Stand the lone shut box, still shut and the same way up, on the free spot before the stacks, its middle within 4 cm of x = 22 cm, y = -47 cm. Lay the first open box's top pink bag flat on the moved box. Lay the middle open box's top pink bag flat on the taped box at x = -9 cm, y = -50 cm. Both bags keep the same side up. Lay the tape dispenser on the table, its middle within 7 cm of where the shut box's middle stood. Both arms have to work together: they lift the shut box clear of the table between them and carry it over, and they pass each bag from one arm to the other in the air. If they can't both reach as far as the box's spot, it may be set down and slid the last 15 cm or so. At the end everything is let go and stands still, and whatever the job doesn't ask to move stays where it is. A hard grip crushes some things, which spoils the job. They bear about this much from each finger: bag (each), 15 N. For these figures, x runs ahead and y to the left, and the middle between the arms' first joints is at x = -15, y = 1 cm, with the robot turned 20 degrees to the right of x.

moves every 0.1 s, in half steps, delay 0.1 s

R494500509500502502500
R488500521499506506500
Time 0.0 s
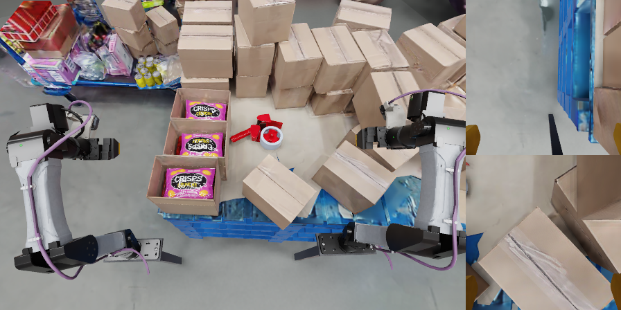C562 R610661348498589545600500504093 L390659340500588547600500500093

R471502544500512512463
R455502565501518518463
R461492556504516513481
R460486560507520515500
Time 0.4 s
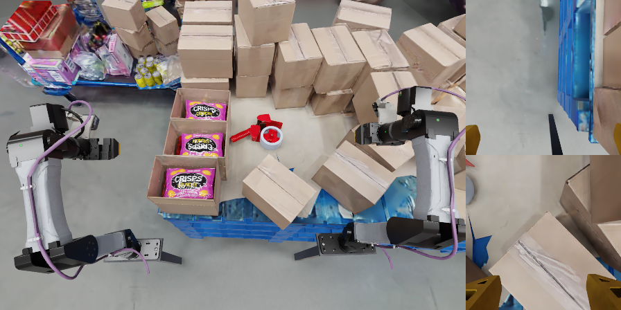C562 R605665354494591541600507500057 L390659340500588547600500500093

R455486563507524517500
R444488573508526519500
R436496575506528521500
R436498573506530521500
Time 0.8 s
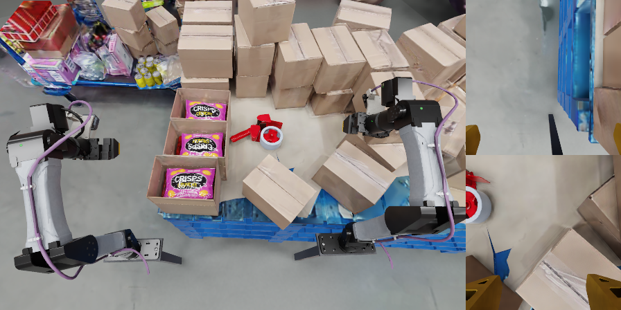C562 R596666363489591541598515491057 L390659340500588547600500500093

R434496571506530521500
R457490553507524515500
R454492549507522515500
R446496549505524515500
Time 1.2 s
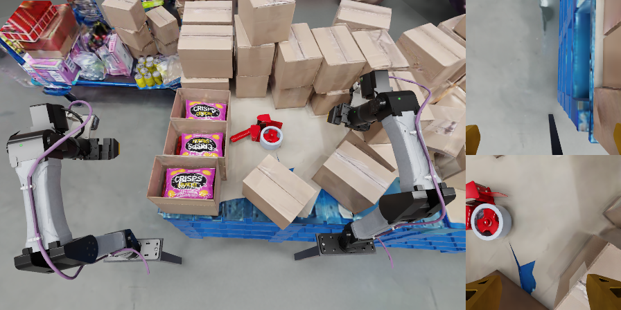C562 R588668370486590541595523481057 L390659340500588547600500500093

R429500558503524518500
R446500547504518513500
R447502544503520514500
R442502541503522516500
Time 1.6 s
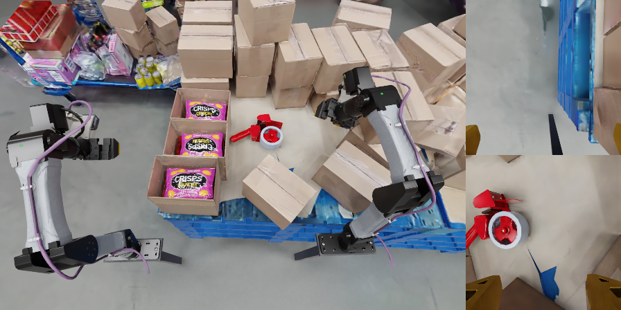C562 R578670376483590540592529473057 L390659340500588547600500500093

R424504549503524518500
R440504537503518514500
R441506535503520514500
R437504536503522514500
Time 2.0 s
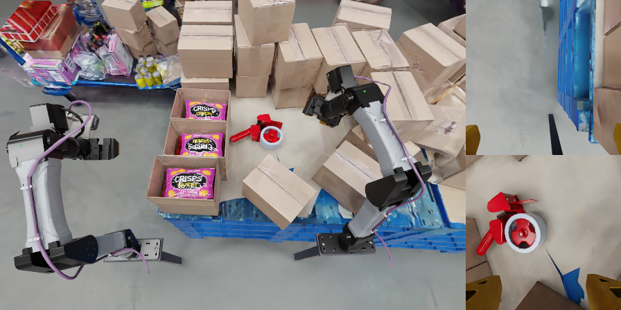C562 R568674380480590539587534466057 L390659340500588547600500500093

R420508541501522516500
R437504534502516512500
R438510530500518512500
R438510526501522514500
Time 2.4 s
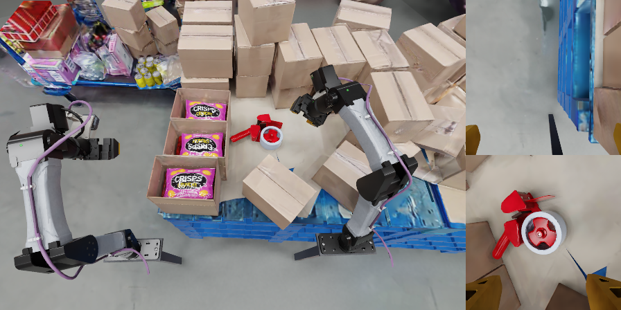C562 R558677383478590538583538459057 L390659340500588547600500500093

R420512529501522516500
R435510522500516512500
R435512522500518512500
R433512521501520514500
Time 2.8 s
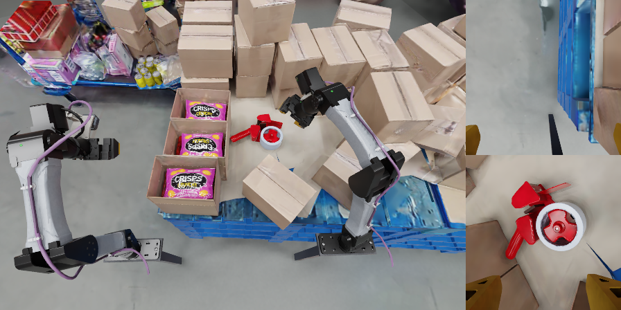C562 R548680385475589537577541452057 L390659340500588547600500500093

R416516519499522516500
R434512516500516512500
R433516514498518513500
R433518512498520513500
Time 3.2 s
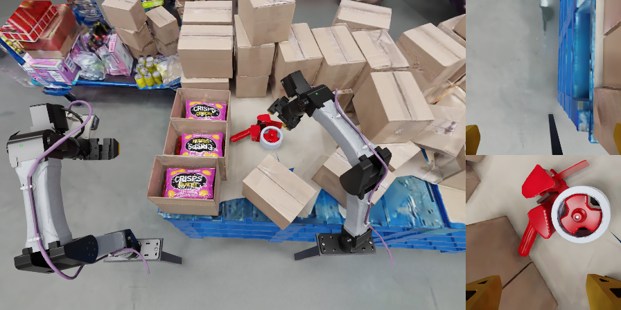C562 R537684385473589536572544446057 L390659340500588547600500500093

R417522513499520514500
R410536508499520514500
R412544508499522514500
R427542511501524514500
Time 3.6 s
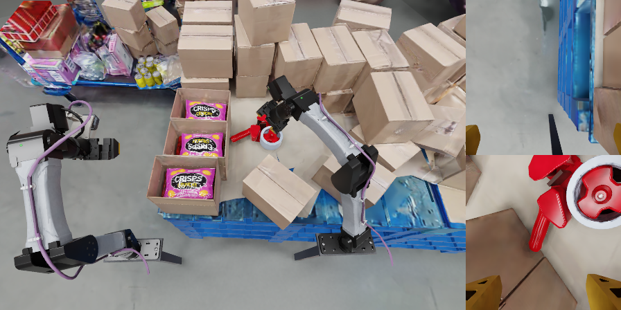C562 R524689385469588536565547440057 L390659340500588547600500500093

R438556515502526512500
R446574518504528509500
R455580518503526506500
R457586522505526505500
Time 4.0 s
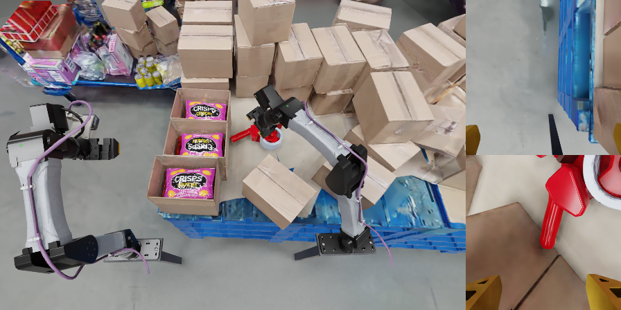C562 R516698385469587539556549433057 L390659340500588547600500500093

R462582525509526506500
R468578526511526506500
R474558523511520504500
R476548523511518504500
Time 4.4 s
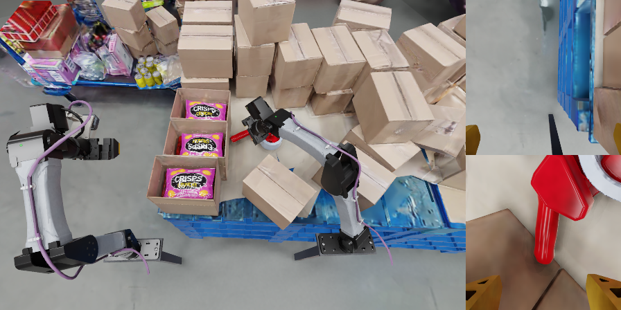C562 R512709386471586543548552429057 L390659340500588547600500500093

R479542520511516504500
R482544515509514502500
R484548511506512501500
R485546509504512499500
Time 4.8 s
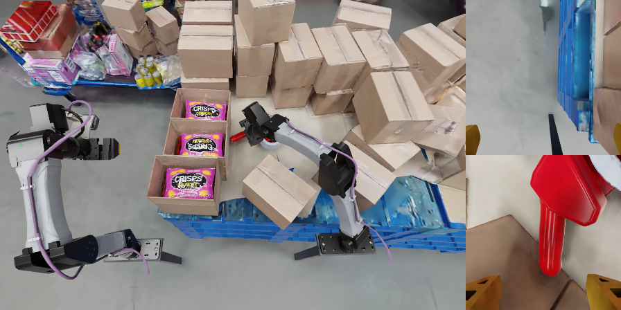C562 R510713388472583548543556429057 L390659340500588547600500500093

R489538508504510499500
R491534506504508499500
R491534506504508499500
R491538504502508498500
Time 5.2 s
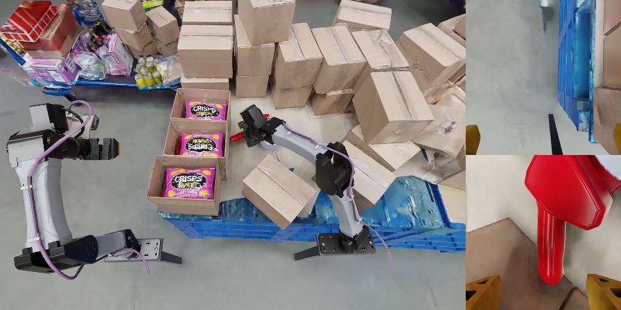C562 R508716389472582550540557428057 L390659340500588547600500500093

R491538504502508498500
R492534501502506498500
R494526501
R496522501
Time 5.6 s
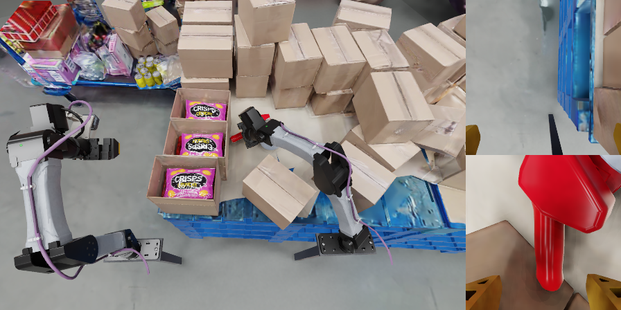C562 R508718390473582551538558428057 L390659340500588547600500500093

R498522498
R498522498
R498520498
R500516498
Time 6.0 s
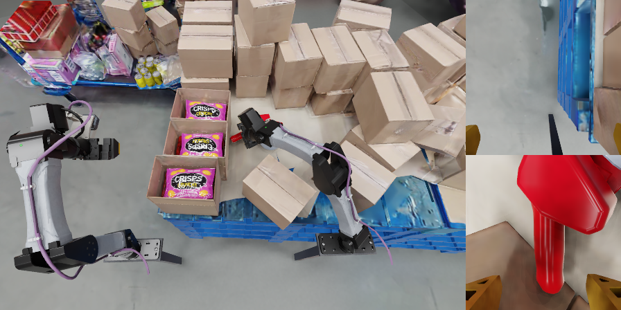C562 R507719390473582551538558428057 L390659340500588547600500500093

R502506500
hold
R500496502
R500496502
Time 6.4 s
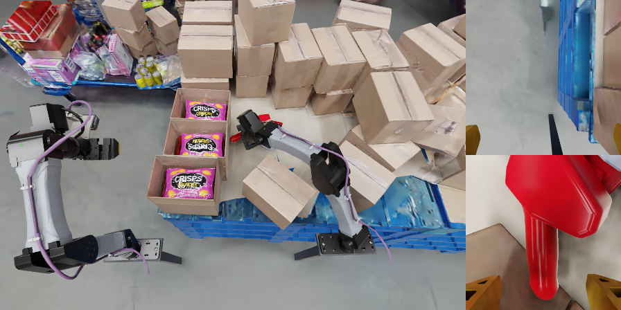C562 R507721390475582552538557427057 L390659340500588547600500500093

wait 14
R495506507500500500494
R492514514500500500494
R483536528
R477554539
R477558539
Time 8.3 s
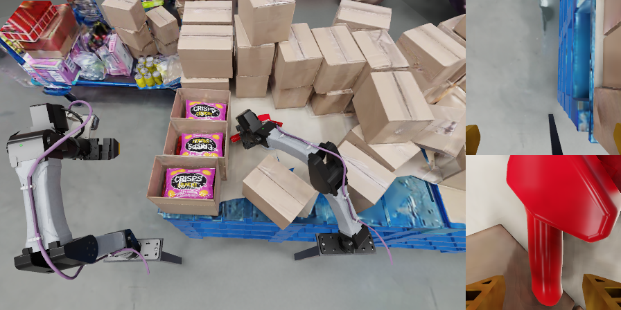C562 R505725392475582551538557427052 L390659340500588547600500500093

R484550533
R491526526
R493514520
R496516511
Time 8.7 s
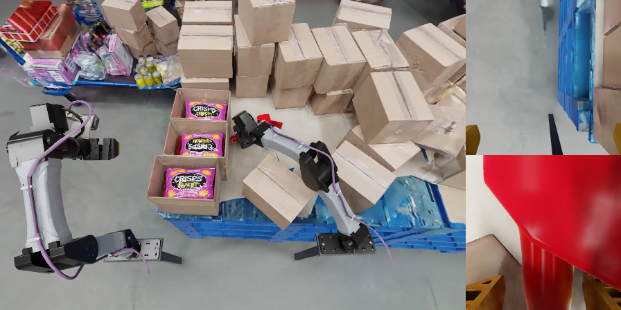C562 R503729396476582552538558428052 L390659340500588547600500500093

R497516507
R497518507498498500466
R497516505498498500466
R499516504496498501483
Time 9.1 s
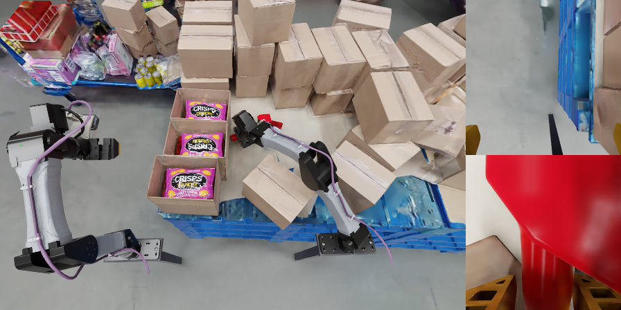C562 R503729397476581553538558428031 L390659340500588547600500500093

R498518500496498503487
R498516500496498503487
R498516500496498503487
R498512500
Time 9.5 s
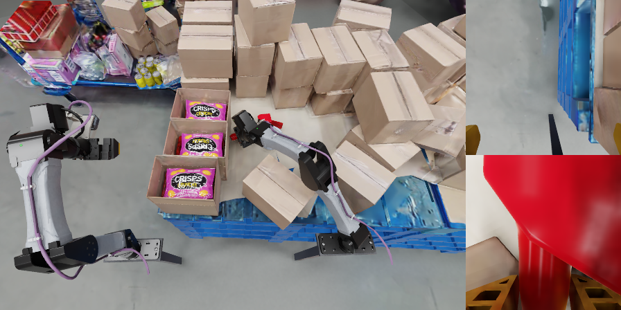C562 R503729397476581553538558428031 L390659340500588547600500500093

R498508500
R498494500
R500480498
R502470498496490503490
R503460495498482500490
R505462493498468500490
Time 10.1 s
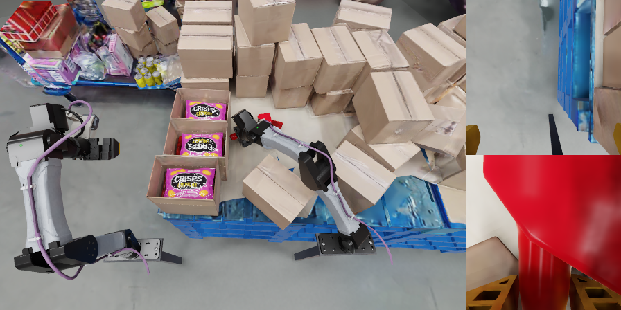C562 R503729397475582552540557428031 L390659340500588547600500500093

R505460493500456502490
R507460493502448502490
R506460489503440504490
R503458483505438503490
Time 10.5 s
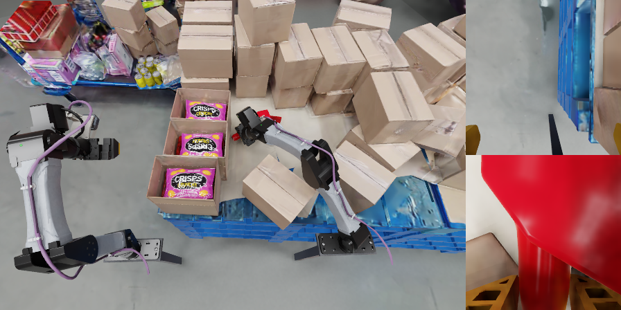C562 R505730398467583545554556436031 L390659340500588547600500500093

R502458479505434503490
R500458478505434505490
R500458478505432505490
R500460478505432505490
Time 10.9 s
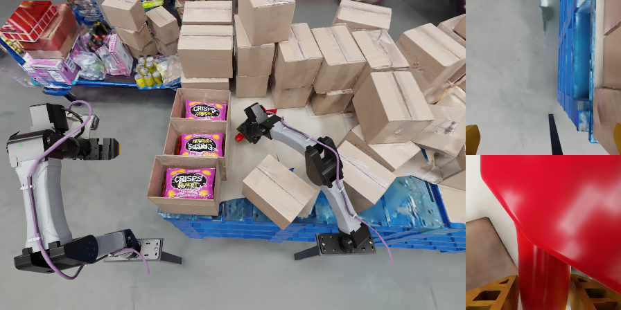C562 R507730397456583534568556453031 L390659340500588547600500500093

R500460478507432503490
R496462478507432503490
R492464479509430502490
R492466479509432502490
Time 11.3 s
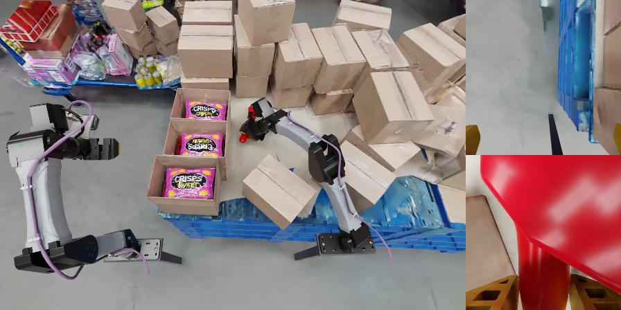C562 R509729397448583520578556473031 L390659340500588547600500500093

R494466477509432504490
R496474476507442503490
R496480476507452505490
R496490476505466503490
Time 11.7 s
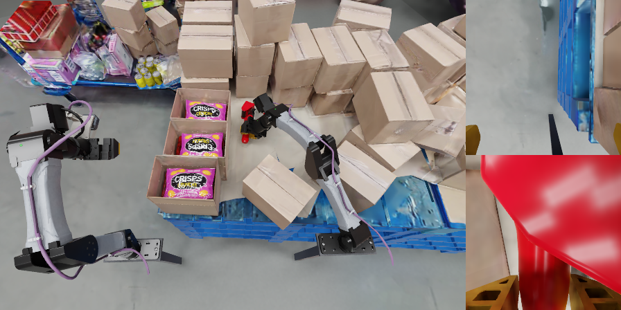C562 R509730397444583508582556494031 L390659340500588547600500500093

R494498477503476506490
R490504481503482504490 L507500505500504500500
R489510482503486504490 L516500507500508500500
R489510484501488504490 L533500516500520502469
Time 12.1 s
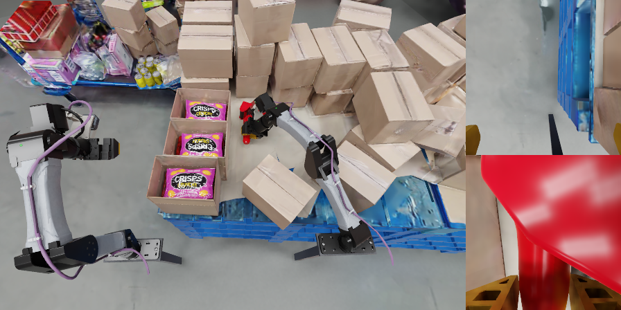C562 R510730396443582506582557499031 L390659340500588547600500500093

R491510483500488502490 L551502525501528504469
R491510483500490502527 L569500532501540504484
R491510483500490502527 L578498537503544506500
R491510483500490502518 L556492530505534505500
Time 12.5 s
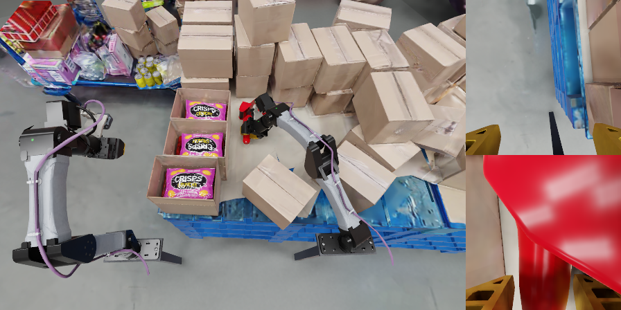C562 R509730396442581506581558502056 L400662343507590543598501482063

R496506480498492500500 L560488528509536504500
R501502482496494499500 L568484526509538504500
R504500479491498498500 L562484525509534504500
R516482477491498498500 L569488524509538504500
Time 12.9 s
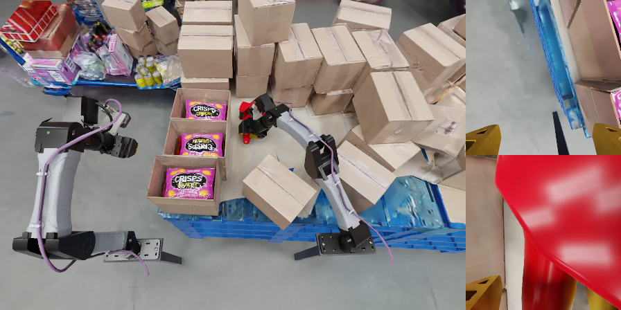C562 R508731397441580507580559506056 L411662346513590542593503464063

R526468477491500496500 L573492521509540502500
R526464475489500496500 L566490518509536502500
R538438473491498496500 L572488515509536502500
R553414470493498495500 L577488512508538501500
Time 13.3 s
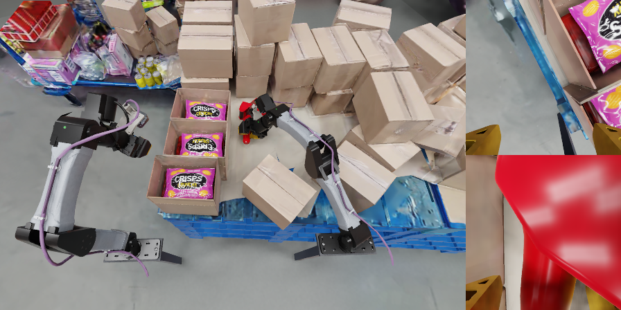C562 R509731396440580506580559508056 L420663347518590539586505449063

R558406471495498495500 L573488511508536501500
R560384471501492496500 L570490507508536501500
R556366473512484498500 L572492505508534501500
R555354468516478497500 L580490502508538499500
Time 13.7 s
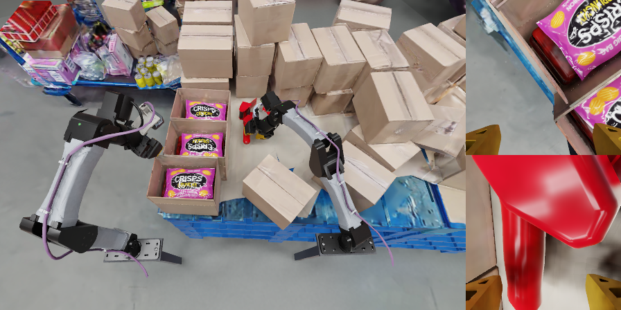C562 R517726394443582501582557507056 L431663347523590537576507435063

R556350461520474498500 L583490499508538499500
R557354457520472496500 L581492497508538499500
R560358452520470496500 L582492493506538499500
R547384457516476497500 L560490495506528497500
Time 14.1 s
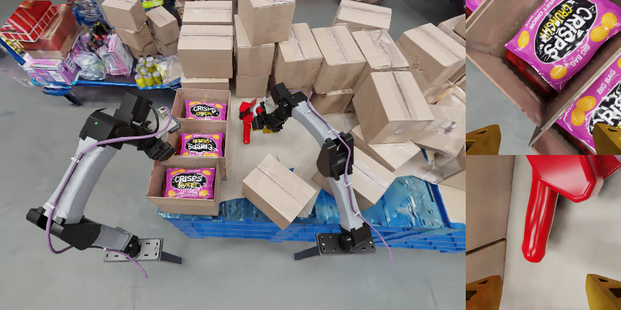C562 R524712391444583501581554521056 L443664346528590533562509422063

R547390447518474497500 L564490492506530497500
R549390436520472496500 L572494485506534497500
R552390427522470496500 L582494481506536497500
R553396421524468496500 L587496476506538497500
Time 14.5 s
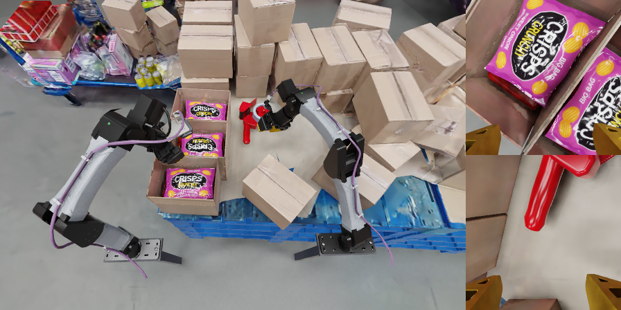C562 R530704385446584498578551535056 L453665343531590529550511414063

R554410415525466493500 L584496472506538497500
R553424411523468494500 L582494473505538495500
R553430411525468491500 L584494468505540495500
R553430413529466493500 L585496464505540495500
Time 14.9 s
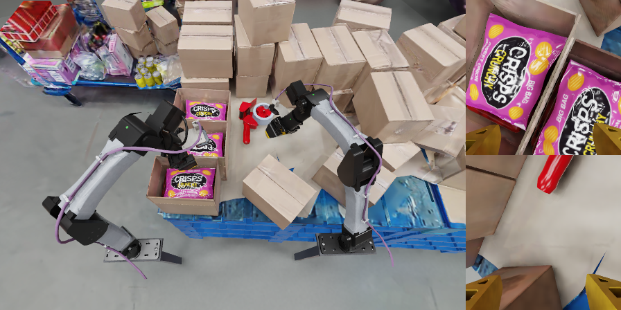C562 R536698373447585496572547550056 L464666338535590525534512407063

R552432419529468493500 L584496460505538495500
R552434417531468492500 L584500460505536495500
R554438415531466492500 L583502462503534493500
R552444417529468491500 L579504467503532493500
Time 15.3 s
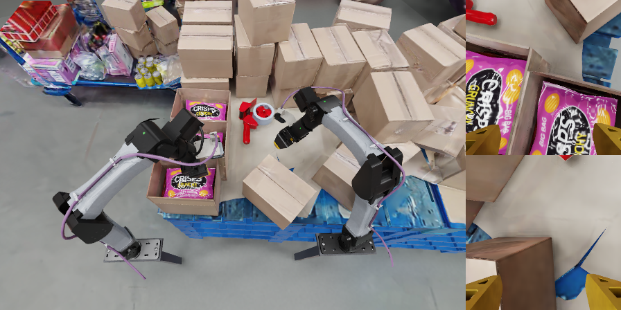C562 R543693361450586496564540566056 L476668331538591519517514402063

R552450415529468491500 L580512473503526493500
R553460411529466491500 L582518479503522493500
R554468409527468491500 L580520483503518493500
R555472411529468491500 L578528494501512494500
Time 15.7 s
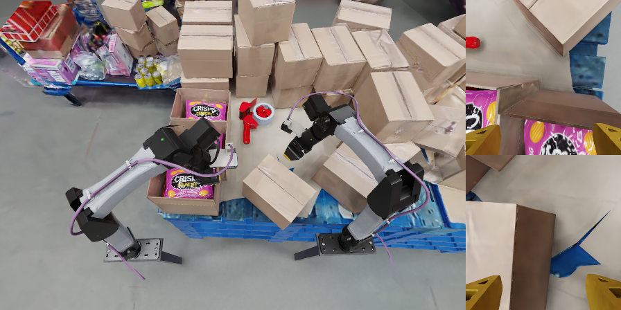C562 R549690349452588497553531579056 L486672327539591515506514401063

R555476411529466491500 L577534500501508494500
R553480411527466491500 L576534506502504491500
R553484411527466491500 L572538507502500491500
R554488409527466491500 L569542508503498493500
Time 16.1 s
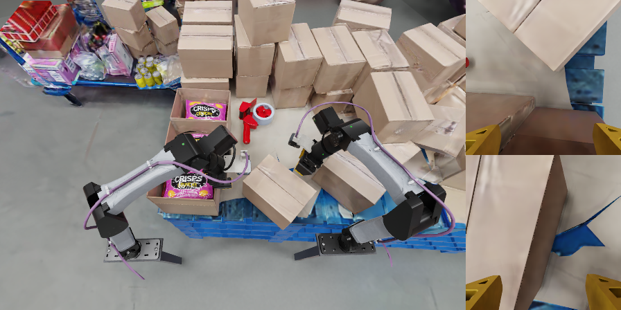C562 R556690337455589499540522589056 L496678326541590514501515401063

R552490409526468489500 L560548507
R539486436521476492500 L542542507
R534490443517478491500 L529540505
R534498443513480492500 L523532506
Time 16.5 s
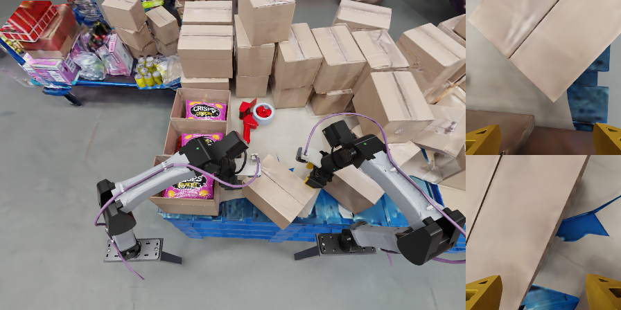C562 R560690329456590503529511595056 L503683327543589514502515401063

R537504436510482490500 L523532504
R535498439513484492500 L523534502
R531494446511486492500 L520536500
R528496452509488492500 L516532499
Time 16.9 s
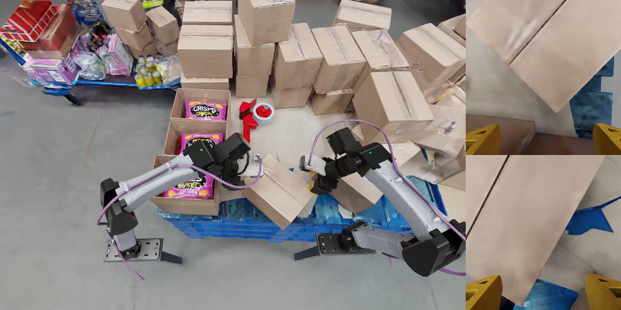C562 R564692323457590504521506597056 L505686327543589515502516401063

R527498456505490493500 L514528499
R525500457505492493500 L514526499
R525498457505492493500 L512526500
R527498458505492493500 L512530500
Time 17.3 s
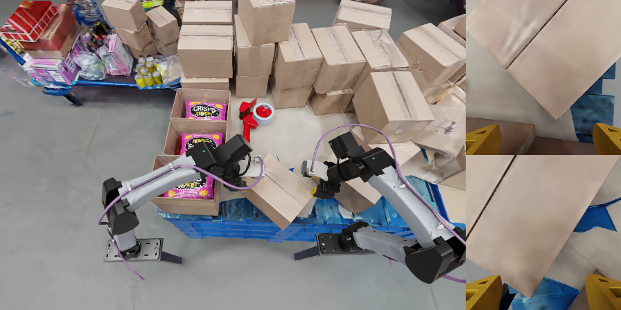C562 R565693320458590504517504598056 L506687327544589515502516401063

R525496461505494493500 L510530498
R522496463503496493500 L510526498
R521496468503498493500 L510522498
R519494470501498494500 L510520498
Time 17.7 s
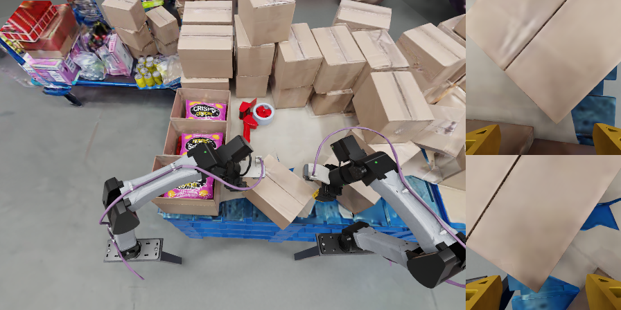C562 R566693319458591504515502599056 L506689328544589515502516401063

R517494472501498494500 L508520499
R517494472501498494500 L508518497
R517494472501498494500 L506516497
R514494475 L502510498
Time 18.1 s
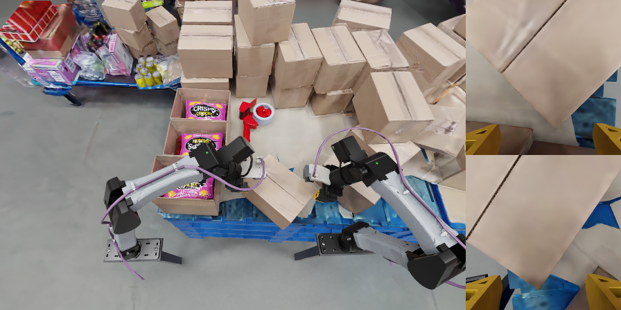C562 R567692317459591505515501599056 L507690327543589515502515401063

R511498484 L500504500
R506502491
R504502497
hold
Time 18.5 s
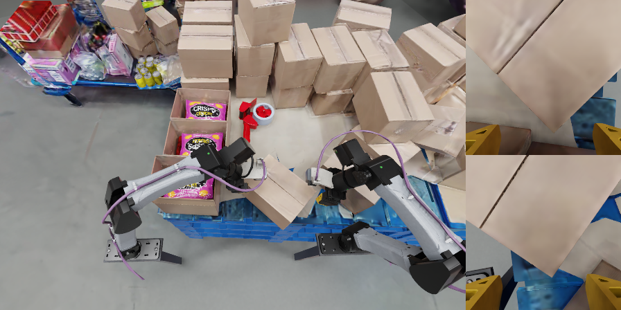C562 R568692315461592504514502599056 L507691327543589515503515401063

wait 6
R496506501 L498500500
R492514499 L496502499
R492534499 L498522498
R492546503 L498542498
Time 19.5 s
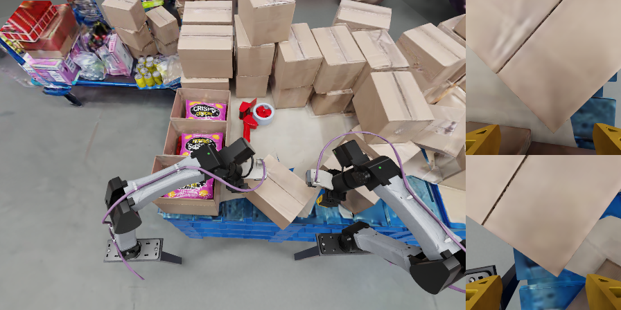C562 R568695313462592501513504599056 L507692327542590514503515401063

R492556512507504503500 L500554500
R489558518509504504500 L505552503
R484550523511504506500 L515536505504502491500
R478540526511504506500 L523524506504502489500
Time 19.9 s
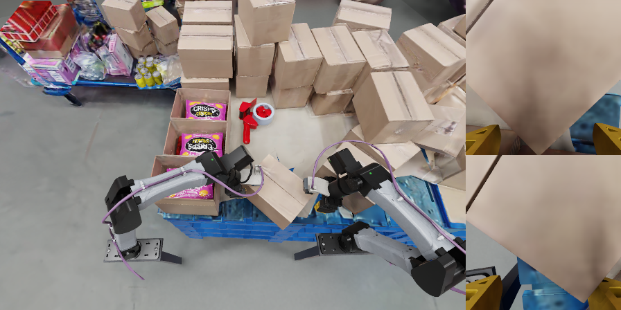C562 R569706311463593499512506599056 L505705326539591513502513401063

R469520530512504508500 L534506506504502489500
R463508529512506508500 L537502501504502491500
R458498528510506510500 L540494497502502491500
R458494528508504513500 L542480496504504487500
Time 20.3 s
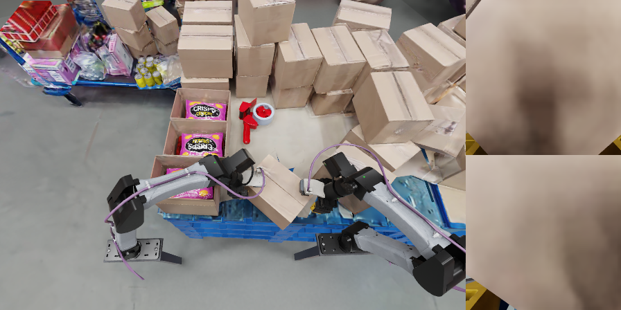C562 R567709313463593503512502599056 L509708326541590513501514401063

R460490526507502515500 L541466501505502483500
R460488524505502517500 L545458502504504479500
R465488521503502516500 L543458500504504479500
R468488516503502516500 L543458500505506481500
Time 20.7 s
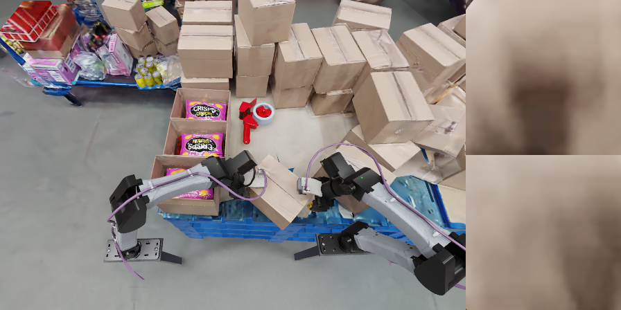C562 R565708314461592505513500599056 L509708326541590514503514401063

R470488516503500514500 L543458500505506481500
R470488516503500514500 L543458500505506481500
R465482519505500517500 L547452502506508479500
R460474524508498521500 L551446501508508476500
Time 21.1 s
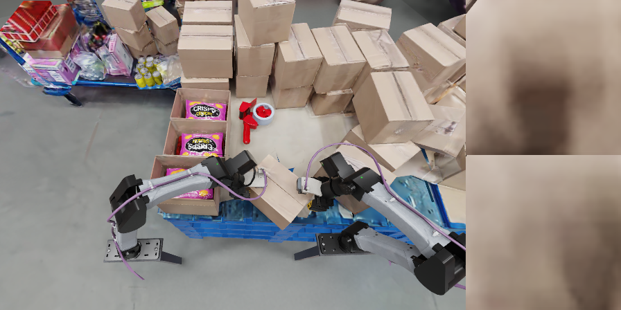C562 R564708315461592505513500599056 L510708327541590515504514401063

R458464524510498523500 L551438501507508474500
R452452527513496526500 L553430498507510472500
R452438527513496526500 L550416497507510472500
R454424527513496526500 L550402497507510472500
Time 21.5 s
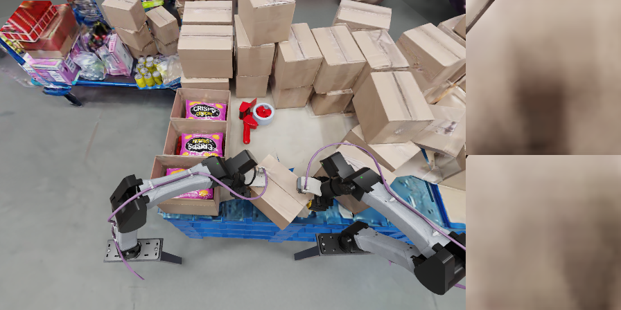C562 R564708315461592505513500599057 L510707327541590515504515401063

R454410527513496526500 L550390497507510472500
R454404525513496526500 L550386497507510472500
R454412525513496526500 L550394497507510472500
R454420525513496526500 L550404495507510472500
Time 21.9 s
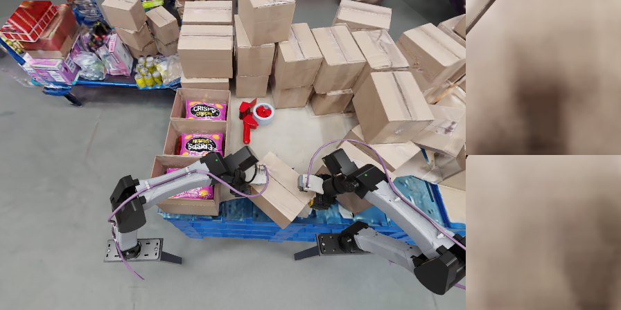C562 R564701315460592505513500599057 L510700327541590515504515401063

R454436525511496526500 L550418495507510472500
R454444525511496526500 L550430495507510472500
R454450525513496526500 L550436495505510473500
R454450525513496526500 L550438495505510473500
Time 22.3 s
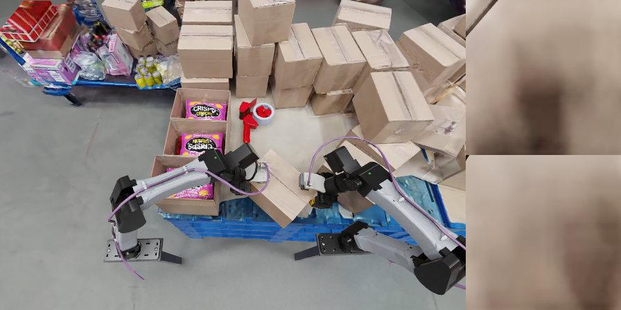C562 R564699315460592506514500599057 L510698327541590516504515401063

R454450525511496526500 L550438495505510473500
R454450525513496526500 L550438495507510472500
R454450527513496526500 L550438495507510472500
R454454525513496526500 L548442495505510473500
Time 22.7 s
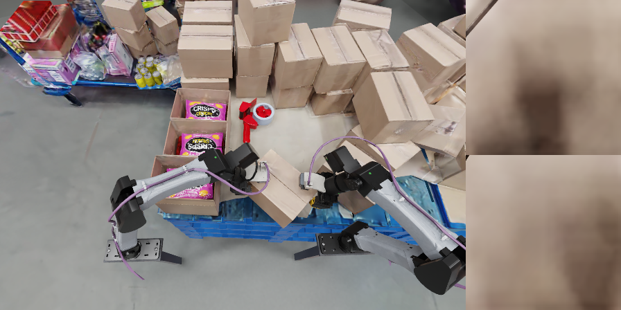C562 R564699315461592506514500599057 L510697327541590516504515401063

R454456525513496526500 L548444495505510473500
R454456525513496526500 L548444495505510473500
R453454531513496526500 L551438499507510470500
R450450536513494528500 L553434502507510470500
R446442547514494530500 L559426510506512468500
R441438558516492532500 L562422519508512464500
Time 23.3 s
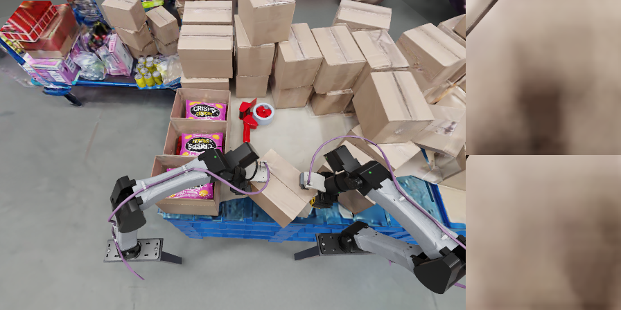C562 R564698315461592505513501599057 L510696328541590516504515401063

R443436578516492532500 L565422535509512462500
R445438587516490534500 L567422543509510460500
R449440597514488532500 L568422551509510458500
R451442598514484532500 L568424551509512458500
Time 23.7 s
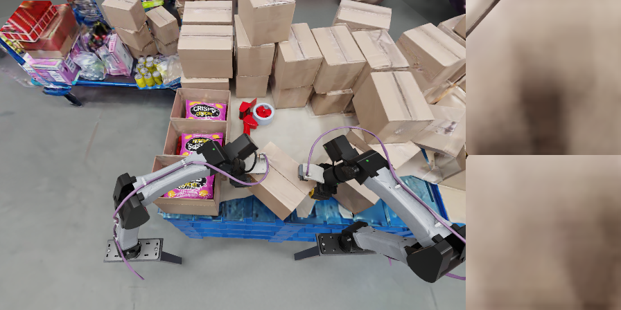C562 R564695324462592505513500599057 L510693336542589519508517402063

R452446602514482532500 L569426552508512456500
R456452602512480532500 L573428552510510455500
R460456603510478531500 L575432553510510453500
R464460602509478529500 L579432555511508451500
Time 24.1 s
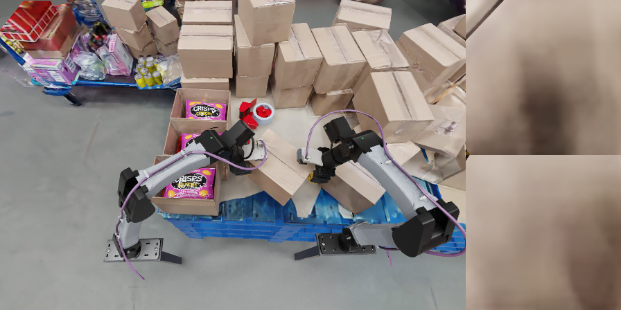C562 R564693339461592503508500600057 L510692348544587524514520403063

R463462578509480529500 L580434538512512453500
R469468573507480529500 L586436535514512453500
R475472572505480528500 L590436536514510453500
R470472558503482528500 L587434529514512455500
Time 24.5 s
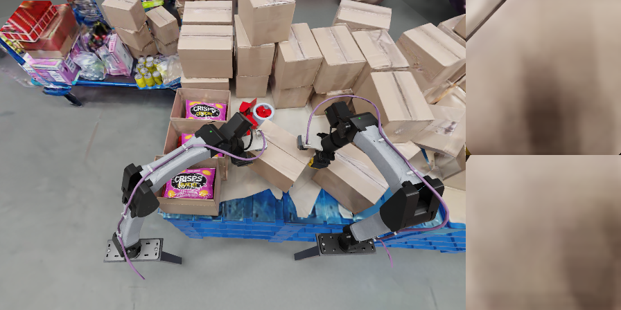C562 R567693352460592502502499600057 L511692356548583529520521404063

R475478562503482528500 L594438534516510452500
R481482560501480528500 L600440535517508450500
R478480549499482529500 L596434525518510452500
R483490550499482529500 L601436528520508452500
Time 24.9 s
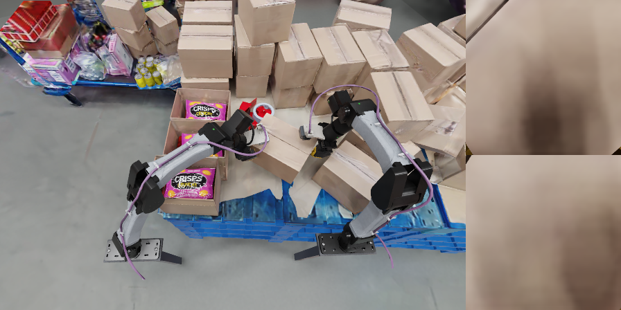C562 R571694363460592500496498600057 L515695364551579533527522406063

R487492549499480527500 L607434529522508451500
R495500552496480525500 L615436530526504451500
R501508551494480525500 L621440529527502450500
R498514535493480526500 L619442519526502453500
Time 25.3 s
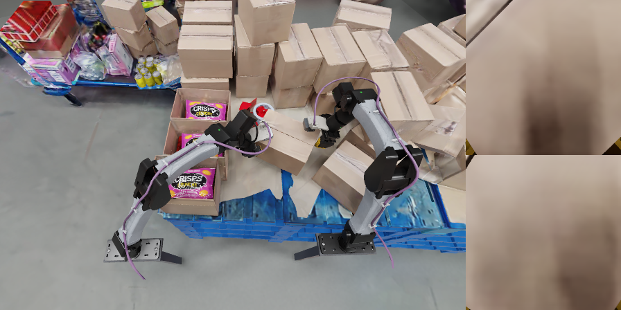C562 R576697374460591499489496599057 L521699370555574539534523409063

R496516521490480524500 L618442511526502455500
R484518501490484524500 L604440499525506457500
R471518487488488525500 L590438494523510461500
R464520480488492523500 L580440491522512463500
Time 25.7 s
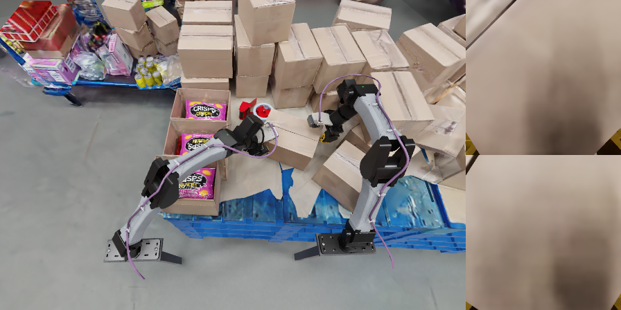C562 R582702379459591497483495598057 L527705373556571543539523411063

R462530481488496523500 L576450492520512466500
R466538480485496519500 L565472490515512473500
R472540479484498515500 L555488488512510479500
R484530481484498511500 L536490487509508484500
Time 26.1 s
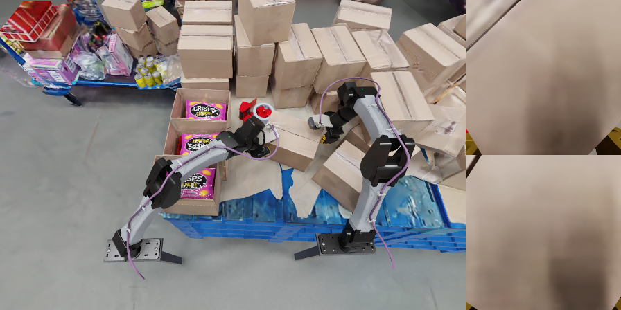C562 R583706380459591498483494598057 L528707374557569544540524411063

R496532480481498508500 L521500484506508491500
R509528480480498504500 L501504482503508495504
R521524480482498501500 L480504479500506502500
R523518480484498499505 L469502475497504507500
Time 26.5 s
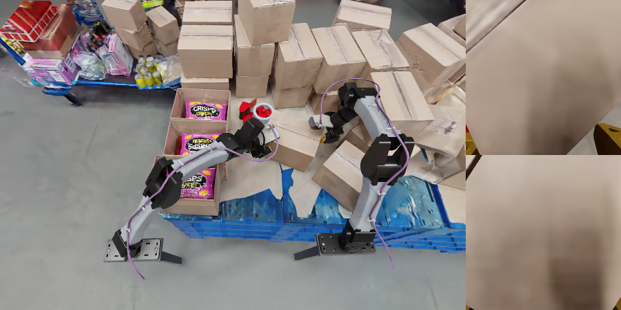C562 R584707381459591498483495598058 L529710374559567545541524412066

R525518479483500497505 L464484482499502506500
R523512480484506499500 L468448490500502502500
R522506478482512499500 L470426493500502500500
R523486480480524504500 L465398488494502501500
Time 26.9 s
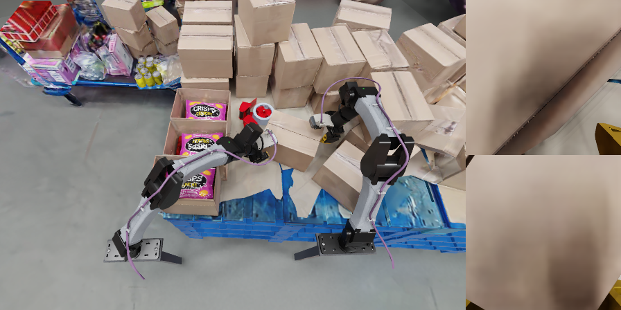C562 R585707382459591499483493598062 L528711371558569544539523411066

R521466482481536508500 L458378481488500502500
R519448484481546510500 L443360468483502505500
R519434482482552511500 L426354453479504508500
R514428479484552513500 L410374441477508510500
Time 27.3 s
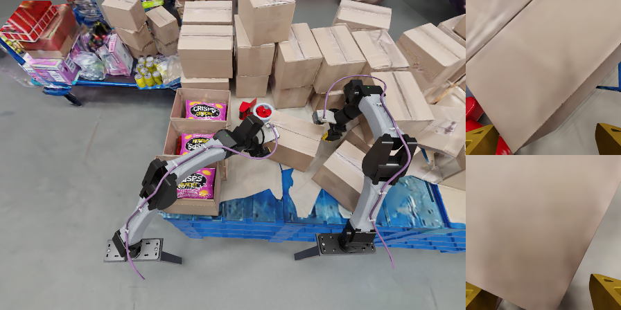C562 R587703384456590504499496600062 L527696369559570539537520409066

R509426474488550512500 L397404438476508513500
R505430471490546512500 L391434437475508517500
R498444468490544512500 L391452437477510518500
R496464466490542512500 L392462432477512520500
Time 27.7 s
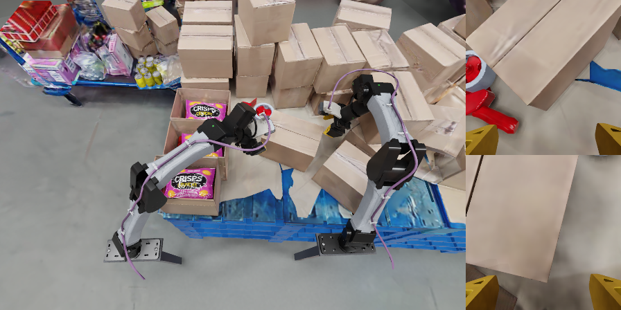C562 R587692383452587513520496598062 L519681362561573532533514407066

R496476468492542510500 L391462428477514520500
R500484478493532507500 L410476443481512518500
R497482484497532507500 L404482442481512518527
R491482483499534506500 L397484440481512518527
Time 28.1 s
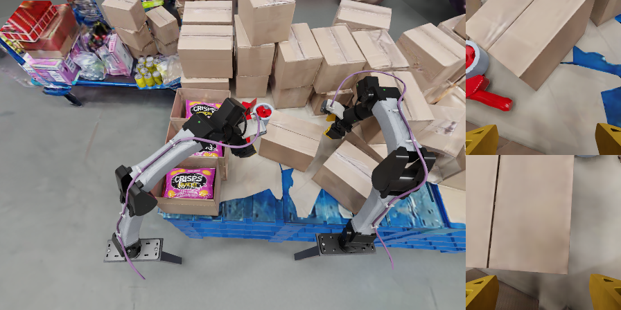C562 R586689380451585519536500593062 L511674355560576525527510404080

R487482476498538509500 L388482431481514520513
R477482476501540508532 L381480428483514517500
R472484479503540506532 L378486425485516517500
R470492481503542504516 L378496423485516517500
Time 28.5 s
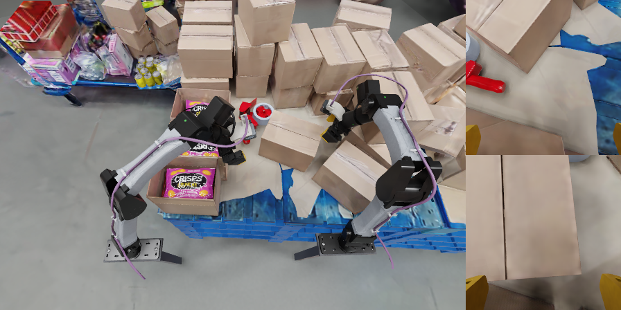C562 R582687375451583526550502587092 L499671348557580518520507402093

R471498487502544502500 L380504424485516517500
R474502489504546499500 L382506424485516517500
R476504490504548499500 L380508422485516517500
R491500498506538497500 L405508438486512515500
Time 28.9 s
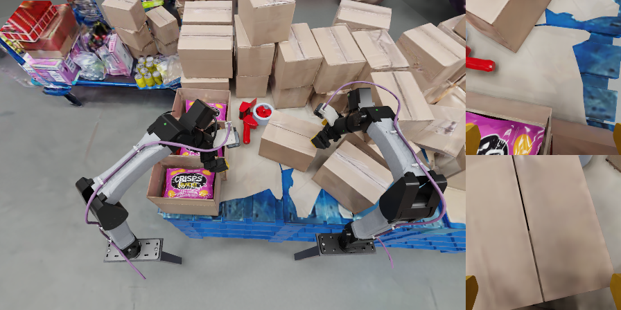C562 R573687371453582534562504578092 L487670340555583513514506401093

R492500501506540499500 L405508434486514515500
R490502500508542499500 L402510431486514515500
R480506491508546497500 L386516419483516517500
R469502487508552499500 L381520418483514517500
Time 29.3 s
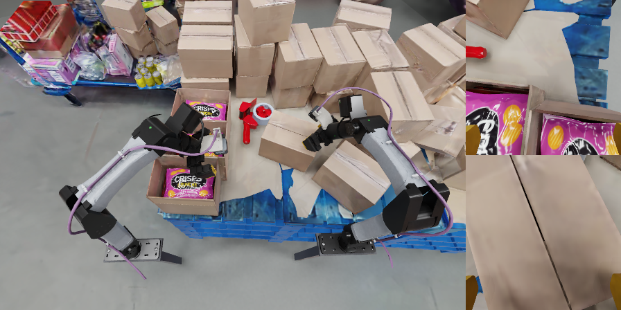C562 R568688368458581540572504569092 L477670335552585509508506400093

R468498490512558500500 L383530416483516519500
R486498499510552500500 L405532428483514517500
R487500498512558500500 L424554439483510519500
R484498499514564499500 L438572450484508521500
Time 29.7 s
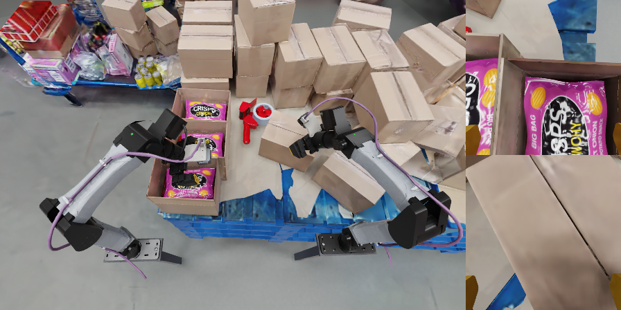C562 R559689364464581547583504556092 L466673329549587505502505400093

R471504487514568497500 L445584457486504523500
R467502484514572499500 L458578473491502520500
R475502488516576499500 L467554484499500514500
R482508491518580499500 L470540489501500514500
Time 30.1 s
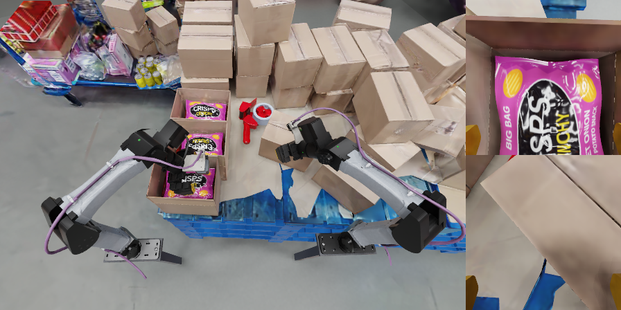C562 R547690356476580555593503537092 L463685325542591498500498400093

R482516491516580497500 L472524491502498512500
R480520491515582495500 L472516491502498510500
R492528499515578493500 L472514491500498510500
R507540505517576493500 L472512491500498510500
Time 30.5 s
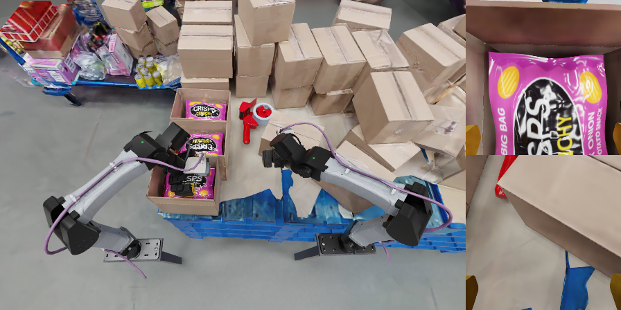C562 R536694351491578562599504510092 L463686325541591498500498400093

R533562514516570489500 L472512491500498510500
R542572521518562487500 L472512491500498510500
R545564522518550487500 L472512489499498508500
R542558521518542487500 L476508490499500508500
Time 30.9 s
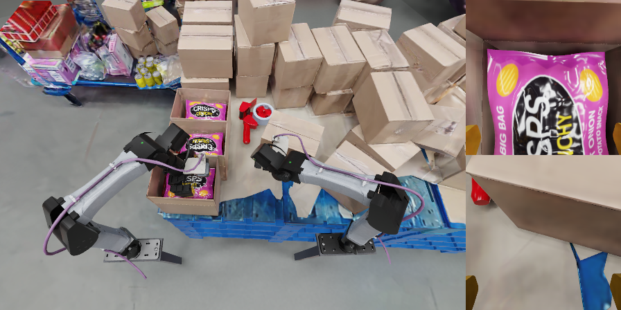C562 R536704352509577563599503483092 L462688324539592499500499400093

R540554517516534487500 L486500490
R536550518516530487500 L493496493
R533546514514524485500 L494498491
R533538514514522485500 L495496493
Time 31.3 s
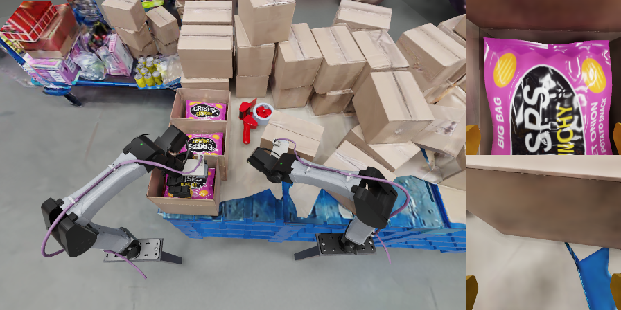C562 R537711354516576563596503472092 L461688324538593501500501400093

R533532512514518485500 L497496494
R534528510513516483500 L497498494
R534528510513516483500 L497498494
R534528510511514482500 L499498496
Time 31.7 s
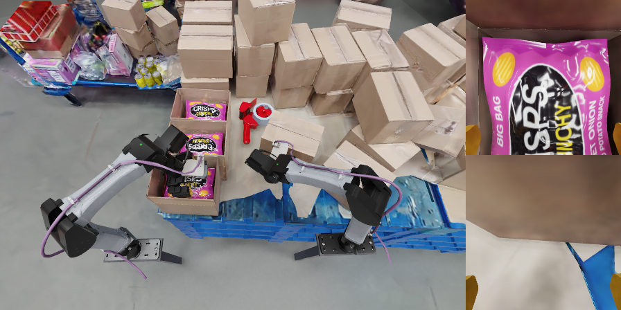C562 R537714354518575563594505467092 L460688324537593500499500400093

R534530510511514482500
R534526508511512482500
R534520508511512482500 L502496500
R534514506511510482500 L504496499
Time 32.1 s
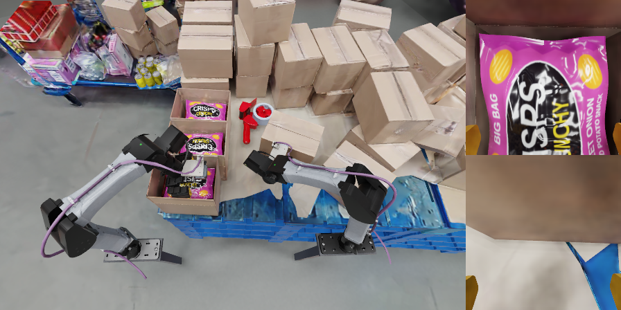C562 R537717355520575563593505464092 L460688324537593500500500400093

R534512506511508482500 L504496499
R534510506509508482500 L504496499
R534512506509508482500 L504496499
R531510504509506482500 L504496499
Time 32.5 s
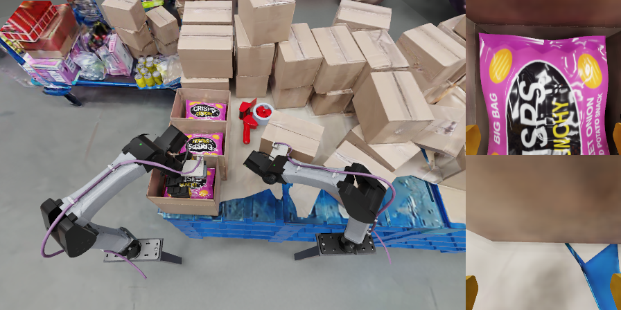C562 R538718355522574563593504463092 L460688324537593499500499400093

R525504504507504484500 L504498499
R517496505506504491500 L502498500
R509492504505502495500
R505494503
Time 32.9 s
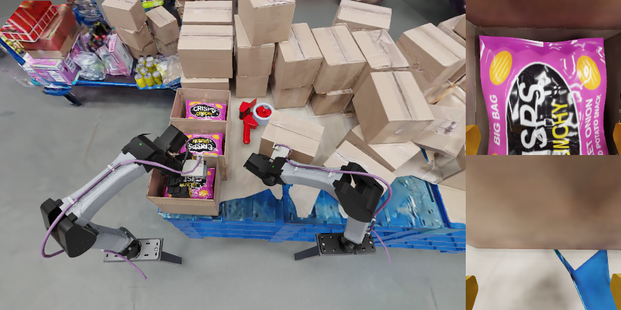C562 R541718355528570565592500461092 L460688324538593499499499400093

hold
hold
hold
hold
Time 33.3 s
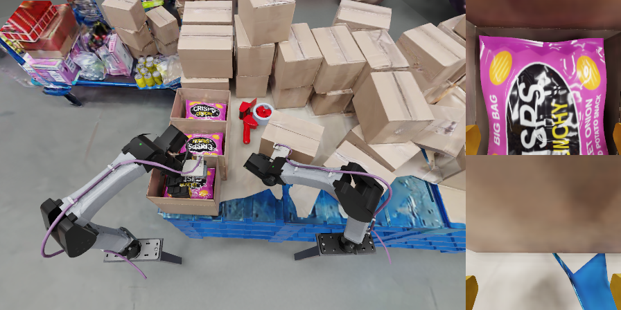C562 R541718356528570566592500461092 L460688323538593499499499400093

R501500506 L503506504
R503500514 L503512506500498500500
R504500532498504500500 L506522509500496502500
R503500550498506500500 L508534511500494502500
R502498569498516502500 L506542509499494504500
R500494575498524502500 L506548509499496504500
R501492573498534502500 L502550510499496504500
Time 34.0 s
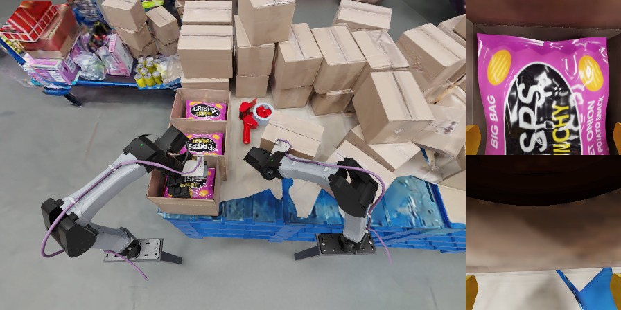C562 R542719364533570564589500454092 L460690323537593499501498400093

R513494571498544500500 L499552508499496506500
R532494565498548500500 L494556503496496511500
R550494560498548498500 L492556501496496513500
R570494550497538494500 L488560500495496515500
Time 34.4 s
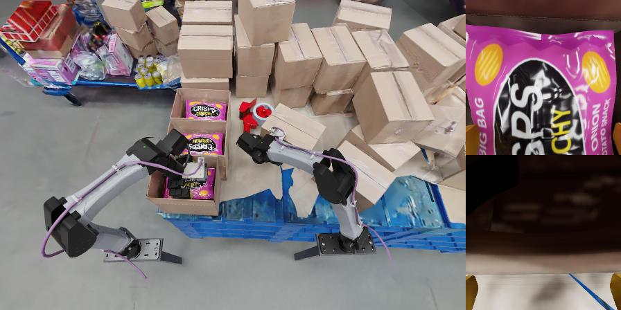C562 R540719376542571557579503438092 L459694323536593497501497400093

R583494544497530492500 L484566499493496518500
R591496540494520491500 L480568500493496520500
R591496544494512491500 L477572494490496522500
R590496547496506491500 L477566494490496522500
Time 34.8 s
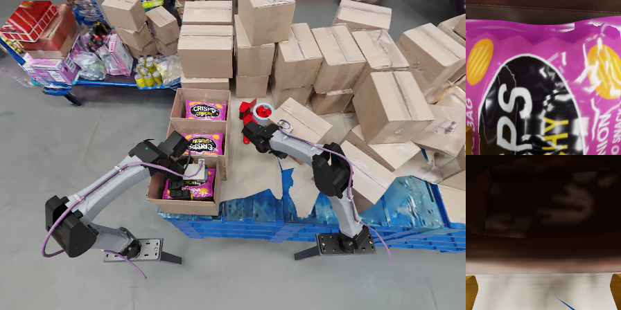C562 R549719383548571551570503429093 L459697323535594498501497400093

R586496549497502492500 L478562492490498522500
R578492549 L483550495491498518495
R572486550 L487542494494498513495
R553484533 L493534497496498509495
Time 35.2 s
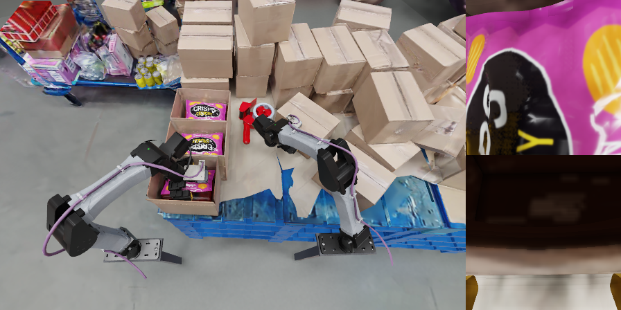C562 R559720389552570549569499428093 L459698323534594497502496400089

R534482518 L500526500499498506495
R498476488 L506518501500498502500
R473472464 L511510504504498497500
R453466452497492507495 L511498506504498497500
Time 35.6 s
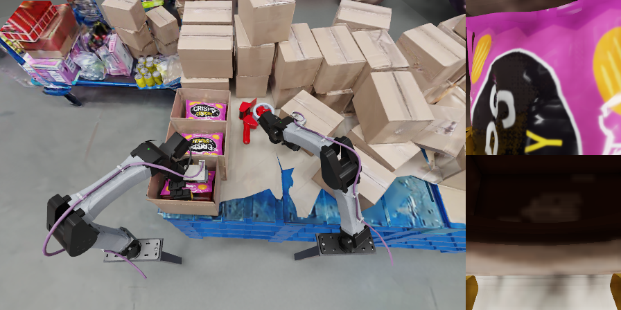C562 R562720390553569549569499428093 L459698323534594498502497400085

R439460444496488511495 L513486506505500495500
R435456457493480518495 L513466504505500495500
R442454472491474526495 L513450504505500495500
R449456487487468531495 L510430500502500491500
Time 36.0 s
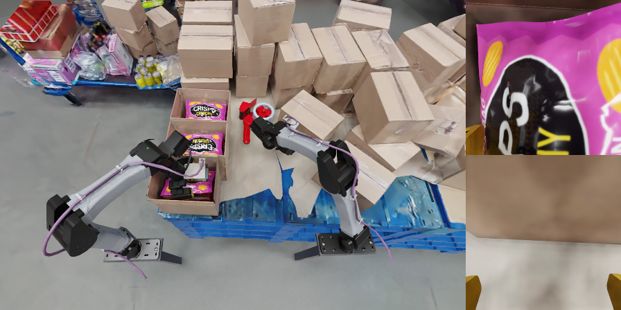C562 R552719384546573551575499434086 L460694325536593500502499400084

R442460496486460535495 L505420495500500488500
R450464505489466530495 L502440491498500490500
R447466508492466532495 L498442488496500489500
R447464510492464532495 L494438489494498487500
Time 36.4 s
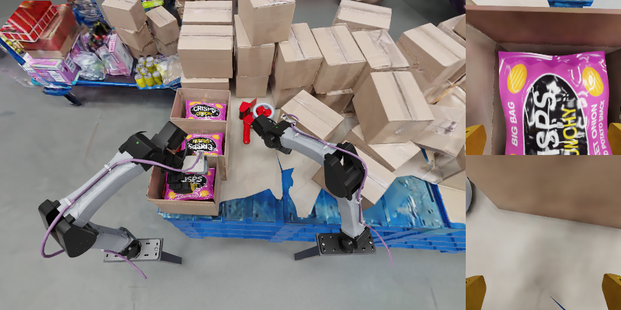C562 R546718382531581550583502445079 L462682325543590502501502400084

R451462511494466532495 L495438493494498487500
R446454514494462536495 L497440492495500485500
R437452514493458538495 L496450491494502487500
R429450513491452542495 L496470491495502493500
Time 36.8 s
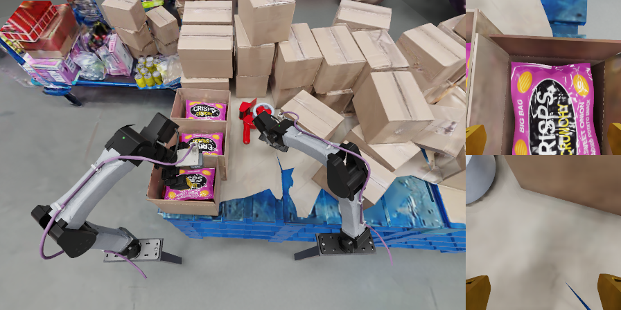C562 R541718383515587547590507456072 L462671325551586502503501400084

R423446514492450544495 L499486492495502497500
R418438519495448548495 L499504494
R413428522497448551495 L497508496
R409428527498448553495 L500506498
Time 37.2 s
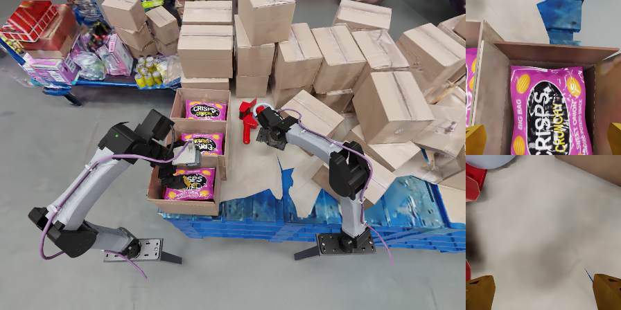C562 R534718382494592538595517473065 L462668324552585501503500400084

R411436526496448554495 L500506500
R415462536494454554495 L500506502
R422494539491458550495 L500506502
R440510529491468538500 L500506502
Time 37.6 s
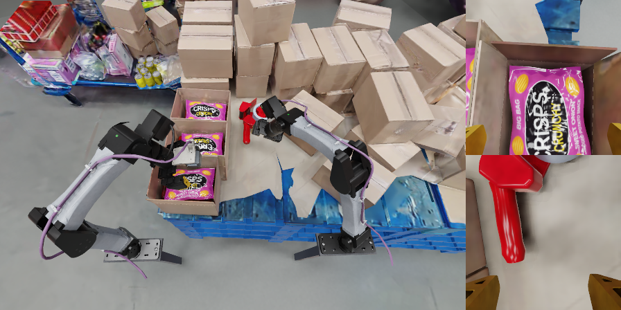C562 R526713387469590532592536487059 L462668324552585501503499400084

R448514528492474536500 L500506502
R450496529498478535500 L500506502
R450486538502482534500 L500506502
R456484539504484532500 L500506502
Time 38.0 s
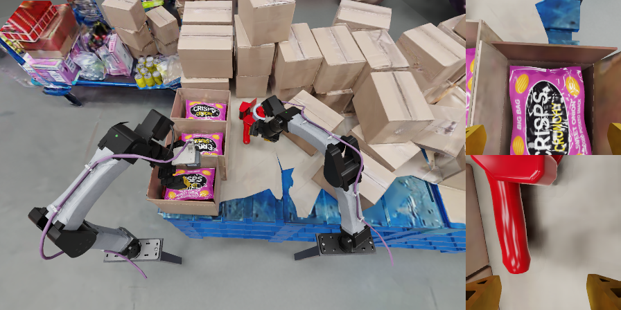C562 R522720389460589522590543489058 L462668324552585501502500400084

R462486535503484530500 L500506500
R465484529505486528500 L500506500
R467482528505486526500 L500506500
R467482528507488525500 L500506502
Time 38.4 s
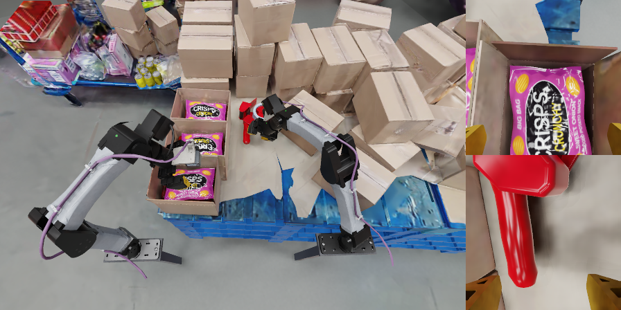C562 R521722391455587519587548489058 L462668324552585501502500400084

R467482530507488525500 L500506500
R471484528505488526500 L500506500
R472480527506488523500 L500506500
R474474525508488521500 L500504500
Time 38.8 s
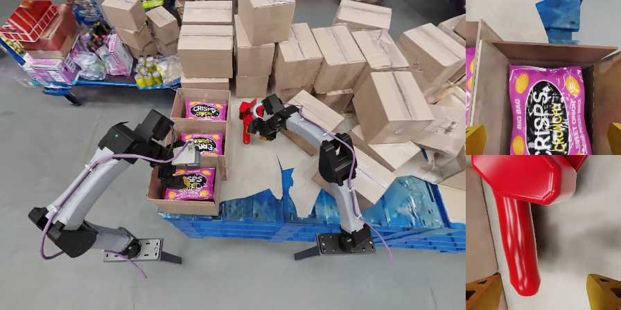C562 R519724392451586517585551489058 L461668324552585501502499400084

R475470521510490519500
R475470519510490519500
R477472518509490517500
R477472518509490517500
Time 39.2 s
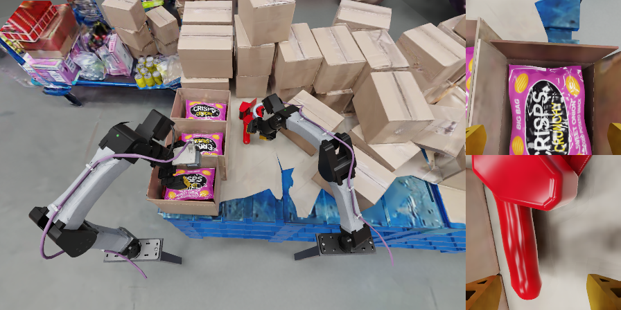C562 R519724393450585517585552490058 L462669324552585500502499400084

R479476516509490515500
R486484511506494511500
R492496503503496506500
hold
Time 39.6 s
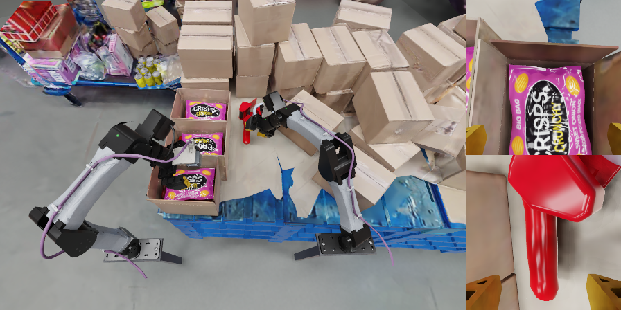C562 R516720395444581519581558495058 L462669324552585500502499400084

hold
R502504498
R502504498
R502504498
R502504498
R502504498
R502504498
hold
R502504498
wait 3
R502504498
hold
hold
L498512500500500502509
L498524498501500506509
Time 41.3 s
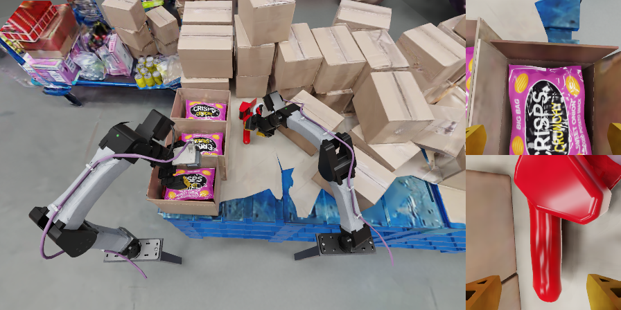C562 R516720395443580519581558496058 L461669324552586500502499400088

L493548497500500512506
L494554499505500515500
L495550507509498515500
L500538512514498512500
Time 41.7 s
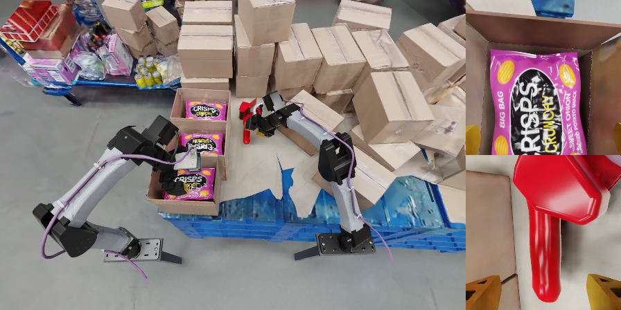C562 R516720395444580519581558496058 L459679321545589493503491400093

L505526515516498509500
L505520515518498507500
L505516515515498505500
L505514515515496505500
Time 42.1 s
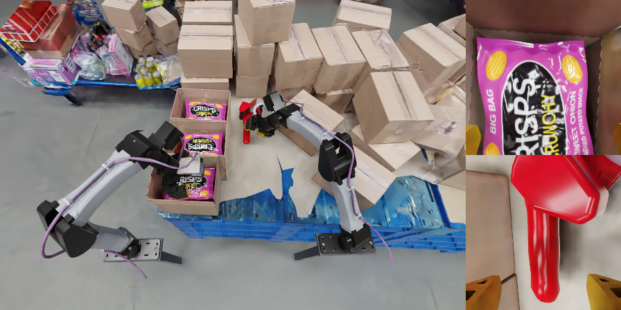C562 R516721395444581519581558496058 L459685321541591494502492400093

L504508513515496505500
L506508513515496503500
L506508513513496504500
L506508513513496504500
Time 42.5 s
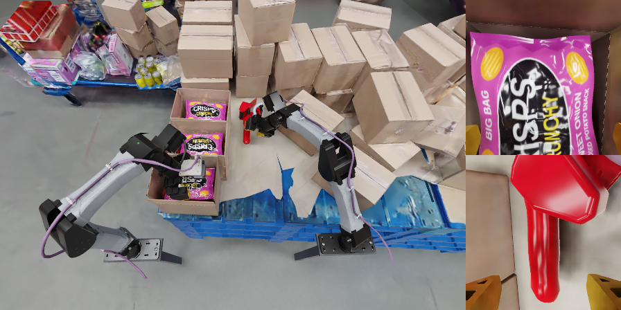C562 R516721395444581519581558496058 L459688321539592495503493400093

L506500513513498502500
L506498513513498502500
L504496513513498502500
L504496513513498502500
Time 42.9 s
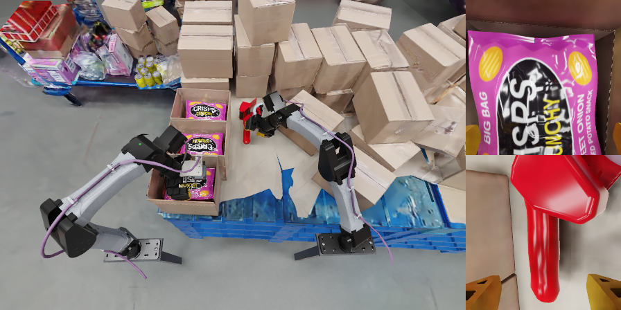C562 R516721395444581519581558496058 L459688322538592495503494400093

L504496511513498502500
L504496511511498502500
L504496509510498500500
L501496508506498499500
L501494504
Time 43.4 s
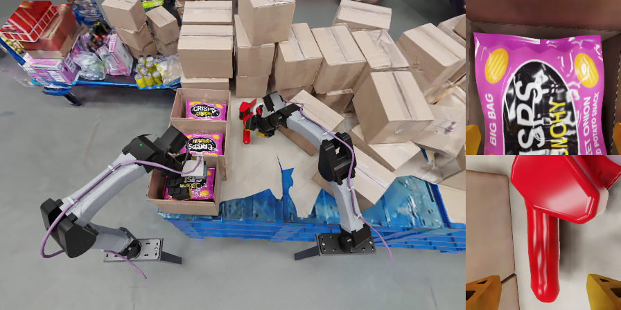C562 R516721395444581519581558496058 L460689323537593499503497400093

L500494502
L500494500
L500494498
L500494498
L500494498
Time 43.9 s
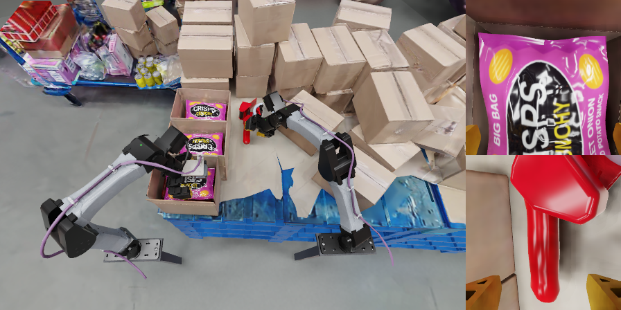C562 R516721395444581519581558496058 L460688323537593500503498400093

hold
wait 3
L502504500500498500500
L504510501
L507520503500496502500
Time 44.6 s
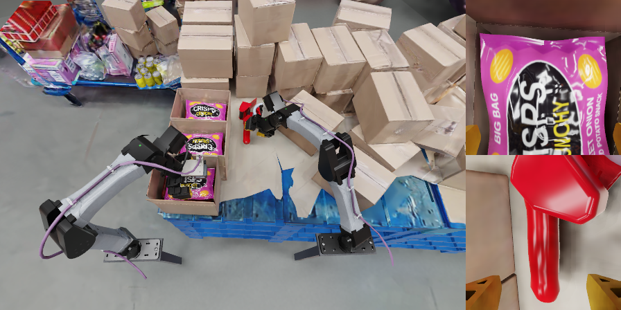C562 R516721395444581519581558496058 L460688323538593500504499400093

L509530502
L507532505501496504500
L505532507
L503530508
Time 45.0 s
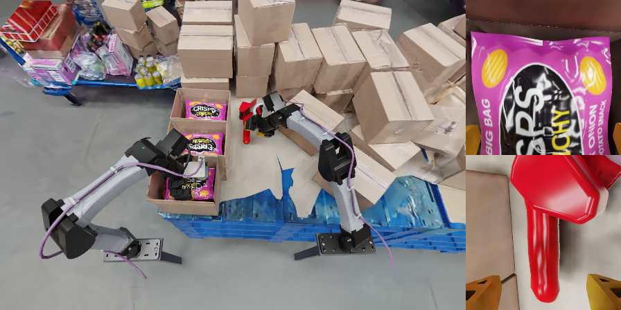C562 R516721395444581519581558496058 L461692323537593500505498400093

L501530506501498504500
L501524504
L501520504499500504500
L498522500499500506500
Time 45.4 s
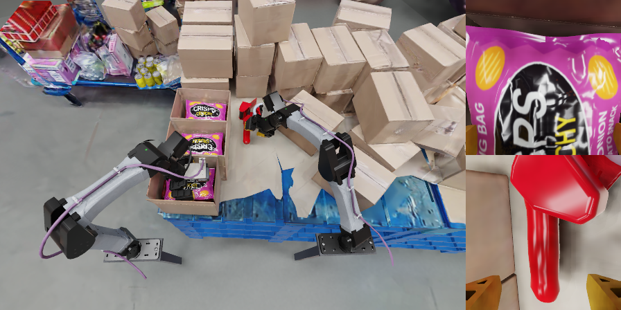C562 R516721395444581519581558496058 L461694323537593500506498400093

L494526499498500509500
L494526499498500509500
L494524499497500507500
L494526499495500507500
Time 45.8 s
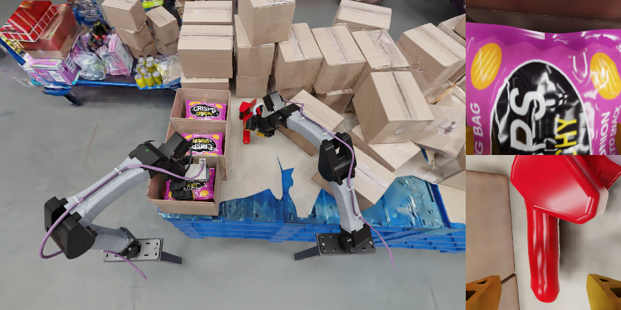C562 R516721395444581519581558496058 L460695323535594501506498400093

L493524497495500507500
L493522497495500507500
L493522497495500507500
L493522497495500507500
L493520497495500507500
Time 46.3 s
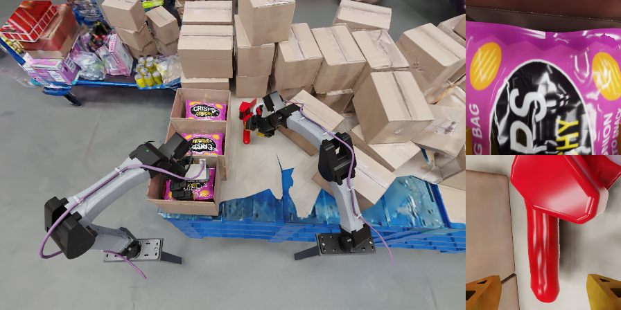C562 R516721395444581519581558496058 L460696323535594501506498400093

L493520497495500507500
L493518497495500507500
L495516497495500507500
L496514499497500507500
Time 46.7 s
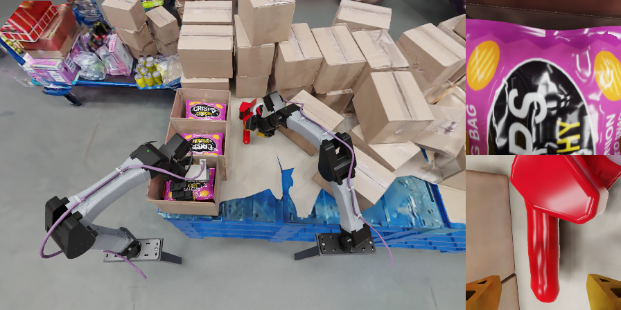C562 R516721395444581519581558496058 L460697323535594500506498400093

L496510499
L498506498
L498504498
hold
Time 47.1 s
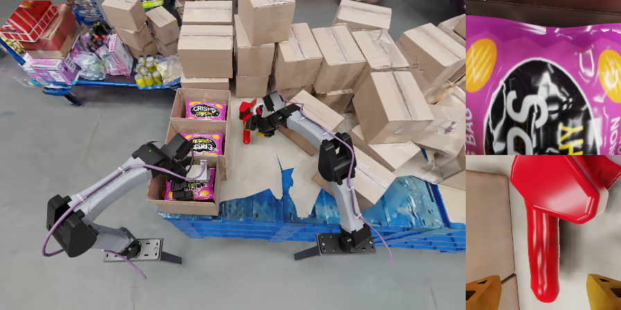C562 R516721395444581519581558496058 L460698323534594499506497400093

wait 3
L500500500498500500495
L500498500498500500495
L500498500500500500495
L500498500500500500495
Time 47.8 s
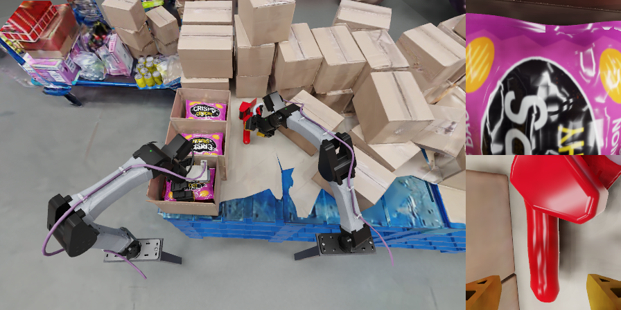C562 R516721395444581518581558496058 L460698323533594499506497400090

L500498500500500500495
L500498500500500500495
hold
hold
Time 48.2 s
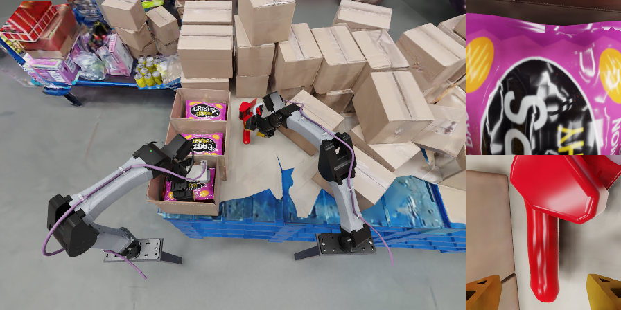C562 R516721395444581518581558496058 L460698323533594499506497400087

L500498500500500500508
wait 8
L500492500
L500486500500500498500
L500474500502500498500
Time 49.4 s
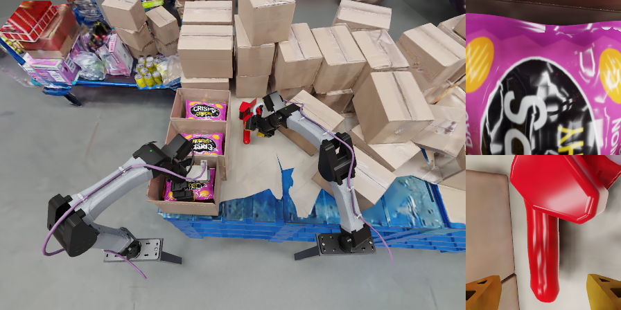C562 R516721395444581518581558496058 L460698323533594499506497400087

L500462500503500495500
L502448502505500493500
L509436504508500488500
L513414506509500480500
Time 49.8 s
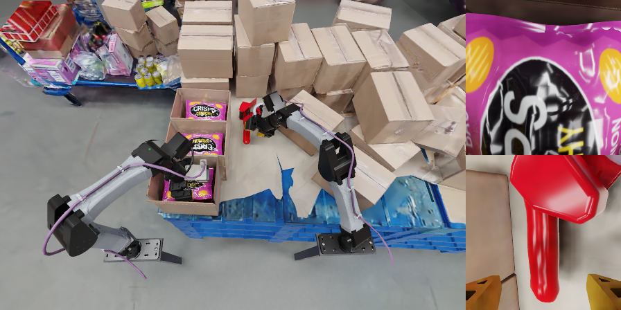C562 R516721395444581518581558496058 L459695323531595499506497400087

L513396506507500472500
L515378503506500466500
L516366499505502460500
L515380493503504461500
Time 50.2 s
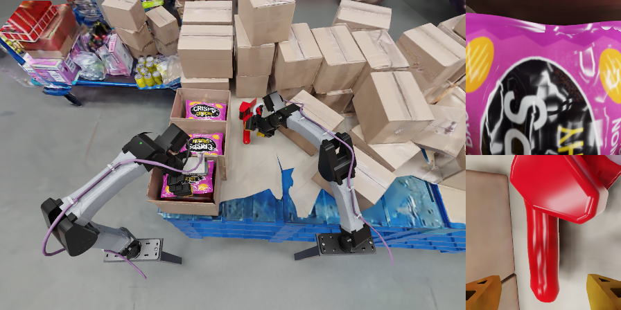C562 R516721395444581518581558496058 L460682325538592503508500400087

L514398487501506463500
L511430484499506472500
L511448484500506478500
L512458488502506479500
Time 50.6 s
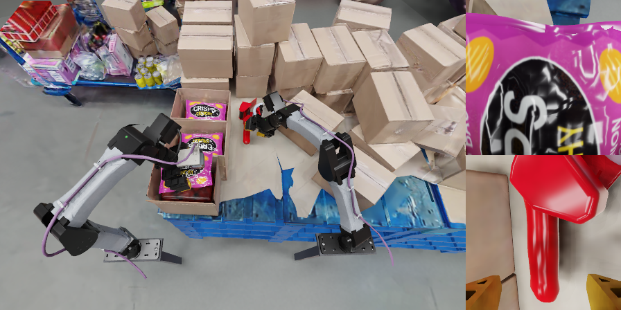C562 R516721395444581518581558496058 L461674325544590502508498400087

L513460492505506481500
L513460496507506480500
L513460496507506480500
L511464496507504480500
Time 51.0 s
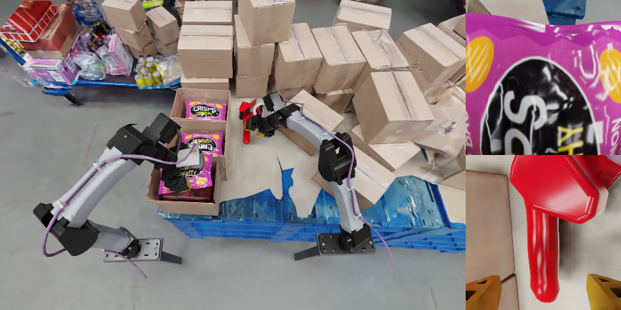C562 R516721395444581518581558496058 L461673324546589500507497400087

L508470497505504485500
L504478497506502489500
L504488501505502493500
L505496503
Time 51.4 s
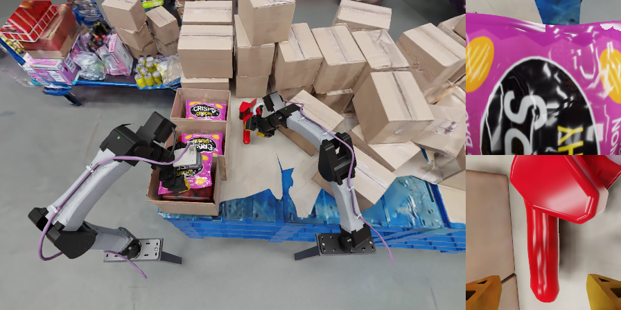C562 R516721395444581518581558496058 L462669323551586501505498400087

L503500508
L503502508
L503502508
L503502506
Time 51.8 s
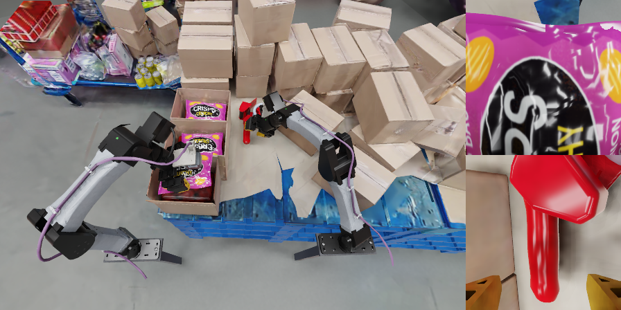C562 R516721395444581518581558496058 L462669323552585501505498400087

L501502504
L500504502
L500504502
L500504502
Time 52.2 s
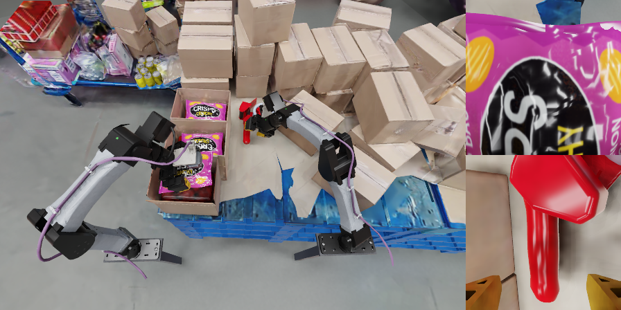C562 R516721395444581518581558496058 L462669323553585502505499400087

L498504500
L498504500
L498504500
L498504500
L498504500
L498504500
R492508501500500500494 L498504500
R484516503500500500494 L498504500
R471536507 L498504500
R455554512 L498504500
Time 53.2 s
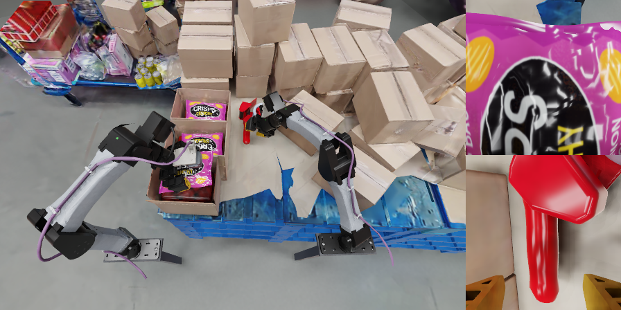C562 R516723395444581517582557495052 L462669323553585502505499400087

R448552516 L498504500
R445536522507500505500 L500504500
R458510526511500506500 L500504500
R472504525509502506500 L500504500
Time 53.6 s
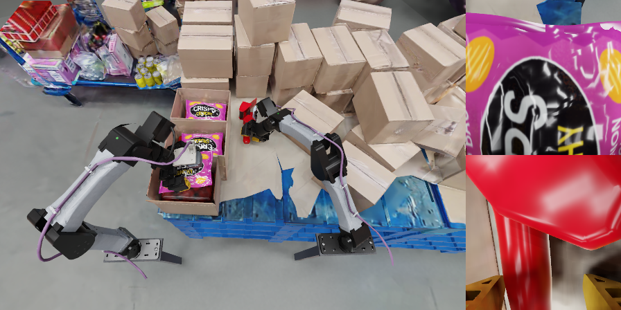C562 R511731395445582515582556494052 L462669323553585502505499400087

R483500519507502505500 L500504500
R485500517507502503500 L500504500
R484500515507502503465 L500504500
R484500515507502503465
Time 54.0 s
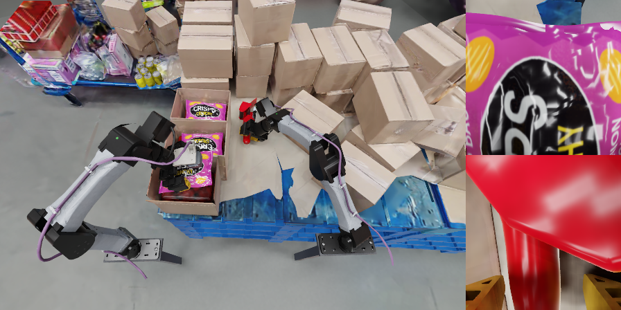C562 R510731396444581516582557494035 L462669323553585502505499400087

R488502510507502503483
R494504509504502501487
R499506506502500500487
R499504506502500500487
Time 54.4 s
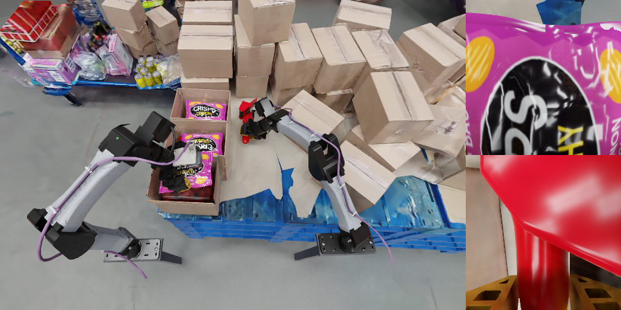C562 R508731396443580517581559495031 L462669323552585502505499400087

R499502506
R501498504
R502484502
R502470502
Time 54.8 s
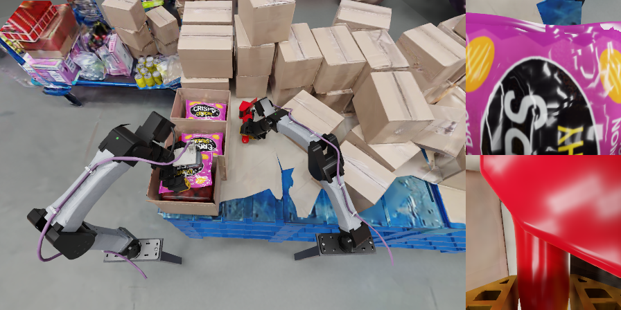C562 R508731397443580517581559494031 L462669323552585502505499400087

R500440502504500499490
R500412500506502499490
R494374499512504498490
R486336503518506501490
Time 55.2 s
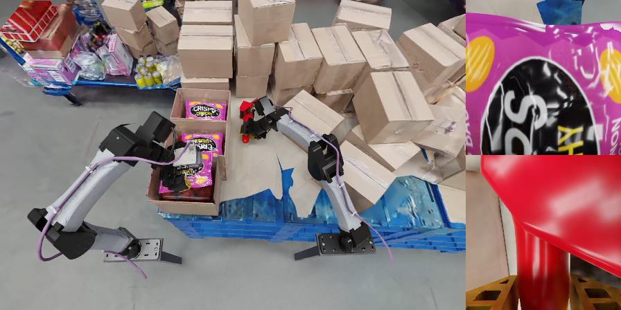C562 R509729396446583516582556490031 L462669324552585502505499400087

R483344505521504504490
R478320504530506509490
R484344503528504509490
R493354505526502509490
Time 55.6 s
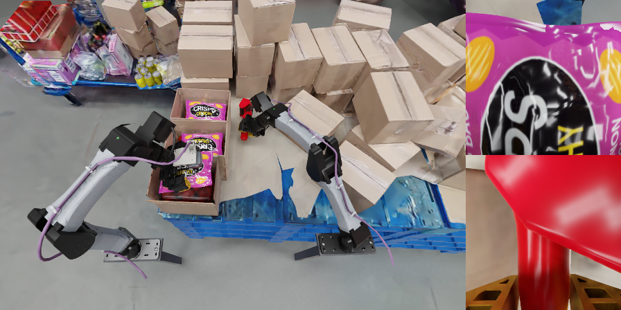C562 R507724395450585518584552487031 L462669324552585502505499400087

R494348511529500513490
R493346520531498515490
R491344520532498517490
R491344520532498517490
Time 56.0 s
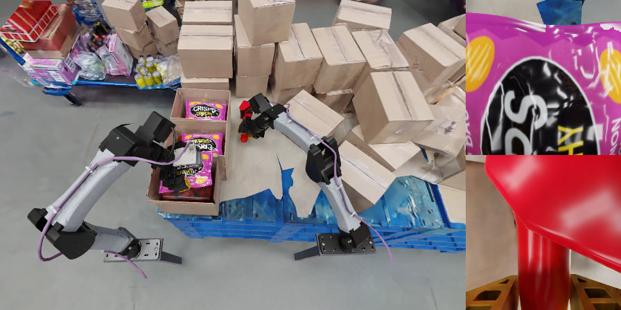C562 R507724394452586517585551486031 L462669324552585502505499400087

R491348518532496517490
R486318513535502516490
R489346508531502513490
R491356485530508509490
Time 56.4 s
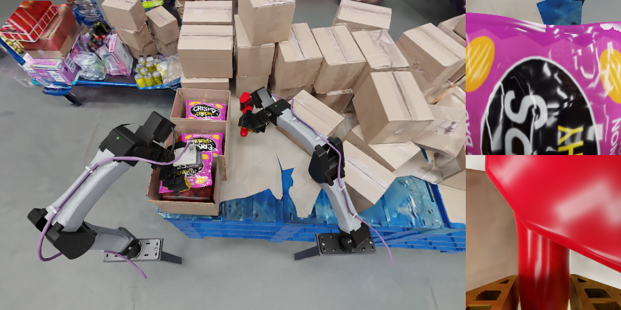C562 R506707396448581527582556492031 L462669324552585502505499400087

R493378463527512503490
R501418437518514501490
R503444426517512503490
R507468438513512506490
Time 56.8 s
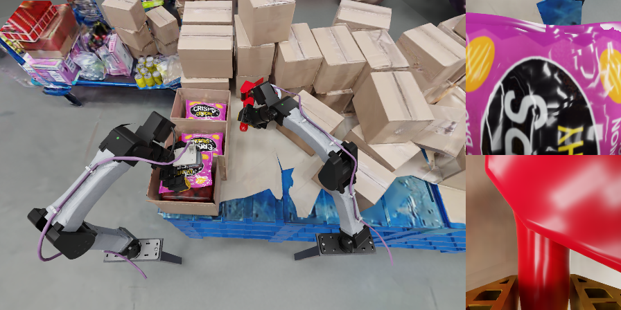C562 R506693386450579535583555494031 L462669324552585502505499400087

R510480445513512506490
R511482449514512508490
R512482445514512508490
R510478435514512510490
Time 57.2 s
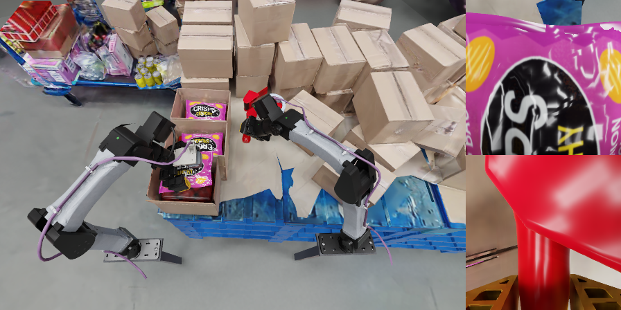C562 R510694373453580536584553491031 L462669324552585502505499400087

R508476433514512512490
R508480435514510512490
R509494437510510510490
R511508439508510509490
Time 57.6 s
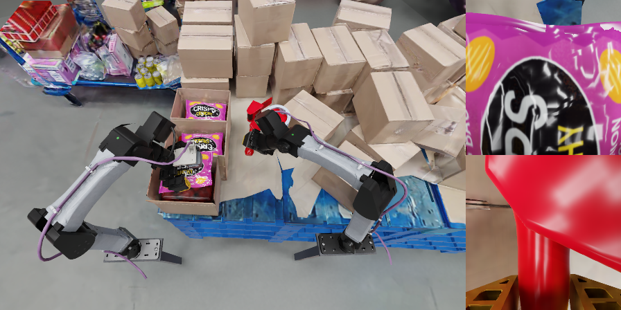C562 R512692359452579539583555491031 L462669324552585502505499400087

R512518441505510507490
R512530441503508508490
R510534441501508508490
R510536443501508508490
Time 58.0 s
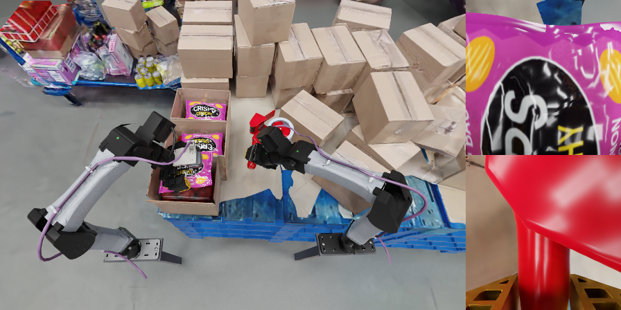C562 R514697346452580537583555489031 L462669324552585502505499400087

R510538441499508508490
R509540439499506508490
R511540439499506508490
R511544439499508508490
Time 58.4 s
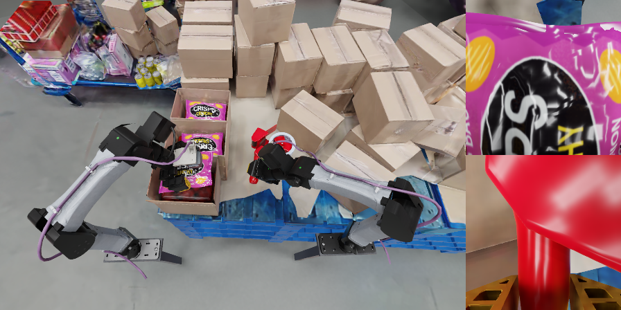C562 R515703334451581533582555487031 L462669324552585502505499400087

R513546439499508506490
R512546441499508506490
R514550443499508506490
R516554444499508506490
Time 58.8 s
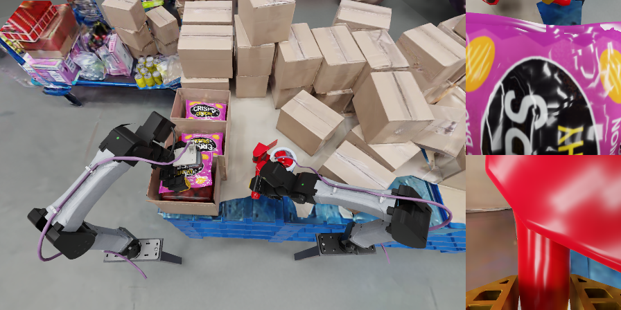C562 R517710322450581530582556486031 L462669324552585502505499400087

R517552450499508504490
R520558454499508504490
R520564456499508506490
R519556468499508504490
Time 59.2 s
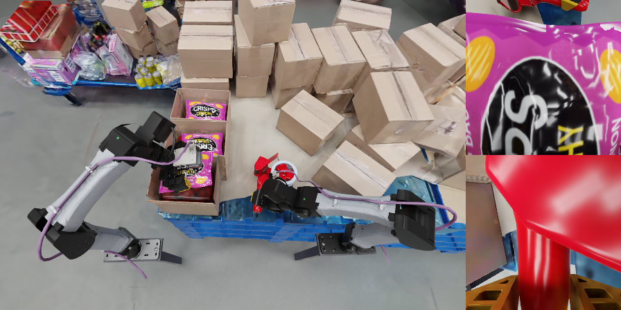C562 R519717312449582527581556485031 L462669324552585502505499400087

R518554476501508504490
R512550486501510506490
R511554492503508504490
R514558499504508499490
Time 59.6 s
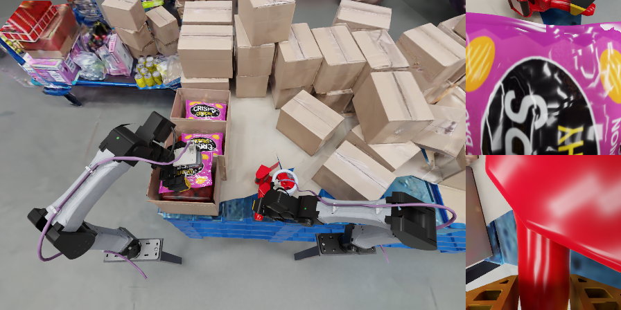C562 R520723307446581525580558483031 L462669324552585502505499400087

R513556506504508497490
R516558507503506495490
R519554505503506493490
R521548502502506491490
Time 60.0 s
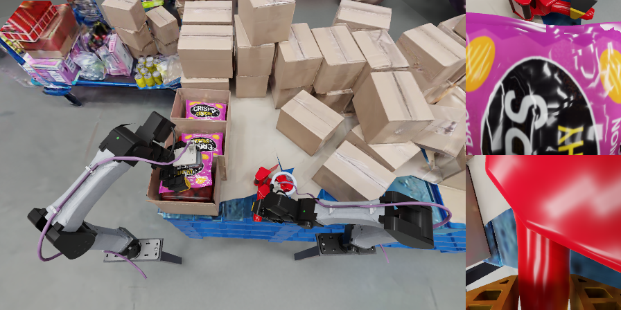C562 R519725307445579526578560483031 L462669324552585502505499400087

R521544502502506491528
R523542502502504491528
R526546499500504490518
R531552492497502486500
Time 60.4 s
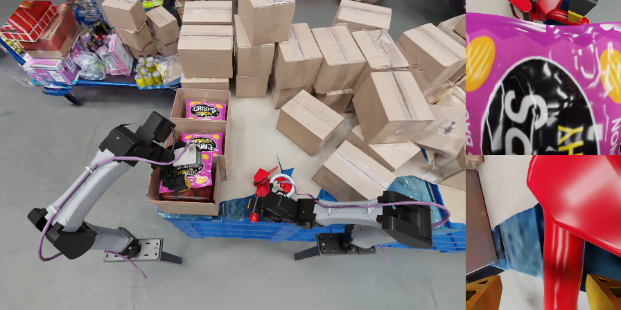C562 R517724309442576530575564483057 L462669324552585502505499400087

R537556489495502483500
R532548488495500483500
R523524490496500489500
R513506494497500494500
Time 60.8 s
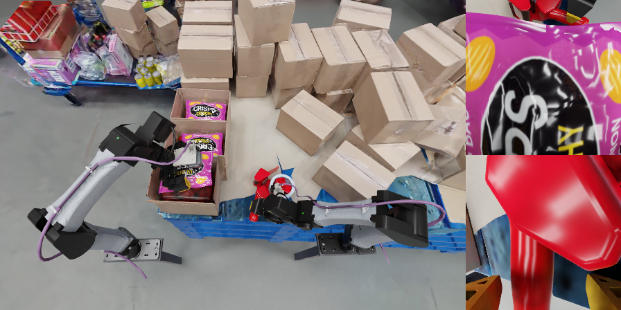C562 R520729308446579530578560483057 L462669324552585502505499400087

R522484488
R532468484
R545438480
R555418480497502494500
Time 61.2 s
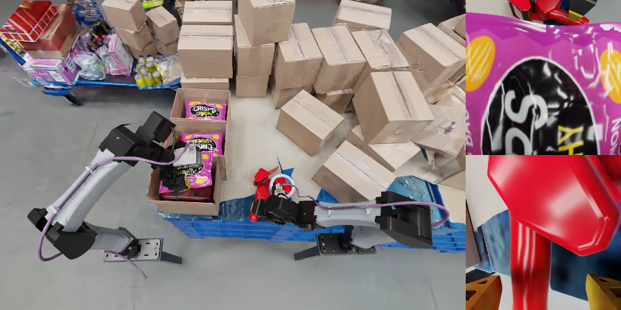C562 R522725307445578530578561484057 L462669324552585502505499400087

R563402490495502493500
R562390503494502491500
R554374517494500491500
R555370522494498491500
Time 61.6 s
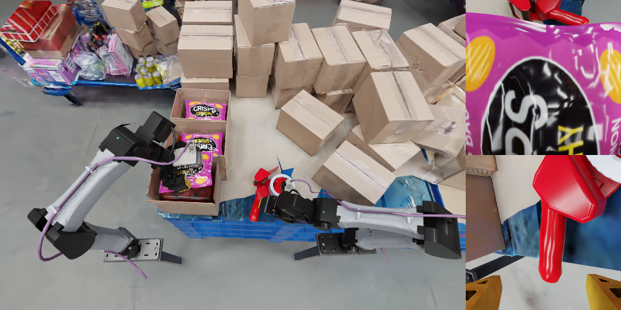C562 R527707308444576532576563483057 L462669324552585502505499400087

R551382523491488496500
R548394520490480502500
R538406517488470512500
R523408514488462525500
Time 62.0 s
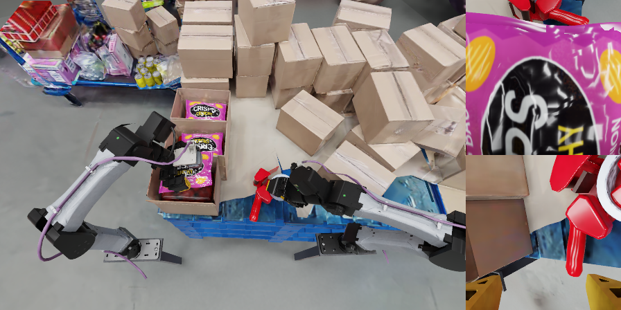C562 R533689318442575532574565482057 L462669324552585502505499400087

R508402513488454535500
R498394509491450542500
R489390508492446546500
R487394506493444548500
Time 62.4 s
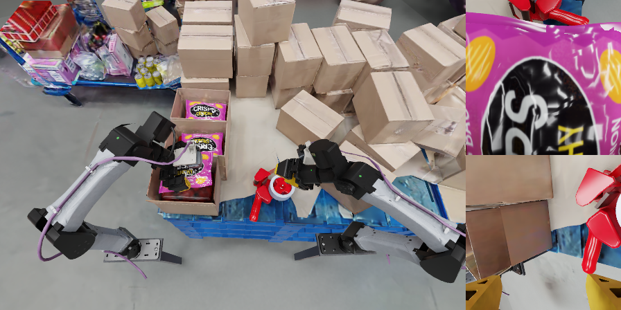C562 R535676326427564521564576489057 L462669324552585502505499400087

R487396506490446547500
R488394502493448548500
R490406490493454542500
R495422483494462536500
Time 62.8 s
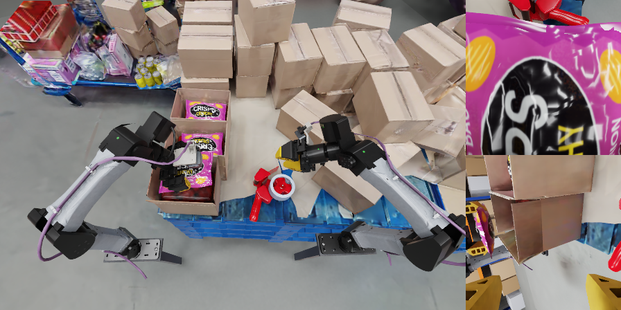C562 R533664334413549506549587498057 L462669324552585502505499400087

R499444472494472525500
R501460471493480518500
R503468473494486511500
R504470479494488509500
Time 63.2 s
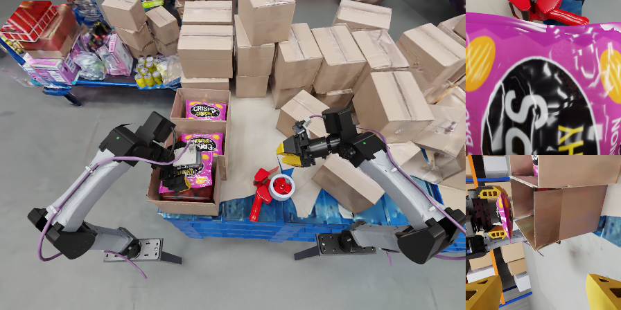C562 R532661333410543498543590501057 L462669324552585502505499400087

R505472483496490509500
R505472485496492509500
R503478485495494507500
R502486487497494505500
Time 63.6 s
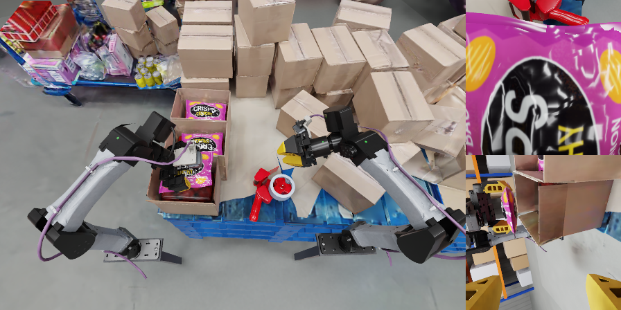C562 R533659332409541495541591501057 L462669324552585502505499400087

R502490491
R501496496
hold
hold
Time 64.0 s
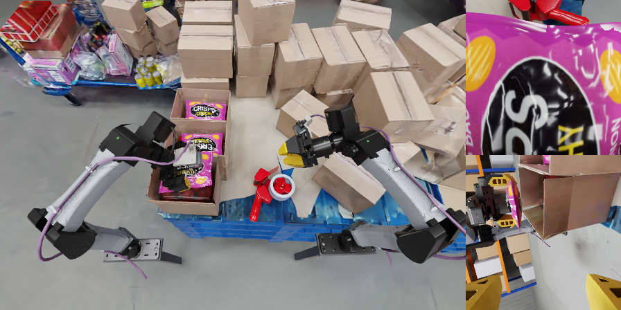C562 R533657330408539493539592501057 L462669324552585502505499400087

hold
L514496501499500496500
L529492501501498494500
L556482506501498486500
L581470508502498477500
L582466513504496477500
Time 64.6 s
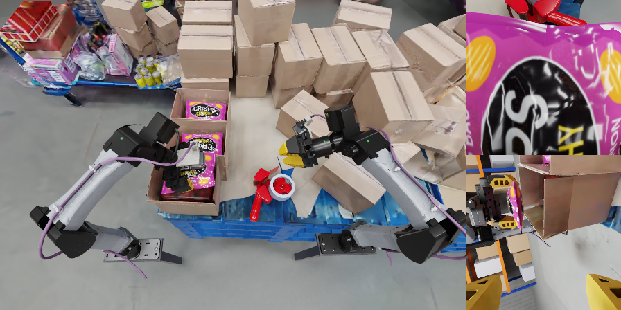C562 R533657330408539493539592501057 L467670323553585500505497400087

L591458518505496473500
L599450518506496468500
L592450516506496468500
L597458517507498472500
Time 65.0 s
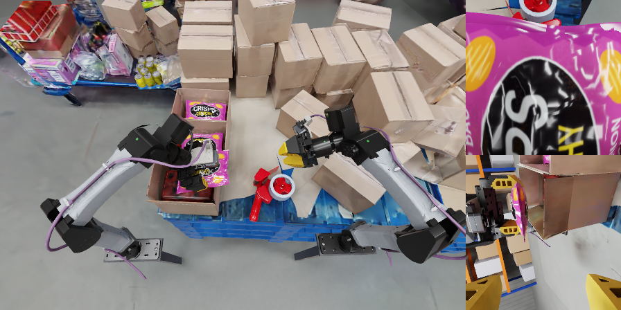C562 R533657330408539493539592501057 L478669324559581501506497400087

L601466520506498477500
L591468520506498479500
R494504501 L591474522507498482500
R486508501 L592478524507496484500
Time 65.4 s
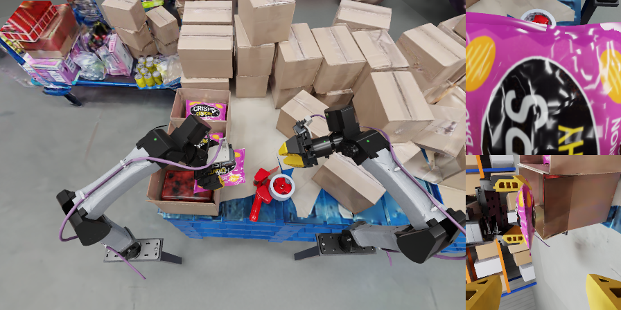C562 R533657330408539493539592501057 L490670325562579500506495400087

R484508503 L582474524510496486500
R465518500 L586480525510496488500
R453524500 L582482528510496490500
R454524502 L574476527510496488500
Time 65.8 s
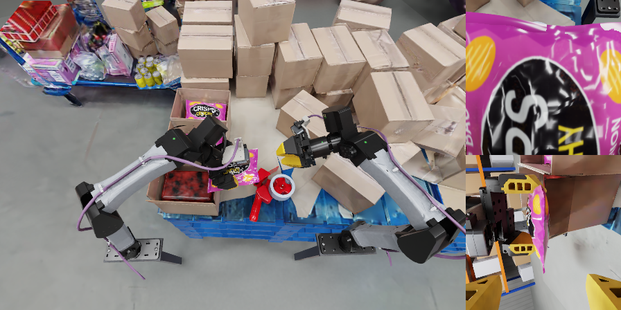C562 R529659329409540492540592502057 L502672327563578499505495400087

R453522509 L559478522510496488500
R452522513500508500500 L544476518510494490500
R451526511498506500500 L540470519510496488500
R461522511498506500500 L538470517510496488500
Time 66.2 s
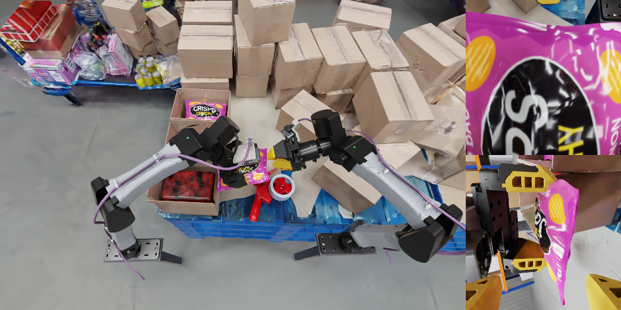C562 R523661328409540491540592502057 L508673328563578500506495400087

R468518514498506500500 L529472515510496488500
R472516513500506500500 L525472514508496490500
R471516509 L523472512508498490500
R473518509 L521470512508498490500
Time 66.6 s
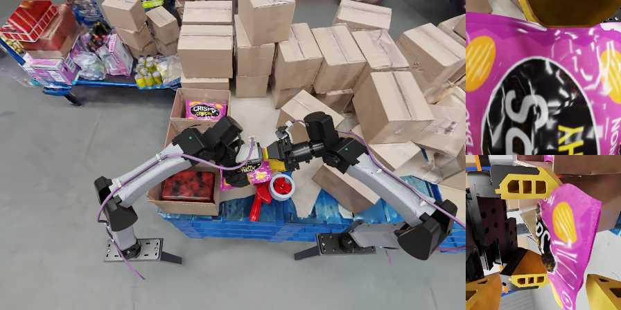C562 R519663329409540492540592502057 L509673328563578501506496400087

R475518509 L518474511508498490500
R472516505498502500495 L518476511508498490500
R470516503498502502495 L518478509506498491500
R476512504498502502495 L514484508505500493500
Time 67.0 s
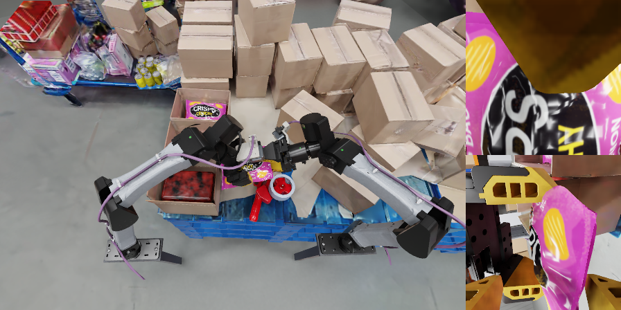C562 R517664329409540492540592502053 L511671329565576502507497400087

R485512507498504500495 L507490507
R489510508500504500495 L503496504
R489510506500504500495
R491510506498502500495
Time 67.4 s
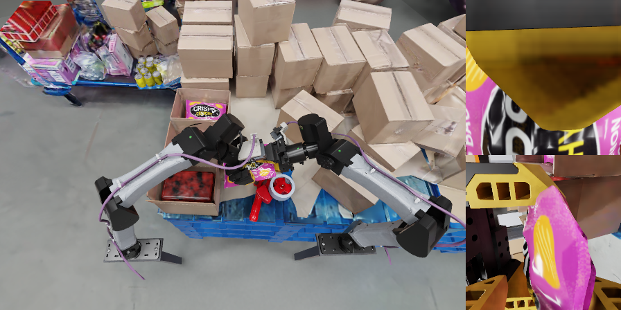C562 R516664329408540493540592502047 L512670330566575504507499400087

R491510506498502500495
R493510505498502498495
R494508503498502498495
R498502500500502500495
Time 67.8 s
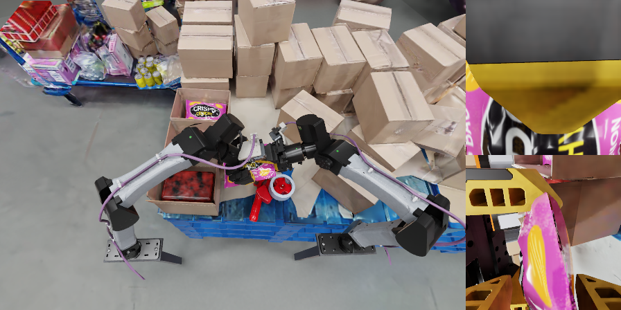C562 R515665330409540493540592501040 L512670330567575504507499400087

R500500500500500500495
R500500500500500500495
R500496500500500500495
R500498500500500500495
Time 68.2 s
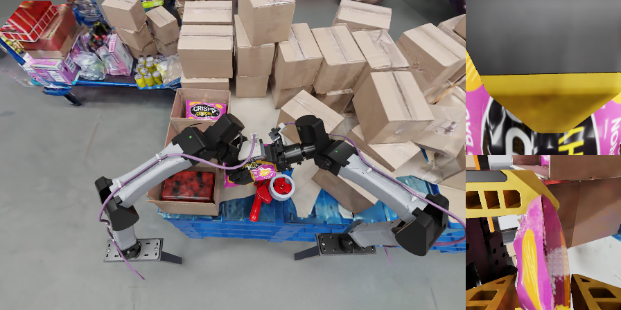C562 R515666330409540494540592500033 L512670330566575504507499400087

R500496500500500500495
R500494498500498502495
R500494498500498502495
R500494498500498502495
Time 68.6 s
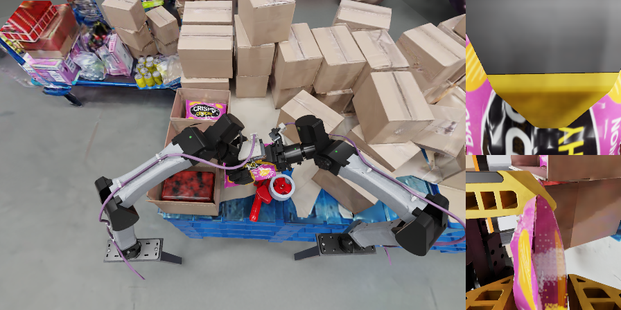C562 R515666330409541494541591500028 L512670330566575504507499400087

R500494498500498502495
R500494498500498502495
R500494498500498502508
R500494498
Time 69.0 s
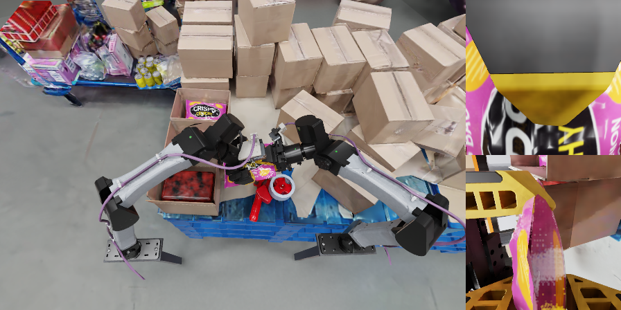C562 R515666330409541494541591500026 L512670330566575504507499400087

R500494498
R500494498
R500494498
R500494498
R500494498
R500494498
R500494498
R500494498
R500494498
R500494498
R500494500
R498494500
R498494500
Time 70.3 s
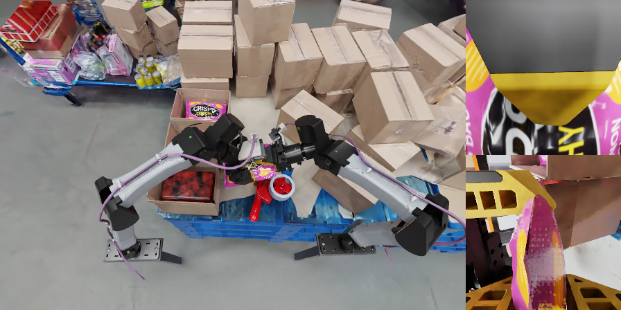C562 R515666330409540494541591500026 L512670330567575503507499400087

R498496500
R498496500 L498502500500498500514
R498496500 L498502500500498500507
hold
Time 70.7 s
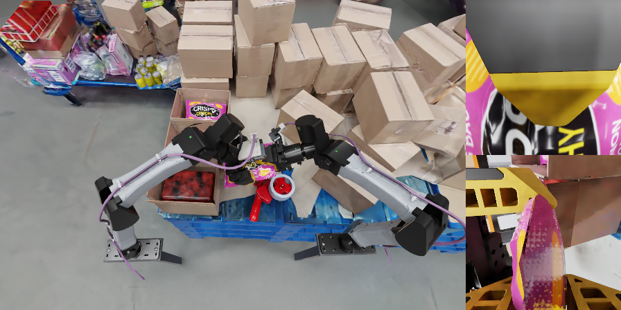C562 R515666330409540493540592500026 L512670330567574503507499400093

hold
hold
hold
hold
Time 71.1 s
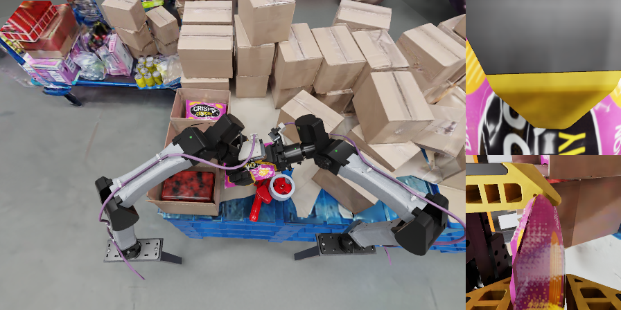C562 R515666330409540493540592499026 L512670330567575503507499400093

hold
L494490499
L492480499
L484464499
L477446496502500498500
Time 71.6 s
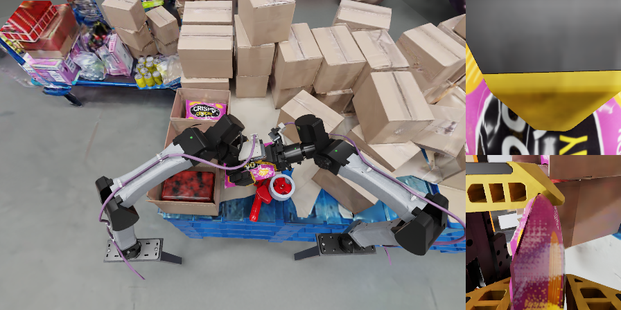C562 R515666330409540493540592500026 L512670330567575503507498400093

L462428493
R504508501 L448418493503502493500
R515516503499504494500 L426422505503502493495
R527522503494506491500 L403424516503502493495
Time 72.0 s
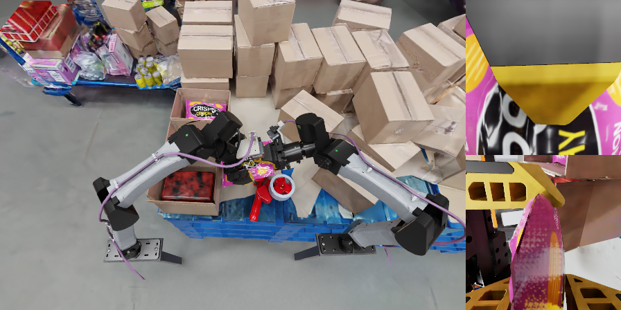C562 R513662330407536492536593504026 L510666329567574502507497400092

R529526501494506491500 L405428513503502493495
R547530502490506488500 L396444531506500497495
R565536502487508486500 L389464547507498503495
R580540502483508485500 L383482560505496507495
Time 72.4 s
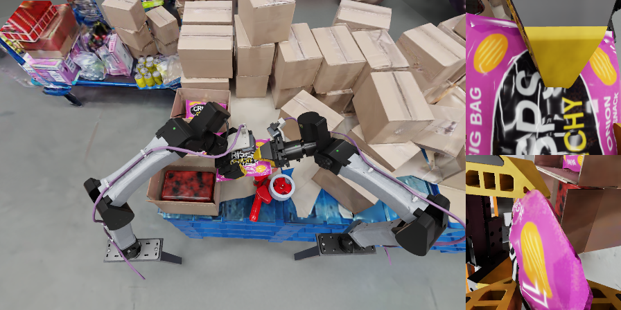C562 R516661332407536495535593506026 L500660335570571502506497400086

R577534508488508488500 L400502555503502508495
R570526514491508494500 L427518536499512506495
R569528522493510495500 L439522532497518505495
R500500500500500500500 L500500500500500500495
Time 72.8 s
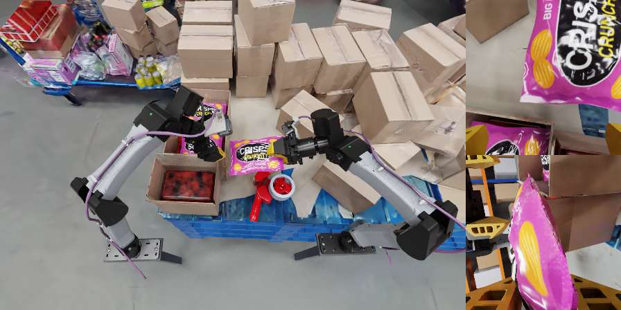C562 R526663337408538502538592500026 L485661347568573508510501401079

R500500500500500500500 L500500500500500500495
R493498493 L509498492500502500495
R506498509 L498494500502500500495
R506498511 L496494503502500498495
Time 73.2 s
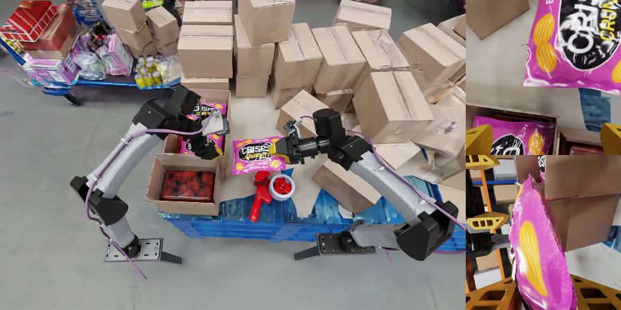C562 R525664336408539500539592500026 L486662346567574507510501401072

R506498509 L496494503
R506498509 L494492503
R505498507 L496488503
R503498506 L496488503
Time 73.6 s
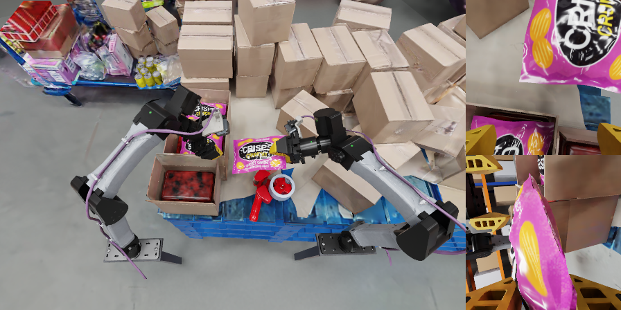C562 R526664337408539502539592500026 L486663346567574507510500401069

L496488503
L498488502
L500488500
L502488498
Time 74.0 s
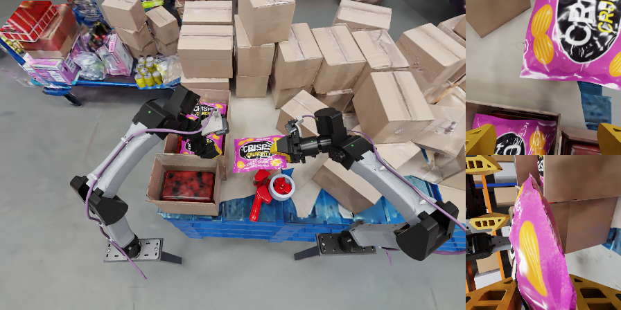C562 R526664337408539502539592500026 L485663347567574508511500401069

L502488498
L502488498
R510502512500504500500 L489494508502504498500
R521504525500510502500 L479500520
R539510544500516502500 L460514536498508500500
R549516554498520502500 L449532544495512505500
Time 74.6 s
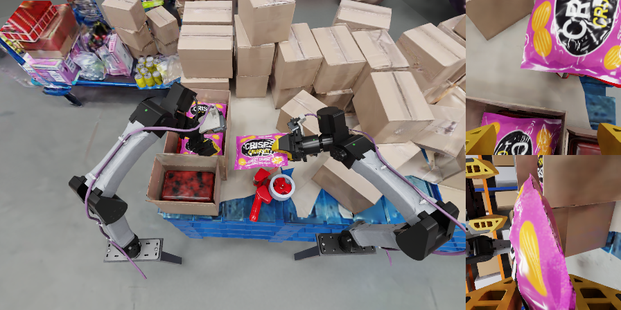C562 R529663342408538507538593499026 L482660351569572511512504401069

R552524553496520501500 L447548544491516508500
R552532551496520501500 L456576537482516515500
R552542551492520499500 L460594526477518520500
R553548555492522499500 L462596517478516522500
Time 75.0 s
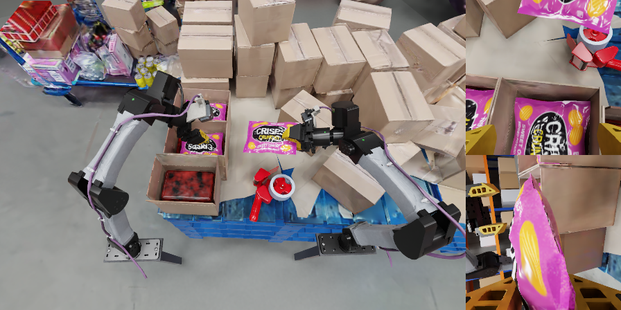C562 R539663352409536521536593496026 L473662361568573512508508401069

R536544540490516500500 L472580505479514518500
R536546540490516500500 L479582494480510522500
R541548547490518500500 L484588491481508528500
R554552559490522502500 L484600491480506536500
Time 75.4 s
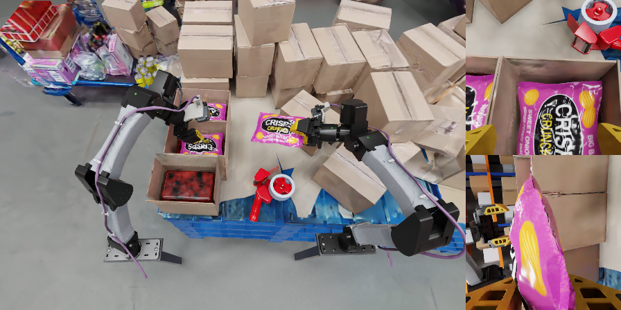C562 R546664360411535531534594492026 L470666363564576509504508400069

R541550547490518500500 L484600493478504535500
R539550546490518500500 L486606490479502538500
R542546549492518499500 L491606485479502538500
R554550559492524499500 L495610483481502542500
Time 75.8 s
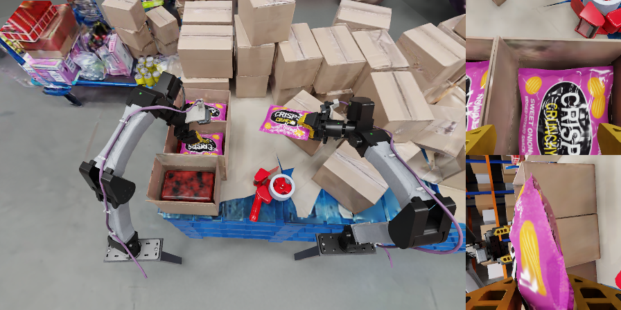C562 R553667367414534539532594488026 L468672365558581509504508400069

R546548549492520499500 L494604481479502538500
R544544551492522499500 L492608481476502535500
R545544555494522499500 L491606483478500533500
R557550567492528499500 L492606481478500533500
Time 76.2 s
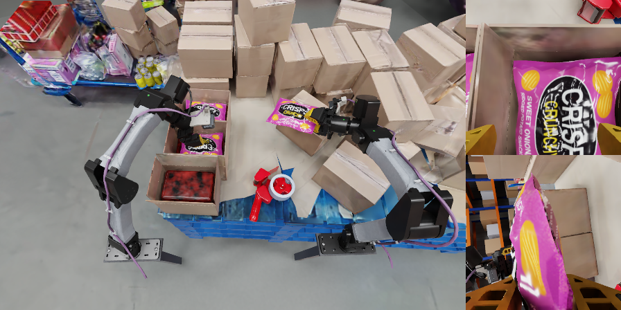C562 R561669376419533548529594484026 L468678364549587508503508400069

R547544554494524499500 L496596480479500528500
R547538554496524499500 L499588484480500524500
R547534558498524500500 L496586489481500520500
R560540570496528501500 L496586491483500519500
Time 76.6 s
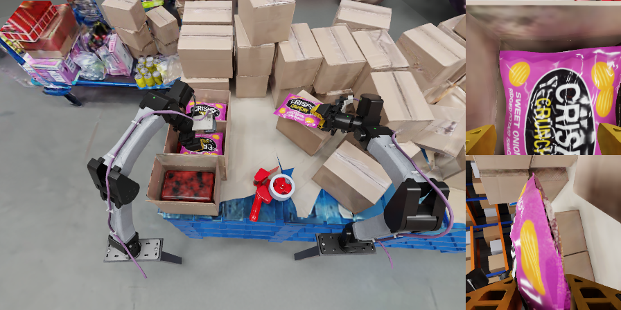C562 R569673385424533556527594480026 L468683363544590506502506400069

R547534556496524499500 L498580490483500517500
R547534554498524498500 L499574492485500517500
R547530558502526500500 L501572492486500515500
R547530556502524500500 L499574492485500517500
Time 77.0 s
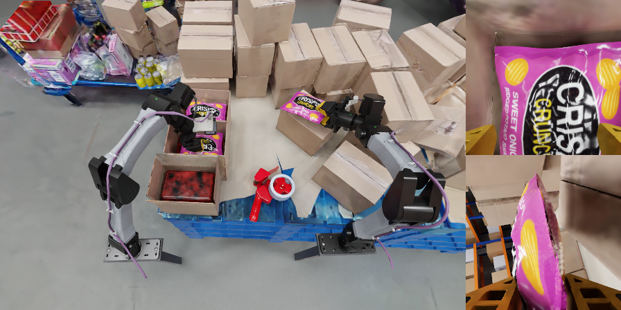C562 R576678392431534564523594475026 L468685364543590506502506400069

R548544552500526498500 L497570496485500517500
R542552543499524496500 L499560504486500515500
R530552533497518494500 L499560514486500515500
R522558522493514493500 L498556523486500515500
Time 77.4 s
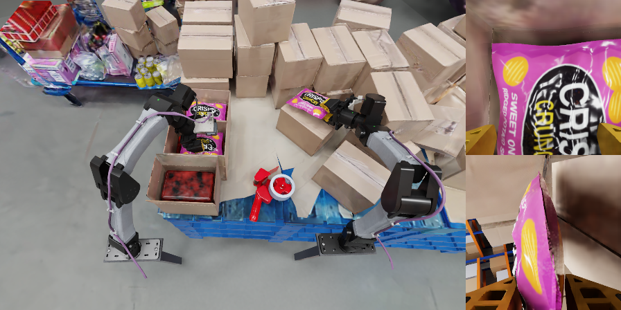C562 R582682399438533571521594474026 L468688365543590505502505400069

R514554512491510494518 L497550515486500515500
R509546506493508493518 L493550505484500515500
R510540500490506492510 L488542490484500515500
R509540496488506490500 L485532482482500513500
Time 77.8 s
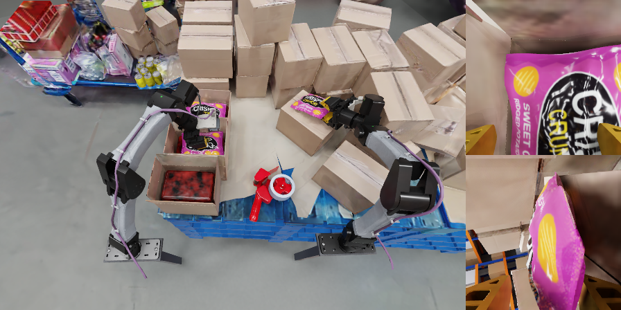C562 R584684400440535572521594472043 L470687369544590507502507400069

R516542487479504484500 L483526475482500515525
R524544475469504475500 L484522468482500515525
R532542466457504467500 L484534466481500516513
R536544455452502462500 L486540466481500516500
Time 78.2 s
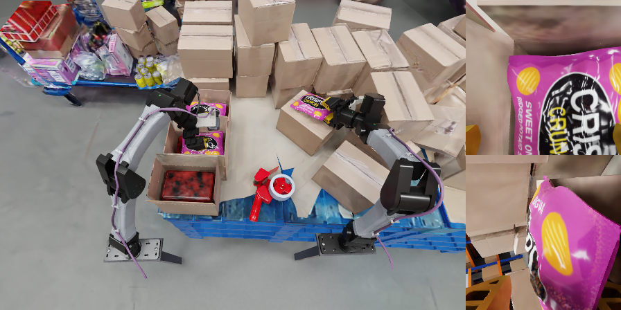C562 R586684400443543570527590466043 L470685368544590507502507400093

R539548444446502459500 L486540466482500515500
R538558432442500460500 L488542466482500515500
R529548426447500465500 L486540468482500515500
R522536421452498472500 L487530472486500515500
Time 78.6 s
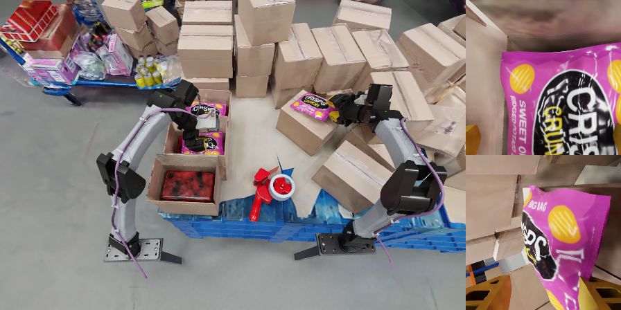C562 R590681396452561564540579454043 L470687367543590505502505400093

R508514419463496484500 L487528474486500515500
R498486421474492493500 L487526474488500514500
R493474430485492497500 L487526474488500514500
R476462423492486501511 L487526474488500512500
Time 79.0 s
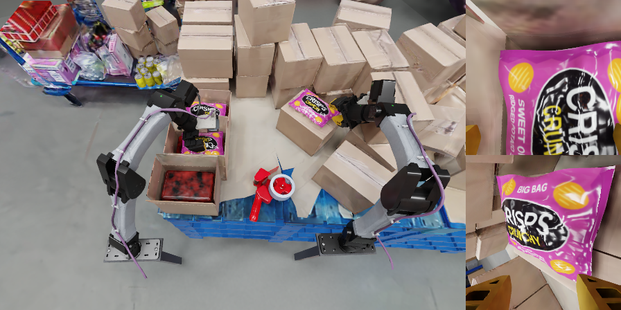C562 R591679389454569556544573447043 L469688367541591505502504400093

R458456416497478505511 L492520477490500510500
R453466421495476507506 L495510485493500505500
R440482417493472507500 L499504492
R427496414492466510500 L499502496
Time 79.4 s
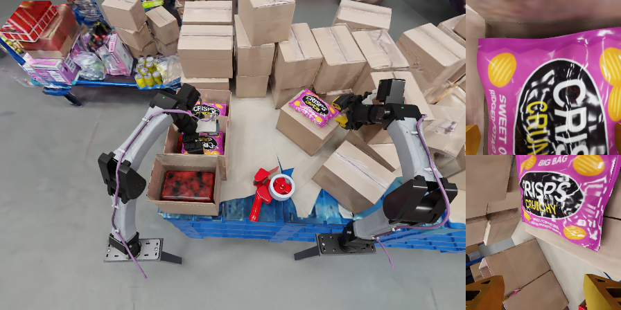C562 R588670383449565557545576453053 L468690364537593501501501400093

R416504406492462510500
R412510398490460512500
R414512398490460510500
R417512401490460510500
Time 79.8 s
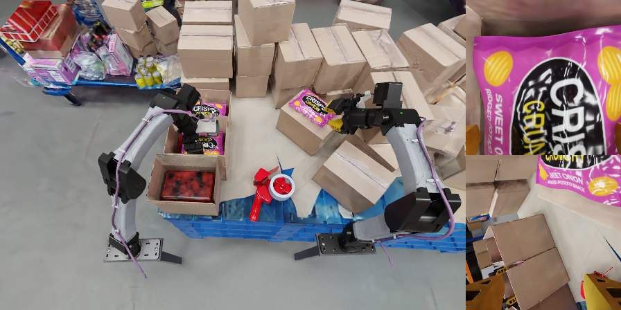C562 R576666373436559549547581464053 L468690364537593500502500400093

R419512401492458510500
R421512401492460512500
R421512401490460510500
R421510401492460510500
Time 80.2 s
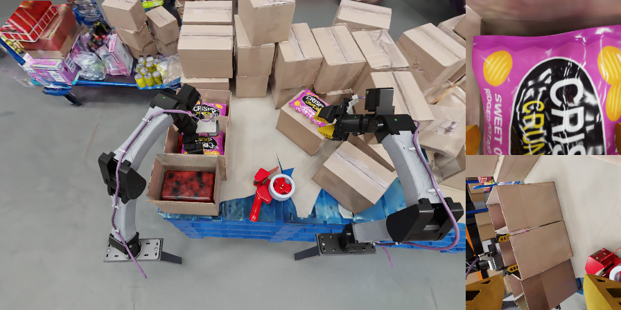C562 R564663363425554538548584475053 L468691364537593500502500400093

R421508403492460510500
R425512402492460510500
R428510405492462510500
R430508407494462511500
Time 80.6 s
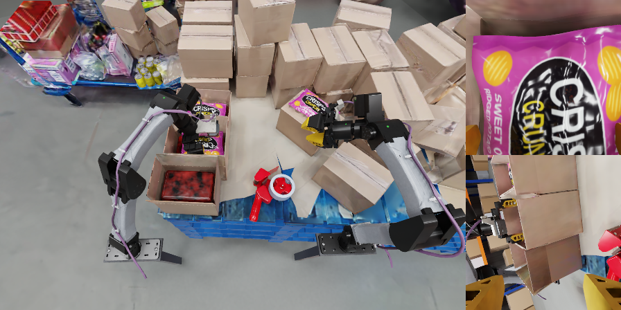C562 R552661353416549524547587485053 L468691364537593500502500400093

R431506411496462511500
R453508433497472507500
R459506440497476507500
R464508446497478507500
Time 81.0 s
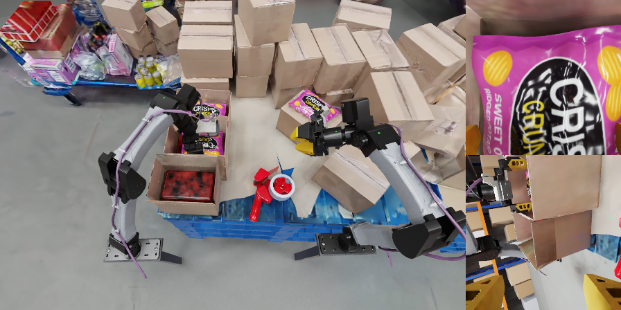C562 R543659344411545512544590492053 L468691364537593500502500400093

R459508442497478507500
R464510446495480505500
R471510454494482503500
R479512461494486501500
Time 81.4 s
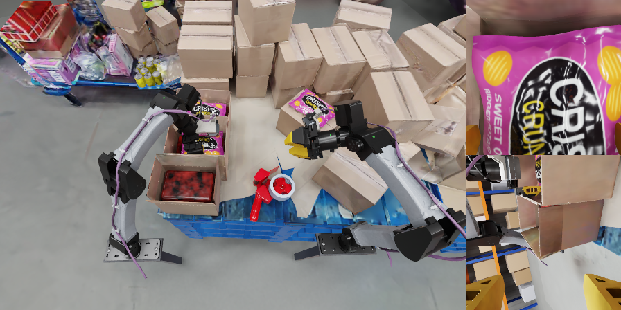C562 R537657339409541504541591499053 L468691364537593500502500400093

R483514464492488501500
R484516466492490501500
R484516466492490501500
R483516464492490499500
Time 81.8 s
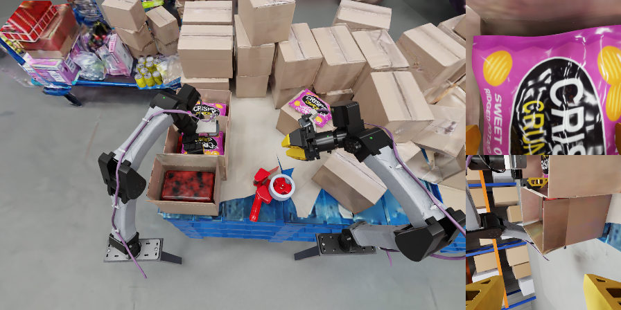C562 R535657337408539501539592501053 L468691364537593500502500400093

R485516462492488499500
R488516468492490499500
R493516473492492499500
R498518476491494498500
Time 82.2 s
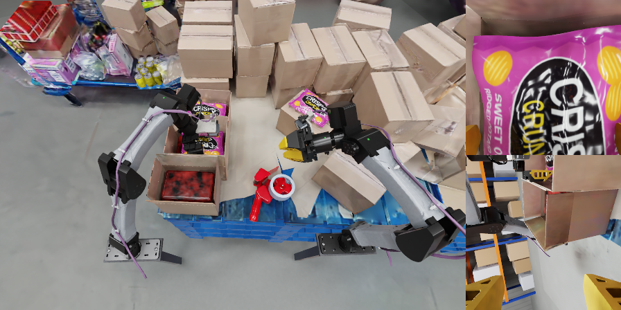C562 R533656335408538499538592502053 L468690364537593500502500400093

R498520476491496498500
R498520476491496498500
R498520476491496498500
R498516480493496497500
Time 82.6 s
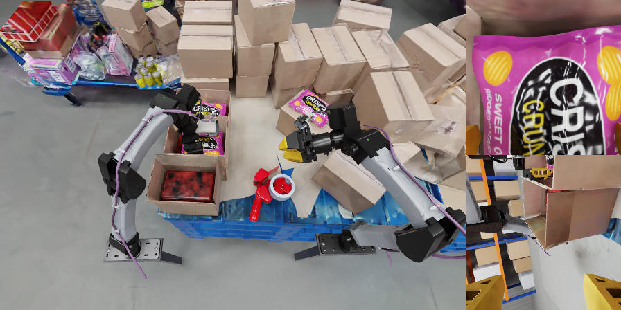C562 R533657334408539497539592502053 L468690364537593500502500400093

R500510488
R502506491
R503506493
R503506495
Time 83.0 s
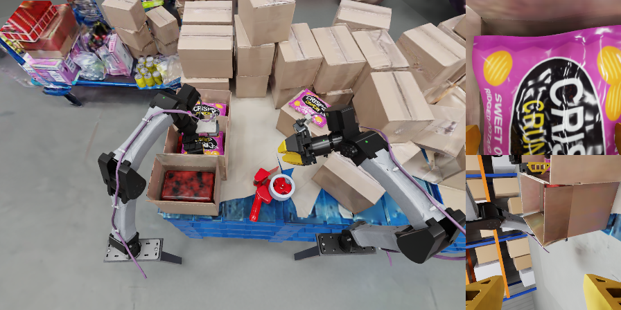C562 R532658333408539496539592501053 L468690364537593500502500400093

R501506496
R501506496
R502504498
hold
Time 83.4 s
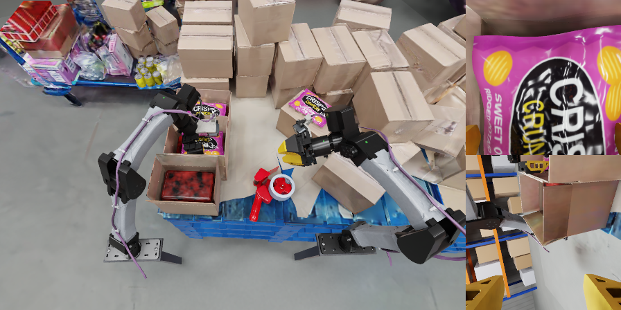C562 R533658332408539496539592500053 L468690364537593500502500400093

hold
hold
hold
hold
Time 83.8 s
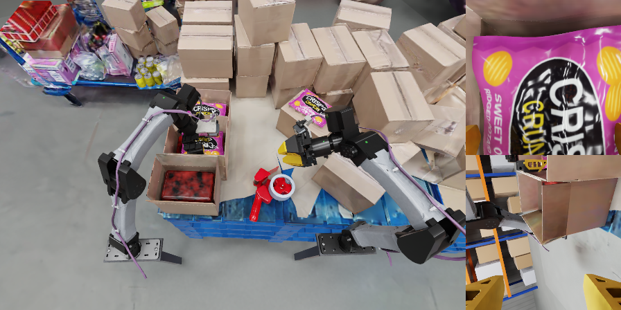C562 R533659332408539495539592499053 L468690364537593500502500400093

L504502497
L505504495
L508508490498500502500
L514508487
L515506491
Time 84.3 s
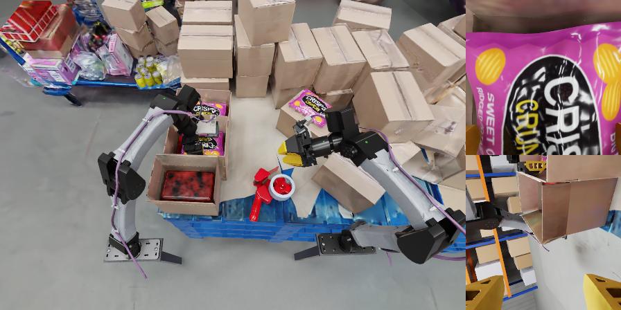C562 R533659332408539495539592499053 L468692362536593499502498400093

L513504494
L508506501
L505510503
L505514503
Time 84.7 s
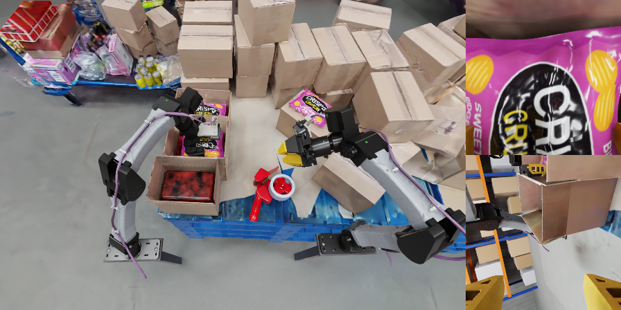C562 R533659332408539495539592500053 L469693361536593498501497400093

L505518503
L505518503
L505522503
L505524503
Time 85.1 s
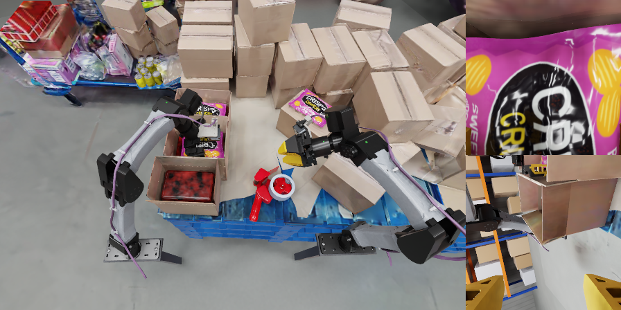C562 R533659332408539495539592500053 L469694361537593499501499400093

L504524501
L504524501
L504524501
L504522501
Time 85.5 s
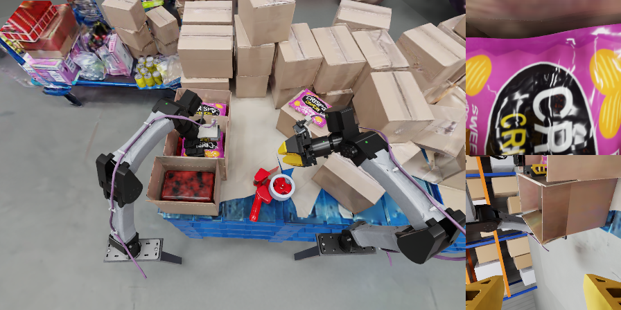C562 R533659332408539495539592500053 L469694361537593500501500400093

L504522501
L504522501
L504522501
L504520501
L502520500
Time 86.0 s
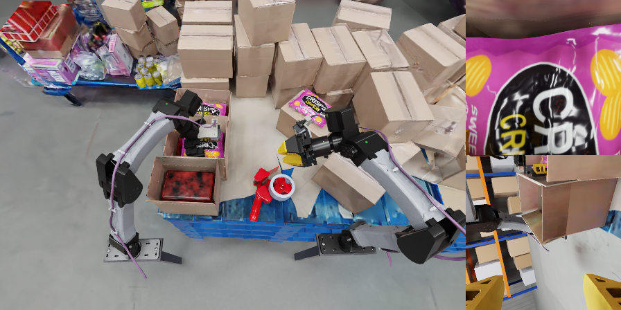C562 R533659332408539495539592500053 L469695361538593500502500400093

L502520500
L502518500
L500516500
L500514500
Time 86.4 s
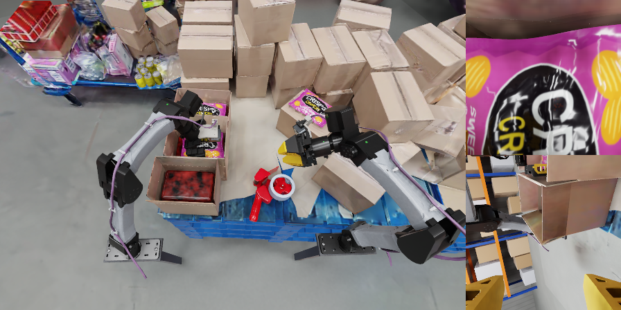C562 R533659332408539495539592500053 L469695361538593501502500400093

L500514500
L500514500
L500514500
L500512500
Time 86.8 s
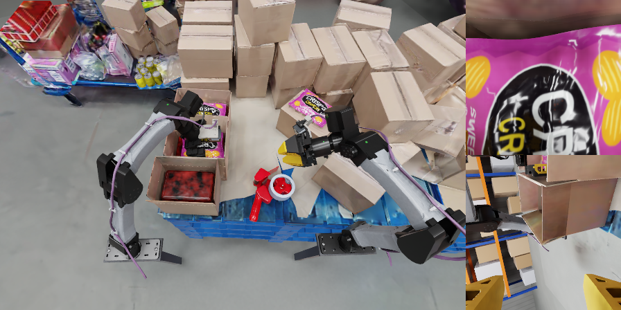C562 R533659332408539495539592500053 L469695362537593501502500400093

L500506500
L500500500
L500488500
L500476502
L500474502
L498474500
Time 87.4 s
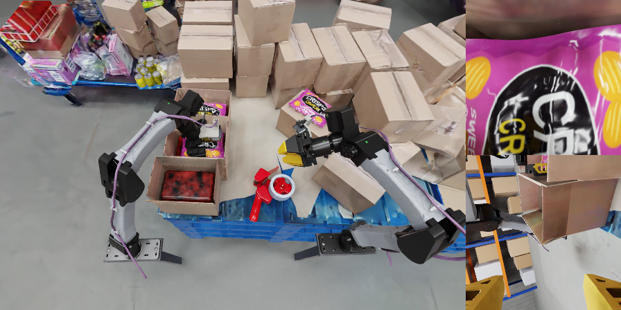C562 R533658332408539495539592500053 L470695362536593500502499400093

L496476501
L494476501
L494476501
L494476501
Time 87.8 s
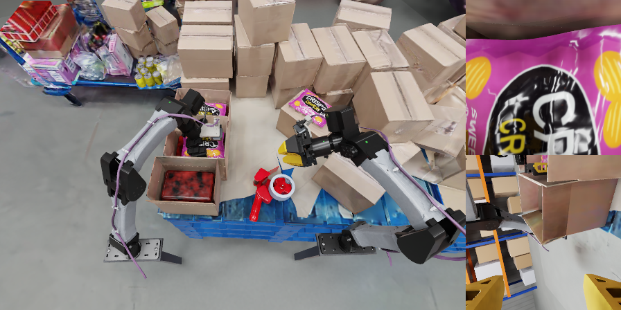C562 R533658332408539495539592500053 L470695362536593499502498400093

L494480501
L494486501
L494494501
L494500501
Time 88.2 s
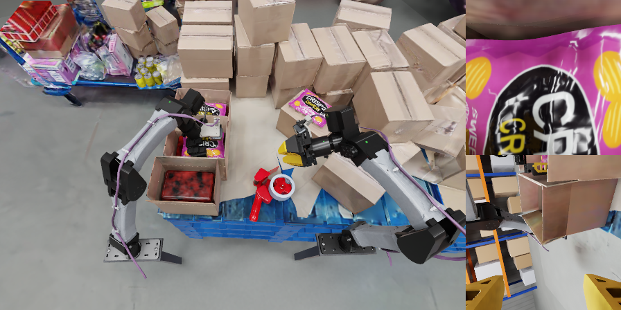C562 R533658332408539495539592500053 L470695362536593499502498400093

L494502501
L494506501
L494508501
L494508501
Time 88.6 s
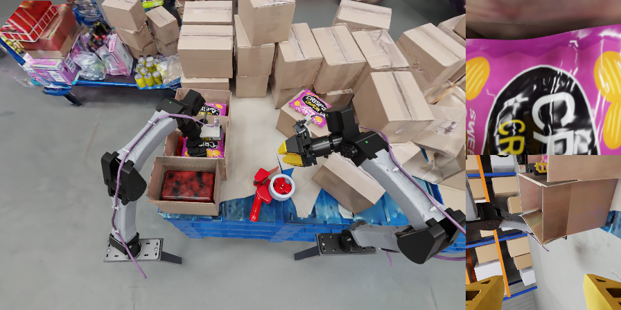C562 R533658332408539495539592500053 L470696362536593499502498400093

L494508501
L494510499
L492510499
L492508499
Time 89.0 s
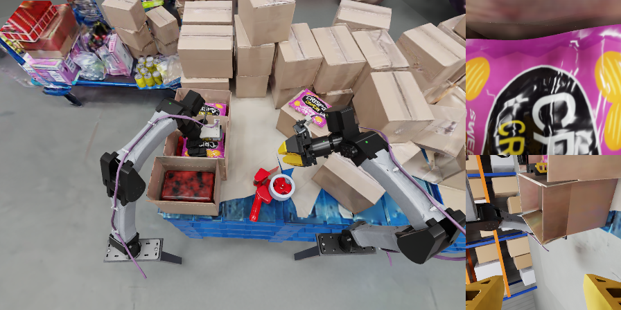C562 R533658332408539495539592500053 L470696362536593500502499400093

L492508499
L491508498
L491508498
L491508498
L491506498
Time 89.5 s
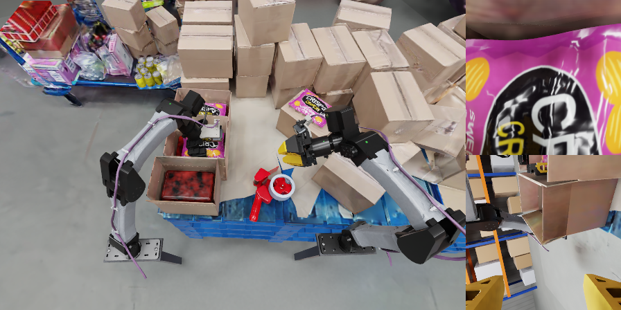C562 R533658332408539495539592500053 L470696362536593500502499400094

L491506498
L491506498
L491506498
L489512498496500503500
L487516496495500505500
L483526495491500508500
L478538492488498512500
L474546491486498515500
L469554487483498517500
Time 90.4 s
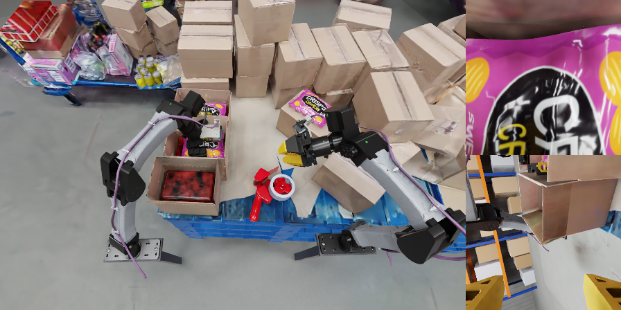C562 R533658332408539495539592500053 L470697362536593500502499400094

L469554487483498517500
L469554487483498519500
L471546487487498517495
L474538489488498514495
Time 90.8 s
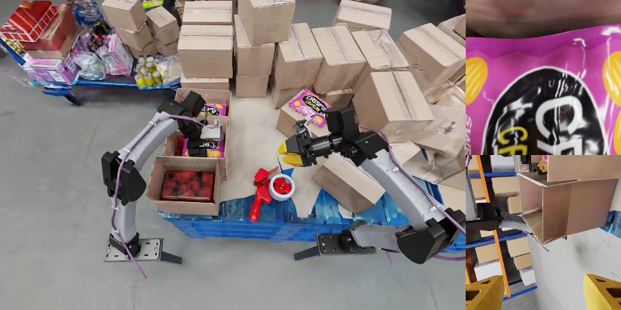C562 R533658332408539495539592500053 L470698362536593499502499400093

L480526491492500510495
L485514495495500505500
L487506496496500503500
L492496499500500500500
L492494499500500500508
L492494499
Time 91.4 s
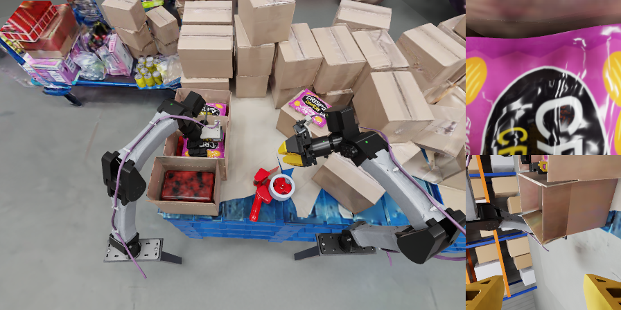C562 R533658332408539495539592500053 L470698362536593499502498400092

L492494499
L492494499
L492494499
L492494499
L492494499
L492494499
L492494499
L492494499
L492488499500500498500
L492482499
R500500498 L492468499501500494500
L492456499501500492500
R498500498 L494438499499500486500
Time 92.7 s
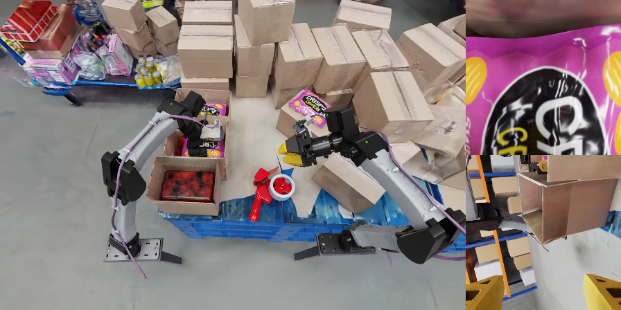C562 R533658332408539495539592500053 L470697362536593499502498400092

R497500496 L496420499500500480500
R497502496 L498400498500500467500
R497502496 L493388497499500460500
R497502496 L489396498501500461500
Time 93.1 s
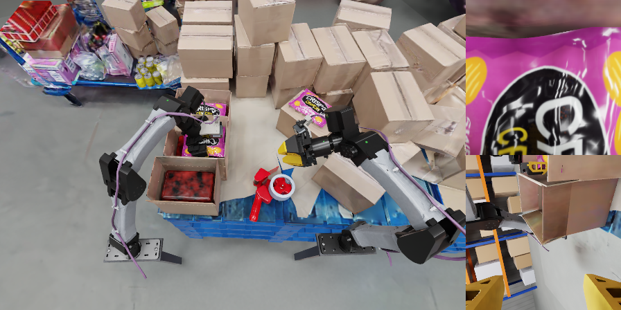C562 R533658332408539495539592500053 L472689363544590499502498400092

R497502496 L494384491503500459500
R497502496 L503372481504502455500
L505372481506502456500
R500504498 L518376464509500462500
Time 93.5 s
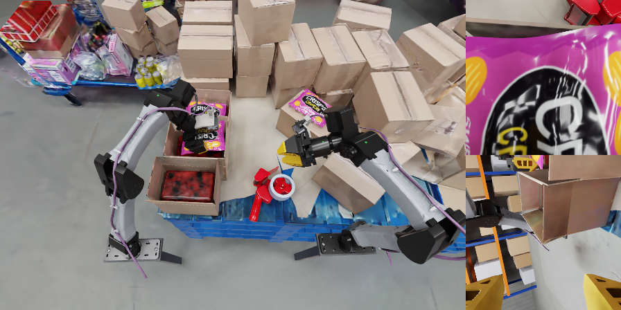C562 R532658332408539495539592501053 L472682363555584497502495400092

R502504498 L530384444509496470500
R501504496500500498500 L534390439509496474500
R501504496 L549400432512496475500
R501502496 L557412437512494477500
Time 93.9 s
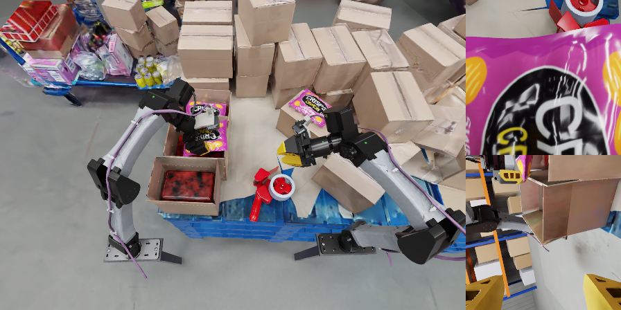C562 R532658332408539495539592501053 L477674355560580496502493400092

R501502496 L558422439513490481500
R501502496 L562426448515490481500
R499504496 L561432456517488483500
R499504496 L553436468517488483500
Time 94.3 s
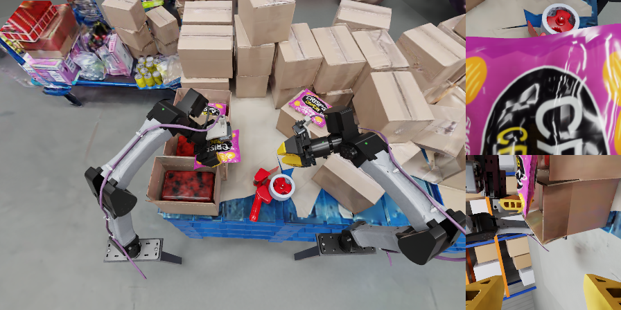C562 R532658331408539495539592501053 L489673343562579494502491400092

R493506497498498500500 L554444474517488483500
R489506498 L559448477519488480500
R486506499 L552446482519488480500
R470510501 L559448477519490480500
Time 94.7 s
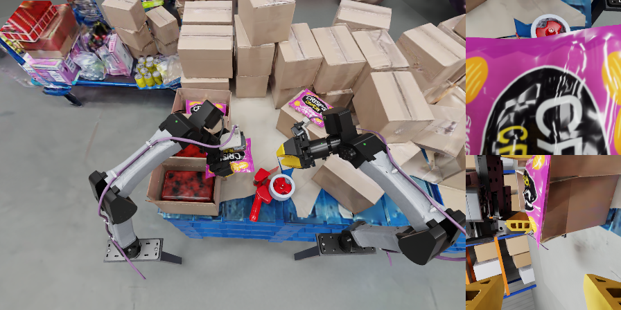C562 R531660330409540494540592500053 L499674336562579496503492400092

R458514504 L562452474515492481500
R454514506 L555454480515492481500
R452514513 L545454492515490481500
R453514519 L534456508513490481500
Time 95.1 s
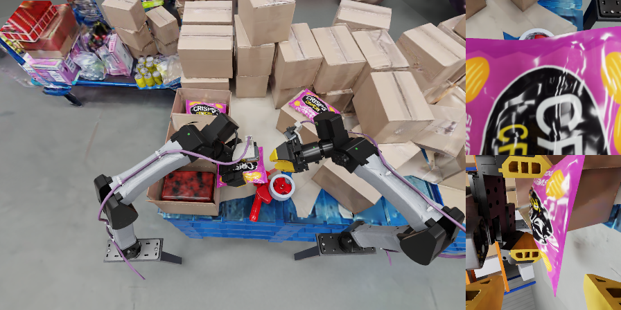C562 R525662327409540492540592501053 L508675328562578496503493400092

R453520521 L527456515513490481500
R462522523 L521454516513492481500
R466522523 L518456519513492483500
R467518522 L512458520514494485500
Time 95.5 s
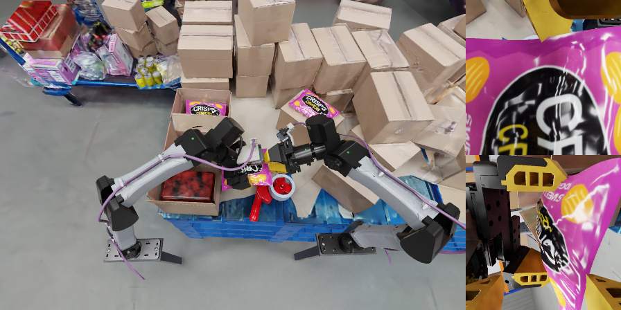C562 R520663327408540493540592501053 L510675327564577498505494400092

R469518518 L510460521512494486500
R464516517 L511458518511496484500
R460516513 L513456516511498484500
R461510511 L513456516511500482500
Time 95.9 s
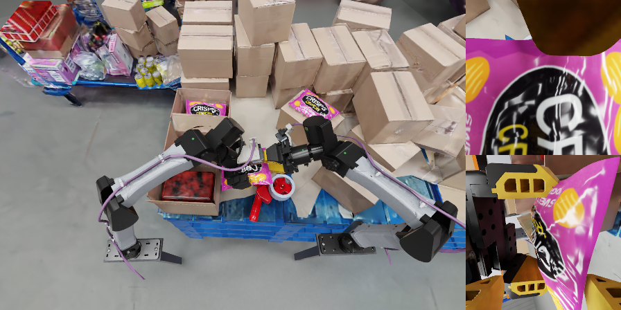C562 R519665329409541495541591499053 L509675328562578500507494400092

R461510509505496503495 L517456513513500481500
R458510506505496503495 L518454511513500481500
R460510505505496503495 L518454511513500481500
R471504509503496506495 L516458509511500484500
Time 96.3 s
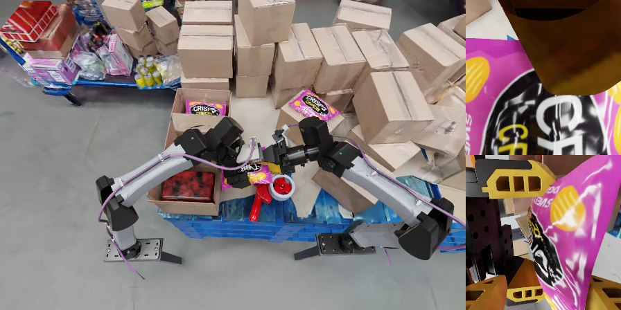C562 R516667327409542494542591499049 L510675329564577501507495400092

R481500518503500506495 L510462508510500486500
R481498518503498506495 L510464508510500486500
R481496516505498505495 L507464507508500486500
R482496513503498506495 L503472504506500491500
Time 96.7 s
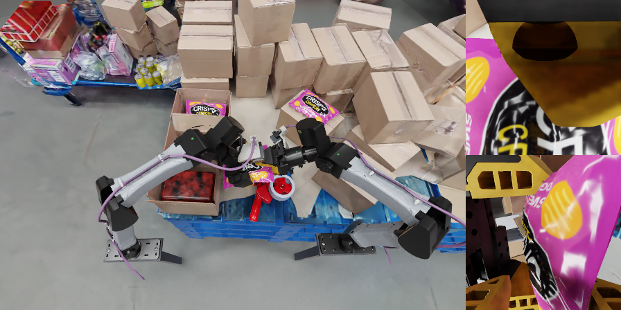C562 R516667328410542495542591499042 L512673330567574503507498400092

R484496513503498506495 L496480499
R486496511503498506495 L493486495
R491494506501498504495 L491492494
R496494503500500502495 L491498494
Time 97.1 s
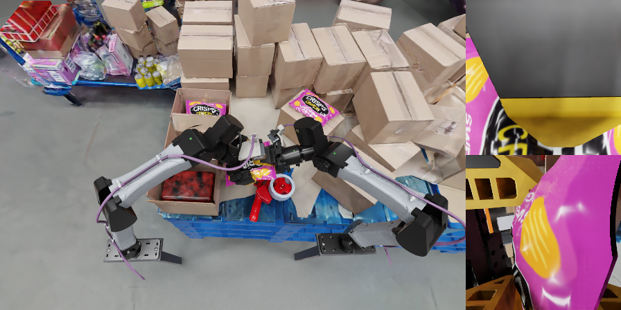C562 R514667329408540494540592502035 L513670330569572505507500400092

R498498502500500500495 L491500496
R500500502500500498495 L493502495
R500500502500500498495 L493504495
R500502502500502498495 L493504495
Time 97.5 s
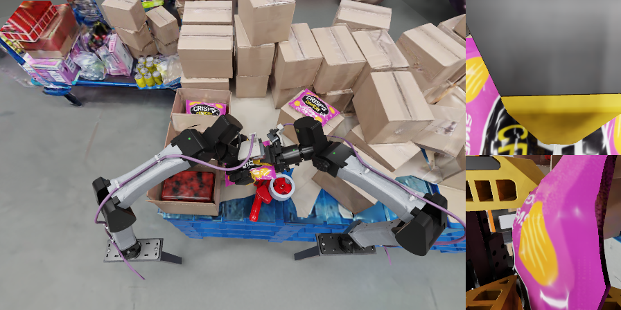C562 R513667329408539493539592501030 L512669330569572505507500400092

R502504502500502498495 L495506497
R504504501500502498495 L497508496
R504504501500502498508 L497506496
R502504502 L497506496
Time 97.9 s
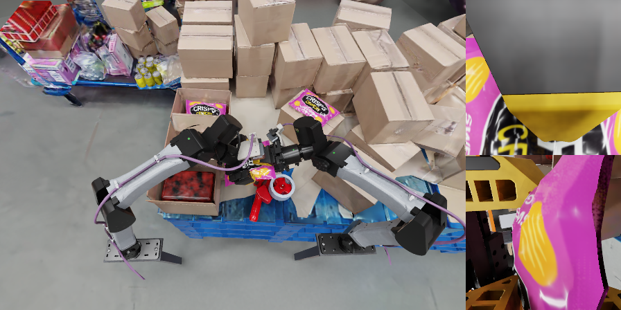C562 R513666329408539493539592502028 L512669330569572505507500400092

R502504502 L497506496
R502504502 L497506496
R502504502 L497506496
R502504502 L497506496
R502504502 L497506496
R502504502 L497506496
R502502502 L497506496
R502502500 L497504496
L500504498
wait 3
L500502500498500500514
hold
hold
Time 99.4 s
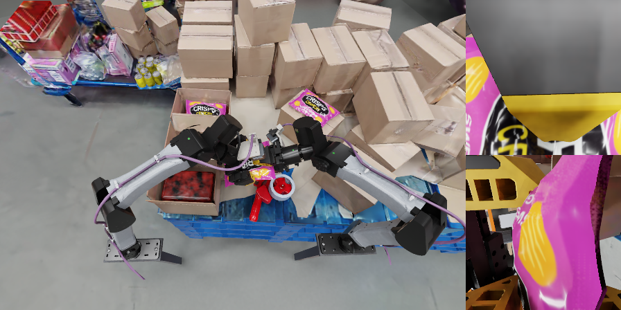C562 R513667329408539493539592501028 L512670330569573504507499400094

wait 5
L500494502
L496488503
L490472502
L486456501
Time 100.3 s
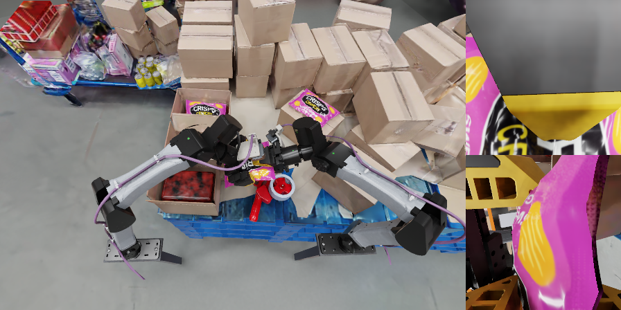C562 R513666328408539492539592502028 L511669329568573503507498400094

R505504503 L471442499
R507508505 L457430500
R516516507497506492500 L435428500503500493500
R526524511494508489500 L416430499505500493500
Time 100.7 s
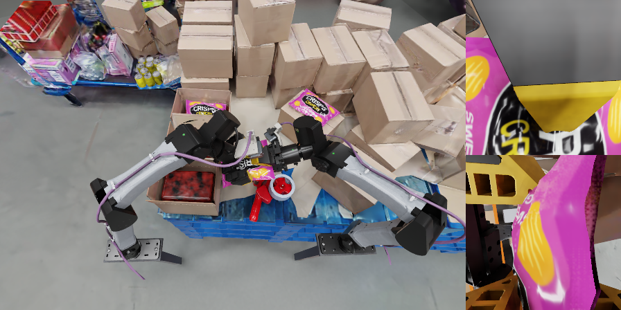C562 R511663328407534491534594507028 L508664329567574502507496400094

R530530511490510488500 L420436498507500495500
R544514506495506495500 L417440493511502492500
R553500492 L420464494509504496500
R548490487 L436488504508504499500
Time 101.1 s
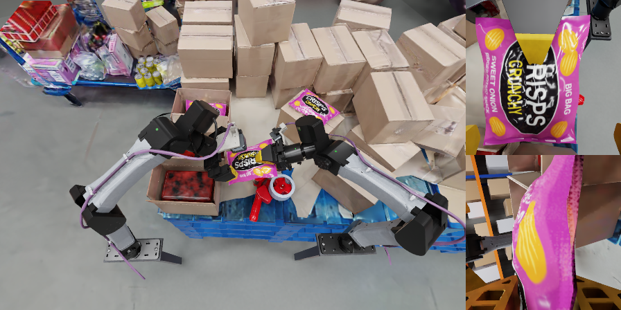C562 R518669332410543497543590498028 L495654327569572502508495400094

R559480479504500509500 L448500505506502501500
R568480471504504511500 L462504505508504501500
R564484470502504512500 L470504505508502501500
R567484476504512513500 L479500508508502499500
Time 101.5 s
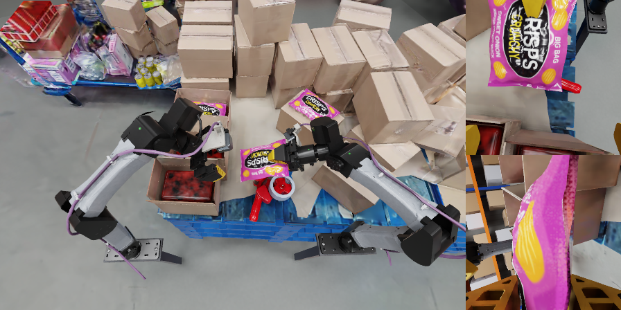C562 R529669333410543506543590495028 L488653327569573501507495400094

R567488476507516515500 L487498508510502498500
R563492476504518513500 L494500509510502498500
R564484484507522515500 L494502511508500499500
R568484492507526515500 L494500511508500499500
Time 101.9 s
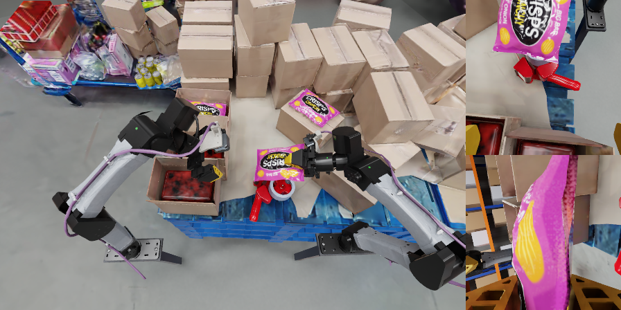C562 R541670330411541518540591492028 L487653326569573501506495400094

R566490494507526515500 L494500511508500499500
R568490494506526513500 L496498511508498499500
R570492491506526513500 L500496510508498499500
R561494489504524513500 L502494510508498497500
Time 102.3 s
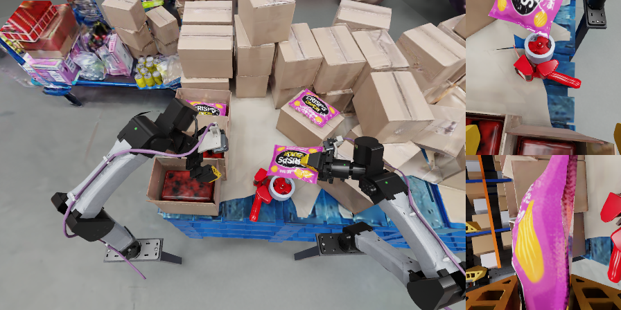C562 R555670332415537538535593488028 L486654326568573501506495400094

R562500483503522514500 L504496511508498497500
R563502480501522514500 L504496511506498499500
R560502481501518514500 L504496511
R557502479502516512500 L502498510
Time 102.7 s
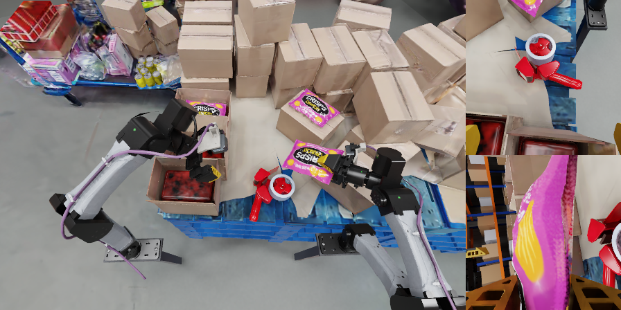C562 R569672332425534557529594482028 L486654327569572502506497400094

R557502477504514511500 L501498508
R551502476506512511500 L501498508
R550504475508512511500 L501498506
R548504475508512513500 L503498504
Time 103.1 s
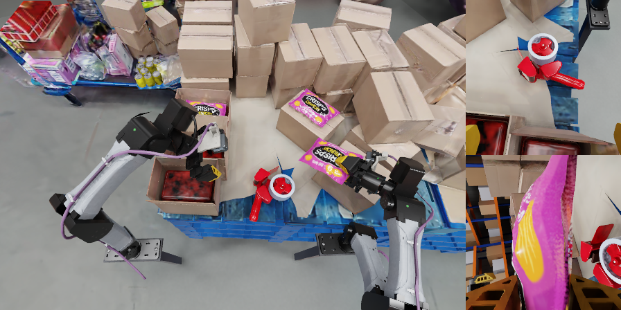C562 R583673332437533570523595477028 L486653327569572503507498400094

R542504476508510513500
R543502478510510510500
R545500478512510512500 L502504502
R541498482512508512500 L502506500
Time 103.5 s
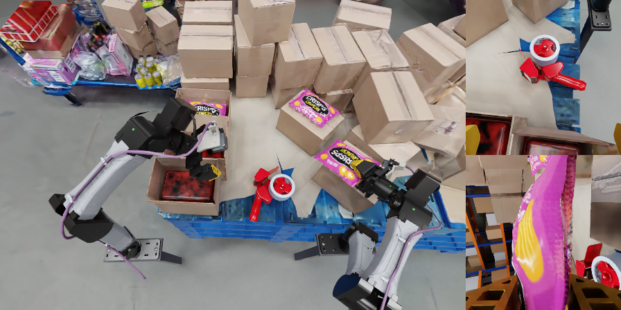C562 R596675330451531581517595474028 L486652328569572504507499400094

R545494488514508510500 L502506500
R545486492518508507500 L502508500
R536478495519508505500 L502508500
R535488504516504501500 L502506500
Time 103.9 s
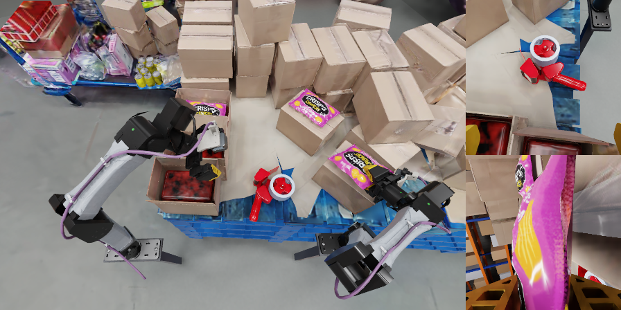C562 R608680329462533586510595469028 L486652328570572504507499400094

R537498512512500498500 L502506500
R533510516506498499500 L500506500
R532520517502496498500
R519514513505496493515
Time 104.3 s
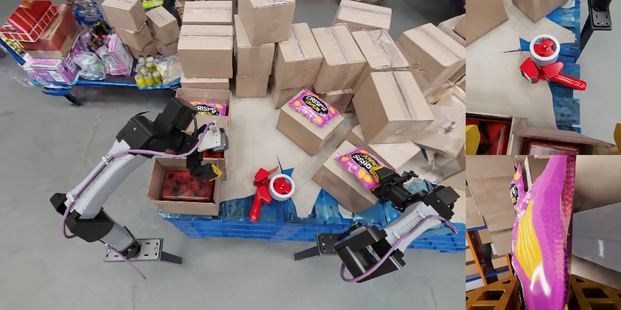C562 R614685330462535586508593465028 L486653328569572504507499400094

R508508511506496491515
R501498508509496494509
R497498507510496498500
R496496499502496500500
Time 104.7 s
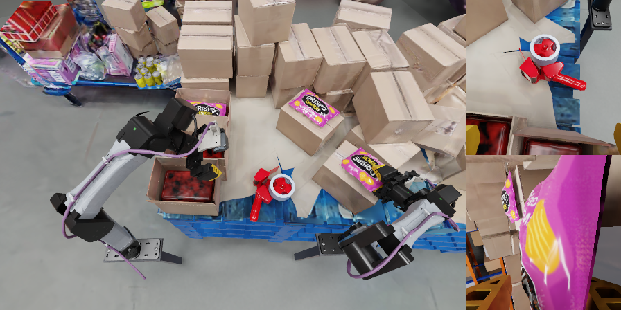C562 R616686331464538585513592464043 L486653328569572504507499400094

R497498492495496497500
R503498481482496493500
R505494473474496489500
R508494464465496486500
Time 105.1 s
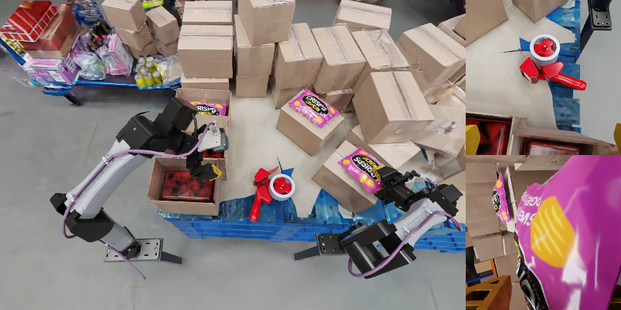C562 R618688329467548581519588456043 L486653328569572504507499400094

R502500457459496487500
R500502453455498490500
R500502453456500492500
R499488460465510496500
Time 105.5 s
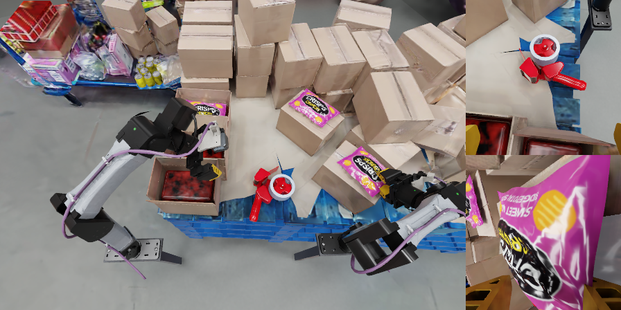C562 R621688323474568569529574439043 L486653328569572504507499400094

R496476468476518500500
R492458479491530508500
R488446488504536511500
R487448494510534512500
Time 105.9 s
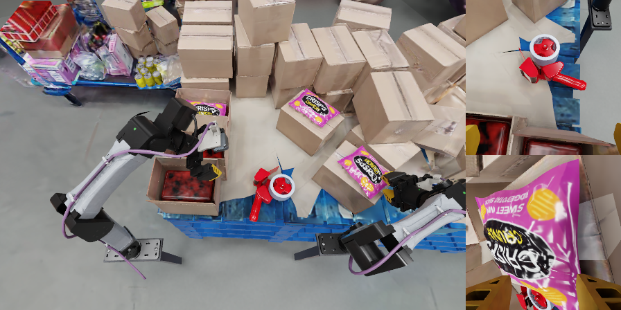C562 R623684319484575565525566429043 L486653328569572503507498400094

R486452499513530514500
R486458503513526516500
R487458504513524516500
R487458506515520514500
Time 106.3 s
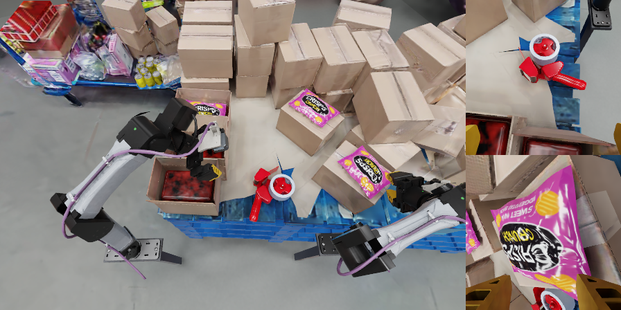C562 R623679317492573568514568428043 L486653328569572503507498400094

R485460509514518512500
R485466509514512512500
R485466509514512512500
R485464509516512509500
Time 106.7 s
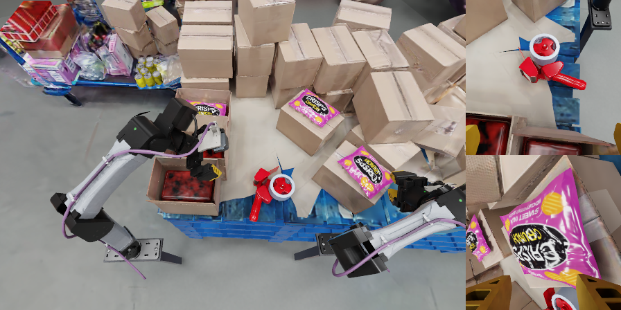C562 R623677317497572569508569428043 L486653328569572503507498400094

R485464509516512509500
R485468509516508507500
R486474511514504508500
R486478511512502508500
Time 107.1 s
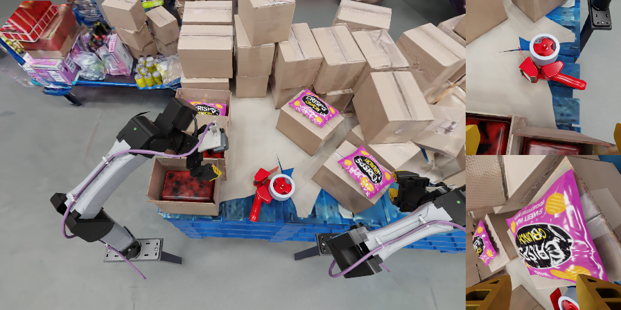C562 R623675317500571570504570429043 L486653328569572503507498400094

R486478511512500508500
R486478511513498506500
R488482510511498506500
R489488506509498504500
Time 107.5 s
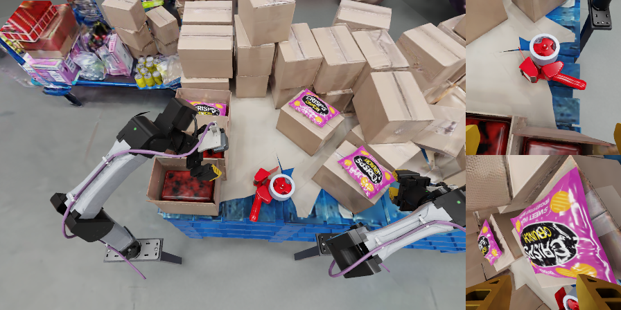C562 R622673318498569573502573431043 L486653328569572503507498400094

R492494503
R496496503
hold
hold
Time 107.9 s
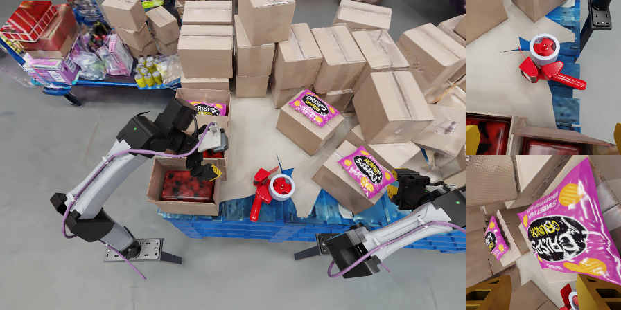C562 R621672318497567574501575433043 L486653328569572503507498400094

hold
hold
hold
hold
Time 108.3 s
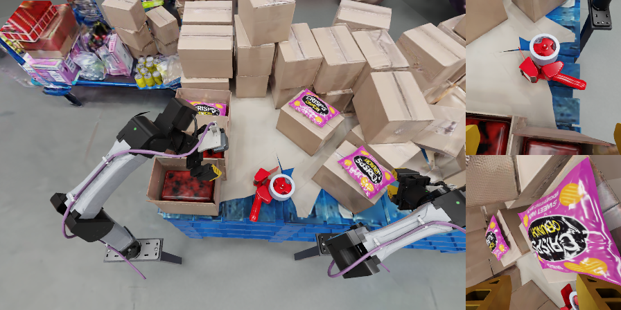C562 R621672318497567574501575433043 L486653328569572503507498400094

hold
hold
hold
hold
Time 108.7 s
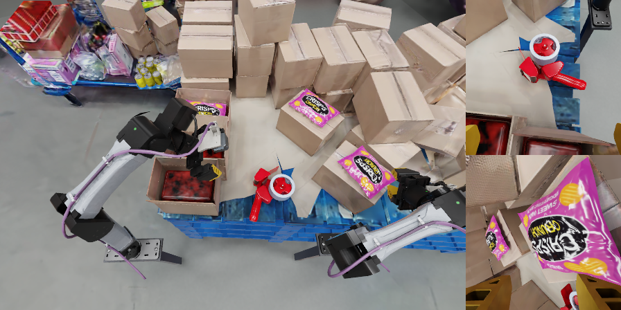C562 R621672318497567574501575433043 L486653328569572503507498400094

hold
hold
hold
hold
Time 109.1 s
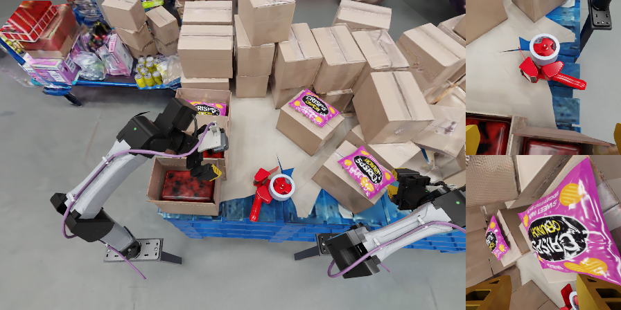C562 R621672318497567574501575433043 L486653328569572503507498400094

done
